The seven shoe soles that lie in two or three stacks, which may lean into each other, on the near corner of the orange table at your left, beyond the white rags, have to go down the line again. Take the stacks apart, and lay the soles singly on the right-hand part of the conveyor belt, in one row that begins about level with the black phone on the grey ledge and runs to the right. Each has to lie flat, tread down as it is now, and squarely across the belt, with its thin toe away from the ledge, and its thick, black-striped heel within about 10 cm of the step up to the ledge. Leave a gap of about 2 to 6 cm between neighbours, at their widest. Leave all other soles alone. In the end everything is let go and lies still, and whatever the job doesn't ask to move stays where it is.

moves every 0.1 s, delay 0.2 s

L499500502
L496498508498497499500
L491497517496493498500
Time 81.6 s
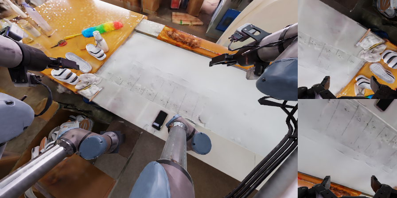C569 R593582330497587549400499497087 L411583321499588548400500499087

L483495529494487497500
L474496542492482495500
L462499555490477494500
L449504566488473492500
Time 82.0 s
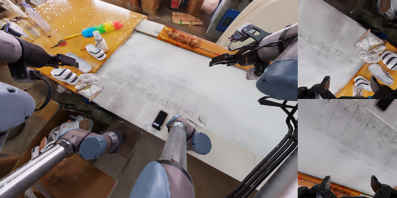C569 R593582330497587549400499497087 L409582326497589545400501492087

L434512576486469491500
L417523582485465489500
L399537585484462488500
L417533565488470490500
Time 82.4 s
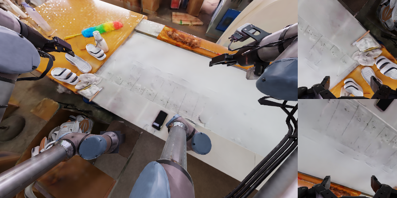C569 R593582330497587549400499497087 L396583342494594534405506469087

L404545562488469490500
L390557557488467489500
L410548543491474491500
L394561539490471490500
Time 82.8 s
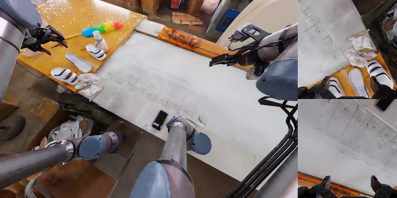C569 R593582330497587549400499497087 L374592359495597522418509444087

L381574532490469488500
L403561523492475491500
L391573516491473489500
L385582507492472489500
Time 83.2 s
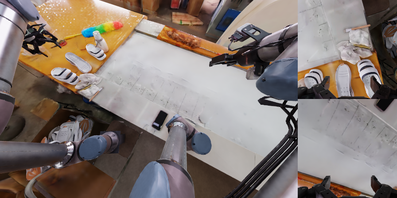C569 R593582330497587549400499497087 L349607368500599513435510425087

L409567502493478491500
L404574495493477491500
L407575488494477491500
L409576484494478491500
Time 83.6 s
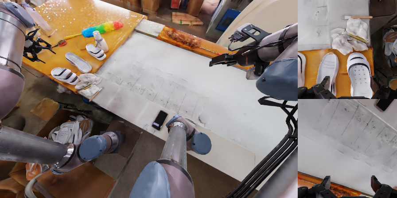C569 R593582330497587549400499497087 L325624370506600507452509412087

L419570481495480492500
L438555483496484494500
L459537488497490496500
L476522492499494498500
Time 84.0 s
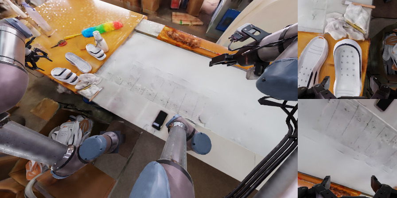C569 R593582330497587549400499497087 L304641367512599504469507405087

L487512496499497499500
L493506498
L496503499
L498501500
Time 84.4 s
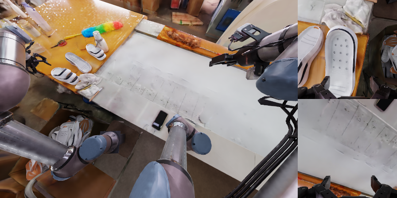C569 R593582330497587549400499497087 L299647365513599503474507404087

hold
hold
hold
L500505498499501500460
L502510497498503500460
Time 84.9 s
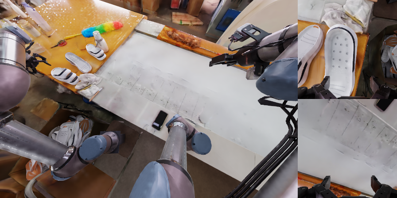C569 R593582330497587549400499497087 L298647365513599503474507404087

L503513496497504501460
L505516495497505501490
L506516496497505501461
L505515496497505501476
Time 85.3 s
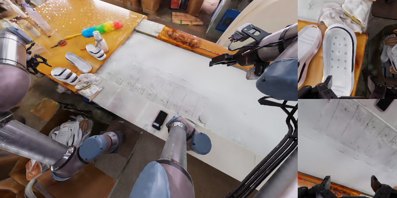C569 R593582330497587549400499497087 L298649364513599501472505404063

L505513497497504501491
L504510497497504500492
L504510498498503500500
L504510498
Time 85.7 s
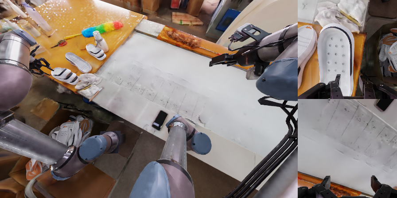C569 R593582330497587549400499497087 L300652363512599498469502405039

L504510498
L503509499
L503508499
L503507499
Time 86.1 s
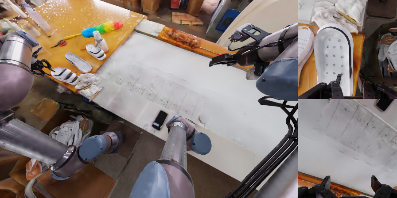C569 R593582330497587549400499497087 L300654363512599497467501406039

L503506500
L502505500
L502504500
L502503500
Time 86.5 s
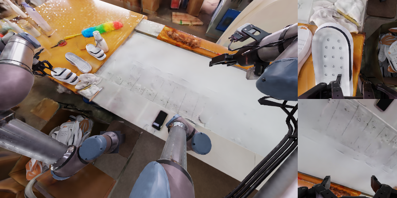C569 R593582330497587549400499497087 L301656362512599497467501406039

L502503500
L502503500
L502503500
L502502500
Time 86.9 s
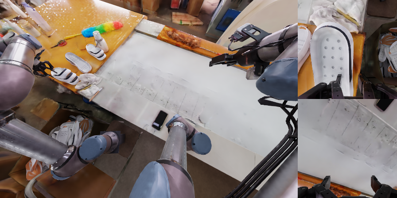C569 R593582330497587549400499497087 L301657362512599497467501406039

L502502500
L502502500
L502502500
L502502500
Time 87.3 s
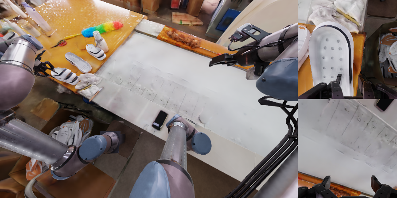C569 R593582330497587549400499497087 L302658362512599497467501406039

hold
hold
hold
hold
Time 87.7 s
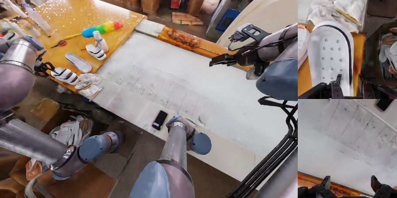C569 R593582330497587549400499497087 L302659362512599497467501406039

L501498500
hold
hold
hold
hold
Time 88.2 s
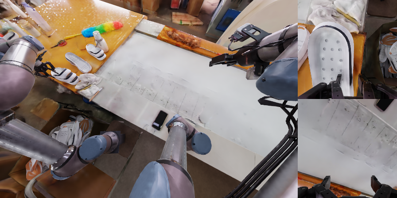C569 R593582330497587549400499497087 L302659362512599497467501406039

hold
L499500500500500500461
L499500500500500500461
L499500500500500500461
hold
L499500500500500500470
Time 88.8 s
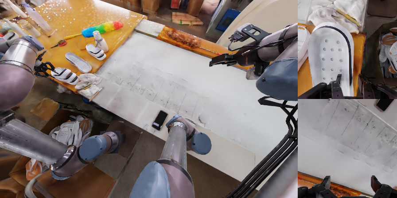C569 R593582330497587549400499497087 L302659362512599497467501406030

L500500500500500500485
L500500500500500500488
L500501500500500500488
L500501500500500500488
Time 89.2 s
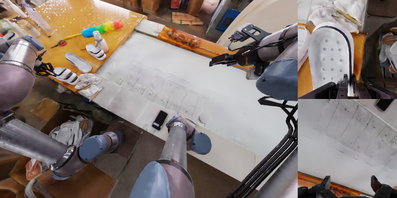C569 R593582330497587549400499497087 L302659362512599497467501406012

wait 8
L498487501
L495473502
L496451502
L496432501
L497419500
L498409500
L499428499
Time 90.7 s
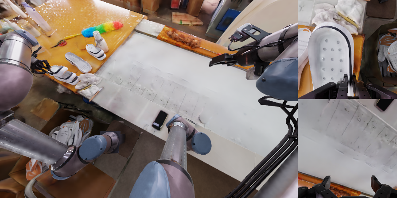C569 R593582330497587549400499497087 L301648363512599497467501406012

L505428494
L511428488
L516422482
L520416479
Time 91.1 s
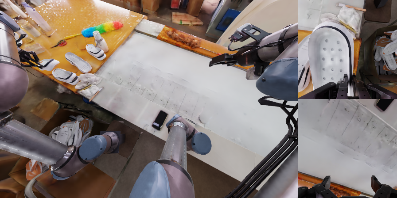C569 R593582330497587549400499497087 L301630362512599497467501406012

L517433483
L513453488
L508471493
L505484496
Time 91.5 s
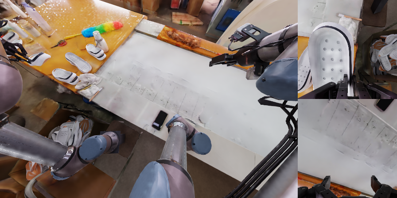C569 R593582330497587549400499497087 L305613358512599497467501406012

L503491498
L502494499
L501495500
L501496500
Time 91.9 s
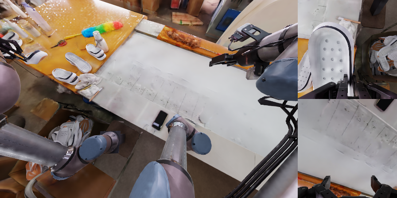C569 R593582330497587549400499497087 L306610357512599497467501406012

L501496500
L501496500
L501497500
L501497500
L501497500
L501497500
L501497500
L501498500
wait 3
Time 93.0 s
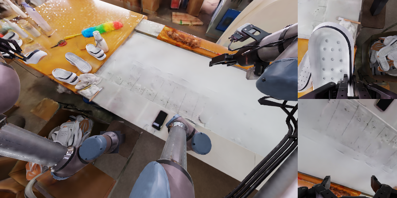C569 R593582330497587549400499497087 L306609357512599497467501406012

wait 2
L503502505
L515508518501504501490
L534517539502510501490
L560529562503517502490
L589540584504525503490
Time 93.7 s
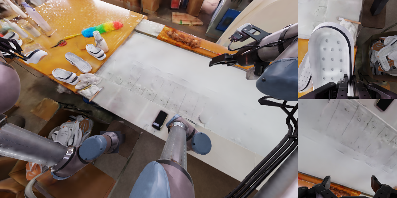C569 R593582330497587549400499497087 L308610359512599497465502406012

L578534570503521503490
L603542581504526503490
L579532558503519502490
L610542569504526502490
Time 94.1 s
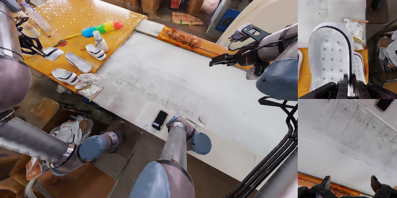C569 R593582330497587549400499497087 L327618377509600498449503414012

L587533552503520502490
L623545561505527502490
L598535546504522502490
L636547551506529502490
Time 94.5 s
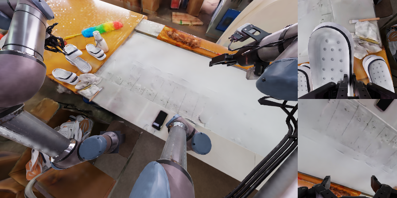C569 R593582330497587549400499497087 L350627392507600500434505425012

L608537537504523502490
L647549536506530502490
L615538525504524502490
L653549520506531502490
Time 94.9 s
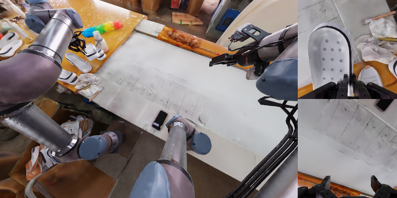C569 R593582330497587549400499497087 L379637404506600502419506441012

L618538512505524501490
L653548502506531501490
L618536498505524501490
L649545484506531501490
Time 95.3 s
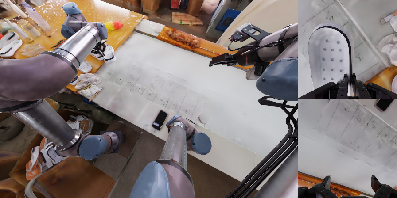C569 R593582330497587549400499497087 L411647409506600505408507461012

L614535484505524501490
L640543469506530500490
L606533473505523500490
L628539458506528500490
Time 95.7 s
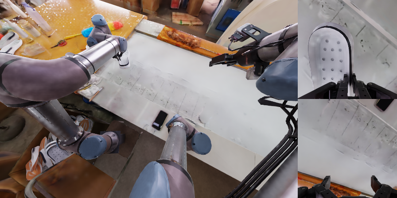C569 R593582330497587549400499497087 L443657406507599509402508483012

L596529465504521500490
L613535450505526499490
L618537437505528499490
L595530447505523499490
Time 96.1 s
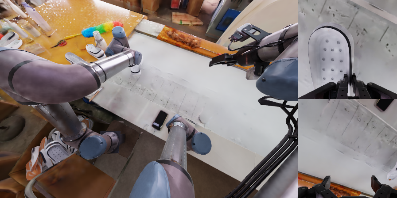C569 R593582330497587549400499497087 L471665397509599511400508504012

L595530439505524499490
L584527439505523499490
L575525441504521499490
L558520451503517499490
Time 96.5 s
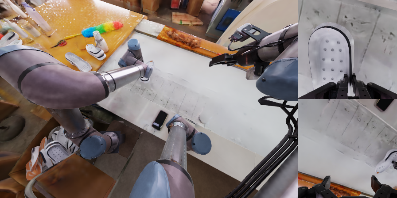C569 R593582330497587549400499497087 L493672385512598513403509523012

L538513466502512500490
L522508480501507500490
L511504490501504500490
L505502495
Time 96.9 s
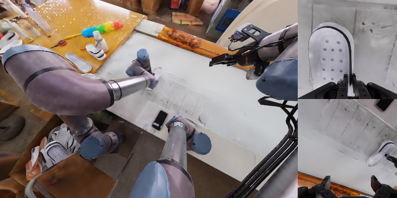C569 R593582330497587549400499497087 L509677372515598513408509538012

L502501498
hold
hold
hold
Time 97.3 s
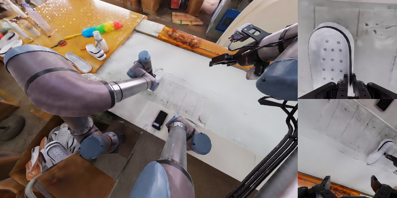C569 R593582330497587549400499497087 L510678371515598514409509540012

hold
L500501500
L500502500
L500503500
L500504500
L500505500
L500506500
L499507499
L499507499
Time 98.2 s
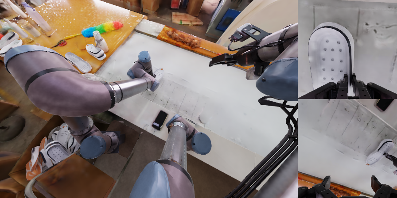C569 R593582330497587549400499497087 L510678371515598514409509540012

L499507499
L500507499
L500506499
L500506500
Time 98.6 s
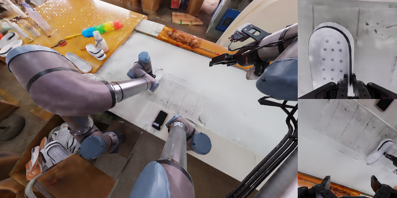C569 R593582330497587549400499497087 L510679371515598514409509540012

L500506500
L500507500
L499507499499499501490
L499507499
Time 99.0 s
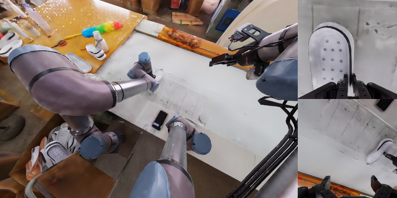C569 R593582330497587549400499497087 L510680371515598514409509540012

L499507499
L499507499
L500507499
L500506499
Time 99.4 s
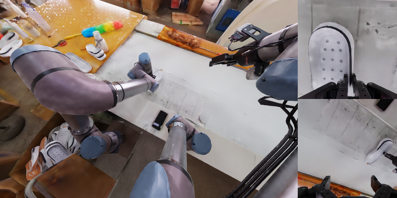C569 R593582330497587549400499497087 L510681371515598514408508539012

L500506500
L500506500
L499506500
L499507499
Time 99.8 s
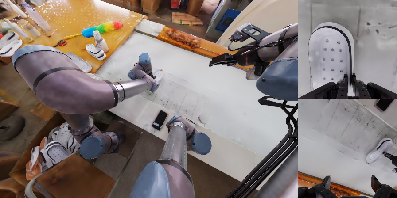C569 R593582330497587549400499497087 L510682371515598514408508539012

L499507499
L499506499
L499506499
L500506500
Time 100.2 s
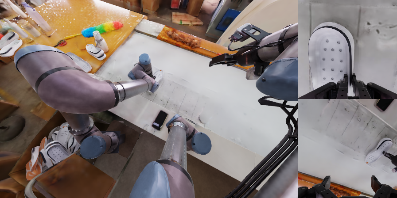C569 R593582330497587549400499497087 L510683371515598514408508539012

L500506500
L500506500
L500506500
L500506500
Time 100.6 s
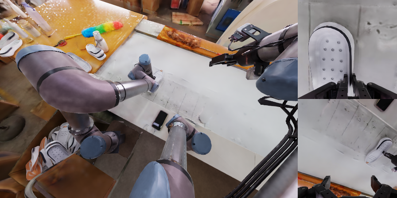C569 R593582330497587549400499497087 L510684371515598514408508539012

L499506500
L499506499
L499506499
L499506499
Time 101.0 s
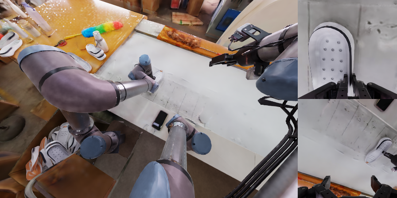C569 R593582330497587549400499497087 L510685371515598514408508539012

L499507500
L500507500
L500507500
L500507500
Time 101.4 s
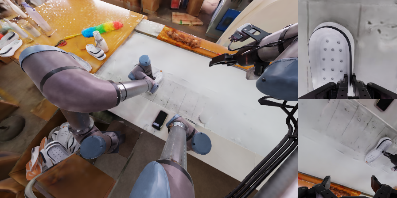C569 R593582330497587549400499497087 L510685371515598514408508539012

L500506500
L499506499
L499506499
L499506499
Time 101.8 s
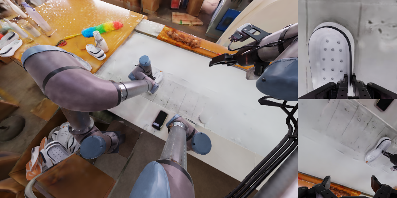C569 R593582330497587549400499497087 L510687371515598514408508539012

L499506499
L500506500
L500507500
L500507500
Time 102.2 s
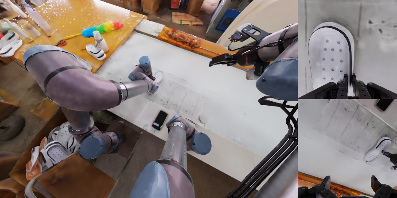C569 R593582330497587549400499497087 L510687371515598514408508539012

L500507500
L499506500
L500500500
hold
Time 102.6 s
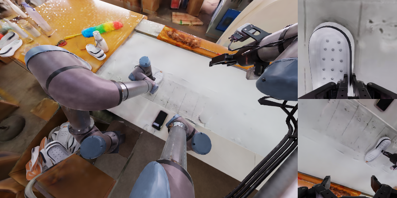C569 R593582330497587549400499497087 L510688371515598514408508539012

L500499499
hold
L499500499500500500528
L500500500500500500528
L500500500500500500528
L500500500500500500528
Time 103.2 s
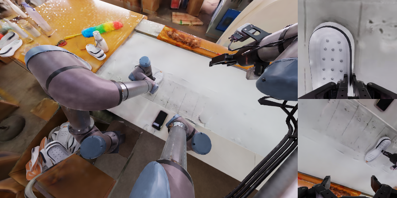C569 R593582330497587549400499497087 L510688371514598514408508539012

L500500500500500500524
L500500500500500500508
hold
hold
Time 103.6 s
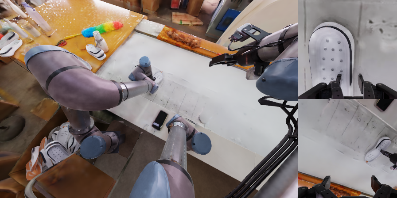C569 R593582330497587549400499497087 L510688371515598514408508539040

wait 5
L500485500
L500470500
L500449500
L500432500
L500442500
L500457500
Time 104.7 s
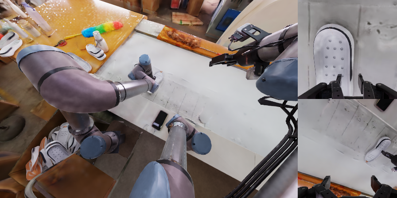C569 R593582330497587549400499497087 L510680371515598514408508539039

L500475500
L500487500
L500494500
L500497500
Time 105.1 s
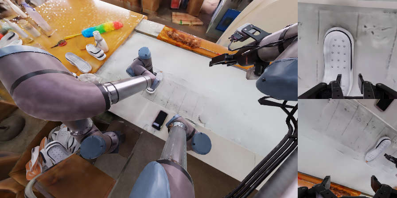C569 R593582330497587549400499497087 L510670371515598514408508539039

hold
hold
hold
hold
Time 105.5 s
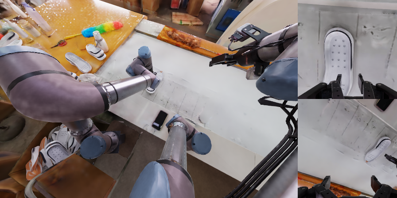C569 R593582330497587549400499497087 L510669371515598514408508539039

hold
L496500504500499500500
L483499513499495500500
L462497527499490500500
L435495544498483500500
L406494558496476501500
L375491569495469501500
L395493555496474501500
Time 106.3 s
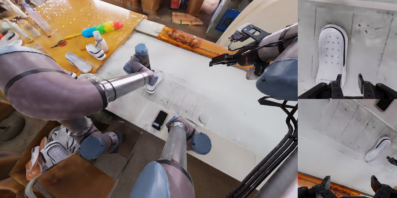C569 R593582330497587549400499497087 L502668377514598514406508533039

L371491557495469501500
L403494539496477500500
L372492542496471500500
L401494530497478500500
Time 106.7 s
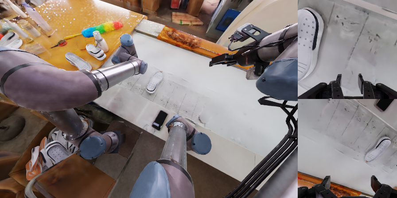C569 R593582330497587549400499497087 L472665393509599513401509506039

L364491531496471500500
L393494522496477500500
L355491519495470499500
L387493512496476499500
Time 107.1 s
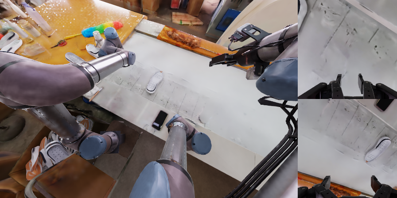C569 R593582330497587549400499497087 L444663401507599513401509485039

L350490505495469499500
L383493501496476499500
L348490491495469499500
L382493490497476499500
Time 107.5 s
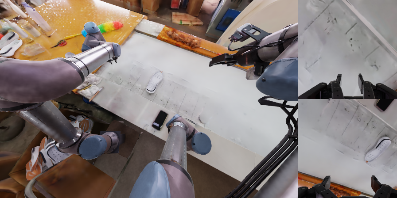C569 R593582330497587549400499497087 L413660404505599510407508463039

L350489477496469498500
L384492479497476499500
L356490464496470498500
L390493469497477498500
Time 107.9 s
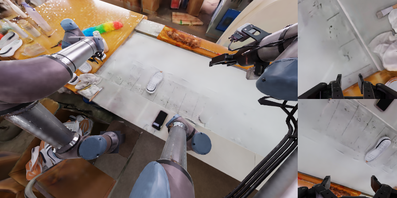C569 R593582330497587549400499497087 L381658401504600509418508443039

L366490453496471498500
L398493461497478498500
L379491446496473498500
L409494457497480498500
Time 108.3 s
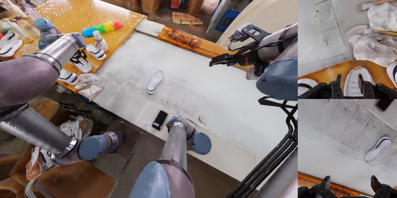C569 R593582330497587549400499497087 L352655393504600507433507426039

L395492443497476498500
L391492434497475498500
L412494445497480498500
L415494441497480498500
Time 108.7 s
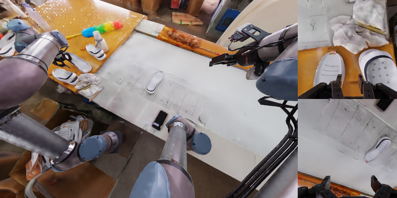C569 R593582330497587549400499497087 L327652381504600505448506415039

L427495446498482498500
L442496455498485498500
L460498467499490499500
L476500480499494499500
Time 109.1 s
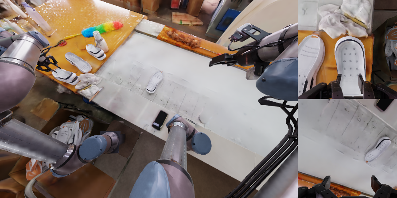C569 R593582330497587549400499497087 L307650367505600504463505407039

L487502489499497500500
L493502494
L496503497
L498503498
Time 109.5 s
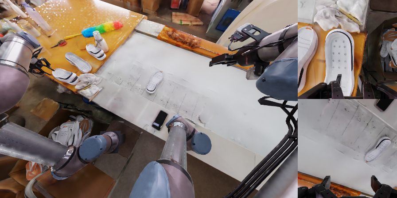C569 R593582330497587549400499497087 L302650363505600504467505406039

L499503499
L499503499
L499503499
L499503499
L499503499
L499502499
hold
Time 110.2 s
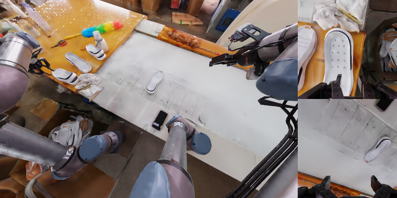C569 R593582330497587549400499497087 L301650362505600503468505406039

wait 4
R500502502
R499507508498501502500
R498515517495503504500
R495527528492504506500
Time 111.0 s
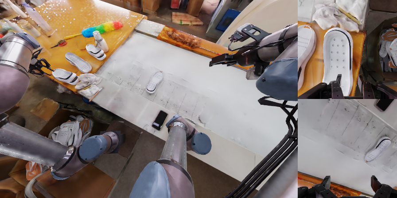C569 R593582330497587549400499497087 L301650362505600503468504405039

R490540540489506508500
R482553551486508509500
R472567560483510509500
R459581566481512508500
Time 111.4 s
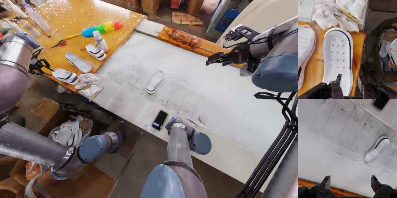C569 R591589337494590543400493501087 L301650362505600503468504405039

R445594568479513506500
R453576553484510503500
R442585550484511501500
R430594546484511499500
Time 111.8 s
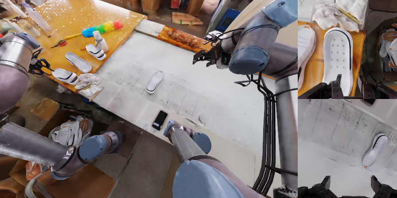C569 R584606351491595530401487511087 L301650362505600503468504405039

R442576534487509498500
R430588531487509496500
R421596525487510494500
R435578518490508495500
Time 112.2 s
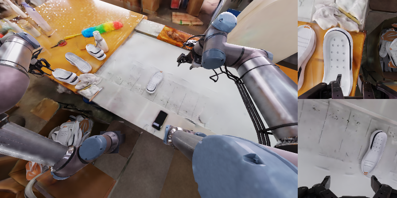C569 R567628362494598517403490522087 L301650362505600503468504405039

R428586512490508493500
R425589505491508492500
R422592499492508491500
R424589494494508491500
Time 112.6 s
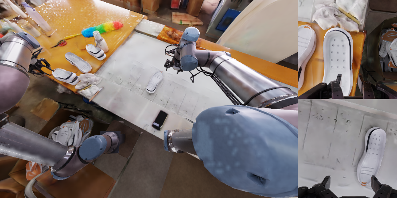C569 R550649367499600508405497530087 L301650362505600503468504405039

R434578491495507492500
R450559491497505494500
R468539493498503496500
R481522496499502497500
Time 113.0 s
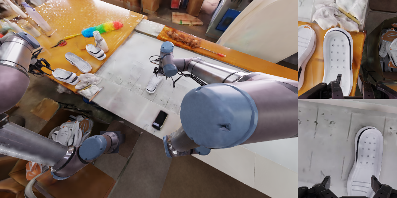C569 R533669365507600502407505535087 L301650362505600503468504405039

R491511498
R495505499
R498503500
hold
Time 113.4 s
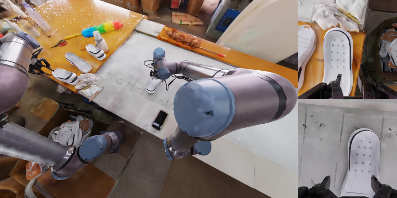C569 R529675364509600501407508537087 L301650362505600503468504405039

hold
hold
hold
R500503500500500500460 L502506500
R500506500500500500460 L503512499
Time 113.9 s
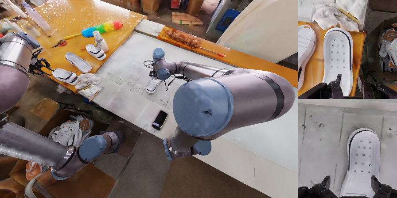C569 R529675364509600501407508537087 L301650362505600503468504405039

R501508500500500500460 L504517499
R501510499 L505520499499500500500
R502511498499500500466 L505521499
R502510498499500500481 L505520499498500500500
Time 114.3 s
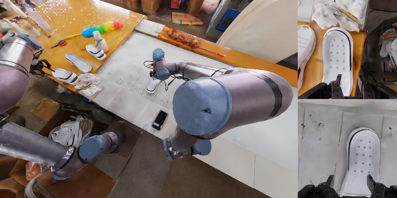C569 R529676364509600502407508537058 L302653362505600503468504405039

R502510498499500500492 L504520499
R502509498499500500492 L504519499
R502508498 L503518499
R502507498 L503516499498500500500
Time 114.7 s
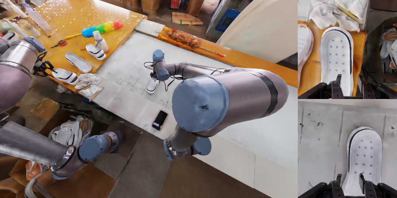C569 R529679364509600501407508537039 L303657362504600502468503405039

R502508498 L503515499
R501508498 L503514499
R501509498 L502513499
R501509498 L502512499
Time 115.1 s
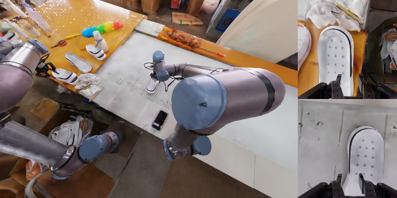C569 R529680364509600501407509537039 L304660362504600501468502405039

R501509498 L502511499
R501508499 L502510499
R501507499 L501509499
R501506499 L501508499
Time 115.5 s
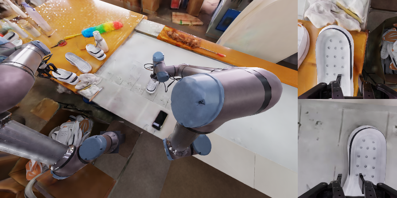C569 R529682364509600501407509537039 L304662362504600501468502405039

R501506499 L501508499
R501506499 L501507499
R501505499 L501507499
R501505499 L501507499
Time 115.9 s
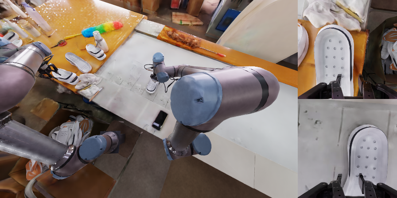C569 R529684364509600501407509537039 L304663361504600501468502405039

R501505498 L501507499
R500505498 L501507499
R500505498 L501507499
R500505499 L501507499
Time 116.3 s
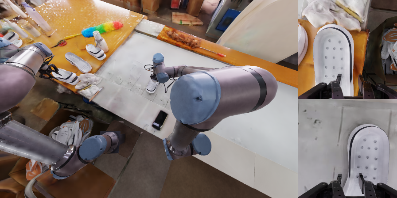C569 R529685364509600501407509537039 L304664361504600501468502405039

R500505499 L501507499
R501505499 L501507499
R501504499 L501507499
R501503498 L501506500
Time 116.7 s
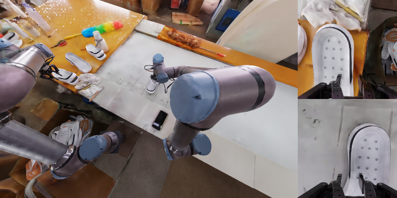C569 R529686364509600501407509537039 L304665361504600501468502405039

R500502499 L501505500
R500501499 L501504500
R500501499 L501503500
L501503499
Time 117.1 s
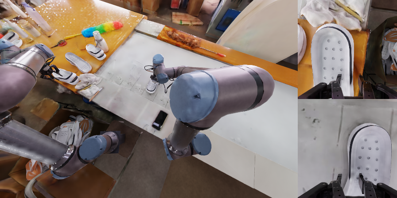C569 R529686364509600501407509537039 L305666361504600501468502405039

L500502499
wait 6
L500501500
L500502500
L500503500
L500502500
hold
hold
hold
hold
R500500500500500500460 L500500500500500500461
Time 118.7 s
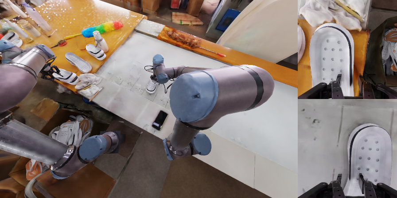C569 R529686363509600500407509537039 L305667361504600500468502405039

R500500500500500500460 L500500500500500500461
R500500500500500500460 L500500500500500500461
hold
R500500500500500500474 L500500500500500500469
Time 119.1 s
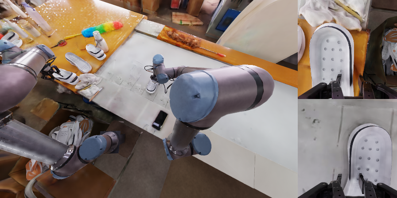C569 R529686363509600500407509537026 L305667361504600500468502405031

R500500500500500500489 L500500500500500500485
R500500500500500500492 L500500501500500499488
R500500500500500500492 L500500501500500499488
R500500500500500500492 L500500501500500499488
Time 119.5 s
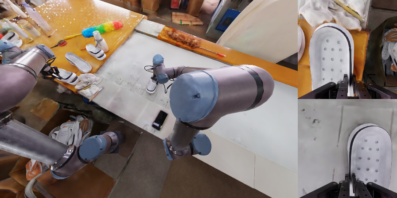C569 R529686363509600500407509537008 L305667361504600500468502405012

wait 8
R500486500 L499485501
R500472501 L498469501
R500459501 L503451496
R500450502 L508435490
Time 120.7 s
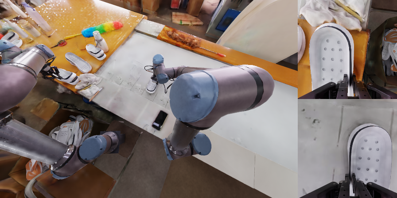C569 R529686363509600500407509537008 L305667361505600500468502405012

R500447501 L513425485
R500446501 L517421481
R500446501 L520418479
R500445501 L521417479
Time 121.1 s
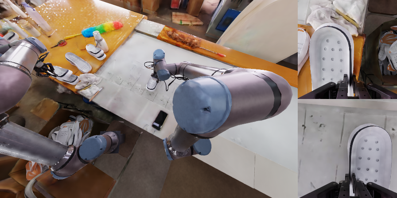C569 R529676363509600500407509537008 L306654359506600500468502405012

R500445501 L522417478
R500445501 L522417478
R500458500 L517436483
R500471500 L512455488
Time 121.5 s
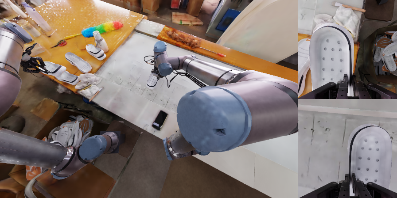C569 R529661363509600500407509537008 L311633353505600500468502405012

R500483500 L508473493
R500490501 L504484497
R500494501 L502492499
R500497501 L501497500
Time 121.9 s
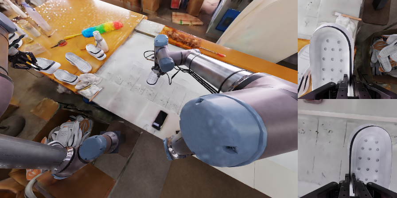C569 R530655363509600500407509537008 L314622350505600500468502405012

hold
hold
L499502502
L499502502
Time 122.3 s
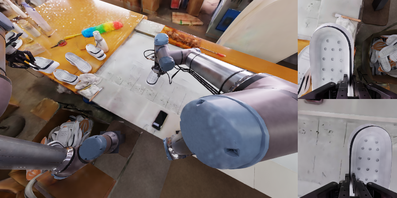C569 R530654363509600500407509537008 L314621350505600500468502405012

L499502502
L499502502
L499502502
L499503502
L499503502
L499503501
L500503501
L500502501
L500502501
L500502500
L500502500
L500502500
L500502500
L500502500
L500502500
R503500502
R512500508
R527501518
R546502529
R568503541499500501492
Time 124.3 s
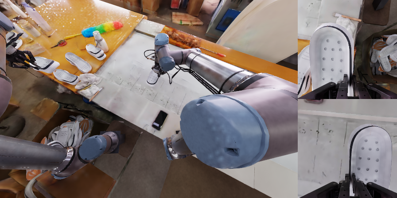C569 R531654364509600500407509537008 L314622350505600500468502405012

R592505550
R616506556
R597505544
R615506543499500502492
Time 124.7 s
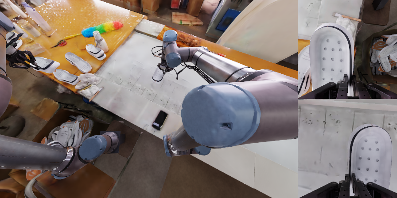C569 R548655374509600500407508537008 L314622350505600500468502405012

R636508540
R613507531
R639509527
R605507517
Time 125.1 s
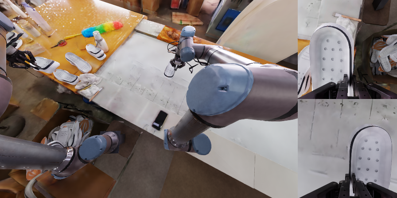C569 R577656385508600499407508537008 L314622350505600500468502405012

R636509512500499502492
R605507507
R641509498
R610507496
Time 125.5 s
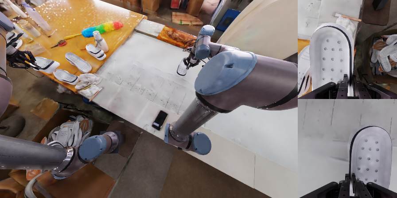C569 R606658389507600499407507537008 L314622350505600500468502405012

R647510483
R614508485
R650511468
R616509472
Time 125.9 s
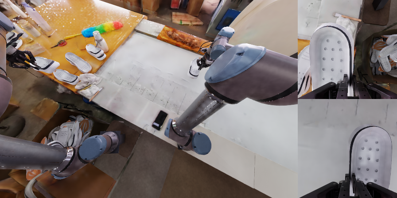C569 R636660387506600499407506536008 L314622350505600500468502405012

R651512451501500501492
R616510459
R648513434
R614511446
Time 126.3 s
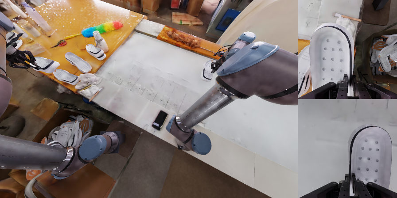C569 R668662379505600499407505536008 L314622350505600500468502405012

R642514418
R609511433
R634514403
R602511422
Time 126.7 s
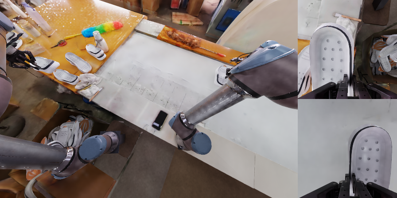C569 R699665363505600499407505536008 L314622350505600500468502405012

R622514391
R592512413
R609515381501499500492
R581512407
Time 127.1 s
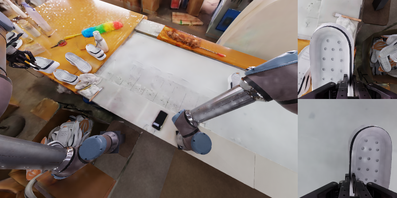C569 R726668342505600499407505536008 L314622350505600500468502405012

R595515375
R570512403
R580514373
R559511401
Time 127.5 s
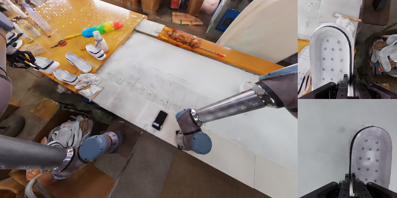C569 R748671316504600500407504535008 L314622350505600500468502405012

R565514373501500499492
R547511402
R550514378
R537511407
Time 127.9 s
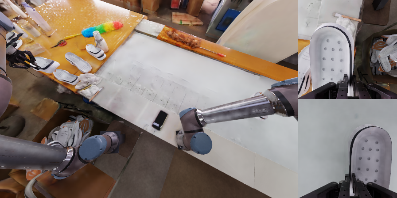C569 R764673289505600500407504535008 L314622350505600500468502405012

R538513386
R536514375500500499492
R528511398
R524512394
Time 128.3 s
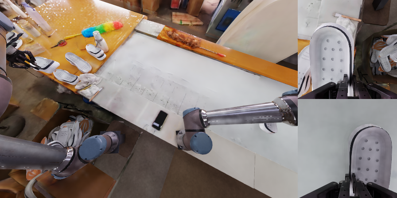C569 R773676264505600501407505535008 L314622350505600500468502405012

R519511401
R515510409
R511508427
R507506451
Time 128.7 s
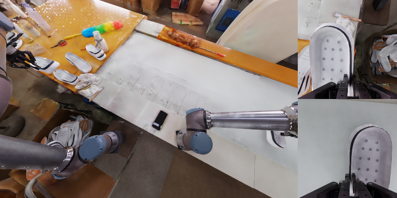C569 R779678238506600501407505535008 L314622350505600500468502405012

R504504471
R502503485
R501503493
R501502497
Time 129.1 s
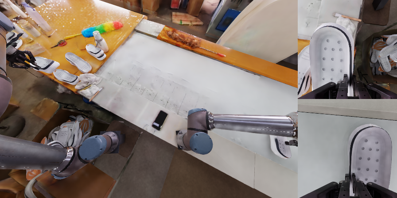C569 R781679227506600501407505535008 L314622350505600500468502405012

hold
hold
R500501502
R500501503
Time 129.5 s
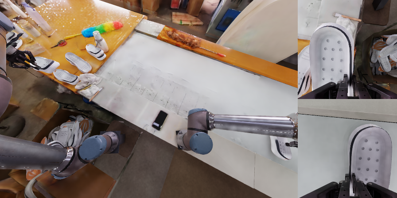C569 R781680225506600501407505535008 L314622350505600500468502405012

R500501503
R500501503
R500501503
R500501503
R500500502
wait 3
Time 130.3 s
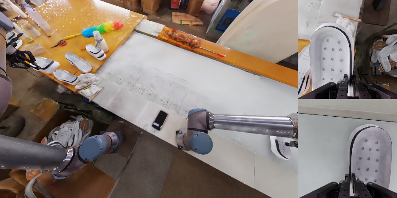C569 R781680226506600501407505535008 L314622350505600500468502405012

hold
L504502505501502501490
L518508520501506501490
L541518541501513501490
L570529565502521501490
L604541586503529501490
L590537572502525501490
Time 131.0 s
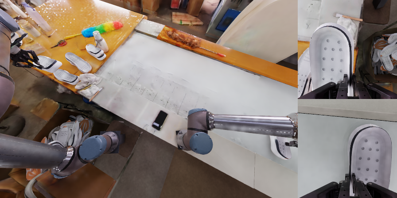C569 R781680226506600501407505535008 L320624357504600501461503408012

L618545581502531501490
L591534558502523501490
L624544567502530501490
L597535549502523501490
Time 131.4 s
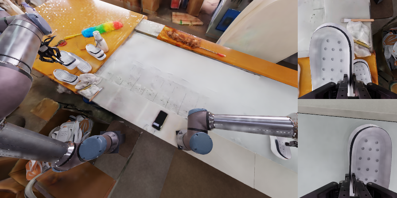C569 R781680226506600501407505535008 L345633376504600502441504419012

L636546556503531501490
L607536541502525500490
L648547543503533500490
L617537530502526500490
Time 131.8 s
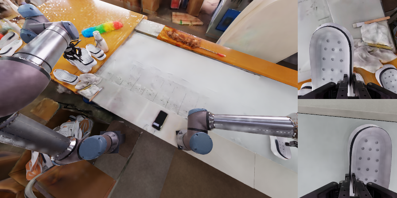C569 R781680226506600501407505535008 L372642389504600504424505435012

L657548527503534500490
L622538517502527500490
L659547509503534500490
L622537503502527500490
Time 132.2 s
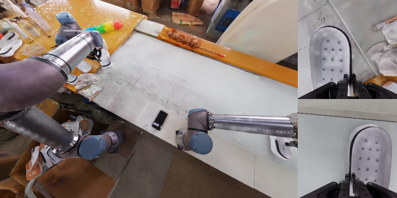C569 R781680226506600501407505535008 L404652398505600505411506456012

L655545491503534500490
L619535489502526500490
L647543476503532500490
L611533478502525500490
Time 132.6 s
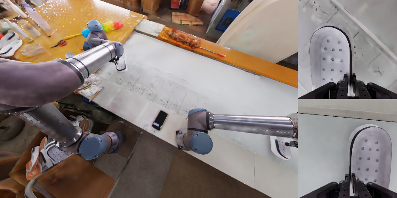C569 R781680226506600501407505535008 L438661398506600506402507480012

L633539464503530500490
L600530469502523500490
L617535456502528499490
L622537446502530499490
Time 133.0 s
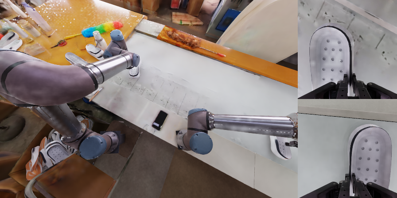C569 R781680226506600501407505535008 L468669392508599507400508503012

L597530454502524499490
L595530449502524499490
L580526452502521500490
L564521459501517500490
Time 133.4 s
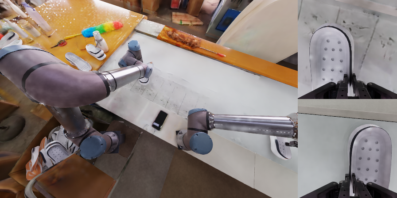C569 R781680226506600501407505535008 L494676381510599507403508525012

L544516470501512500490
L526510481500507500490
L513507490500504500490
L506504495
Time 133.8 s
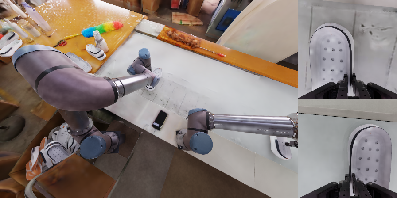C569 R781680226506600501407505535008 L508681372511599507408508537012

L503503497
L501503498
L500503499
L500502499
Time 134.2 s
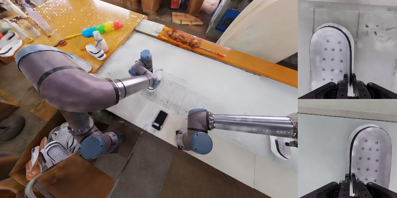C569 R781680226506600501407505535008 L510681371512599507408508539012

L500502500
L500502500
L500502500
L500502500
L500502500
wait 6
R500506500 L500505499
R500512500500499501492 L499511499501499500490
R500518500 L499516499
R499521500501499502492 L499517499
R499520500 L500516499
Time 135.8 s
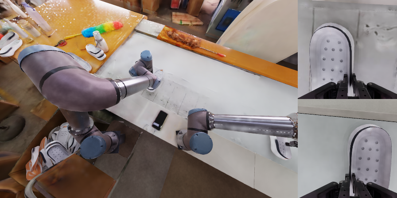C569 R781681226506600501407505535008 L510683371512599507408508539012

R499518500 L500514499
R500513500501500501532 L500510499500499501528
R500509499500500501532 L500507500500499501528
R500506500500500500532 L500504500500499501528
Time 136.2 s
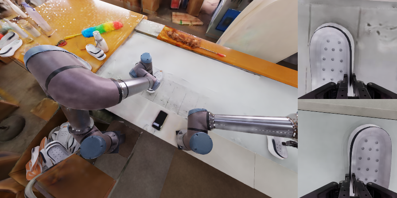C569 R781685226505600501406504535008 L510687371511599507408508538012

R500504499500500500532 L500502500500500500528
R500503500500500500521 L500501500500500500525
R500503500500500501506 L500500500500500500508
R499504500
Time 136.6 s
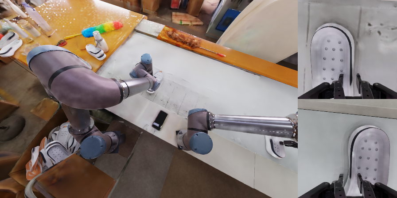C569 R781685226505600501406504535039 L510688371511599507408507538040

R499504500
R499503500
R499503500
R499503500
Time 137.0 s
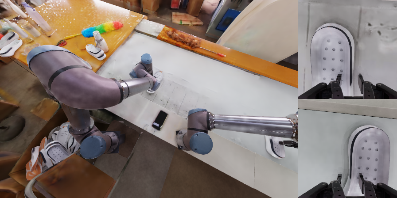C569 R781686226504600501406504535039 L510688371511599507408507538039

R500503500
R500503500
R500488500 L500485500
R500472500 L500470500
R499452500 L500450500
R500434500 L501434500
R500444500 L501445500
R500459500 L501459500
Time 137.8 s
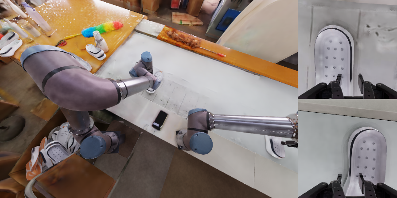C569 R781679226504600502406503535039 L510680371511599507408507537039

R500476500 L500476500
R500487500 L500487500
R500494500 L500493500
L500496500
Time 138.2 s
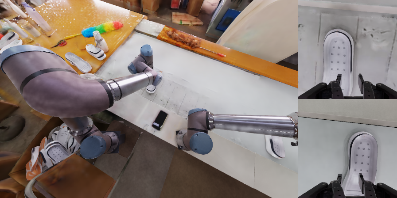C569 R781669226504600502406503535039 L510671371511599507408507537039

L501497500
R500502500 L501498500
R500503500
R500503500
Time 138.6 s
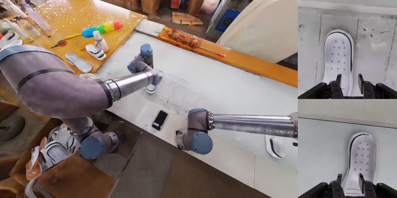C569 R781668226504600502406503535039 L510671371511599507408507537039

R500503500
R500502500
hold
hold
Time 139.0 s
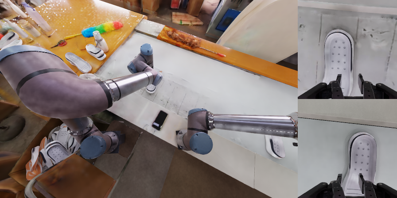C569 R781669226504600501406503535039 L510670371511599507408507538039

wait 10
L494500504500499500500
L478499515500494500500
L453497530500488500500
L420496547499479500500
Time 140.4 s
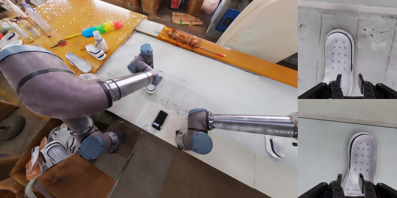C569 R781669226504600501406503535039 L510670371511599507408507537039

L384496561498471500500
L400498551498475501500
L372496555498470501500
L402498539498477500500
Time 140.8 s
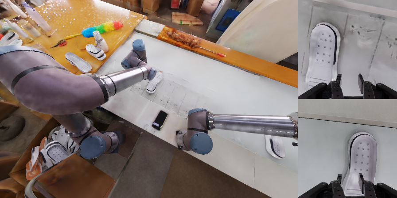C569 R781669226504600501406503535039 L490669383510599509402508520039

L368496543498470500500
L397498531498477500500
L357496532498468500500
L387497522498475500500
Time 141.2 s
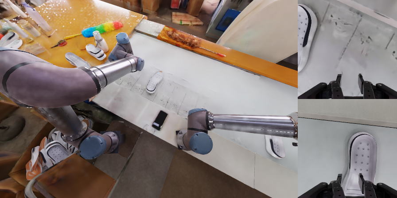C569 R781669226504600501406503535039 L463667394507599510400508498039

L346496519498467500500
L380497512498474500500
L339496504498466500500
L375497500498474500500
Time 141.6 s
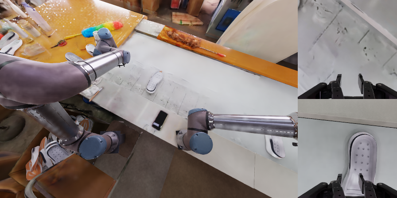C569 R781669226504600501406503535039 L431666400505599510404508474039

L337496488498466500500
L374497487498474500500
L340496472498466499500
L378497475498474499500
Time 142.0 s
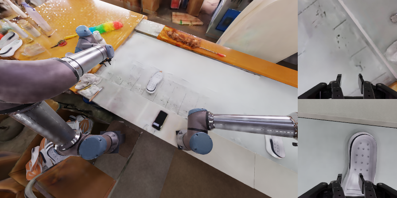C569 R781669226504600501406503535039 L397664400503599510413507451039

L349496458498467499500
L385497464498475499500
L362496447498470499500
L396498457498477499500
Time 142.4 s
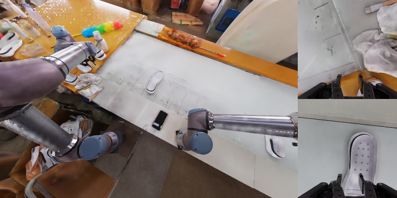C569 R781669226504600501406503535039 L364663393501600509428507431039

L379497442498473499500
L409498454499479499500
L398498441499476499500
L398497435499475499500
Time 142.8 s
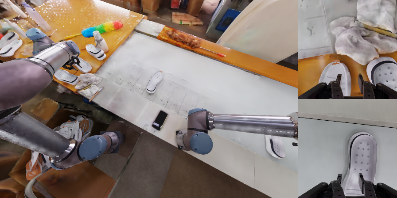C569 R781669226504600501406503535039 L336662381500600508444507418039

L403498433499476499500
L421498443499480499500
L446500459499486500500
L468501475499492500500
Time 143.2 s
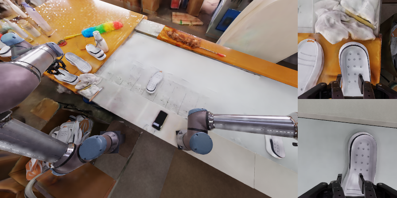C569 R781669226504600501406503535039 L313661367499600508461506408039

L484502486499496500500
L492502493
L497502496
L498502497
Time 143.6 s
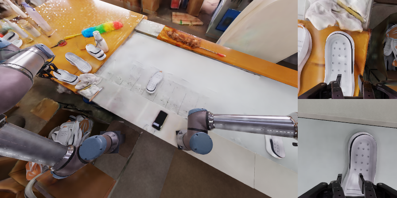C569 R781669226504600501406503535039 L306660361498600507467506406039

L499503498
L500503498
L500503499
L500503499
L500502499
L500502499
L500502499
L500503499
L500503499
L500503499
L500502499
L500502499
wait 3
R500500505
R498500520
R495500544
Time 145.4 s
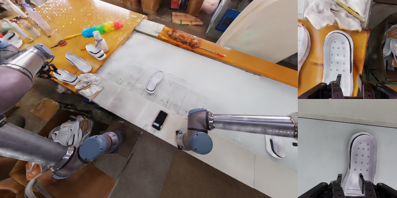C569 R781669226504600501406503535039 L305661361498600507467506406039

R490501574
R483500605
R473501635
R476500612
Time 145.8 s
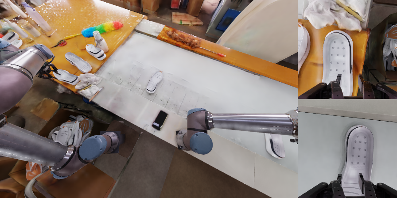C569 R779669238504600502406503535039 L305661361498600506467506406039

R464501631
R471500597
R455501623499500501500
R463500595
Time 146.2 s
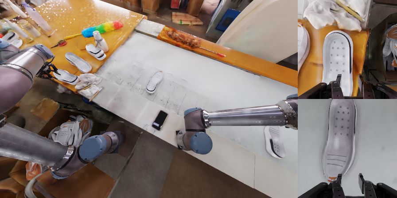C569 R773669268504600502406503535039 L305661361499600506467506406039

R442501625
R453501597
R428501627
R442501598
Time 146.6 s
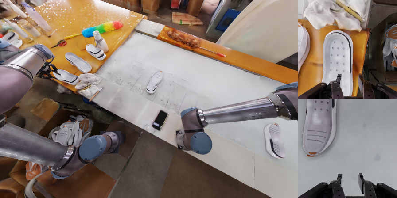C569 R762669294503600501406503535039 L305661361499600506467506406039

R413501627
R430501597
R398501622
R418501593
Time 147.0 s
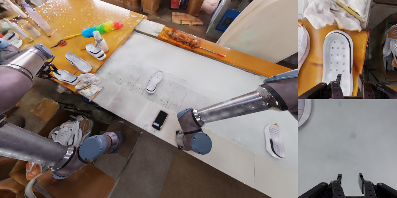C569 R745670322503600501406502535039 L305661361499600506467506406039

R384502614499501500500
R408501586
R372502603
R399502577
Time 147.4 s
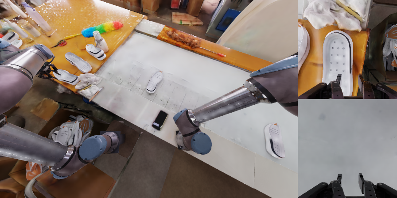C569 R726670344503600500406503535039 L305661361499600506467506406039

R361503590499500499500
R391502566
R353503574
R386502554
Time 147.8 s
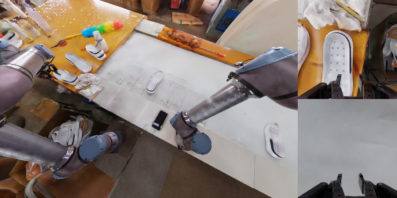C569 R694670368503600500406503535039 L305661361499600506467506406039

R349503558
R383502541
R348503541500500499500
R383502528
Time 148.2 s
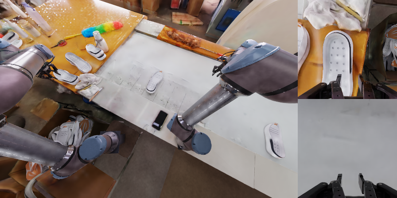C569 R663671383504600499406504535039 L305661361499600506467506406039

R350503524500500498500
R385502515
R355503508
R390503503
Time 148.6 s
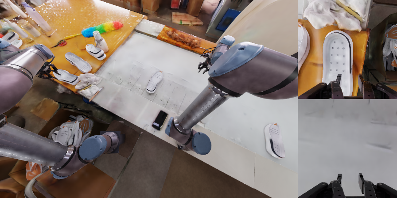C569 R631672390505600499406505535039 L305661361499600506467506406039

R363504495500501499500
R396503493
R373503483500501498500
R359504472
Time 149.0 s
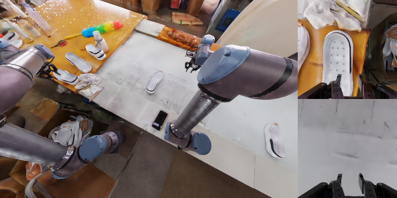C569 R601672390506600499407506535039 L305661361498600506467506406039

R385503474
R377504465501500498500
R379504457
R406503464
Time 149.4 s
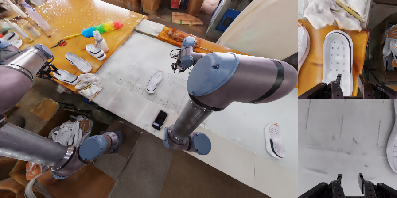C569 R571673385507600499407507536039 L305661361498600506467506406039

R407503458
R414503456501500499500
R420503455
R430503459
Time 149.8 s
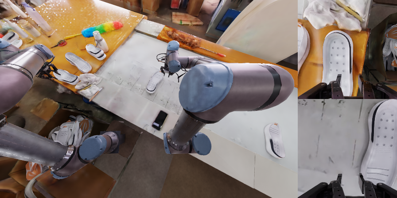C569 R546674376508600500407507536039 L305661361498600506467506406039

R448502467
R466502478
R481501487
R491501493
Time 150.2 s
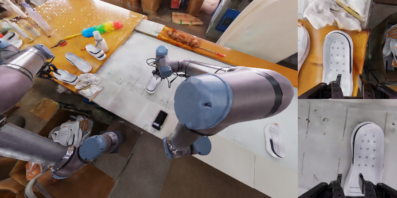C569 R531675366508600500407508536039 L305661361498600506467506406039

R496500497
R498500498
hold
hold
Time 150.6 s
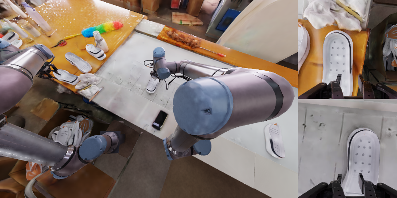C569 R528675365508600501407508536039 L305661361498600506467506406039

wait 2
R501504500 L500506500
R502507499 L501511500
R502510499 L501516500
R502512499 L502520500499500500500
R503513499 L502521500
R503512499 L502520500
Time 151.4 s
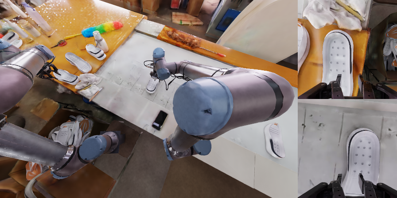C569 R528676364508600501407508536039 L305663361498600507467506406039

R503512499499500499500 L502519500498500501500
R502511499 L502518500
R502510499 L501516500
R501510499 L501514499
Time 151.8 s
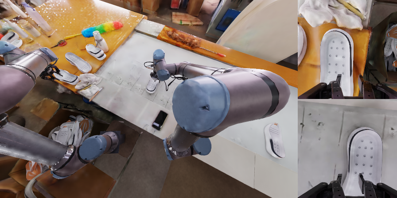C569 R529678364509600501407508536039 L305667361498600506467505406039

R501510499 L501513499
R501510499 L501512499
R501510499 L501512499
R501509499 L501511499
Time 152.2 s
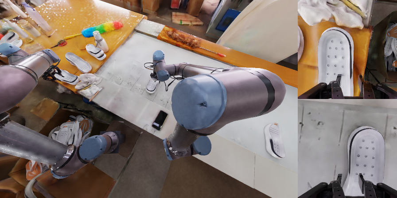C569 R529680364509600500407509536039 L305669361497600505467504406039

R501509499 L501510499
R501508499 L501510499
R501508499 L501509500
R501507499 L501508500
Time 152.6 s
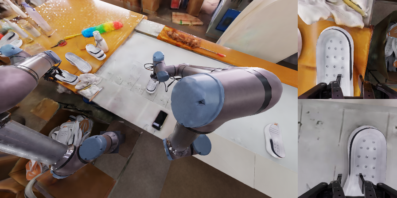C569 R529682364509600500407509536039 L306671361497600505467504406039

R501507500 L501508500
R501506500 L501508499
R500506500 L501508499
R501506500 L501507499
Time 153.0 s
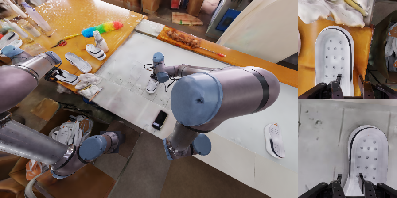C569 R529683364509600500407509536039 L306673361497600505467504406039

R501506500 L501507499
R501506499 L501507499
R501506499 L501507499
R501506499 L501507499
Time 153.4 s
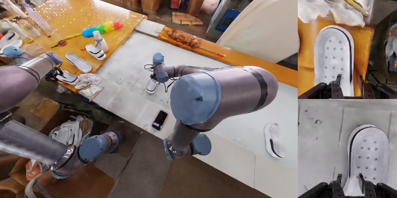C569 R529684364509600500407509536039 L306674361497600505467504406039

R501506500 L501507499
R501506500 L501507499
R501505500 L501506499
R501504500 L501505500
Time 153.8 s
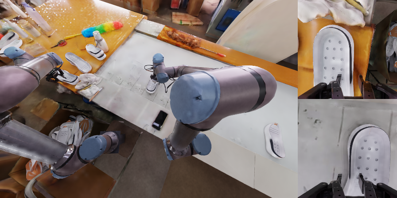C569 R529685363509600500407509536039 L306674361497600505467504406039

R501503500 L501504500
R501502500 L501503500
L501503500
L501503500
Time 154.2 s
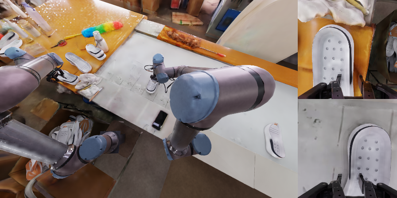C569 R529686364509600500407509536039 L306675361497600505467504406039

L501503499
L501502499
hold
hold
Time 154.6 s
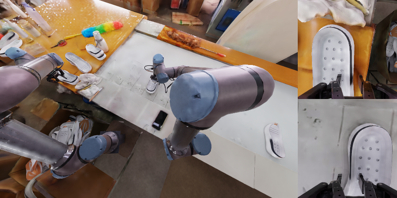C569 R530686363509600500407509536039 L306675361497600505467504406039

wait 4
R499500500500500500461 L500499500500500500460
R499500500500500500461 L499499501500500500460
R499500500500500500461 L499499501500500500460
L500499501
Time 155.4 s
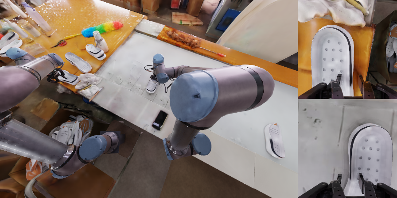C569 R530686363509600500407509536039 L306676360497600505467504406039

R500500500500500500474 L500499500500501500470
R500500500500500500490 L500500500500500500485
R500500500500500500493 L500500500500500500488
R500500500500500500493 L500500500500500500488
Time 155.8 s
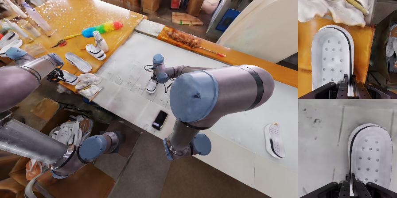C569 R529686363509600500407509536006 L306676360497600505467504406012

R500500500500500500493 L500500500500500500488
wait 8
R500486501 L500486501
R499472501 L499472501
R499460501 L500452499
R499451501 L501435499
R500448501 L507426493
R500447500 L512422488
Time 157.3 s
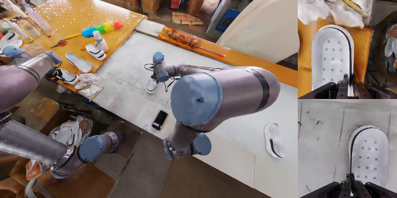C569 R529680364509600500407509536000 L306669360498600504467503406012

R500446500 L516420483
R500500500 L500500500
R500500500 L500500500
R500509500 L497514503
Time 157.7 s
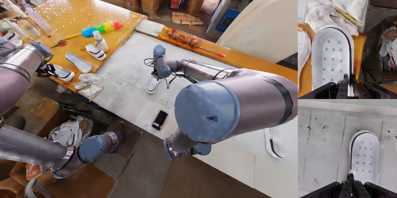C569 R529668364509600500407509536000 L309652358497600505467503406012

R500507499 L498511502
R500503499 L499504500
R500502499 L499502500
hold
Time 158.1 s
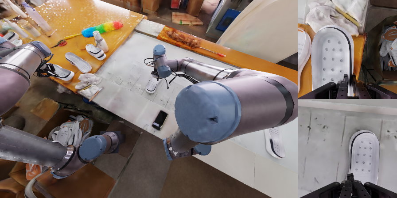C569 R529670364509600500407509536000 L308655359497600505467504406012

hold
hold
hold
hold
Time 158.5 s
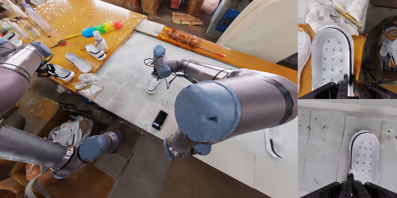C569 R529671364509600500407509536000 L308656359497600505467504406012

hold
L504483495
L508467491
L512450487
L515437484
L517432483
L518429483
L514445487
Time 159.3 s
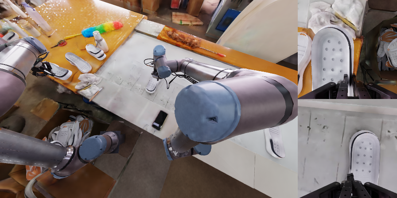C569 R529671364509600500407509536000 L310645355498600505467503406012

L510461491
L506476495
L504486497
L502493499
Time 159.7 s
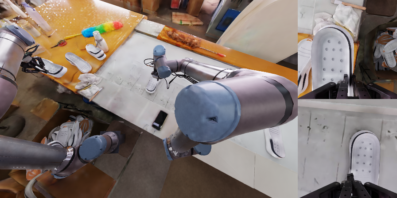C569 R529671364509600500407509536000 L313633352498600505467503406012

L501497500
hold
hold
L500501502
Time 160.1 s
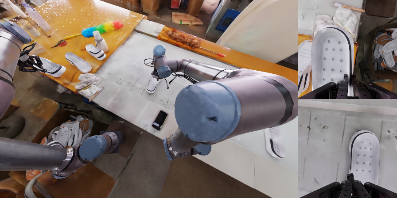C569 R529671364509600500407509536000 L314630352497600505467504406012

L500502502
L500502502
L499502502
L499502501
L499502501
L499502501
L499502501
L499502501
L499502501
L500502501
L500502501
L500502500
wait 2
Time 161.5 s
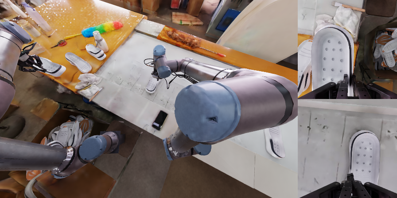C569 R529671364509600500407509536000 L314630352497600505467504406012

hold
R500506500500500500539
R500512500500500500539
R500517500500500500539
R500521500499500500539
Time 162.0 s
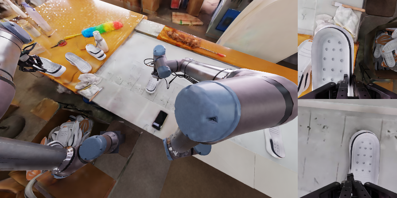C569 R529671364509600500407509536000 L314631352497600505467504406012

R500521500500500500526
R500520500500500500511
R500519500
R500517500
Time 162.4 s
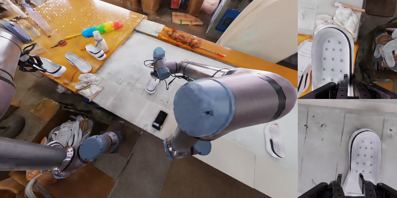C569 R529675364509600500407509536039 L314631352497600505467504406012

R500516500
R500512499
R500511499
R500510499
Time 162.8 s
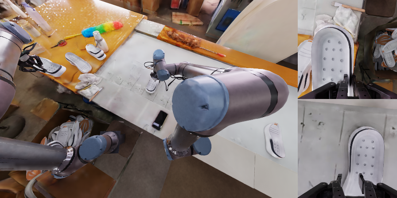C569 R529679364509600501407508536039 L314631352497600505467504406012

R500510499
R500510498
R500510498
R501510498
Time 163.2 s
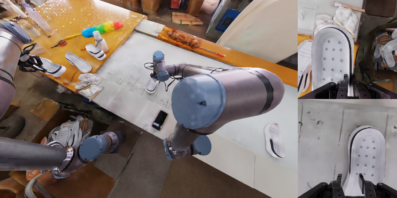C569 R529681364509600501407508536039 L314631352497600505467504406012

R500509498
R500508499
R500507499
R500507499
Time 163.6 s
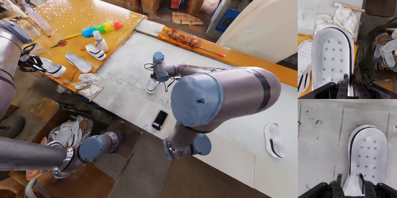C569 R529682364509600501407508536039 L314631352497600505467504406012

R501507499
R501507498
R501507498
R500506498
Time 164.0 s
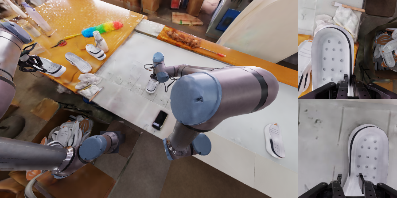C569 R529684364509600501407508536039 L314631352497600505467504406012

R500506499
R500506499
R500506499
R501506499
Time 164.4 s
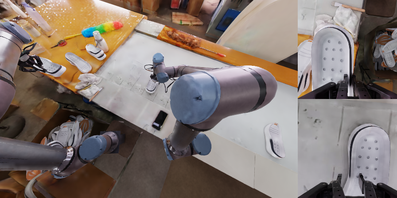C569 R529685364509600501407508536039 L314631352497600505467504406012

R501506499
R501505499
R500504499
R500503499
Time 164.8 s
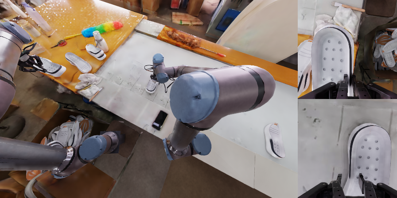C569 R529685364509600501407508536039 L314631352497600505467504406012

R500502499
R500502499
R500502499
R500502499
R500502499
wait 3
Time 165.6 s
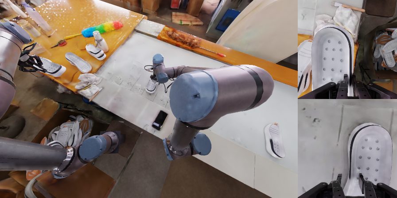C569 R529686364509600500407508536039 L314631352497600505467504406012

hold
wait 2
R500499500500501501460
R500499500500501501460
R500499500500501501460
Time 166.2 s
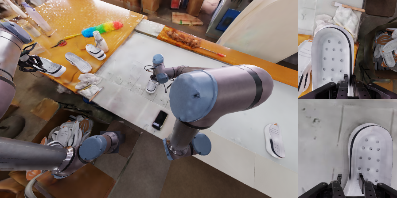C569 R529686364509600500407509536039 L314631352497600505467504406012

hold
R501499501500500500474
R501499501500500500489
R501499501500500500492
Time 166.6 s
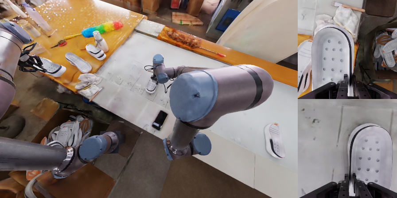C569 R529687363509600500407508536008 L314631352497600505467504406012

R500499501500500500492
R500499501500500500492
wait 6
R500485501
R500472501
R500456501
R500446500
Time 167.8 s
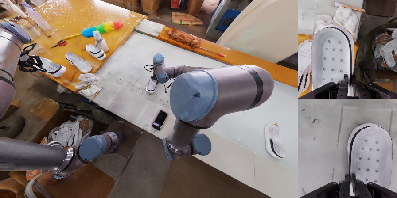C569 R529685364509600500407508537008 L314631352497600505467504406012

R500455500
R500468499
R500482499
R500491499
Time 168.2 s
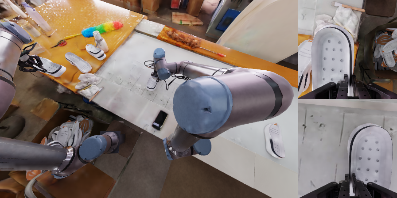C569 R529674364509600500407508537008 L314631352497600505467504406012

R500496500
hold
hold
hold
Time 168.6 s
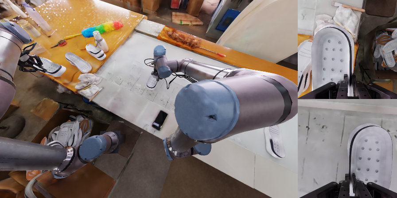C569 R529671364509600500407508537008 L314631352497600505467504406012

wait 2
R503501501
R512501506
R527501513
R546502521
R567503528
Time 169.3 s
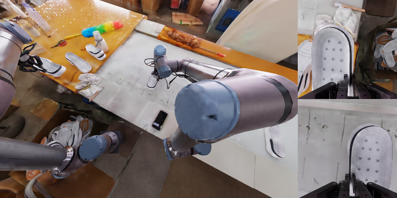C569 R531671365509600500407508536008 L314631352497600505467504406012

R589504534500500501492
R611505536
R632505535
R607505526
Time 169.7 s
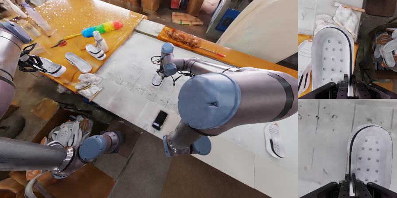C569 R548671372508600500407508536008 L314631352497600505467504406012

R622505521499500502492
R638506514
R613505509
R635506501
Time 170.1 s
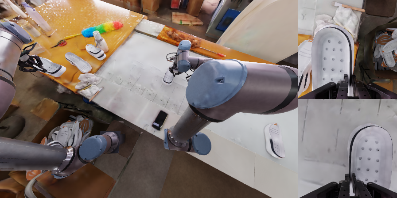C569 R577672379507600500407507536008 L314631352497600505467504406012

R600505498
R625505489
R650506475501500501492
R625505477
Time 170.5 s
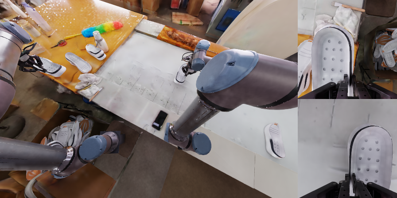C569 R606673379506600499407506536008 L314631352497600505467504406012

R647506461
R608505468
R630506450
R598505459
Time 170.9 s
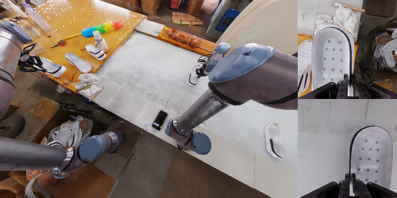C569 R639674373506600500407505536008 L314631352497600505467504406012

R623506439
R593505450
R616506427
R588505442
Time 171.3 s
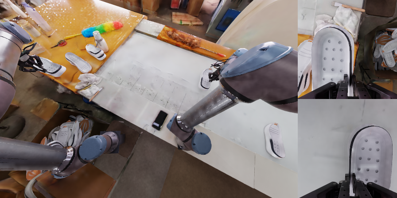C569 R666675362506600500407505536008 L314631352497600505467504406012

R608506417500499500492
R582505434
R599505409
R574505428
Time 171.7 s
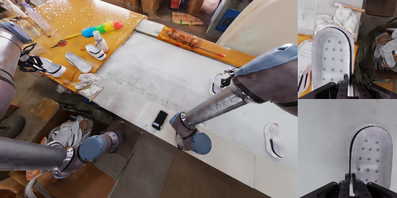C569 R690676345506600500407505536008 L314631352497600505467504406012

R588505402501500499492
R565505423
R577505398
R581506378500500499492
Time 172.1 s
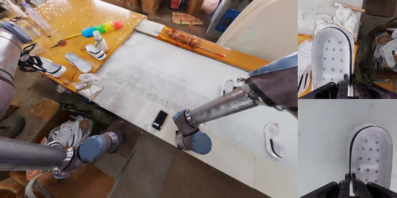C569 R710676326506600501407506536008 L314631352497600505467504406012

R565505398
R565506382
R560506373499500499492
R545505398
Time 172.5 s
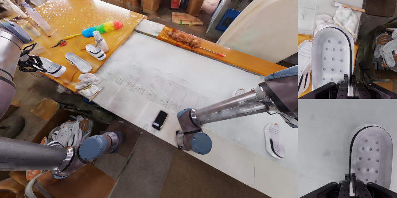C569 R726677304507600501407506536008 L314631352497600505467504406012

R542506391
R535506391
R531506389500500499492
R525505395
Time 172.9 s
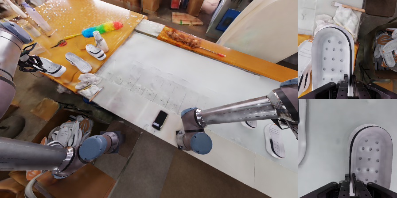C569 R739678274508600500407508536008 L314631352497600505467504406012

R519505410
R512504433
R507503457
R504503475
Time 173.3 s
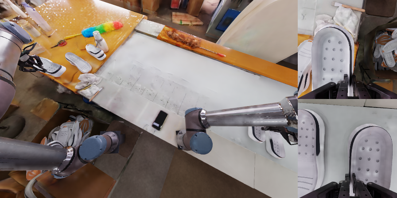C569 R745679250509600500407508535008 L314631352497600505467504406012

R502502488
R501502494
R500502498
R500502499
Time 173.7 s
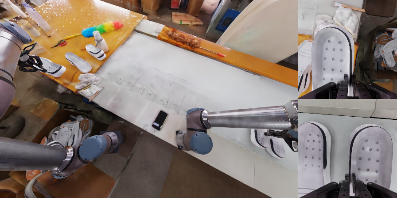C569 R746679244509600500407508535008 L314631352497600505467504406012

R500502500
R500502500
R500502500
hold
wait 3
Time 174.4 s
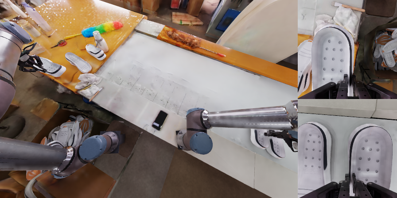C569 R746680244509600500407508535008 L314631352497600505467504406012

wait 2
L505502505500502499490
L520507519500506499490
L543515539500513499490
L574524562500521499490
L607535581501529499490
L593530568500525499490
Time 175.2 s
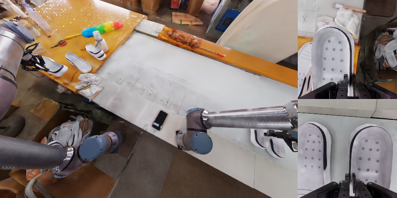C569 R746680244509600500407508536008 L320632358498600505461504408012

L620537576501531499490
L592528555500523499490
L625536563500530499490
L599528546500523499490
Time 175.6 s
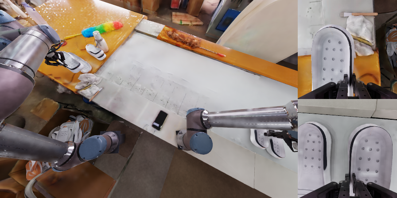C569 R746680244509600500407508536008 L345640376500600506441505419012

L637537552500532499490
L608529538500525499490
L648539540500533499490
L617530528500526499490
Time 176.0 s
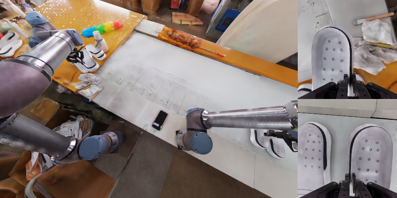C569 R746680244509600500407508536008 L372647389502600506424505435012

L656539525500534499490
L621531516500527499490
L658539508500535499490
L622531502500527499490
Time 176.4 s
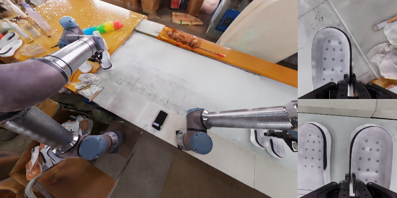C569 R746680244509600500407508536008 L404655396504600505411506455012

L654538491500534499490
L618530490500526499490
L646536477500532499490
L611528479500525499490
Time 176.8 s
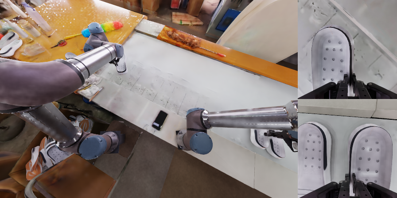C569 R746680244509600500407508536008 L438663397506600504402507479012

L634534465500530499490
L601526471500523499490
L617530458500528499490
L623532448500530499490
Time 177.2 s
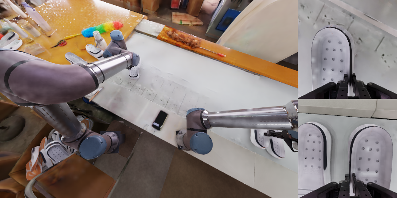C569 R746680244509600500407508536008 L467670391508600503400508502012

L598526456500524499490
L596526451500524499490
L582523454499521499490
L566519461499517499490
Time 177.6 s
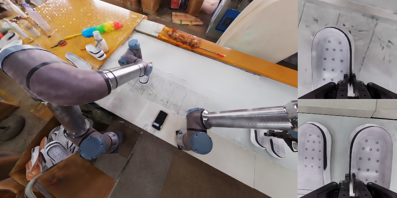C569 R746680244509600500407508536008 L493677381509600501403509524012

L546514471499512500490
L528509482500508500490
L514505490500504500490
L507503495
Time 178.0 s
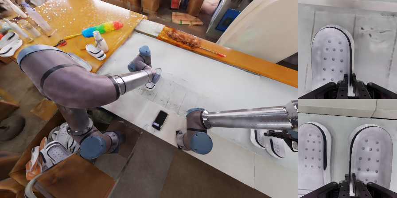C569 R746680244509600500407508536008 L508681372510600499407509536012

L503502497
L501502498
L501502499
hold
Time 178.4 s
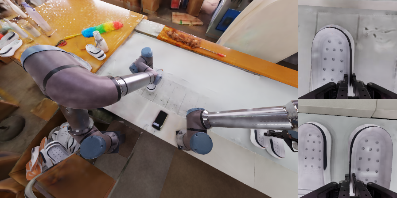C569 R746680244509600500407508536008 L510681371510600499408510538012

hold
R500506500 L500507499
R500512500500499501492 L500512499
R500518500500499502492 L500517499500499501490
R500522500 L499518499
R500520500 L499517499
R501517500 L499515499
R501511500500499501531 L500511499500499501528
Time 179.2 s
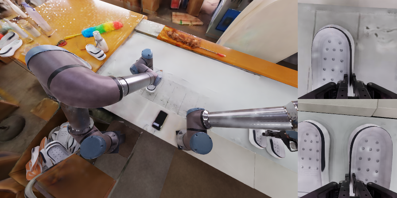C569 R746684244507600500407507535008 L510685371509600499408509537012

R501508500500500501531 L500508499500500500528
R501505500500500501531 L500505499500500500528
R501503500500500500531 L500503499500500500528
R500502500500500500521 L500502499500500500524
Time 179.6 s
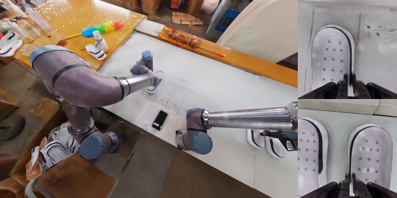C569 R746686244507600500406506535018 L510687371509600499408509537015

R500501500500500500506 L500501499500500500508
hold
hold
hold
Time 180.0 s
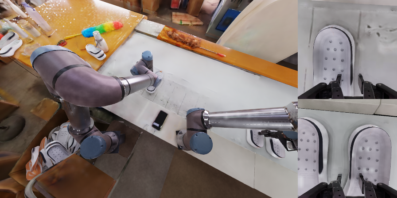C569 R746686244507600500406506535039 L510687371509600499408509537039

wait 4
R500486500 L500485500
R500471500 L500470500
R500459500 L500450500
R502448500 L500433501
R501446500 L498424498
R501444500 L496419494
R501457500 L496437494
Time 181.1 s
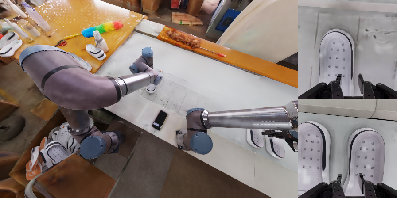C569 R746677244506600500406506535039 L510676370509600499408509537039

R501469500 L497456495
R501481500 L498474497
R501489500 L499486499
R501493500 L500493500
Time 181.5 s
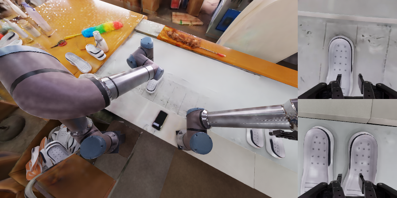C569 R746669244506600500406506535039 L509663369509600499408509537039

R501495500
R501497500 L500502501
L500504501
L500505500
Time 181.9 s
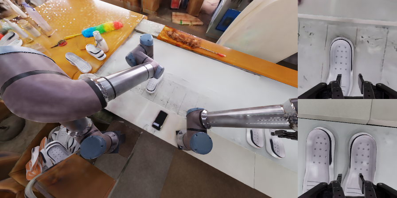C569 R746666244506600500406506535039 L509659369509600499408509537039

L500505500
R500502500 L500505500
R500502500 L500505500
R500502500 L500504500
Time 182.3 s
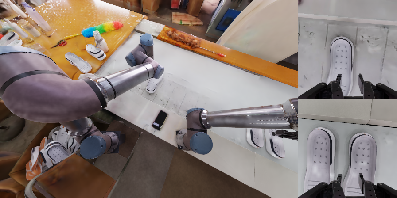C569 R746666244507600500406506535039 L509659369510600500408509537039

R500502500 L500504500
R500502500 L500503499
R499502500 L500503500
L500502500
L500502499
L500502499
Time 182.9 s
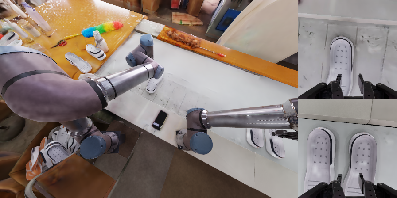C569 R747666244507600500406506535039 L509660369509600500408509537039

L500502499
L500502499
L499502499
L499502499
L500501500
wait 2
L499500501
L497500504500501500500
L494499510500503501500
L489498516501505501500
L484498524501508501500
L478497530502510501500
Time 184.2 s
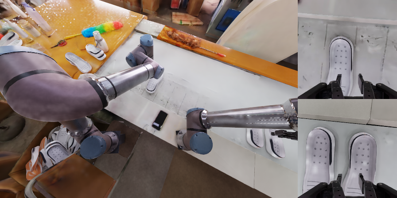C569 R746666244507600500406506535039 L508660370509600499408509538039

L472497537502512501500
L466496543502515502500
L460496548502517502500
L454495553503519502500
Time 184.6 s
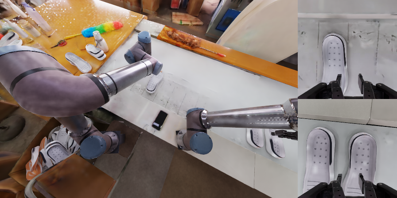C569 R746666244507600500406506535039 L503659378508600500412507546039

L447495556503520503500
L440495559503522503500
L433495561503524503500
L426495563502525504500
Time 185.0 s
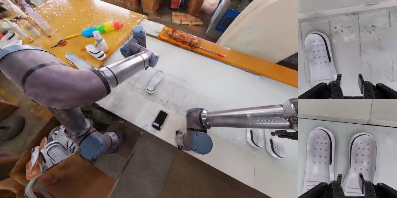C569 R746666244507600500406506535039 L492658390506600501420504560039

L419496563502526504500
L413496562502527504500
L406497560502528504500
L400497558501529504500
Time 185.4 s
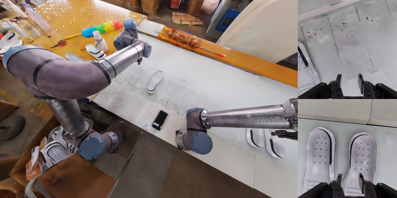C569 R746666244507600500406506535039 L475657405504600502434501576039

L394497555501530505500
L389498551500530505500
L385498546500530505500
L381499541499530505500
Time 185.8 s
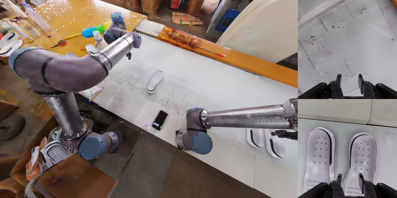C569 R746666244507600500406506535039 L451656419501600503455498589039

L378499535499531505500
L376500529498530505500
L375500523498530505500
L375501517497530505500
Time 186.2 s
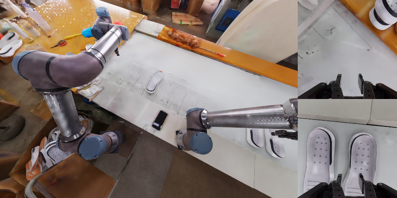C569 R746666244507600500406506535039 L423656429498600503479497598039

L376501512497529505500
L378502506496528504500
L381502501496527504500
L385503496496526503500
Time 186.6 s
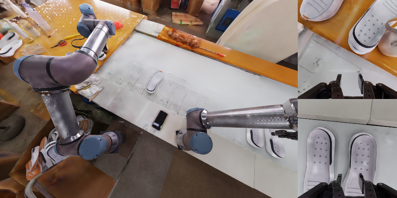C569 R746666244507600500406506535039 L393656434494600502503499600039

L390503492496525503500
L396503488496523503500
L403503485496521503500
L411503484496520502500
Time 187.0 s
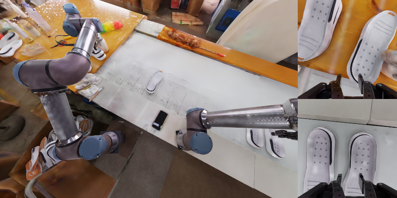C569 R746666244507600500406506535039 L366657433492600500525502597039

L420503483496518502500
L429502483496516501500
L438502483496514501500
L448502485497511501500
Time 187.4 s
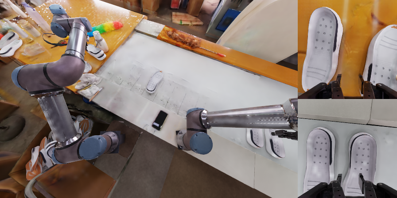C569 R746666244507600500406506535039 L346657429490599498540506591039

L459502487497509501500
L470501490498506501500
L481501493499504500500
L488501496
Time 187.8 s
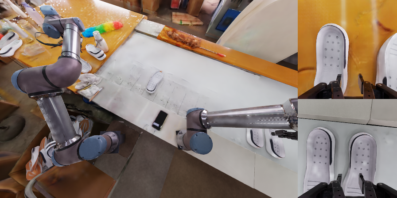C569 R746666244507600500406506535039 L334658426489599497548508587039

L494501498
L496501499
L498500499
hold
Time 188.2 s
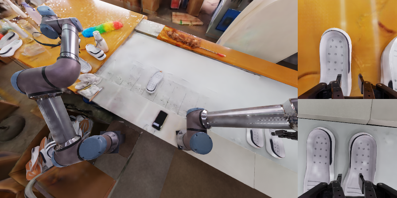C569 R746666244507600500406506535039 L332658425489599497550509586039

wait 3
R500501504
R498501516
R495501535
R490502559
R482503583
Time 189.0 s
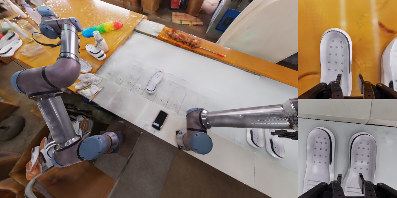C569 R746666246507600500406506535039 L331658425489599497550509586039

R473504607
R461503628500500501500
R467502604
R455502616
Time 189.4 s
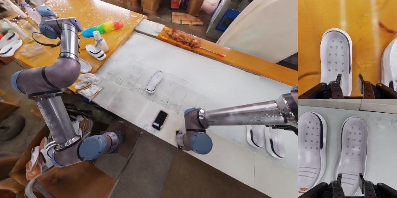C569 R742667266506600500406506535039 L331658425489599497550509586039

R440503628
R448503604
R431503620
R446502589
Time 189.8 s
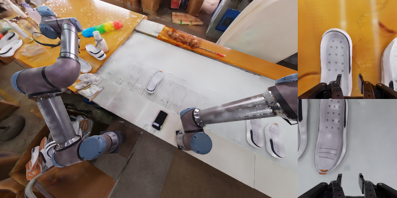C569 R731668295506600500406505535039 L331658425489599497550509586039

R425503607
R441502581
R415503600
R432502576
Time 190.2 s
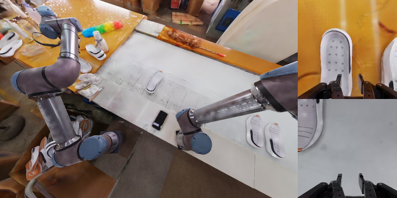C569 R716669319505600500406505535039 L331658425489599497550509586039

R404503594499501500500
R424502571
R395503587
R417502565
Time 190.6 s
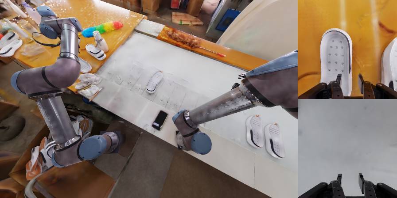C569 R697670340505600500406505535039 L331658425489599497550509586039

R385503577
R410502557
R378503565
R405502548
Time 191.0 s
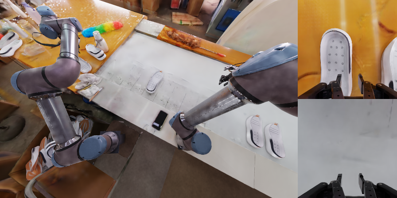C569 R674671358505600499407505536039 L331658425489599497550508586039

R374503553
R402502538
R372503541500500499500
R401502529
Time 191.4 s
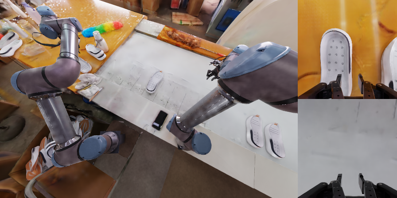C569 R648672371505600499407505536039 L331658425489599497550508586039

R373503528
R351503522500500498500
R376502515
R359503508
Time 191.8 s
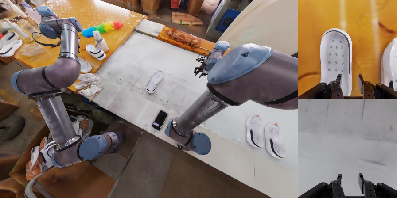C569 R620672379506600499407506536039 L331658425489599497550508586039

R397502502
R381502495501500498500
R371503487
R395502487
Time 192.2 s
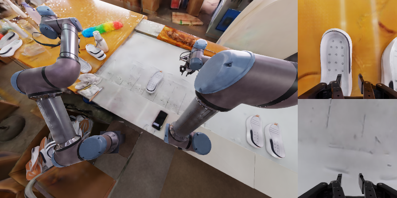C569 R590673381507600499407507536039 L331658425489599497550508586039

R387502479
R388502473501500498500
R386502467
R391502463
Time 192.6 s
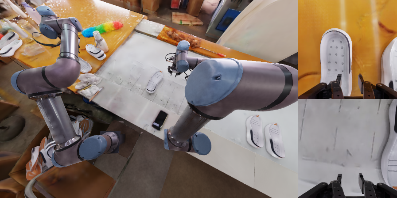C569 R562674377509600500407508536039 L331658425489599497550508586039

R404502463502500499500
R423502467
R444501474
R465500483
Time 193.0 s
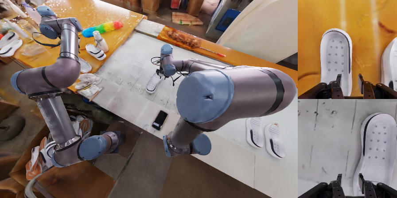C569 R539675370510600500407509536039 L331658425489599497550508586039

R480500490
R490500494
R495499497
R498499498
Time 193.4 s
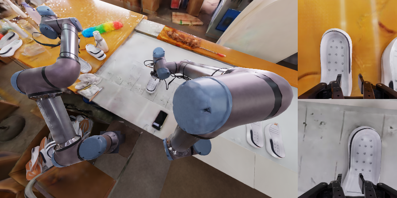C569 R529675365510600501407509536039 L331658425489599497550508586039

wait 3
R500504499 L499506500
R501508498 L497510500
R501511498499500499500 L496514500499500500500
R502514498 L495516500
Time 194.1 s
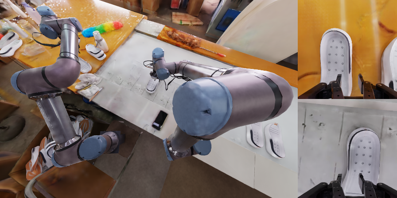C569 R528675365510600502407509536039 L331658425489599497550509586039

R502515498 L495516499
R502514498 L494514500499500499500
R502513498 L495512500
R502511498 L496511499
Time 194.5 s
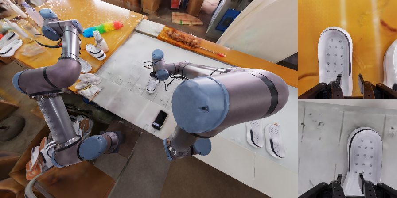C569 R529678364511599501407509536039 L331662425489599496550509586039

R502511499 L496509500
R501510499 L497509500
R501510499 L497508500
R501510499 L497508501
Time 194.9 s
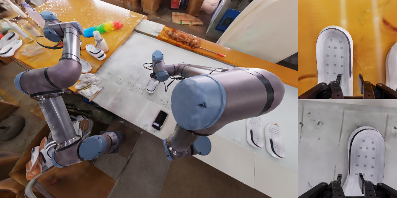C569 R529680364511599501407510536039 L330665425490599495550509586039

R501510499 L497508500
R501509499 L497508500
R501508499 L497507500
R501508500 L497506500
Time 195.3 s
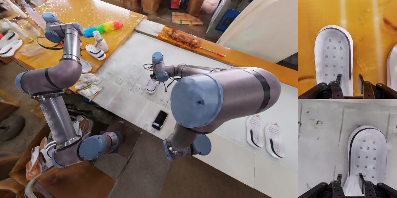C569 R529682364511599501407510536039 L329667425490599495550509586039

R501507500 L498506500
R501507500 L498505500
R501506500 L498505500
R501506499 L498505500
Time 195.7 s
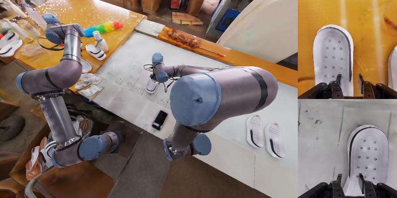C569 R529683364511599501407510536039 L329668425490599495550509586039

R501506499 L498505500
R501506499 L498504500
R501506499 L498504500
R501506500 L498504500
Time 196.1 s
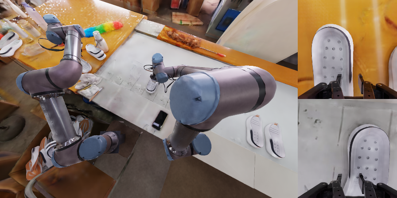C569 R529685364511599501407510536039 L329669425490599495550509586039

R501506500 L498505500
R501506500 L498505500
R501505500 L498504500
R501504499 L498503500
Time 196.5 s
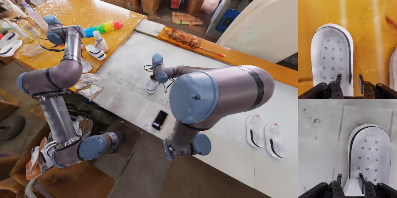C569 R529686364511599501407510536039 L329670425490599495550509586039

R501503499 L498502500
R501503499 L498501500
R501502500
R501502500
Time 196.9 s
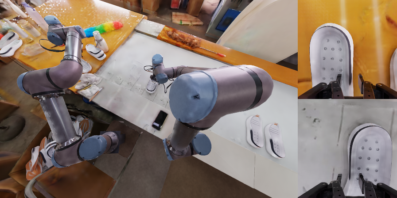C569 R529686364511599501407510536039 L329671425490599495550509586039

hold
hold
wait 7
R499499500499500500460 L501500500500500500460
R499499500499500500460 L501500500500500500460
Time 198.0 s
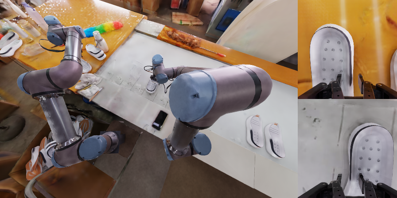C569 R530687363511599501407510536039 L328671425490599495550509586039

R499500500499500500460 L501500500500500500460
hold
R499500500500500500473 L500500500500500500469
R500500500500500500489 L500499500500500500485
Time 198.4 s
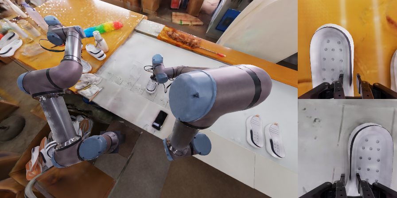C569 R529687364511599500407510536010 L328671425490599495550509586015

R500500500500500500492 L500499500500500500488
R500500500500500500492 L500499500500500500488
R500500500500500500492 L500499500500500500488
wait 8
R499486500 L501486499
R499472500 L503473499
R499461500 L503456498
R499453501 L504441498
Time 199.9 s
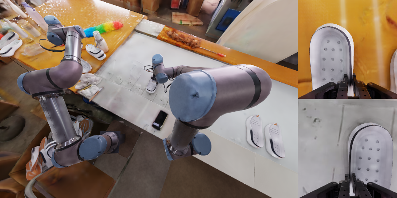C569 R529686364511599500407510536008 L328670425490599495550509586012

R499452500 L508436488
R499452500 L512435479
R499452500 L516436471
R499452500 L519438465
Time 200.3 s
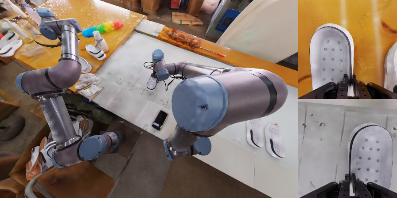C569 R529675364511599500407510536008 L329656424490599495550509586012

R499463500 L515454471
R500473500 L511468479
R500484500 L506482488
R500491500 L503491494
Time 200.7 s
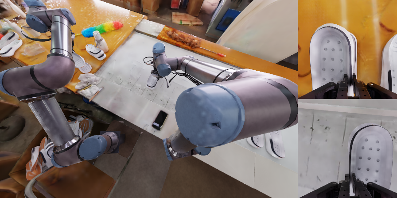C569 R529665364511599500407510536008 L333643416490599495550509586012

R500495500 L502495497
R500496500 L501497499
R500497500
R500497500
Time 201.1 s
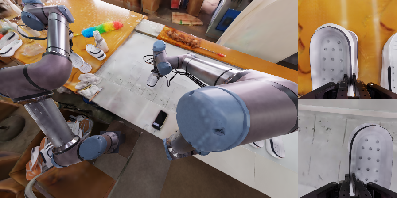C569 R529664364511599500407510536008 L334641415490599495550509586012

hold
hold
hold
hold
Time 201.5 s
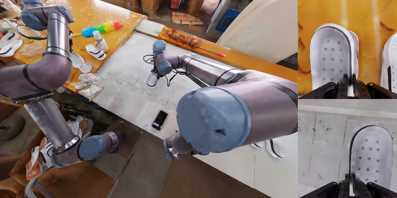C569 R529663364511599500407510536008 L334641415490599495550509586012

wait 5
R503501501
R513502505
R529504510
R550505516500500501492
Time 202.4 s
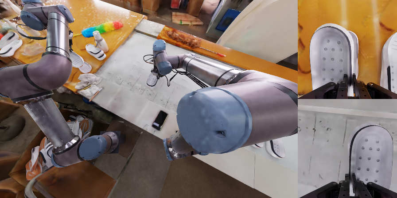C569 R529663364511599500407510536008 L334641415490599495550509586012

R573508520
R595509523499500502492
R616511523
R636512519
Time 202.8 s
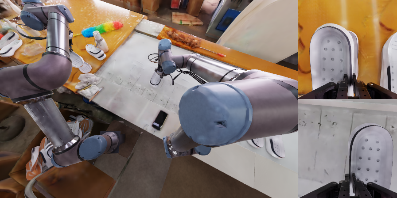C569 R543664368510599500407510536008 L334641415490599495550509586012

R610510512
R623511505500500502492
R636512495
R611510493
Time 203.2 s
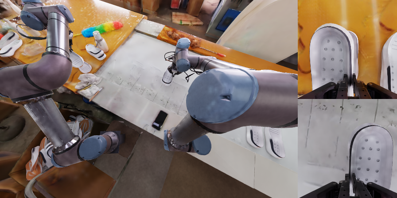C569 R572666373509600500407509536008 L334641415490599495550509586012

R629511483
R644512470500500502492
R617510473
R633511458
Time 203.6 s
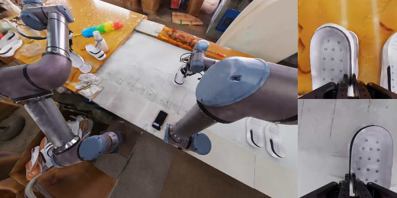C569 R602669371508600500407507536008 L334641415490599495550509586012

R597509466
R615511450
R629512432501500500492
R606511441
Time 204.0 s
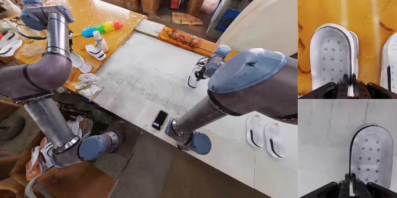C569 R631671363507600500407506536008 L334641415490599495550509586012

R617512422
R584509439
R594510421
R601511403
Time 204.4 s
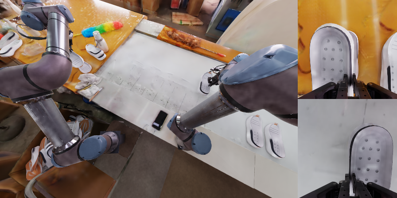C569 R659673347507600500407506536008 L334641415490599495550509586012

R581509418
R585510401501500499492
R582511389
R563509409
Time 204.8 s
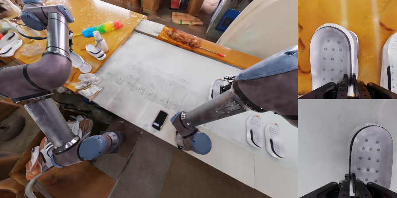C569 R681675328507600501407507536008 L334641415490599495550509586012

R562509398500500499492
R556509393
R553509385499499498492
R547509382
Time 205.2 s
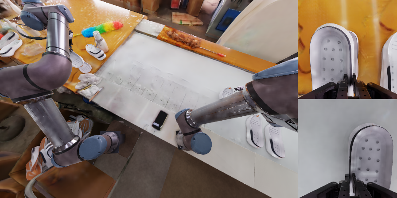C569 R698677303508600501407507536008 L334641415490599495550509586012

R538509389
R528508401
R519507420
R512505441
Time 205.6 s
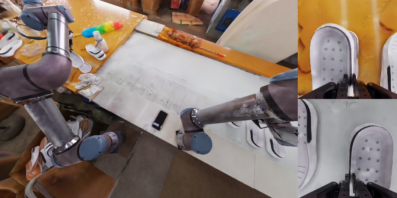C569 R709679276510600500407509535008 L334641415490599495550509586012

R506504463
R503503479
R501502489
R500502495
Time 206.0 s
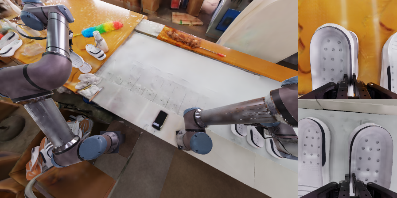C569 R712680263510600500407509535008 L334641415490599495550509586012

R499502498
hold
hold
hold
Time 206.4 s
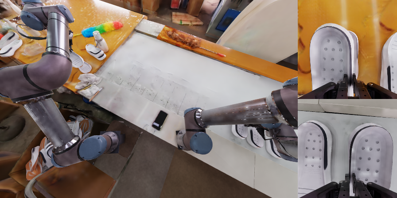C569 R712680262510600500407509535008 L334641415490599495550509586012

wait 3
L502501501
L506502502500499500490
L513503505501497500490
L522505509501495500490
L532506513502492500490
L542506516503490500490
L552507519504488500490
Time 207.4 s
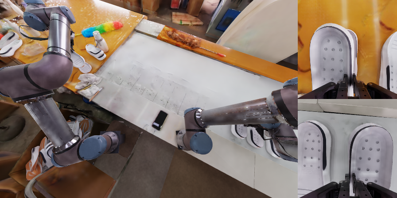C569 R712681262510600500407509535008 L337642416490599495548509587012

L561509520504485499490
L570511521505483499490
L579513521505481499490
L587515520505480498490
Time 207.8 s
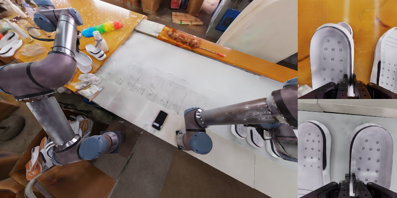C569 R712681262510600500407509535008 L350645421491600497538506592012

L595516519505478498490
L601518516505477497490
L607519513505475497490
L612520509505474497490
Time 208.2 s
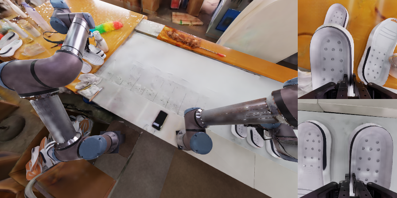C569 R712680262510600500407509535008 L371649426492600499522502598012

L616521504505473496490
L619522498505472496490
L621522492505471495490
L622523486504471495490
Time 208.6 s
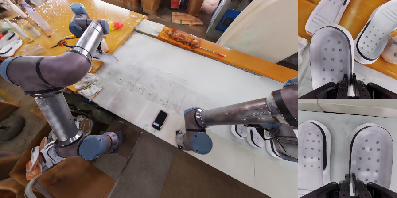C569 R712680262510600500407509535008 L397655428495600502500498600012

L622523480504470495490
L621523474503470494490
L619523469503470494490
L616523463502470494490
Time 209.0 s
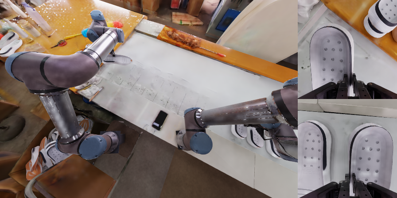C569 R712680262510600500407509535008 L427661425498600504475496597012

L613523458502470494490
L608522453501470494490
L603521449500471494490
L598521445500472494490
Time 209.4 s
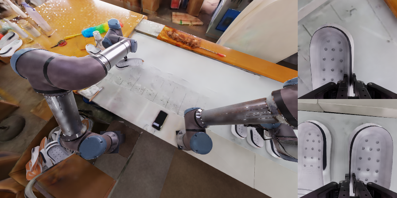C569 R712680262510600500407509535008 L454668416501600506452496587012

L592520443499473494490
L585519441499473494490
L579517441499474494490
L572516441498476494490
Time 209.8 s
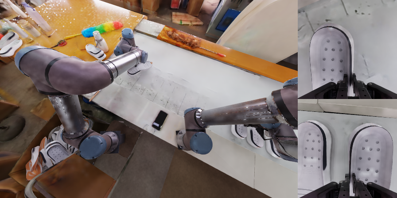C569 R712680262510600500407509535008 L477673403505600506433499574012

L565515442498477494490
L558513444498479495490
L551512447498480495490
L545510450498482496490
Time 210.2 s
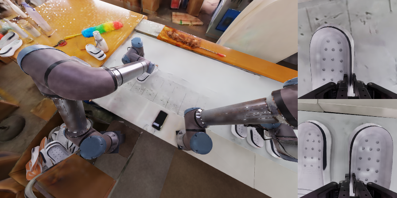C569 R712680262510600500407509535008 L494678389508600506419503559012

L538509455498484496490
L532507460498486497490
L526506467498489497490
L520504474499491498490
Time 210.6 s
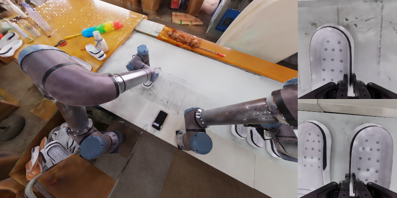C569 R712680262510600500407509535008 L504680379510599505412506547012

L515502481499494499490
L510500488500496499490
L506499493
L503498497
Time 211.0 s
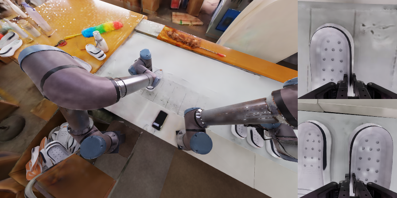C569 R712680262510600500407509535008 L509682372511599505409508540012

L502498498
L501498499
L501498500
L501498500
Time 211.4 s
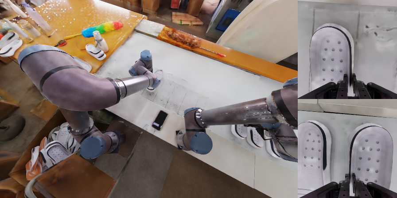C569 R712680262510600500407509535008 L510682371512599505408509539012

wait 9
R500505500 L499506500
R500510500 L499512500500500501490
R500516500 L499518500501499502490
R500518500500499501492 L498521499
R500517500 L498521499
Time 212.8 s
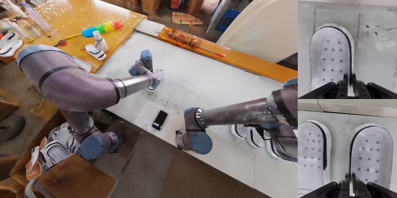C569 R712681262510600500407509535008 L510682371512599506408509539012

R500515500 L498518499
R500511500500500501531 L499514499500500501527
R499508500500500501531 L499510499500500500527
R499505500500500501531 L499507499500500500527
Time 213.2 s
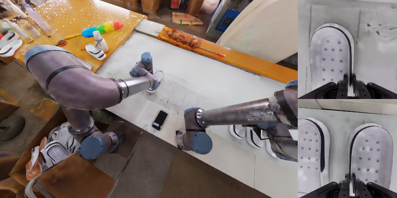C569 R713685262509600500406509534008 L510686371510599506408507538012

R499503500501500500531 L499505499500500500527
R500502500500500500521 L499504499500500500524
R500502500500500500506 L499504499499500501508
L499504499
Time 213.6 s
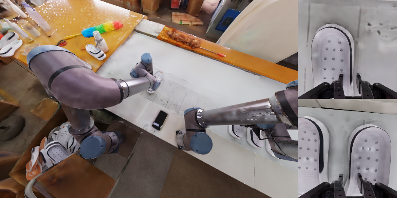C569 R712686262509600501406508534039 L510687371511599507408507538039

L499504499
L499503499
L499503499
L499503499
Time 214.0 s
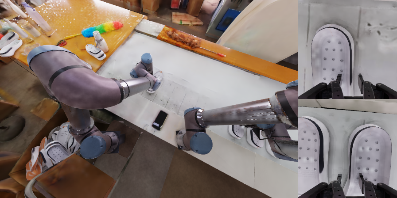C569 R713686261509600501406509534039 L510688371510599506408507538039

L499502500
hold
R500484500 L500487500
R500469500 L500471500
R500456500 L499451498
R501448500 L498433496
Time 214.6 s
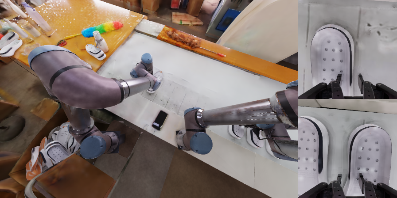C569 R712686262509600500406508534039 L510687371510599506408507538039

R500445500 L494424489
R500443500 L490419483
R500443500 L487417478
R500443500 L485416474
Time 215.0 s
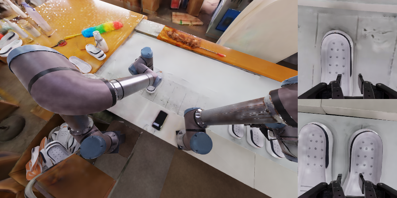C569 R712673262509600500406508534039 L509671369509599506408507538039

R500443500 L484416473
R500443500 L484416472
R500456500 L487436478
R500469500 L491456485
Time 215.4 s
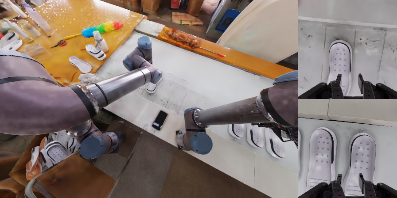C569 R712660262509600500406508534039 L505652363509599506408507538039

R500481500 L495475491
R500490500 L497487496
R500495500 L499493498
L499496499
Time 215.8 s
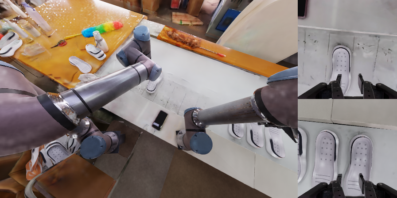C569 R712653262509600500406508534039 L503642360509599506408507538039

L500498500
R500503500
R500503500
R500503500
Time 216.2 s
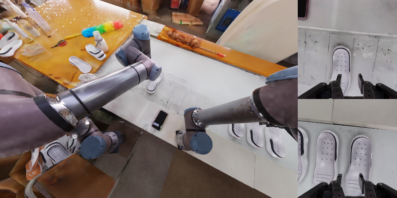C569 R713652262509600500406508534039 L503641360509599506408507538039

R500503500
R499503500
R499503500
R499503500
R499503500
R500503500
R500502500
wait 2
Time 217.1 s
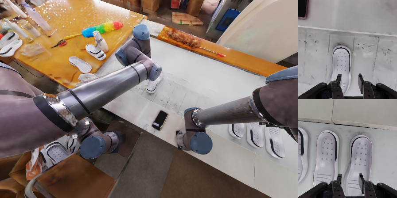C569 R712652262509600500406509534039 L503641360510599506408507538039

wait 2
L499500500
L498500503501501500500
L495500508501503500500
L492499515501505501500
L488499523501507501500
L484499530501509502500
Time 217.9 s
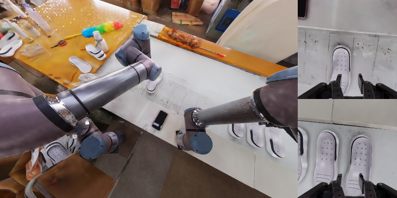C569 R712652262509600500406508534039 L503640361510599506408507539039

L479500536501511503500
L475500542502513503500
L470500548502515503500
L464500553502517504500
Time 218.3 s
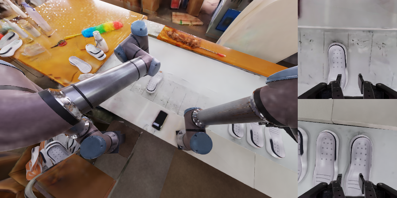C569 R712652262509600500406508534039 L499640368509599507412505547039

L459501558502519504500
L453502561501520505500
L446503564501522505500
L440504566501523506500
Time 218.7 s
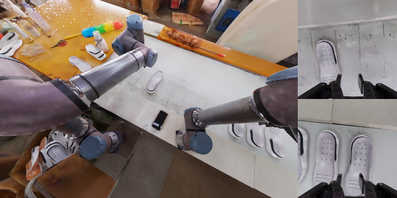C569 R712652262509600500406508534039 L491640381507599508419501559039

L433505567501524506500
L427506568500525506500
L420508567500526506500
L413509566499527506500
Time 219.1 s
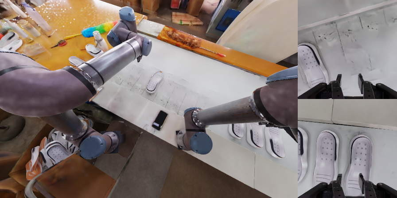C569 R712652262509600500406508534039 L478640395504600508430497572039

L407511564499528506500
L401513561499528506500
L396514557498528506500
L391516553498529506500
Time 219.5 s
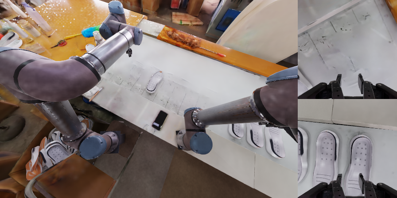C569 R712652262509600500406508534039 L456642413501600507451494587039

L387517548497529506500
L384519542496529506500
L381520536496529505500
L379521530495528505500
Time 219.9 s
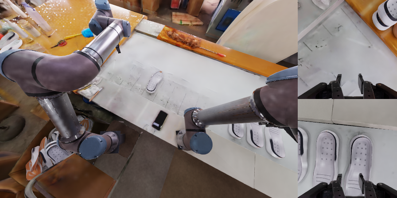C569 R712652262509600500406508534039 L430645425497600506473494596039

L379522524495528505500
L379522518495527504500
L380523512495527504500
L382523507495526503500
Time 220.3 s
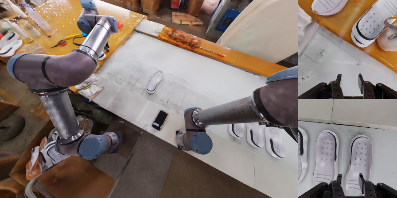C569 R712652262509600500406508534039 L402649433494600503497497600039

L385524501495525503500
L390523497494524502500
L395523492494523502500
L401522489494521502500
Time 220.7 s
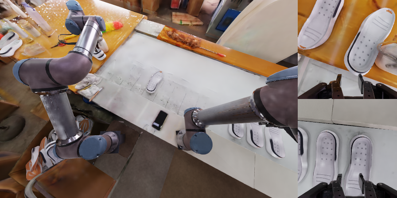C569 R712652262509600500406508534039 L374654434492600501518501598039

L407522486495520501500
L415521484495518501500
L423519483496517501500
L432517483496515501500
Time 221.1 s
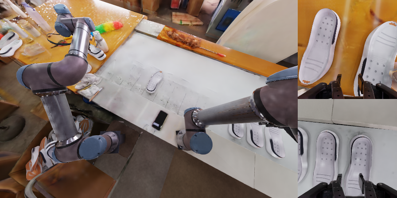C569 R712652262509600500406508534039 L351659432490600498535505593039

L441515484496513500500
L451514486497510500500
L461512488497508500500
L472509491498506500500
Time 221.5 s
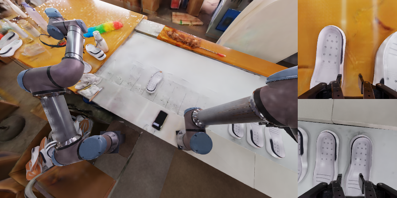C569 R712652262509600500406508534039 L335662428490599497547508588039

L482507494498504500500
L489505496
L494504497
L497503498
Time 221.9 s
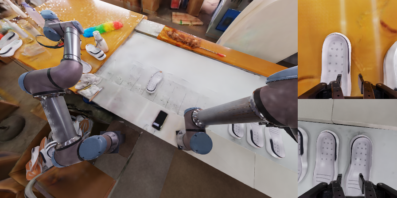C569 R712652262509600500406508534039 L329664426489599496551509586039

L498503499
L498503499
L499503499
L499503499
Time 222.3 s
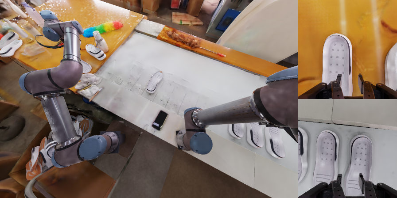C569 R712652262509600500406508534039 L328664426489599495551509585039

L499503499
L499503499
L499503499
L499503499
L499503499
L499503499
L499502499
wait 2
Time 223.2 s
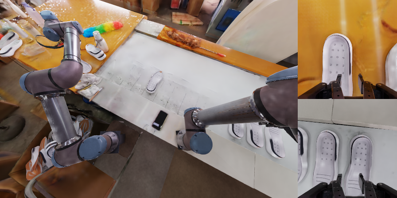C569 R712652262509600500406508534039 L328665426489599495551510585039

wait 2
R499501503
R497502513
R494503529
R489505549501500501500
R482507570
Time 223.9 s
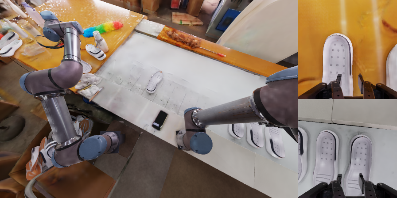C569 R712652263509600501406508534039 L328665426489599495551510585039

R474510590
R464511608
R451513623501500501500
R458511598
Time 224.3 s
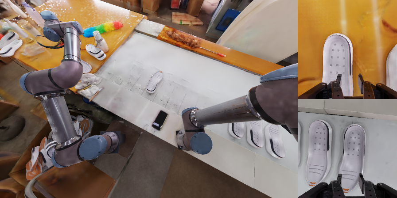C569 R707654281508600501406507534039 L328665426489599495551510585039

R446512606
R431513613500501502500
R442511591
R424512602
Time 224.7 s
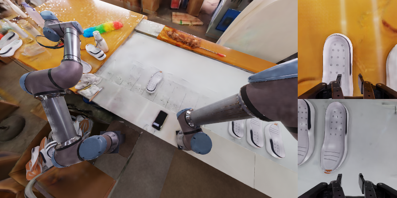C569 R697656304508600502406507534039 L328665426489599495551510585039

R405514608
R420512586
R400514594
R424510567
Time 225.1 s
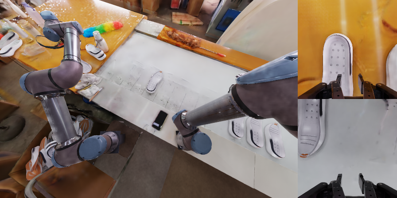C569 R677660332506600502406505535039 L328665426489599495551510585039

R401513575
R377515579
R396512564
R374514565
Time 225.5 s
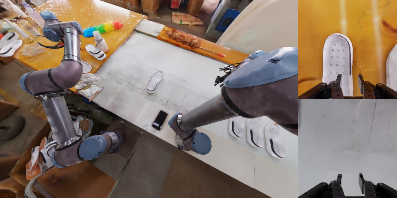C569 R655662350506600502407505535039 L328665426489599495551510585039

R405511545
R383513545
R363515542
R386512532
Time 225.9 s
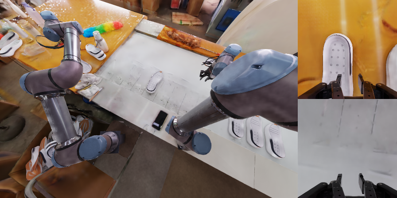C569 R628665364506600502407505535039 L328665426489599495551510585039

R368514527
R358515518
R386512512
R376513505
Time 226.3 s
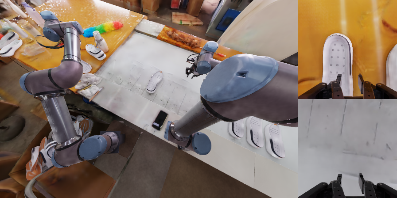C569 R597668372506600502407505535039 L328665426489599495551510585039

R373513496500501499500
R399511495
R395511489
R397511484
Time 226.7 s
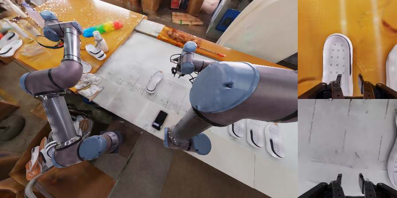C569 R567671373507600502407506535039 L328665426489599495551510585039

R398511479501500499500
R405511477
R420509478
R441507482
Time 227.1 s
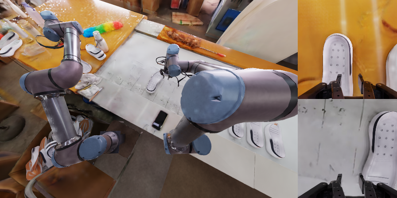C569 R544674369507600502407506536039 L328665426489599495551510585039

R462505488
R478503493
R489502497
R494501499
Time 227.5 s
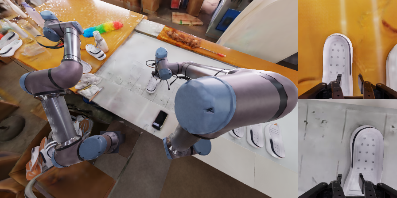C569 R530675365508600502407506536039 L328665426489599495551510585039

R498501500
hold
hold
hold
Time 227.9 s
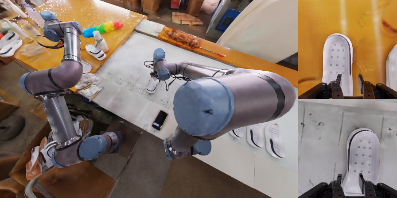C569 R528675365508600502407506536039 L328665426489599495551510585039

R502500501
R502500501
R502500501
hold
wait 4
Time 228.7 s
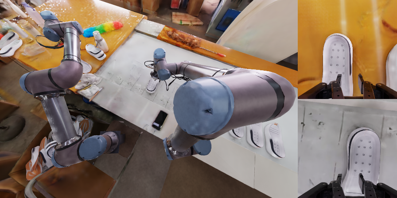C569 R529675365508600502407506536039 L328665426489599495551510585039

hold
R500504499 L499506500501500501500
R500507498 L499511500
R500510498499500499500 L498516500502499502500
R501512497 L498517500
R501513498 L498517500502500502500
R501512498 L498517500
R501511498 L498515500501500502500
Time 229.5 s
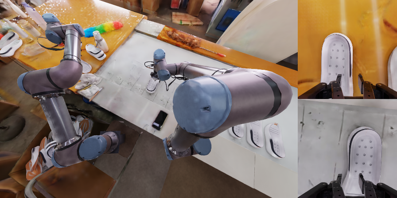C569 R529678365508600502407507536039 L328669426488599496550509586039

R500510498 L499514500
R500509498499500500500 L499511500501500502500
R500509498 L499510500
R500509498 L499509500
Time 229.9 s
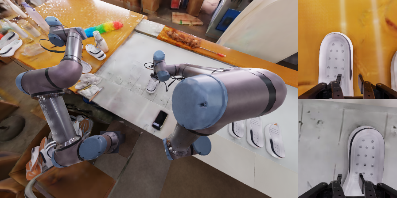C569 R529680365508600502407507536039 L327672426487599497550509586039

R500509498 L499509500
R500509498 L499508500
R500508498 L500507500
R500508498 L500507500
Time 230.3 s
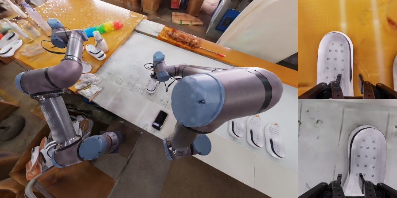C569 R529682364509600501407508536039 L327675426486599498550509586039

R500507499 L500507500
R500507499 L500507500
R500506499 L500507500
R500506499 L499507499
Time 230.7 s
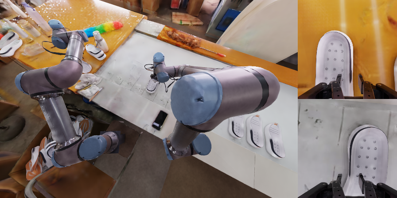C569 R529684364509600501407508536039 L327676426486599498550509586039

R500505499 L499507499
R500505499 L499507499
R500505499 L499507499
R500505499 L499507499
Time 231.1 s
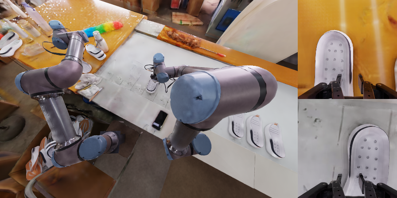C569 R529685364509600501407508536039 L327676426486599498550509586039

R500505499 L499508499
R500505498 L499508499
R500505498 L499508499
R500505498 L499508499
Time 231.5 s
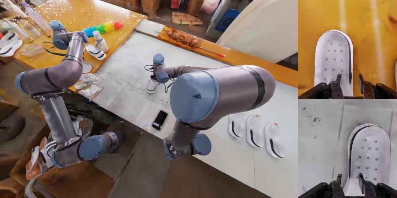C569 R529686364509600501407508536039 L327677426486599498550509586039

R500504499 L499508499
R500503499 L499507499
R500502499 L499506499
R500502499 L499505499
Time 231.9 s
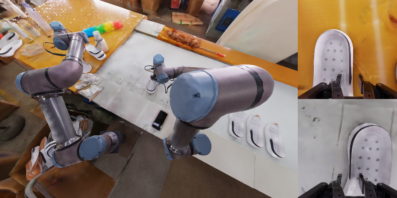C569 R529687364509600501407508536039 L327678426486599498550509586039

L499505499
L499504499
L499503499
hold
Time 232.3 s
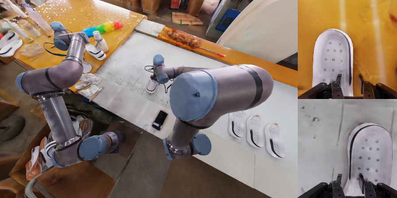C569 R529687364509600501407508536039 L327679426486599498550509586039

hold
hold
hold
hold
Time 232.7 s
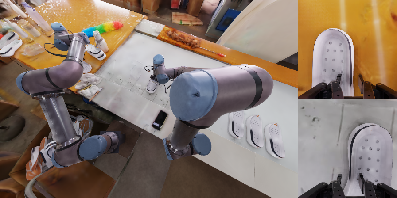C569 R529687364508600501407508536039 L327680426486599498550509586039

R500500500500500500460 L501499500500500500461
R500500500500500500460 L501499500500500500461
R500500500500500500460 L501499500500500500461
hold
R500500500500500500473 L501498501500500500470
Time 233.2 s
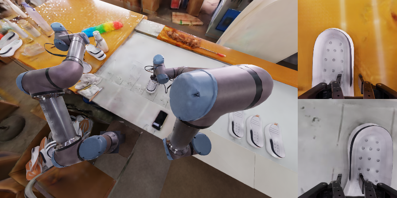C569 R529687364508600501407508536026 L327680426486599497550509586031

R500500500500500500489 L500498501500500500485
R500500500500500500492 L500498501500500500487
R500500500500500500492 L500498501500500500487
R500500500500500500492 L500499501500500500487
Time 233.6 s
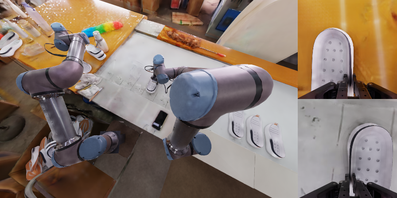C569 R529687364508600501407508536008 L327680426486599497550509586013

hold
hold
hold
hold
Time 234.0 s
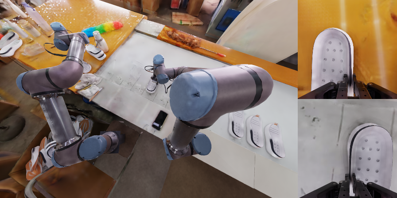C569 R529687364508600501407508536008 L327679426486599497550509586013

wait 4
R500486501 L501486500
R500472501 L501472500
R500461501 L502455499
R500453502 L502439499
R500451502 L506433489
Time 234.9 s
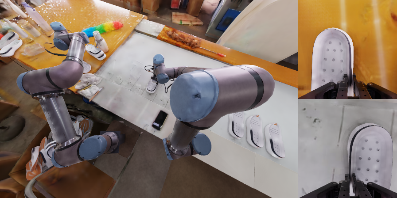C569 R530684363509600500407508536008 L327677426486599497550510586013

R500450501 L511433480
R500450501 L515434471
R499451501 L518436465
R499462501 L514451471
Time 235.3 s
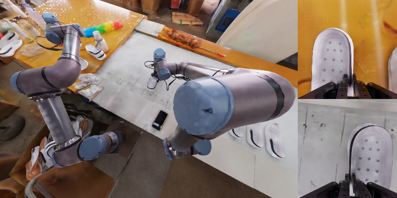C569 R530673364509600500407508536008 L329662423486599497550510586013

R499473501 L510466479
R500484501 L506479488
R500490501 L503488494
R500495501 L501493497
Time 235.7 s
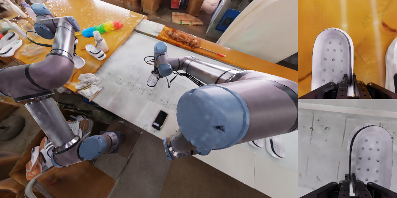C569 R530665364509600500407508536008 L332651417486599497550510586013

R500498501 L500495498
L500496499
L500497499
L500497499
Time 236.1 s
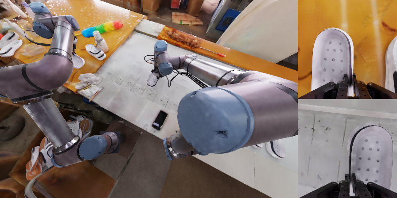C569 R530663364508600500407508536008 L332650416486599497550510586013

L500497499
L500497500
L500497500
L500497500
L500497500
L500497500
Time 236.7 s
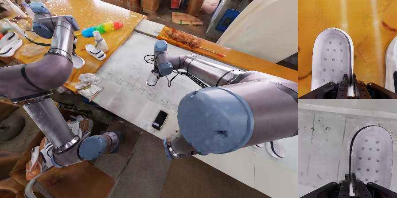C569 R529663364508600501407507536008 L332650416486599497550510586013

L500497500
L500498500
hold
hold
hold
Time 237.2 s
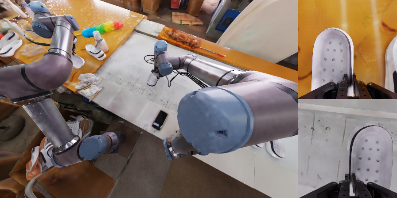C569 R529664364508600501407508536008 L332649416486599497550509586013

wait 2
R504500501
R515501504
R533502507
R556504511
R580505513
R604506512500500501492
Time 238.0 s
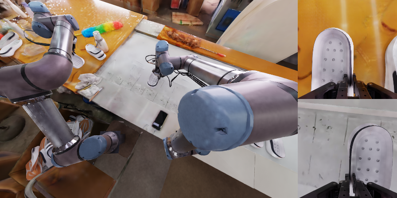C569 R534665365508600500407508536008 L332649416486599497550509586013

R626508507
R603507504
R615508497
R627509487500500501492
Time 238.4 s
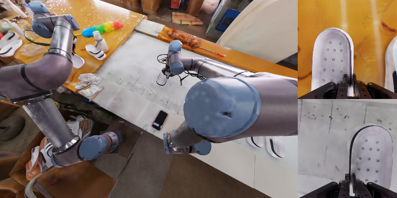C569 R559666368508600500407507536008 L332649416486599497550509586013

R603507487
R620508476
R631510463501500501492
R607508467
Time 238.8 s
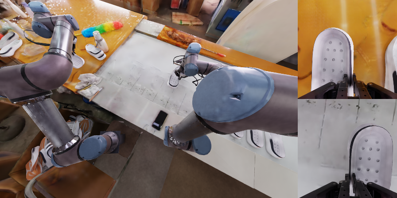C569 R586669365507600499407507535008 L332649416486599497550509586013

R619509453
R625510438
R600508447
R607509432
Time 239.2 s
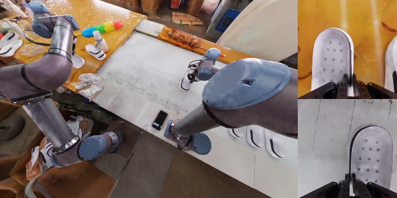C569 R615671356506600500407506535008 L332649416486599497550509586013

R608510418
R585508432
R587509418
R584510408
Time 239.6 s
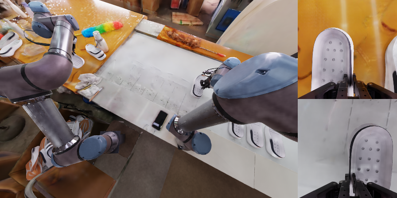C569 R641674339506600500407506536008 L332649416486599497550509586013

R583510395
R564508415
R557508412
R549508412
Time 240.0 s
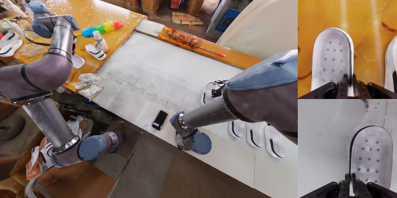C569 R661677318506600500407506536008 L332649416486599497550509586013

R544508409
R537507411501500498492
R529506419
R522505433
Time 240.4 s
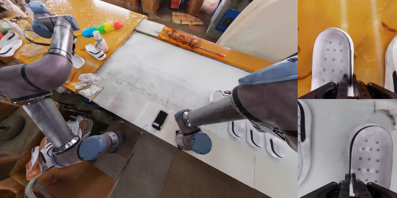C569 R673679297506600500407505536008 L332649416486599497550509586013

R515503451
R509502469
R505500482
R503499491
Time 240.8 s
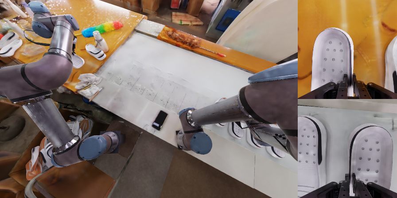C569 R677680281507600501407506536008 L332649416486599497550509586013

R502499496
R501499498
hold
hold
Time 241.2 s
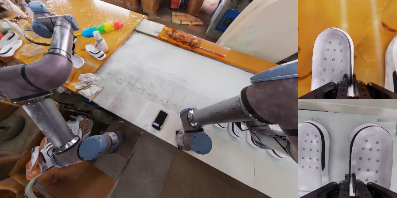C569 R678680279507600501407506536008 L332649416486599497550509586013

hold
R501498500
R501498501
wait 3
L501500500
L506501502501499500490
L513502504501497500490
L522503507501495499490
L532503510502492499490
L542505513502490499490
L552507515503487499490
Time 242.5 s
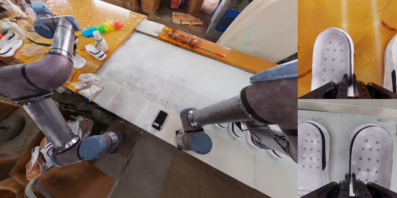C569 R678680279508600501407507536008 L336651417486599497548509587013

L562508516503485498490
L571510517503483498490
L579511516503481497490
L587512515503480497490
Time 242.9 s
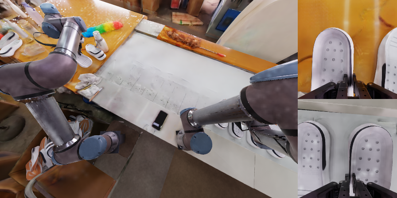C569 R678680279508600501407507536008 L348653420488599498538507592013

L594513514503478497490
L601514511503477497490
L606515508503475497490
L611516504503474497490
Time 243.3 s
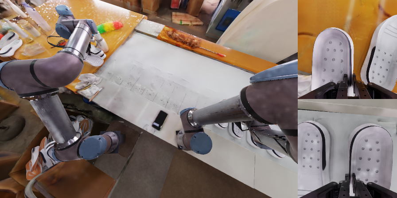C569 R678680279508600501407507536008 L369656424490600498522504597013

L614517500502473497490
L617518495502472497490
L619518490501471496490
L620518484501470497490
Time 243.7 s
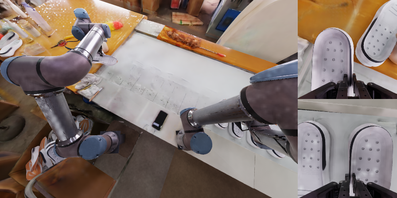C569 R678680279508600501407507536008 L396661425493600498500502600013

L620518479500470497490
L619518474500470497490
L618519469499469497490
L615519464499469498490
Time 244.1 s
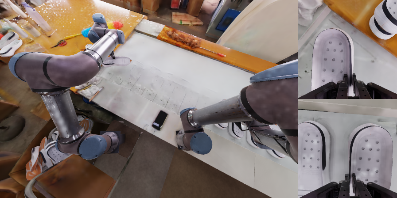C569 R678680279508600501407507536008 L425665422496600497476502597013

L612518459499469498490
L607518455498470499490
L603517451498471499490
L598516448497471499490
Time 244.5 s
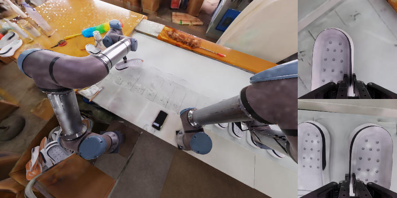C569 R678680279508600501407507536008 L452670413499600495452503588013

L592516446497472500490
L586515445497473500490
L580514445497474500490
L573513445497475501490
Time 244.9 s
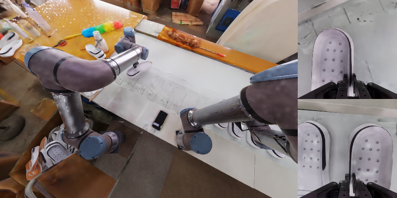C569 R678680279508600501407507536008 L476675401500600493433506574013

L567512446497477501490
L560512448498478501490
L554511451498480501490
L547509455498482501490
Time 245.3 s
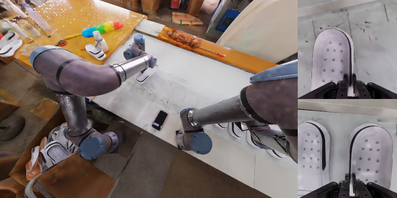C569 R678680279508600501407507536008 L493678388501600490419507558013

L541508459498484501490
L534506464498486501490
L528505469498488501490
L522504475499491501490
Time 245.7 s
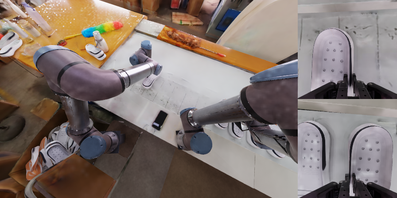C569 R678680279508600501407507536008 L504681377502599489411507546013

L515502482499493501490
L510501489500496501490
L506500494
L503499497
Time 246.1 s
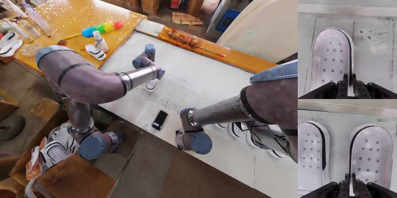C569 R678680279508600501407507536008 L509682371501599488408506539013

L501499499
hold
hold
hold
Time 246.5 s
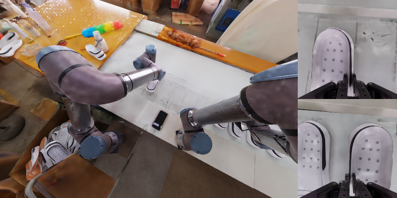C569 R678680279508600501407507536008 L509682371501599488408506538013

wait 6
R500506499 L500506500499499499490
R500512499 L500512499
R500518499499499500492 L500518499
R500520499 L499522499
R500518499 L499521499
R500516500 L499518499
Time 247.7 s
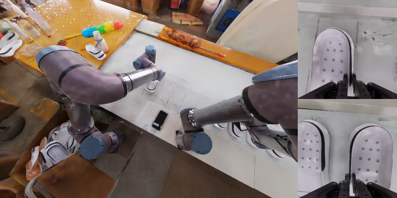C569 R678683279508600501407507535008 L510684371502599488408507538013

R499511500500500500531 L499514499499499500527
R499507500500500500531 L498510500499499500527
R499504500500500500531 L498507500499499500527
R499502500500500500531 L498505500499500500527
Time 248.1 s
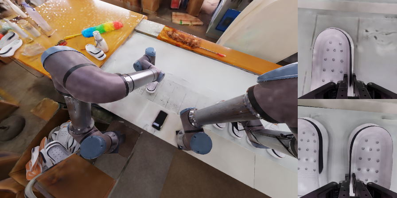C569 R678686279508600500407507535008 L510687370502599487407507537013

R499502500500500500521 L499504500499500500524
R500501500500500500506 L499503500499500501508
L499503500
L499502500
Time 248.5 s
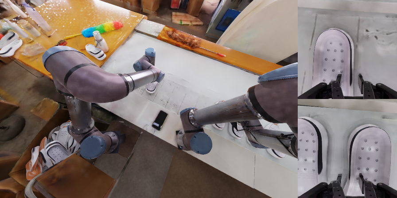C569 R678686279508600500407507535039 L510688370503599487407507537039

L499502500
L499502500
L499502500
hold
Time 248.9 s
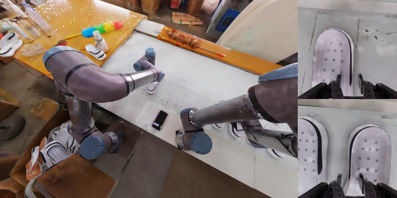C569 R678687279508600500407507535039 L510688370502599487407507537039

hold
R500485500 L500486500
R500470500 L500470500
R500457500 L494453488
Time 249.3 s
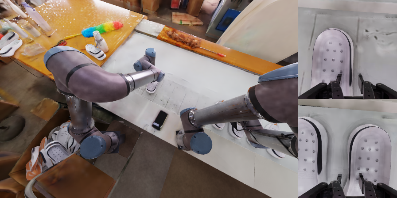C569 R678687279508600500407507535039 L509688370501599486407506537039

R500448500 L488438478
R500445500 L482431467
R500443500 L477428458
R500443500 L475427454
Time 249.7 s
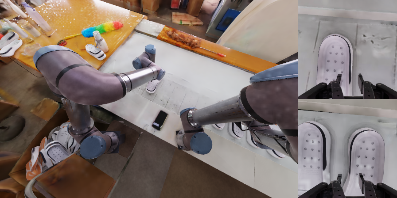C569 R678677279508600500407507535039 L508678368501599486407506537039

R499442500 L474426452
R499456500 L480443463
R499456500 L480443463
R500455500 L479442462
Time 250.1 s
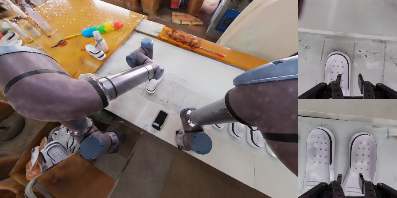C569 R678663279508600500407507535039 L502660357501599486407506537039

R500464500 L484454470
R500474500 L488467478
R500484500 L493480486
R500491500 L497490492
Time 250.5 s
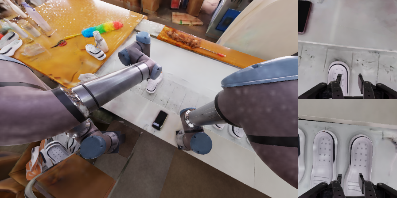C569 R678654279508600500407507535039 L497649349501599486407506537039

R500495500 L499494496
R500497500 L500497497
L500498498
L500498499
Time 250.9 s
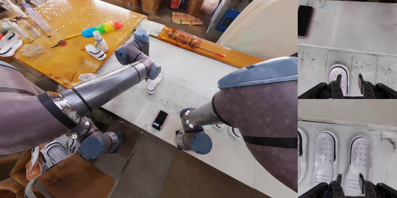C569 R678652279508600500407507535039 L497646348501599486407506537039

L500498499
L500498499
L500498499
L500498499
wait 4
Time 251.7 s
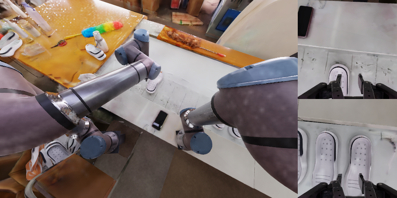C569 R678652279508600500407507535039 L497646348502599486407507537039

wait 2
L498500507501498499500
L491498527502493499500
L477497556503486499500
L457495591505477499500
L431495625506468499500
L438497606505473500500
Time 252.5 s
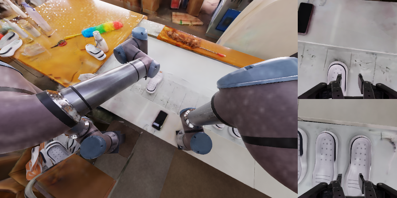C569 R678652279508600500407507535039 L494645355503599488405507530039

L411499625506467500500
L429500592505475500500
L395503611506468500500
L416503584505475500500
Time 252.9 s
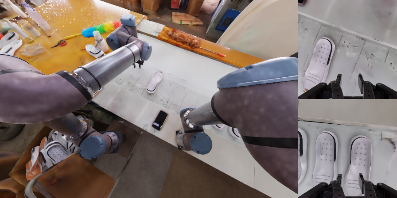C569 R678652279508600500407507535039 L477644384506600495400507506039

L375506603506467500500
L399506578505474500500
L356510592506466501500
L385509568505474501500
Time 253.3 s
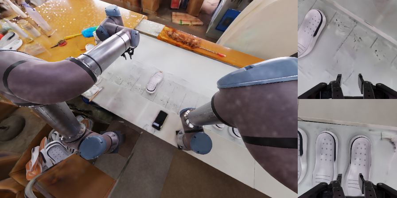C569 R678652279508600500407507535039 L457644403507600500401507486039

L412508549503480501500
L375512554504474501500
L401510539503480500500
L351515547505471501500
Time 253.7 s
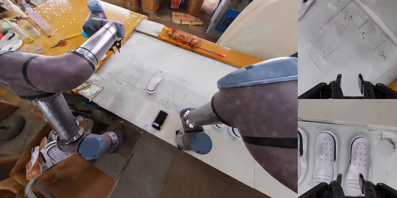C569 R678652279508600500407507535039 L428646422506600506407508463039

L380513535504477501500
L343518533505471501500
L378515522504477501500
L353518516505473501500
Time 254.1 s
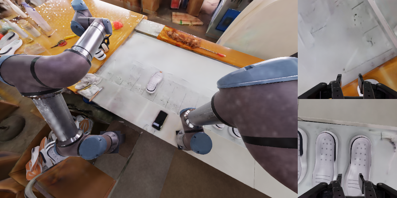C569 R678652279508600500407507535039 L397649433503599511417509445039

L388514509503480501500
L374516504504478501500
L377516498504479502500
L394515495503482501500
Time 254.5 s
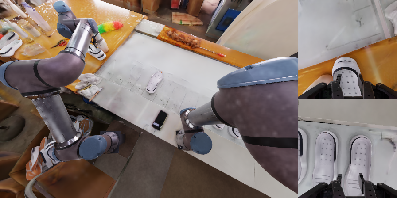C569 R678652279508600500407507535039 L366652437500599515429511430039

L422512494502487501500
L451508496501492501500
L473506497500495500500
L486504498
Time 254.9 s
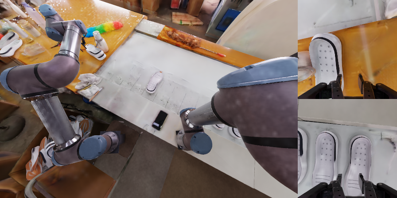C569 R678652279508600500407507535039 L343655436497598518439512421039

L493504499
L496503499
L498503499
L498503499
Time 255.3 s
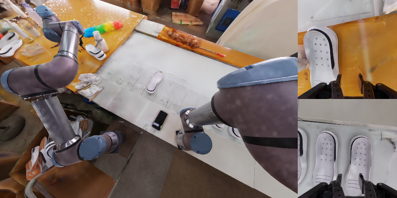C569 R678652279508600500407507535039 L340655436496598518441512420039

L498503499
L498503499
L498503499
L499503499
L499503499
L499502500
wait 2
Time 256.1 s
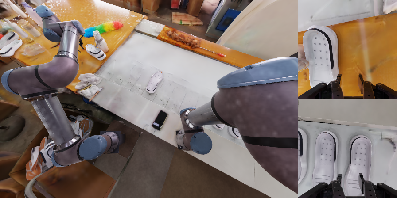C569 R678652279508600500407507535039 L340656435496598517441512420039

hold
hold
R499500503
R497501511
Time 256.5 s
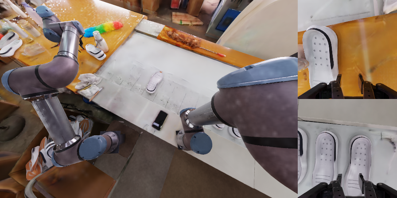C569 R678652279508600500407507535039 L340656436496598517441512420039

R494502525
R489503542
R483504559
R474505577501500501500
R463507592
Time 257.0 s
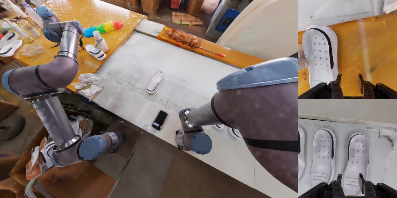C569 R676653286508600500407507535039 L340656436496598517441512420039

R449508605
R434510615
R445508590
R432510594500500501500
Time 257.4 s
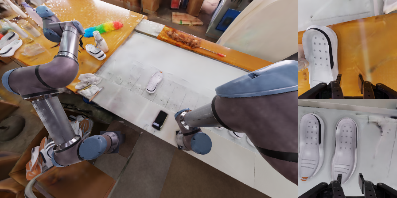C569 R667654308507600501407506535039 L340656436496598517441512420039

R417512597
R431510577
R412512583
R394514584
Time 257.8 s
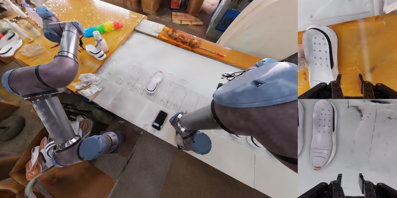C569 R650657331506600501406505535039 L340656436496598517441512420039

R412512567
R392514569
R375517566
R397514551
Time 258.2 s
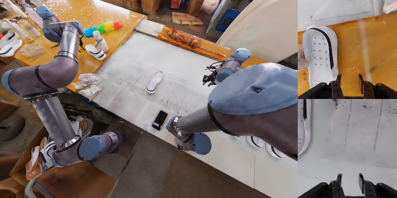C569 R628660349506600501406505535039 L340656435496598517441512420039

R380516548
R367518541
R392514530
R379516525500501499500
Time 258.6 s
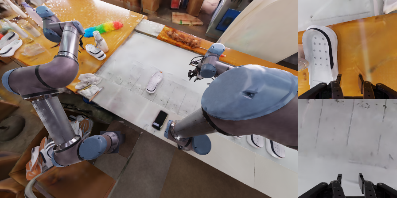C569 R600664362506600501406505535039 L340656435496598517441512420039

R373517517
R398514511
R391515505
R391515498
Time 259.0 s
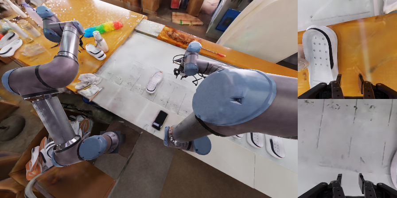C569 R571668368506600501407506535039 L340656435496598517441512420039

R390516493
R396515489
R411513488
R434510490
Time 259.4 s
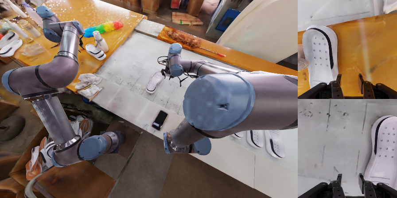C569 R545671367507600501407506536039 L340656435496598517441512420039

R457507493
R475504496
R487502498
R494501500
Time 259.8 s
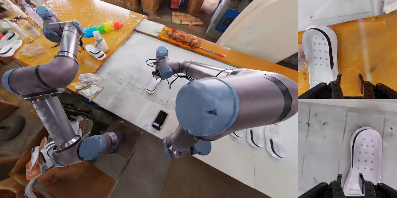C569 R530673365507600501407506536039 L340656435496598517441512420039

R498500501
R500500501
R502500501
R502500501
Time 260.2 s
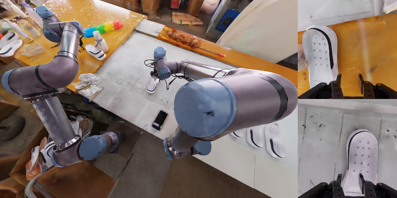C569 R528674364507600501407506536039 L340656435496598517441512420039

R502500500
R502500500
R502500500
R503500500
R503500500
R503500500
R503500500
R502500500
R502500500
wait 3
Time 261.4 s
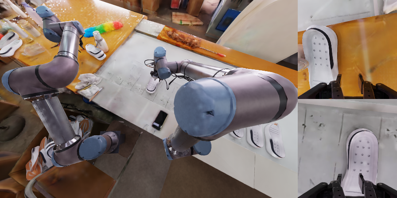C569 R529674365507600501407506536039 L340656435496598517441512420039

R501502499 L503502504500500502500
R501505499 L507505508
R501507499500500499500 L510507512500501504500
R501509499 L513510516500501505500
R501511498 L513514517499501505500
R500511498 L513514517499501505500
R500511498 L513514517499500505500
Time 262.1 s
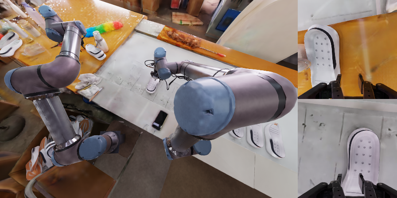C569 R529675365507600501407506536039 L342657438493598517441510420039

R500511498 L513514517499500505500
R500511499 L513514517499500505500
R500511499500500499500 L513514516499500505500
R500510499 L512513515499500504500
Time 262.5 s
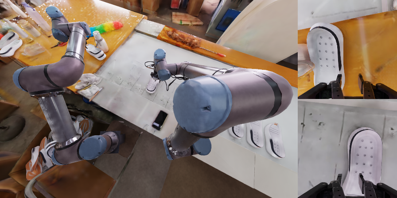C569 R529678364508600501407507536039 L345659442489598517440507420039

R500509499 L512512514499501504500
R500508499 L511512513499501503500
R500507499 L509510510499501503500
R500507499 L506512507
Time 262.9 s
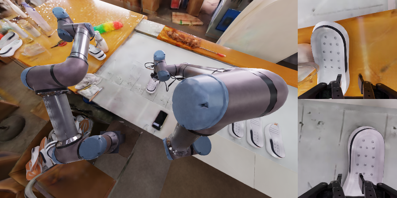C569 R530680364508600501407507536039 L347661446485597517440505420039

R500508499 L504513503
R499509499 L503514501
R499509499 L503514500
R499509499 L502515499
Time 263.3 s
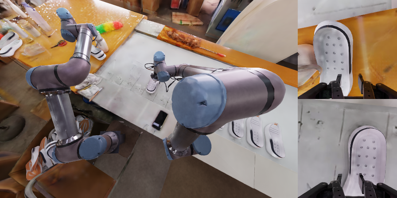C569 R530681364508600501407507536039 L349663448484597517439504421039

R499508499 L502513499
R499507499 L502512499
R499506499 L502510499
R500506499 L502509499
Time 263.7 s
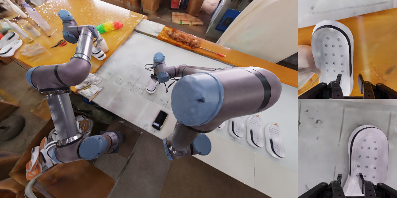C569 R530683364508600501407507536039 L349665447484597516439503421039

R500506499 L501508499
R500505499 L501507499
R500505500 L501506500
R499504500 L501506500
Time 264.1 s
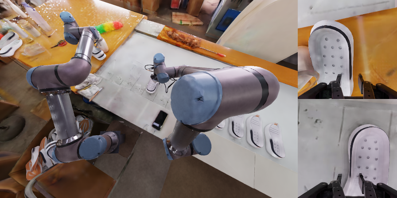C569 R530685364508600501407507536039 L349667447484597516439503421039

R499504500 L501505500
R499504500 L501505500
R500504500 L501506499
R500504499 L501506499
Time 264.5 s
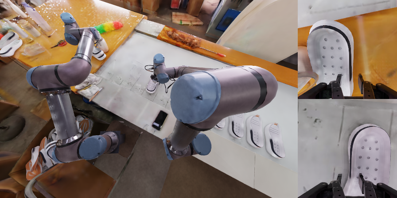C569 R530685364508600501407507536039 L349668447484597516439503421039

R500504499 L501506499
R500504499 L502505500
R500505500 L502504500
R500504500 L501504500
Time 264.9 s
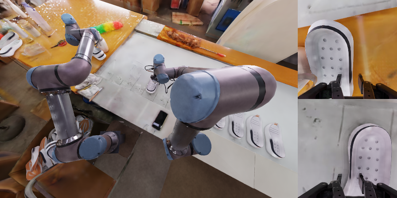C569 R530686363508600501407507536039 L350670447484597516439503421039

R499503500 L501503500
R499502500 L501502500
L501502500
hold
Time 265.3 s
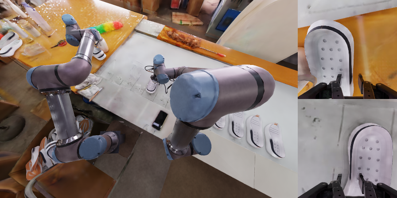C569 R530687363508600501407507536039 L350670447484597516439503421039

hold
hold
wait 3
R500500500500500500461 L499500500500500500461
R501500500500500500461 L499500500500500500461
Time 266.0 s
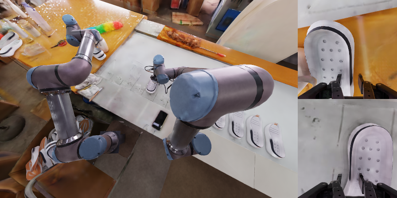C569 R530687363508600501407508536039 L350671447484597516439503421039

R501500500500500500461 L499500500500500500460
hold
R501500500500500500474 L499500500500500500470
R500500500500500500490 L500500500500500500485
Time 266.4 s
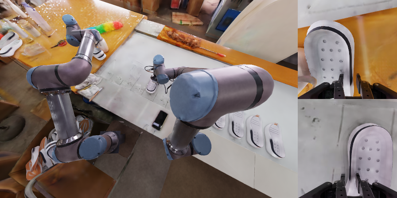C569 R529687363508600501407508536010 L350671447484597516439503421015

R500500500500500500492 L500500500500500500494
R500500500500500500492 L500500500500500500494
R500500500500500500492 L500500500500500500494
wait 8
R500486500 L493491493
R500472501 L487482487
R500459501 L478466476
R500449502 L472452468
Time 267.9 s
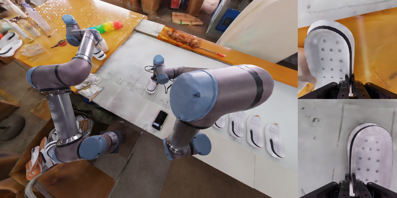C569 R530686363508600501407508536008 L349670447484597516439503421006

R500445501 L483445456
R500443501 L495441448
R500442500 L507441441
R500441500 L515441437
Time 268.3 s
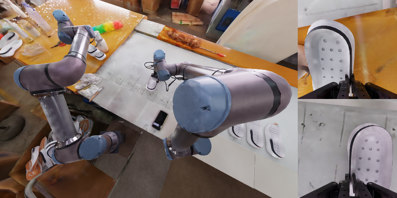C569 R529675364508600501407508536008 L344659438484597516439503421006

R500441500 L520441435
R500441500 L522442434
R500442500 L524442434
R500442500 L524442434
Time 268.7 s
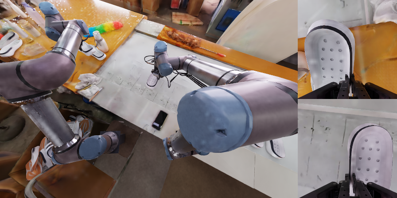C569 R529661364508600501407508536008 L348644424484597516439503421006

R500442500 L524442434
R500442500 L525443434
R500455500 L519457449
R500468500 L513471465
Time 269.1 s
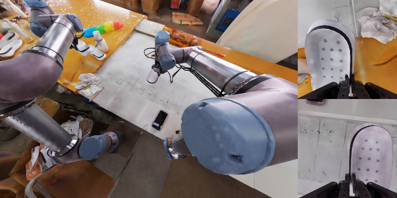C569 R529648364508600501407508536008 L353630408484597516439503421006

R500481500 L508484479
R500489500 L504492489
R500495500 L503496495
L502498497
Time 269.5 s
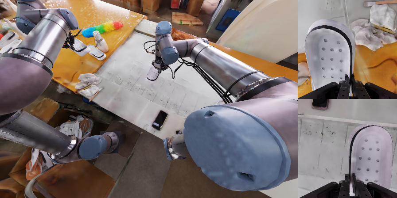C569 R529640364508600501407508536008 L356623400484597516439503421006

L501499499
R500503500
R500504500
R500504500
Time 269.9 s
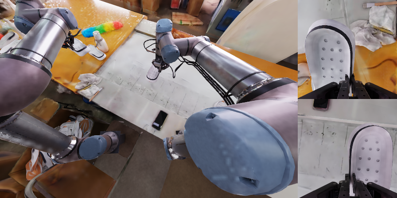C569 R529639364508600501407508536008 L356623399484597516439503421006

R500504500
R500504500
R500504500
R500504499
R500503499
R500502500
hold
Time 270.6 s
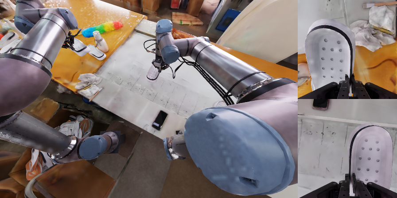C569 R529639364508600501407507536008 L357623399484597516439503421006

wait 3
R505501501
R518504502
R539509504
R564516505
R590522503
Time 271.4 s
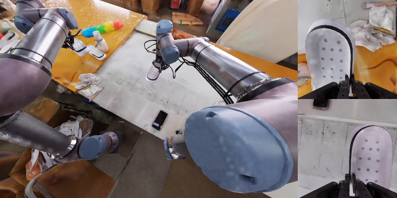C569 R532641364508600501407508536008 L357623399484597516439503421006

R614528499
R634534490500500501492
R608527489
R617530478
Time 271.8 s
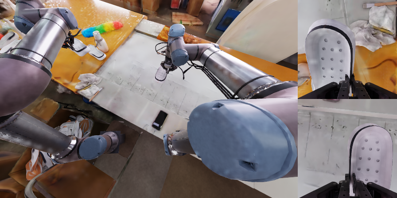C569 R554646365508600501407508536008 L357623399484597516439503421006

R624533465
R599527468
R610531454
R614535440
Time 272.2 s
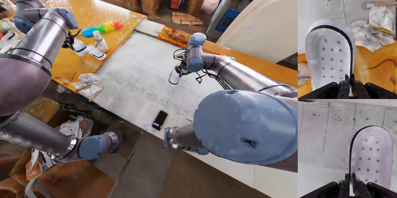C569 R583654360508600500407507536008 L357623399484597516439503421006

R591528449
R596532435
R594534423
R573527436
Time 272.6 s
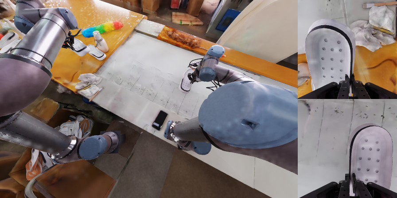C569 R605661349507600500407507536008 L357623399484597516439503421006

R572529424
R566530417
R562531409500500499492
R555532406
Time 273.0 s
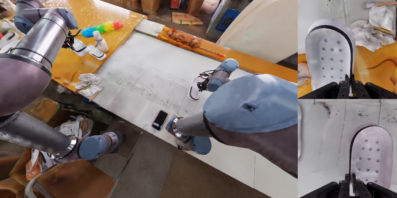C569 R627669331507600500407507536008 L357623399484597516439503421006

R544529410
R532526420
R522520435500500499492
R514515452
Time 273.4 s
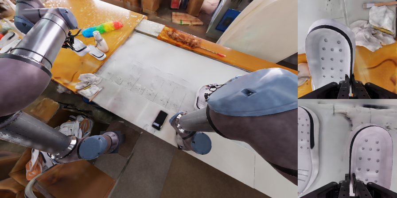C569 R641676309508600500407507536008 L357623399484597516439503421006

R508509470
R504505483
R501502491
R500501496
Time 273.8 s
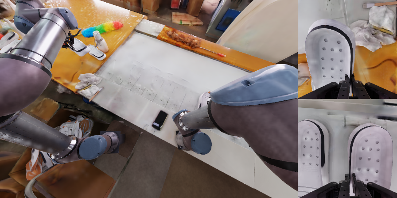C569 R644680298509600500407508536008 L357623399484597516439503421006

hold
hold
hold
hold
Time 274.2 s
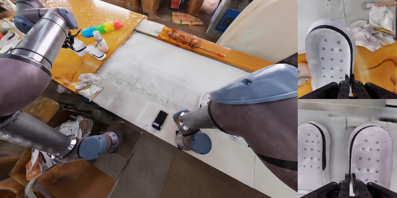C569 R644680297509600500407508536008 L357623399484597516439503421006

L508504503500501500494
L532514513500507500494
L568529525501515500494
L613547536502525500494
L601543531502522500494
L636556532503529500494
L605544521502523500494
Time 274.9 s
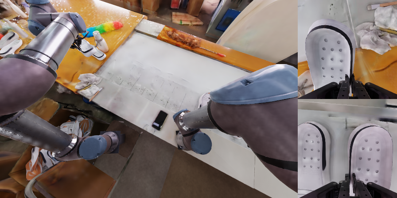C569 R644680297509600500407508536008 L374630406486597519429504430006

L642557517503531500494
L611545510502524500494
L650559500503532500494
L617546497503525500494
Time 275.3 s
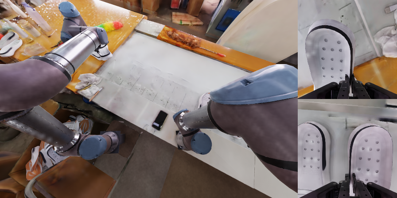C569 R644680297509600500407508536008 L399640411490597524417505444006

L654559482504534500494
L619546482503527500494
L651557464504534500494
L615543468503527500494
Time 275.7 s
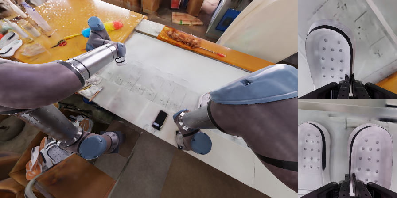C569 R644680297509600500407508536008 L436654410497596529405507469006

L639552448504533499494
L605540457503526499494
L622546438503531499494
L591535450502524500494
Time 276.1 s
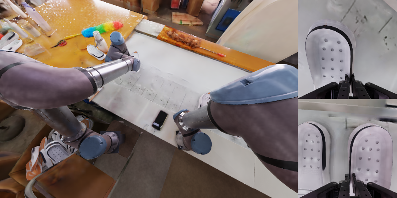C569 R644680297509600500407508536008 L467665402505595531400508494006

L602539435503528500494
L600540427503529499494
L579532439503523499494
L570529440502522499494
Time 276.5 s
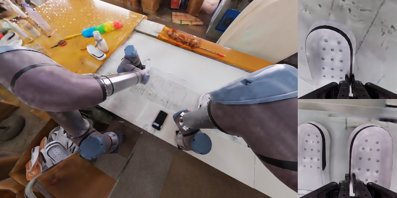C569 R644680297509600500407508536008 L491674388513594532402508516006

L552522452502517499494
L535515466501512500494
L522510478501508500494
L511506488500504500494
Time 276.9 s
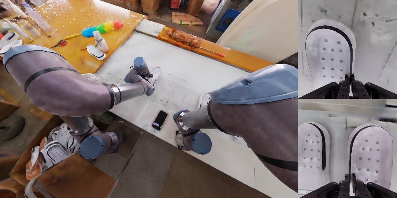C569 R644680297509600500407508536008 L507680375519593531406508533006

L506504494
L503502497
L501502498
hold
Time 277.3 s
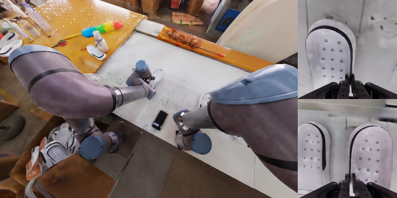C569 R644680297509600500407508536008 L510681372520593530407508536006

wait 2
R500506500 L500506499
R500512500 L500512499
R500518500 L500517499500500499494
R499520500500499501492 L500518499
R499519500 L500517499
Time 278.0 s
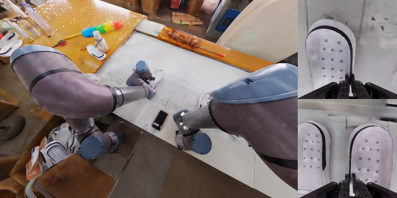C569 R644682297509600500407508536008 L510683372520593530407508536006

R499516500 L500515500
R499512500500500501531 L499511500500500499534
R499508499500500500531 L499507500500500499534
R499504499500500500531 L499504500500500500534
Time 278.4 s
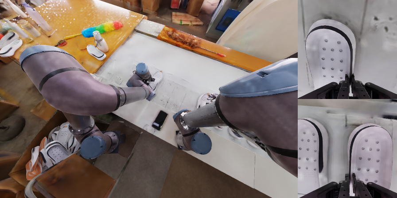C569 R644686297508600500407508535008 L510687371521593530407509537006

R499502499500500500531 L499502501500500500534
R499501499500500500521 L499502501500500500527
R499501500500500500506 L499501501500500500512
hold
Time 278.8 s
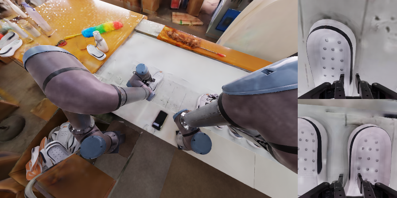C569 R644687297508600500407508535039 L510687371522593530407510537040

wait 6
R500485499 L500485500
R500470500 L500470500
R501456500 L494452488
R502447500 L488438476
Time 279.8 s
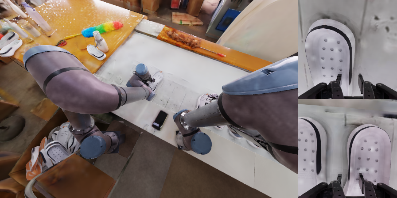C569 R644686297508600500407507535039 L510687371521593530407509537039

R501443500 L481431465
R501441500 L477428457
R501441500 L474426453
R501454500 L479443463
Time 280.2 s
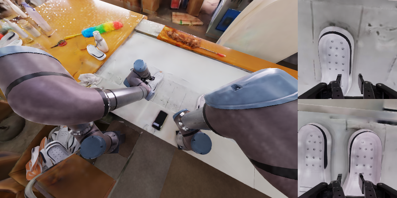C569 R644675297508600500407507535039 L507674367522593530407510537039

R501454500 L479443462
R501453500 L478442460
R501449500 L476436457
R501445500 L474431453
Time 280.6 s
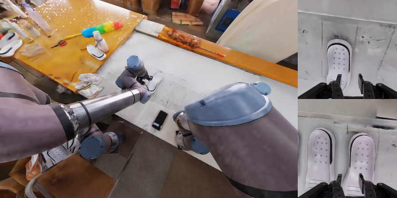C569 R644662297508600500407507535039 L501657357522593530407510537039

R500442500 L473428451
R500455499 L479444462
R500468499 L485462473
R500481499 L491478484
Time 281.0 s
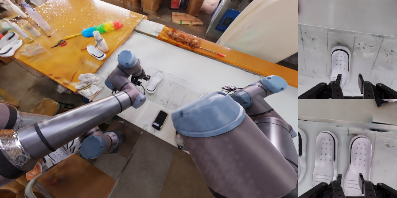C569 R644649297508600500407507535039 L496640346522593530407510537039

R501489500 L495489491
R501494500 L498495495
R501497500 L499498497
L500499498
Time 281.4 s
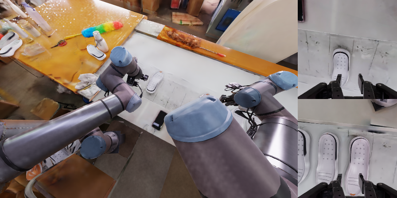C569 R644645297508600500407508535039 L493635343522593530407510537039

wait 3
L499499503500499500500
L496497513499496500500
L492495530498492501500
L485492552497487501500
L476490573497482501500
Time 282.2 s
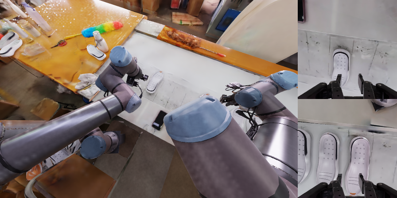C569 R644644297508600500407508535039 L493635343521593530407510535039

L464490594496478501500
L449491613495473501500
L455494592496478500500
L440498603495475500500
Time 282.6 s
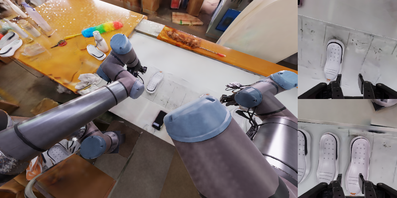C569 R644645297509600500407508535039 L487632361515594530403509520039

L422503611495472500500
L433504590496477500500
L411510601495474500500
L431509574496481500500
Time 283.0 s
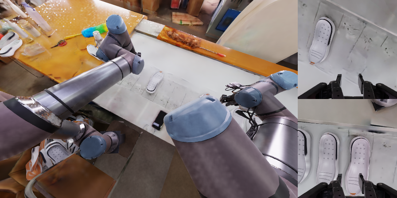C569 R644645297508600500407508535039 L472631386509595529400510499039

L405515586496476500500
L378523594495472500500
L396521576496476500500
L370529579495472499500
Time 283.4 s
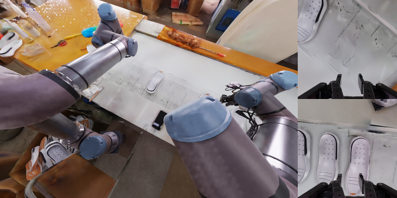C569 R644645297508600500407508535039 L453634407503596527403509480039

L401523556496479499500
L375531557496476499500
L403524541497482499500
L376533542496478499500
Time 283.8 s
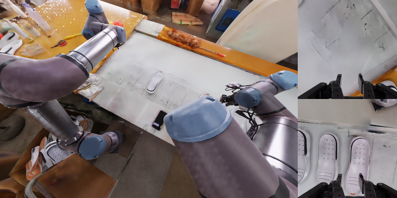C569 R644645297508600500407508535039 L426639424498597524409508460039

L404526530497483499500
L378535528496479499500
L360541522496476498500
L384535516497480498500
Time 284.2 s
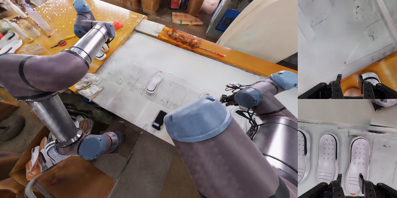C569 R644645297508600500407508535039 L400646433495598521417508445039

L374539509497479498500
L375540502497480498500
L402533499497484499500
L405532495497485499500
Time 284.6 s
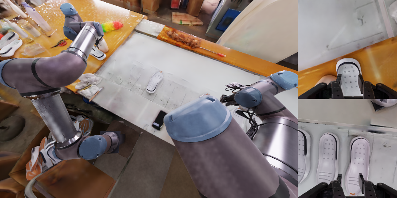C569 R644645297508600500407508535039 L370655437494598517428507431039

L418529493498487499500
L434524492498490499500
L453518494499493499500
L471512496499495499500
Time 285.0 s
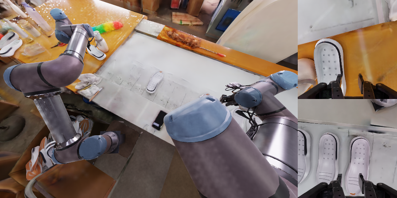C569 R644645297508600500407508535039 L348662436492599514437506423039

L484508498
L491505499
L495503499
L497503499
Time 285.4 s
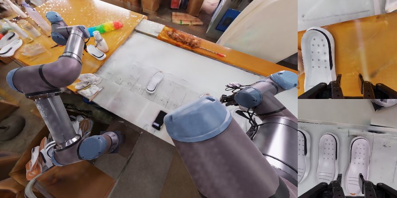C569 R644645297508600500407508535039 L342664435493599513440506420039

L498502499
L499502500
L499502500
hold
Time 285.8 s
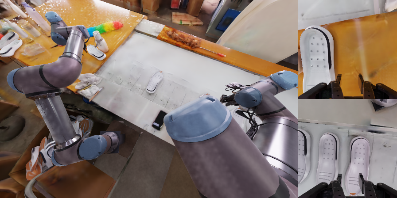C569 R644645297508600500407508535039 L341664435493599513440506420039

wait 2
R499499503
R497499511
R494499524
R489499540500500501500
R481500557
R472502574500501502500
R459504589
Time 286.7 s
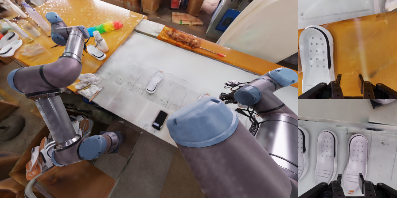C569 R643644302508600501407507535039 L341665435493599513440506420039

R444508602
R426512612
R437511588
R421516591499501500500
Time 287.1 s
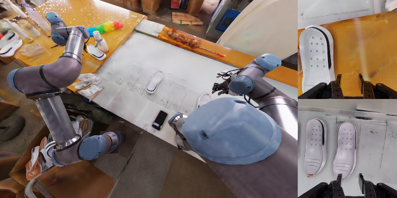C569 R632645325507600501407506536039 L341665435493599513440506420039

R403521592
R419518573
R398523576499502500500
R378529574
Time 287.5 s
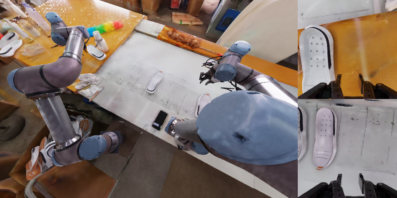C569 R613649348507600500407506536039 L341665435493599513440506420039

R398525558
R378531556
R408524538
R387530536
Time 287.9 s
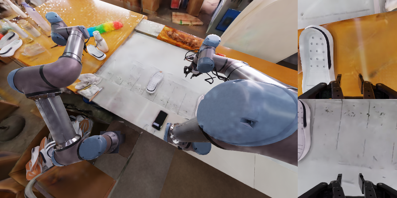C569 R588655364506600500408506538039 L341665435493599513440506420039

R369535530500501499500
R391530522
R378534516
R374537507500501498500
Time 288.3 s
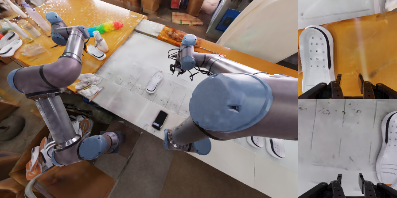C569 R564660372507600500408506538039 L341665435493599513440506420039

R400530503
R397531497
R404530492
R412528490
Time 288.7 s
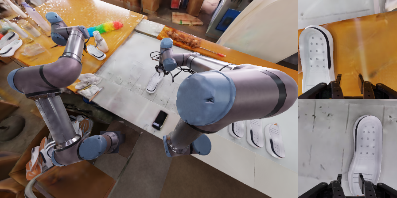C569 R533669374508600500408507539039 L341665435493599513440506420039

R430523490
R452516492
R472510494
R485506497
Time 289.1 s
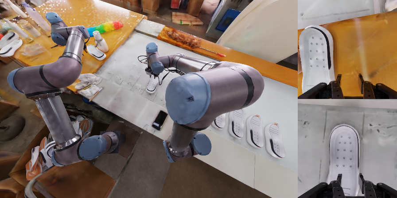C569 R514675372508600500408508539039 L341665435493599513440506420039

R493504498
R497503499
R499502499
hold
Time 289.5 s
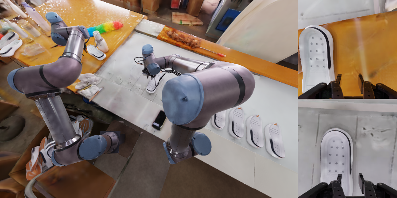C569 R510676372508600500408508539039 L341665435493599513440506420039

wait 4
R500503499 L504502504
R500505499 L508504508
R501507499500500499500 L511507512500500499500
R501508499 L514511514
R501509499 L515512515500500498500
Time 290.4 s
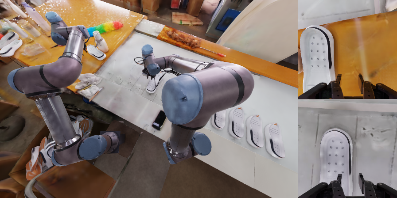C569 R510677372508600500408508539039 L342664436493599513440506420039

R501508499 L516512516
R501508499 L516512516
R501508498 L517512516500500498500
R502508498 L516512516
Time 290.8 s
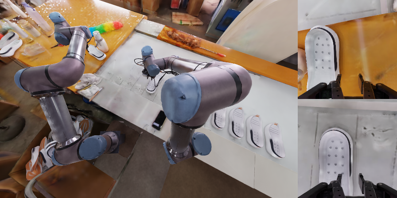C569 R510679371509600500408508539039 L345667440494599513441507420039

R502508498 L516512515499500498500
R502508499 L515511514
R502507499 L514511513499500498500
R502506499 L512510512
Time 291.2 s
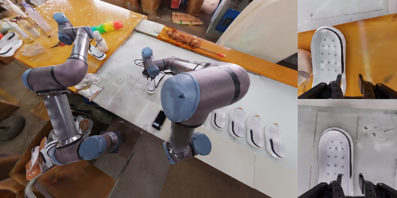C569 R510681371509600500408509539039 L349669443495599513441508420039

R501505499 L510509510
R501506500 L507510507
R501507500 L505511504
R501508500 L503512502
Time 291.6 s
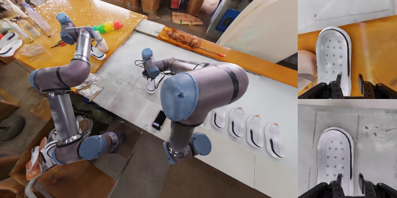C569 R510682371509600500408509539039 L351671446496599513441508420039

R501508500 L502512501
R501508500 L502512501
R501507500 L502513500
R501507500 L502512500
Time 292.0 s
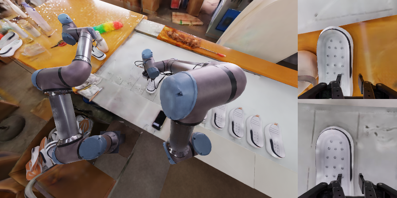C569 R510684371509600500408509539039 L352672447497599513441508420039

R501506500 L502511500
R501505499 L501511500
R501505499 L501510500
R501504499 L501509500
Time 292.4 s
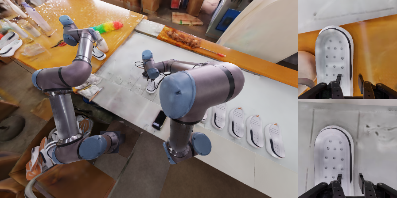C569 R510685371509600500408509539039 L352674447497599513441508420039

R501504500 L501509500
R501504500 L501508500
R501504500 L501508500
R501504500 L501508500
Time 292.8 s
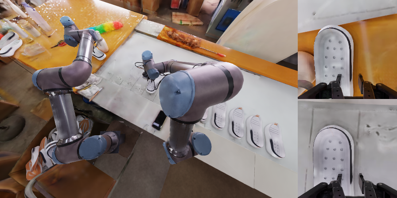C569 R511686370509600500408509539039 L352676447497599513441508420039

R501504500 L501508500
R501504500 L501508500
R501503500 L502508500
R501503500 L502508500
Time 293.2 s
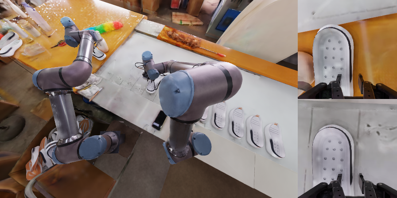C569 R511687370509600500408509539039 L352677447497599513441508420039

R501503500 L502508500
R501503500 L501507500
R501502500 L501506500
R501502500 L501506500
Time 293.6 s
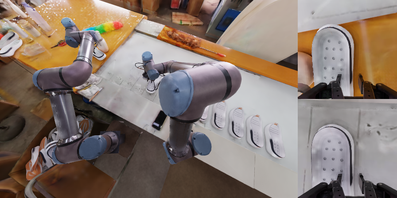C569 R511688370509600500408509539039 L352678447497599513441508420039

L501505500
L501505500
L501504500
L501504499
L501504499
L501504499
L501502500
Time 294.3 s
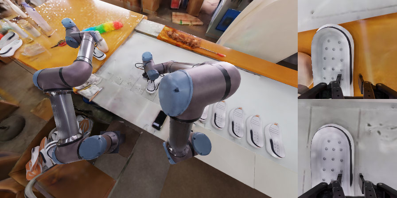C569 R511688370509600500408509539039 L352678447497599513441508420039

hold
hold
hold
R500500500501500500461 L500501500500500499461
R500500500501500500461 L500501500500500499461
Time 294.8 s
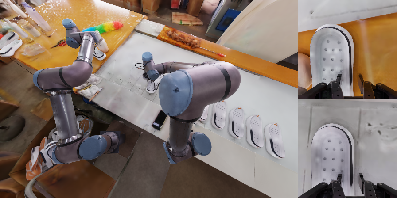C569 R511688370509600500408509539039 L352679446497599513441508420039

R500499500501500500461 L500501500500500499461
hold
R500499500500500500474 L499502499500500500470
R500498500500500500489 L499502499500500500485
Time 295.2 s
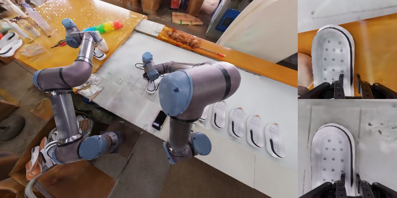C569 R511689370509600500408509539018 L353679447497599513441509420023

R499498500500500500493 L499502500500500500488
R499498500500500500493 L499502500500500500488
R499498500500500500493 L499502500500500500489
R499498501
R499498501
R499498501
R499498501
hold
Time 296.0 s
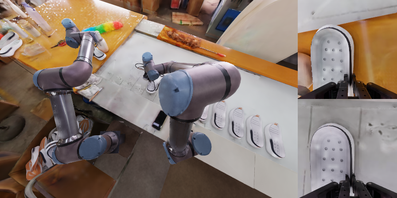C569 R511688370509600500408509539007 L353679447498599513441509420011

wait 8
R500487500 L493493492
R500473500 L487484485
R500460500 L479467474
R500451500 L472451466
R500447500 L488441459
R500445500 L503438452
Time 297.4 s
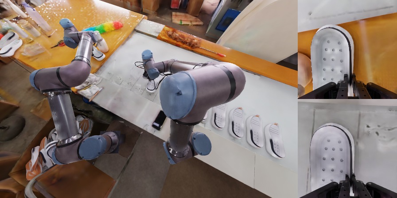C569 R511682371509600500408509539007 L349675443498599513441509420011

R500444500 L519438447
R500444500 L529438444
R500444500 L535439443
R500457500 L529453456
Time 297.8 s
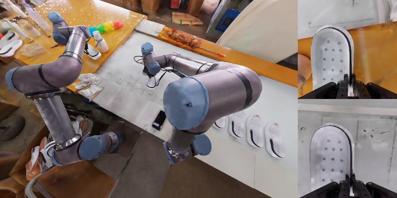C569 R511668371509600500408509539007 L350661431498599512441509420011

R500457500 L529453456
R500456500 L531453455
R500452500 L534449451
R500448500 L537444447
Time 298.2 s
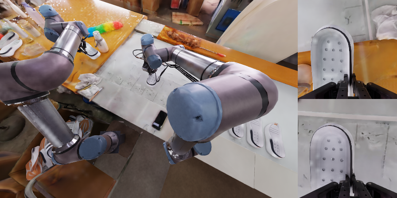C569 R511658371509600500408509539007 L356650421498599512441509420011

R500446500 L538442444
R500459500 L530455456
R500471499 L521469469
R500484499 L512482482
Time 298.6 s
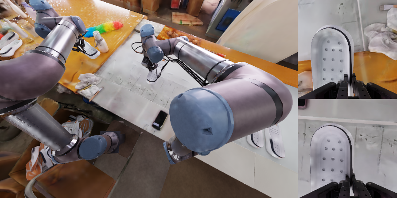C569 R511645371509600500408509539007 L366636408498599513441509420011

R500492500 L506490490
R500496500 L502495496
hold
hold
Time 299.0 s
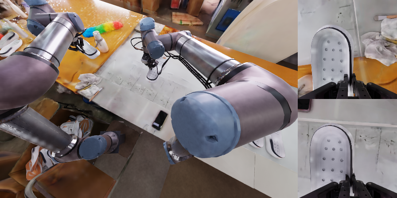C569 R511641371509600500408509539007 L369631403498599513441509420011

L499501502
L499502502
L499502502
L499502502
L498501503
L498501503
L498501503
L498501503
L499501502
L499502502
L499502502
L499502502
L499502502
L499501502
L499501501
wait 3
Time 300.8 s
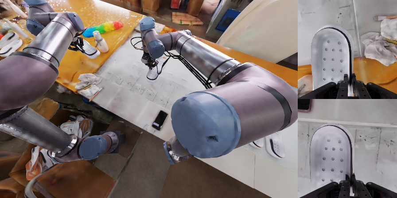C569 R511641371509600500408509539007 L369631403498599513441509420011

R506503500
R523509500
R548518498
R576529494
R603540486500500501493
R625550473500500502493
R602541475
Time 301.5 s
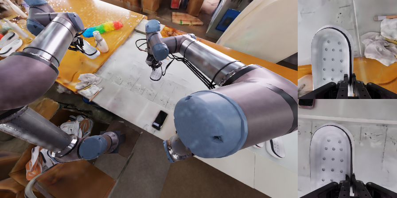C569 R523646370509600500408509539006 L369631403498599513441509420011

R609547461
R612551446500499502493
R588541454
R592546439
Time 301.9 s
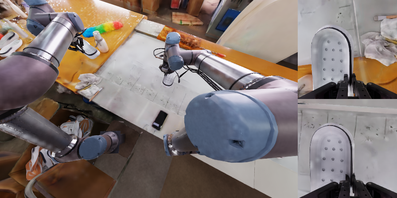C569 R551657363508600500408507539006 L369631403498599513441509420011

R588549427
R586552414501499501493
R565541429
R555540427
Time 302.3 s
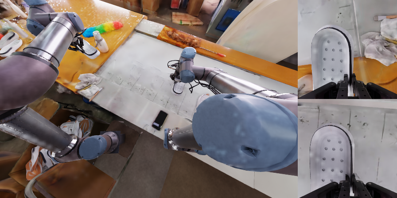C569 R573668348507600500408506538007 L369631403498599513441509420011

R543536430
R535532435
R526526447
R516517463
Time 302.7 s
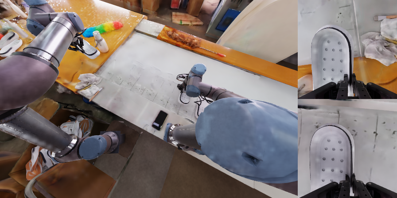C569 R587678331506600501408505538007 L369631403498599513441509420011

R509510478
R504505488
R502503494
R500502497
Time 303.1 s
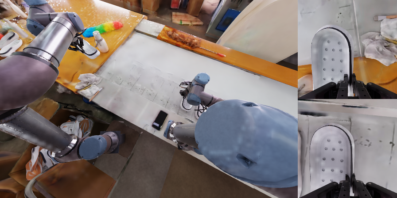C569 R591682323506600501408505538006 L369631403498599513441509420011

hold
hold
hold
hold
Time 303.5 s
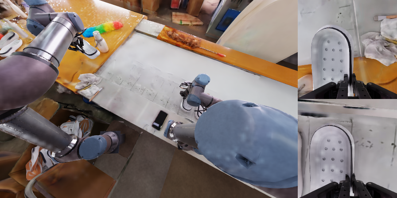C569 R591682322506600501408505538006 L369631403498599513441509420011

R500506499500500501493
R500512499
R500518499500500502493
R501519500
R500517500
R500515500
R500511500500500501533
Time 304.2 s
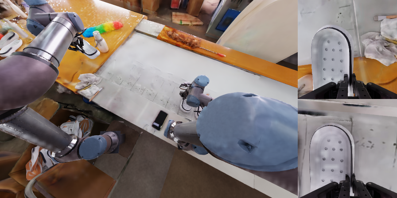C569 R591686322505600502407504538006 L369631403498599513441509420011

R500507500500500501533
R500504500500500500533
R501502500500500500533
R500501500500500500522
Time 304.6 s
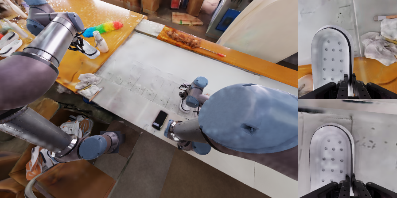C569 R591688322504600502407503538017 L369631403498599513441509420011

R500501499500500500507
hold
hold
hold
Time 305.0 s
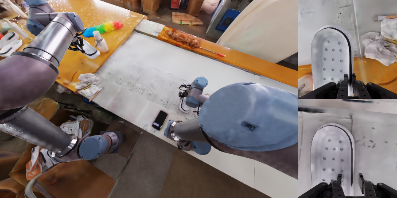C569 R591689322504600502407503538039 L369631403498599513441509420011

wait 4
R500485501
R500470501
R501450501500500500540
R501435501500500500540
R500445501500500500540
R500460500500500500540
R500476500500500500535
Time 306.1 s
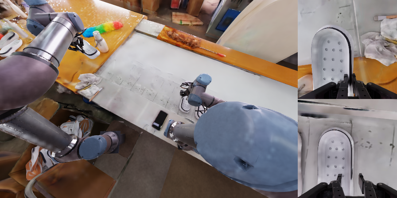C569 R591677322504600501407503538052 L369631403498599513441509420011

R500487500501500500519
R500493500501500500508
R500496501501500500508
R500498501
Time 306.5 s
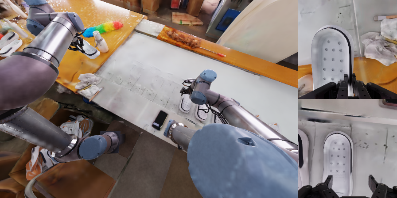C569 R591672322504600501407503538086 L369631403498599513441509420011

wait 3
R505497503
R520492509
R544484518499501500500
R575474526
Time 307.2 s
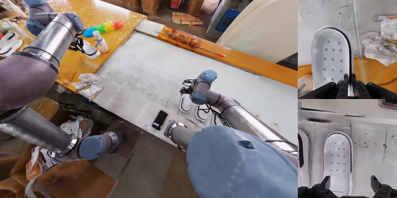C569 R592671322504600502407503538087 L369631403498599513441509420011

R609465530498502501500
R594470524
R619463518
R644457507499502501500
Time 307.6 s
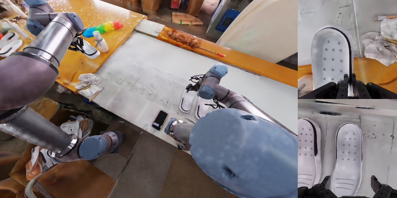C569 R610665329504600501408503539087 L369631403498599513441509420011

R620464502
R647458487499503501500
R611468486
R638461467
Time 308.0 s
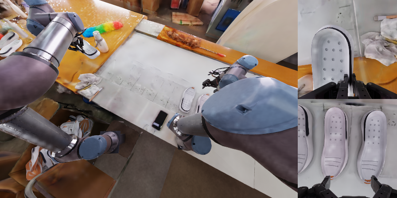C569 R640656331503600500408503540087 L369631403498599513441509420011

R606470470
R634462447500502501500
R602471455
R627464430500502501500
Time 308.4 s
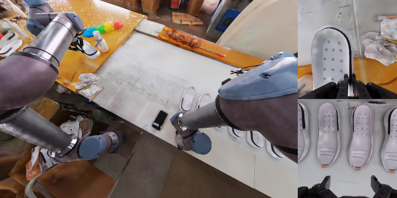C569 R666648326503600500409503541087 L369631403498599513441509420011

R596472442
R616466415500502501500
R587474432
R600468406500502501500
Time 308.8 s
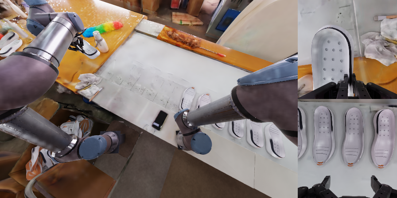C569 R697640310502600500410502543087 L369631403498599513441509420011

R574476426
R583472403500502501500
R583470388
R565476407
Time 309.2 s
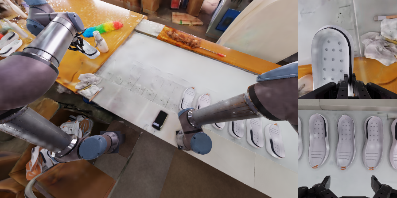C569 R718633291501600500410501544087 L369631403498599513441509420011

R560477402500502501500
R549480410
R538484426
R525489447
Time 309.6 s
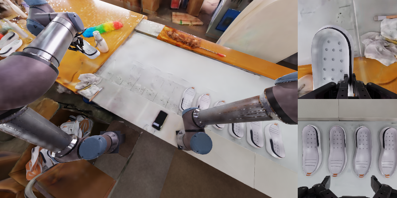C569 R735627267501600500411501546087 L369631403498599513441509420011

R515493467
R507497483
R504498492
R502499496
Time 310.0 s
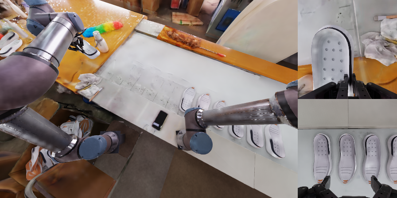C569 R741624255501600500411501546087 L369631403498599513441509420011

hold
hold
hold
hold
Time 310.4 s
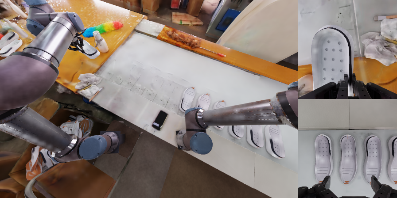C569 R741624254500600500411500546087 L369631403498599513441509420011

hold
L507502503500502500490
L529508509500505500490
L563516518500511500490
L605527525500519500490
L649537527500526500490
L628533521499523500490
L658541514499528500490
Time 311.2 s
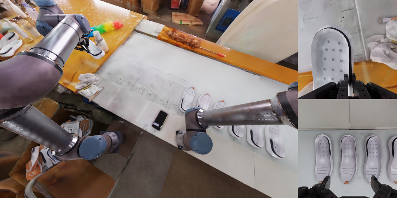C569 R741624254500600500411500546087 L386635408499599513433509427011

L619531507499521500490
L654540498499527500490
L619531496499521500490
L658541482499528500490
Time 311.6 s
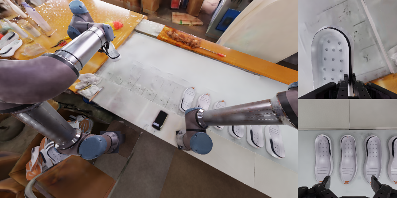C569 R741624254500600500411500546087 L419643412502599513419509442011

L623532483500522500490
L661542465500529500490
L625533469500523500490
L658542447499530500490
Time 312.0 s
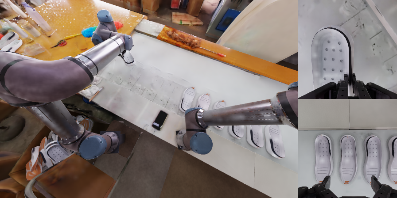C569 R741624254500600500411500546087 L453651409504599512409509460011

L621533455499523500490
L649541431499529500490
L613532444499523500490
L636539419499529500490
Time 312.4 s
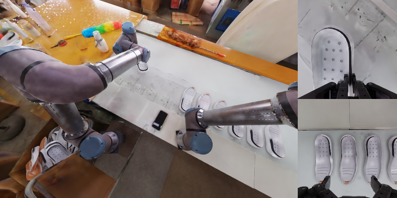C569 R741624254500600500411500546087 L487659398507599511402509481011

L602530435499522500490
L619536412499527500490
L588528431500520500490
L599532412500524500490
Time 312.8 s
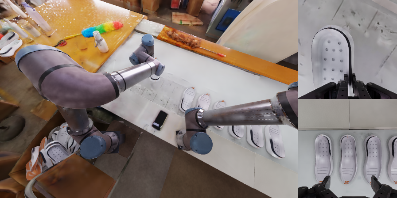C569 R741624254500600500411500546087 L516667382509599509400509502011

L573525432500519500490
L579528417499522500490
L577529411499522500490
L572528410499522500490
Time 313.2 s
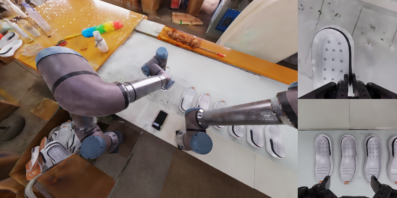C569 R741624254500600500411500546087 L538673363511599507402509520011

L557523424499518500490
L538517447500512500490
L522511468500507500490
L511507483500504500490
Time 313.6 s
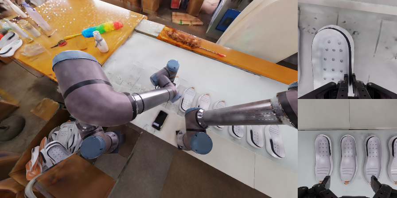C569 R741624254500600500411500546087 L554679344512599504407510536011

L505505492
L502503496
L501503498
L500503499
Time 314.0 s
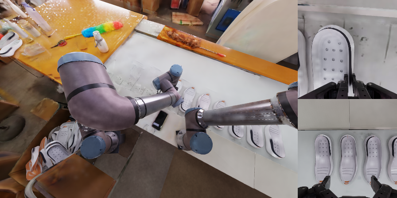C569 R741624254500600500411500546087 L557680340512599504408510538011

L500503499
L500503499
L500502499
L500502499
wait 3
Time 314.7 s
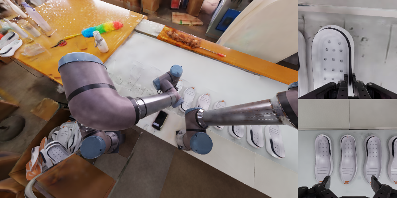C569 R741624254500600500411500546087 L557681339512599504408510539011

L499507500
L499512500
L499518500500499499490
L500515500
L500514500
L500511501
L500508501500500499529
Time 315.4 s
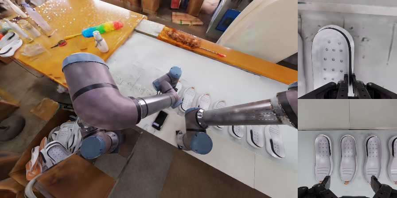C569 R741624254500600500411500546087 L557685339513599504408510538011

L499505501500500500529
L499503501500500500529
L499501501500500500529
L499501501500500500524
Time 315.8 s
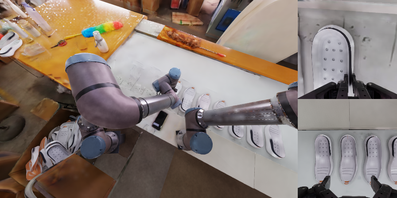C569 R741624254500600500411500546087 L557686339513599504408510538015

L499500501500500500509
hold
hold
hold
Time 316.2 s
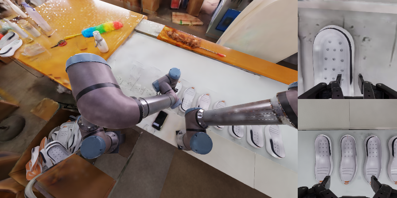C569 R741624254500600500411500546087 L556687339513599504408510538039

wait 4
L500485500
L500470500
L497449509500500500540
L494431519501500499540
L490421527501500499540
L488414532500500499540
L490432526500500500539
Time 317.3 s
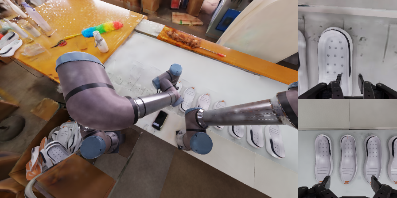C569 R741624254500600500411500546087 L555675342513599504408510538048

L489431527500500500524
L488429528500500500509
L487422532500500500508
L486415534
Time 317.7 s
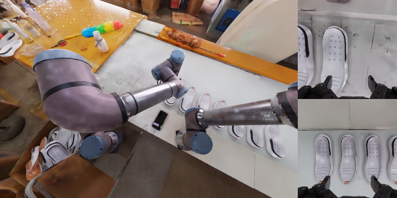C569 R741624254500600500411500546087 L553658349513599504408510538083

L489433527
L492452518
L496471510
L498484505
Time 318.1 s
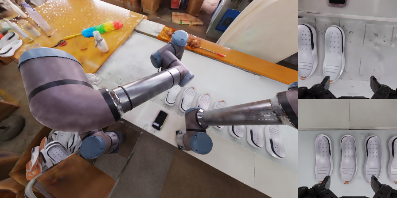C569 R741624254500600500411500546087 L550641356512599504408510538087

L500491503
L500495501
L500496501
L500497500
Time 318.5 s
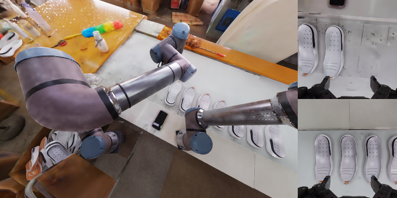C569 R741624254500600500411500546087 L549637357512599504408510538087

L501497500
L501497500
L501497500
L501497500
L501497500
L501498500
L501498500
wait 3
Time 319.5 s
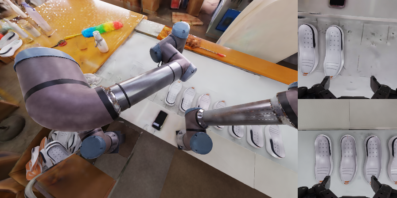C569 R741624254500600500411500546087 L549637357513599504408510538087

hold
hold
hold
hold
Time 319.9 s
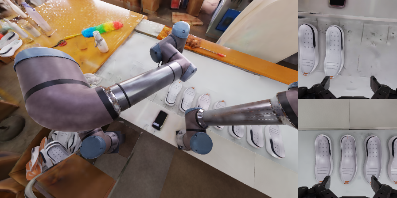C569 R741624254500600500411500546087 L549637357513599504408510538087

hold
hold
hold
hold
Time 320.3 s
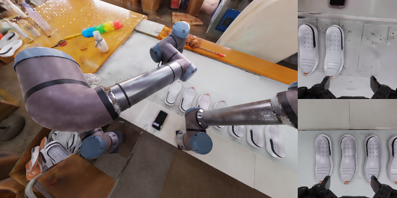C569 R741624254500600500411500546087 L549637357513599504408510538087

hold
hold
hold
hold
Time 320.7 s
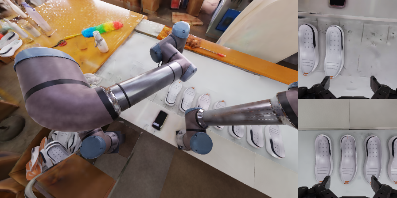C569 R741624254500600500411500546087 L549637357513599504408510538087

done
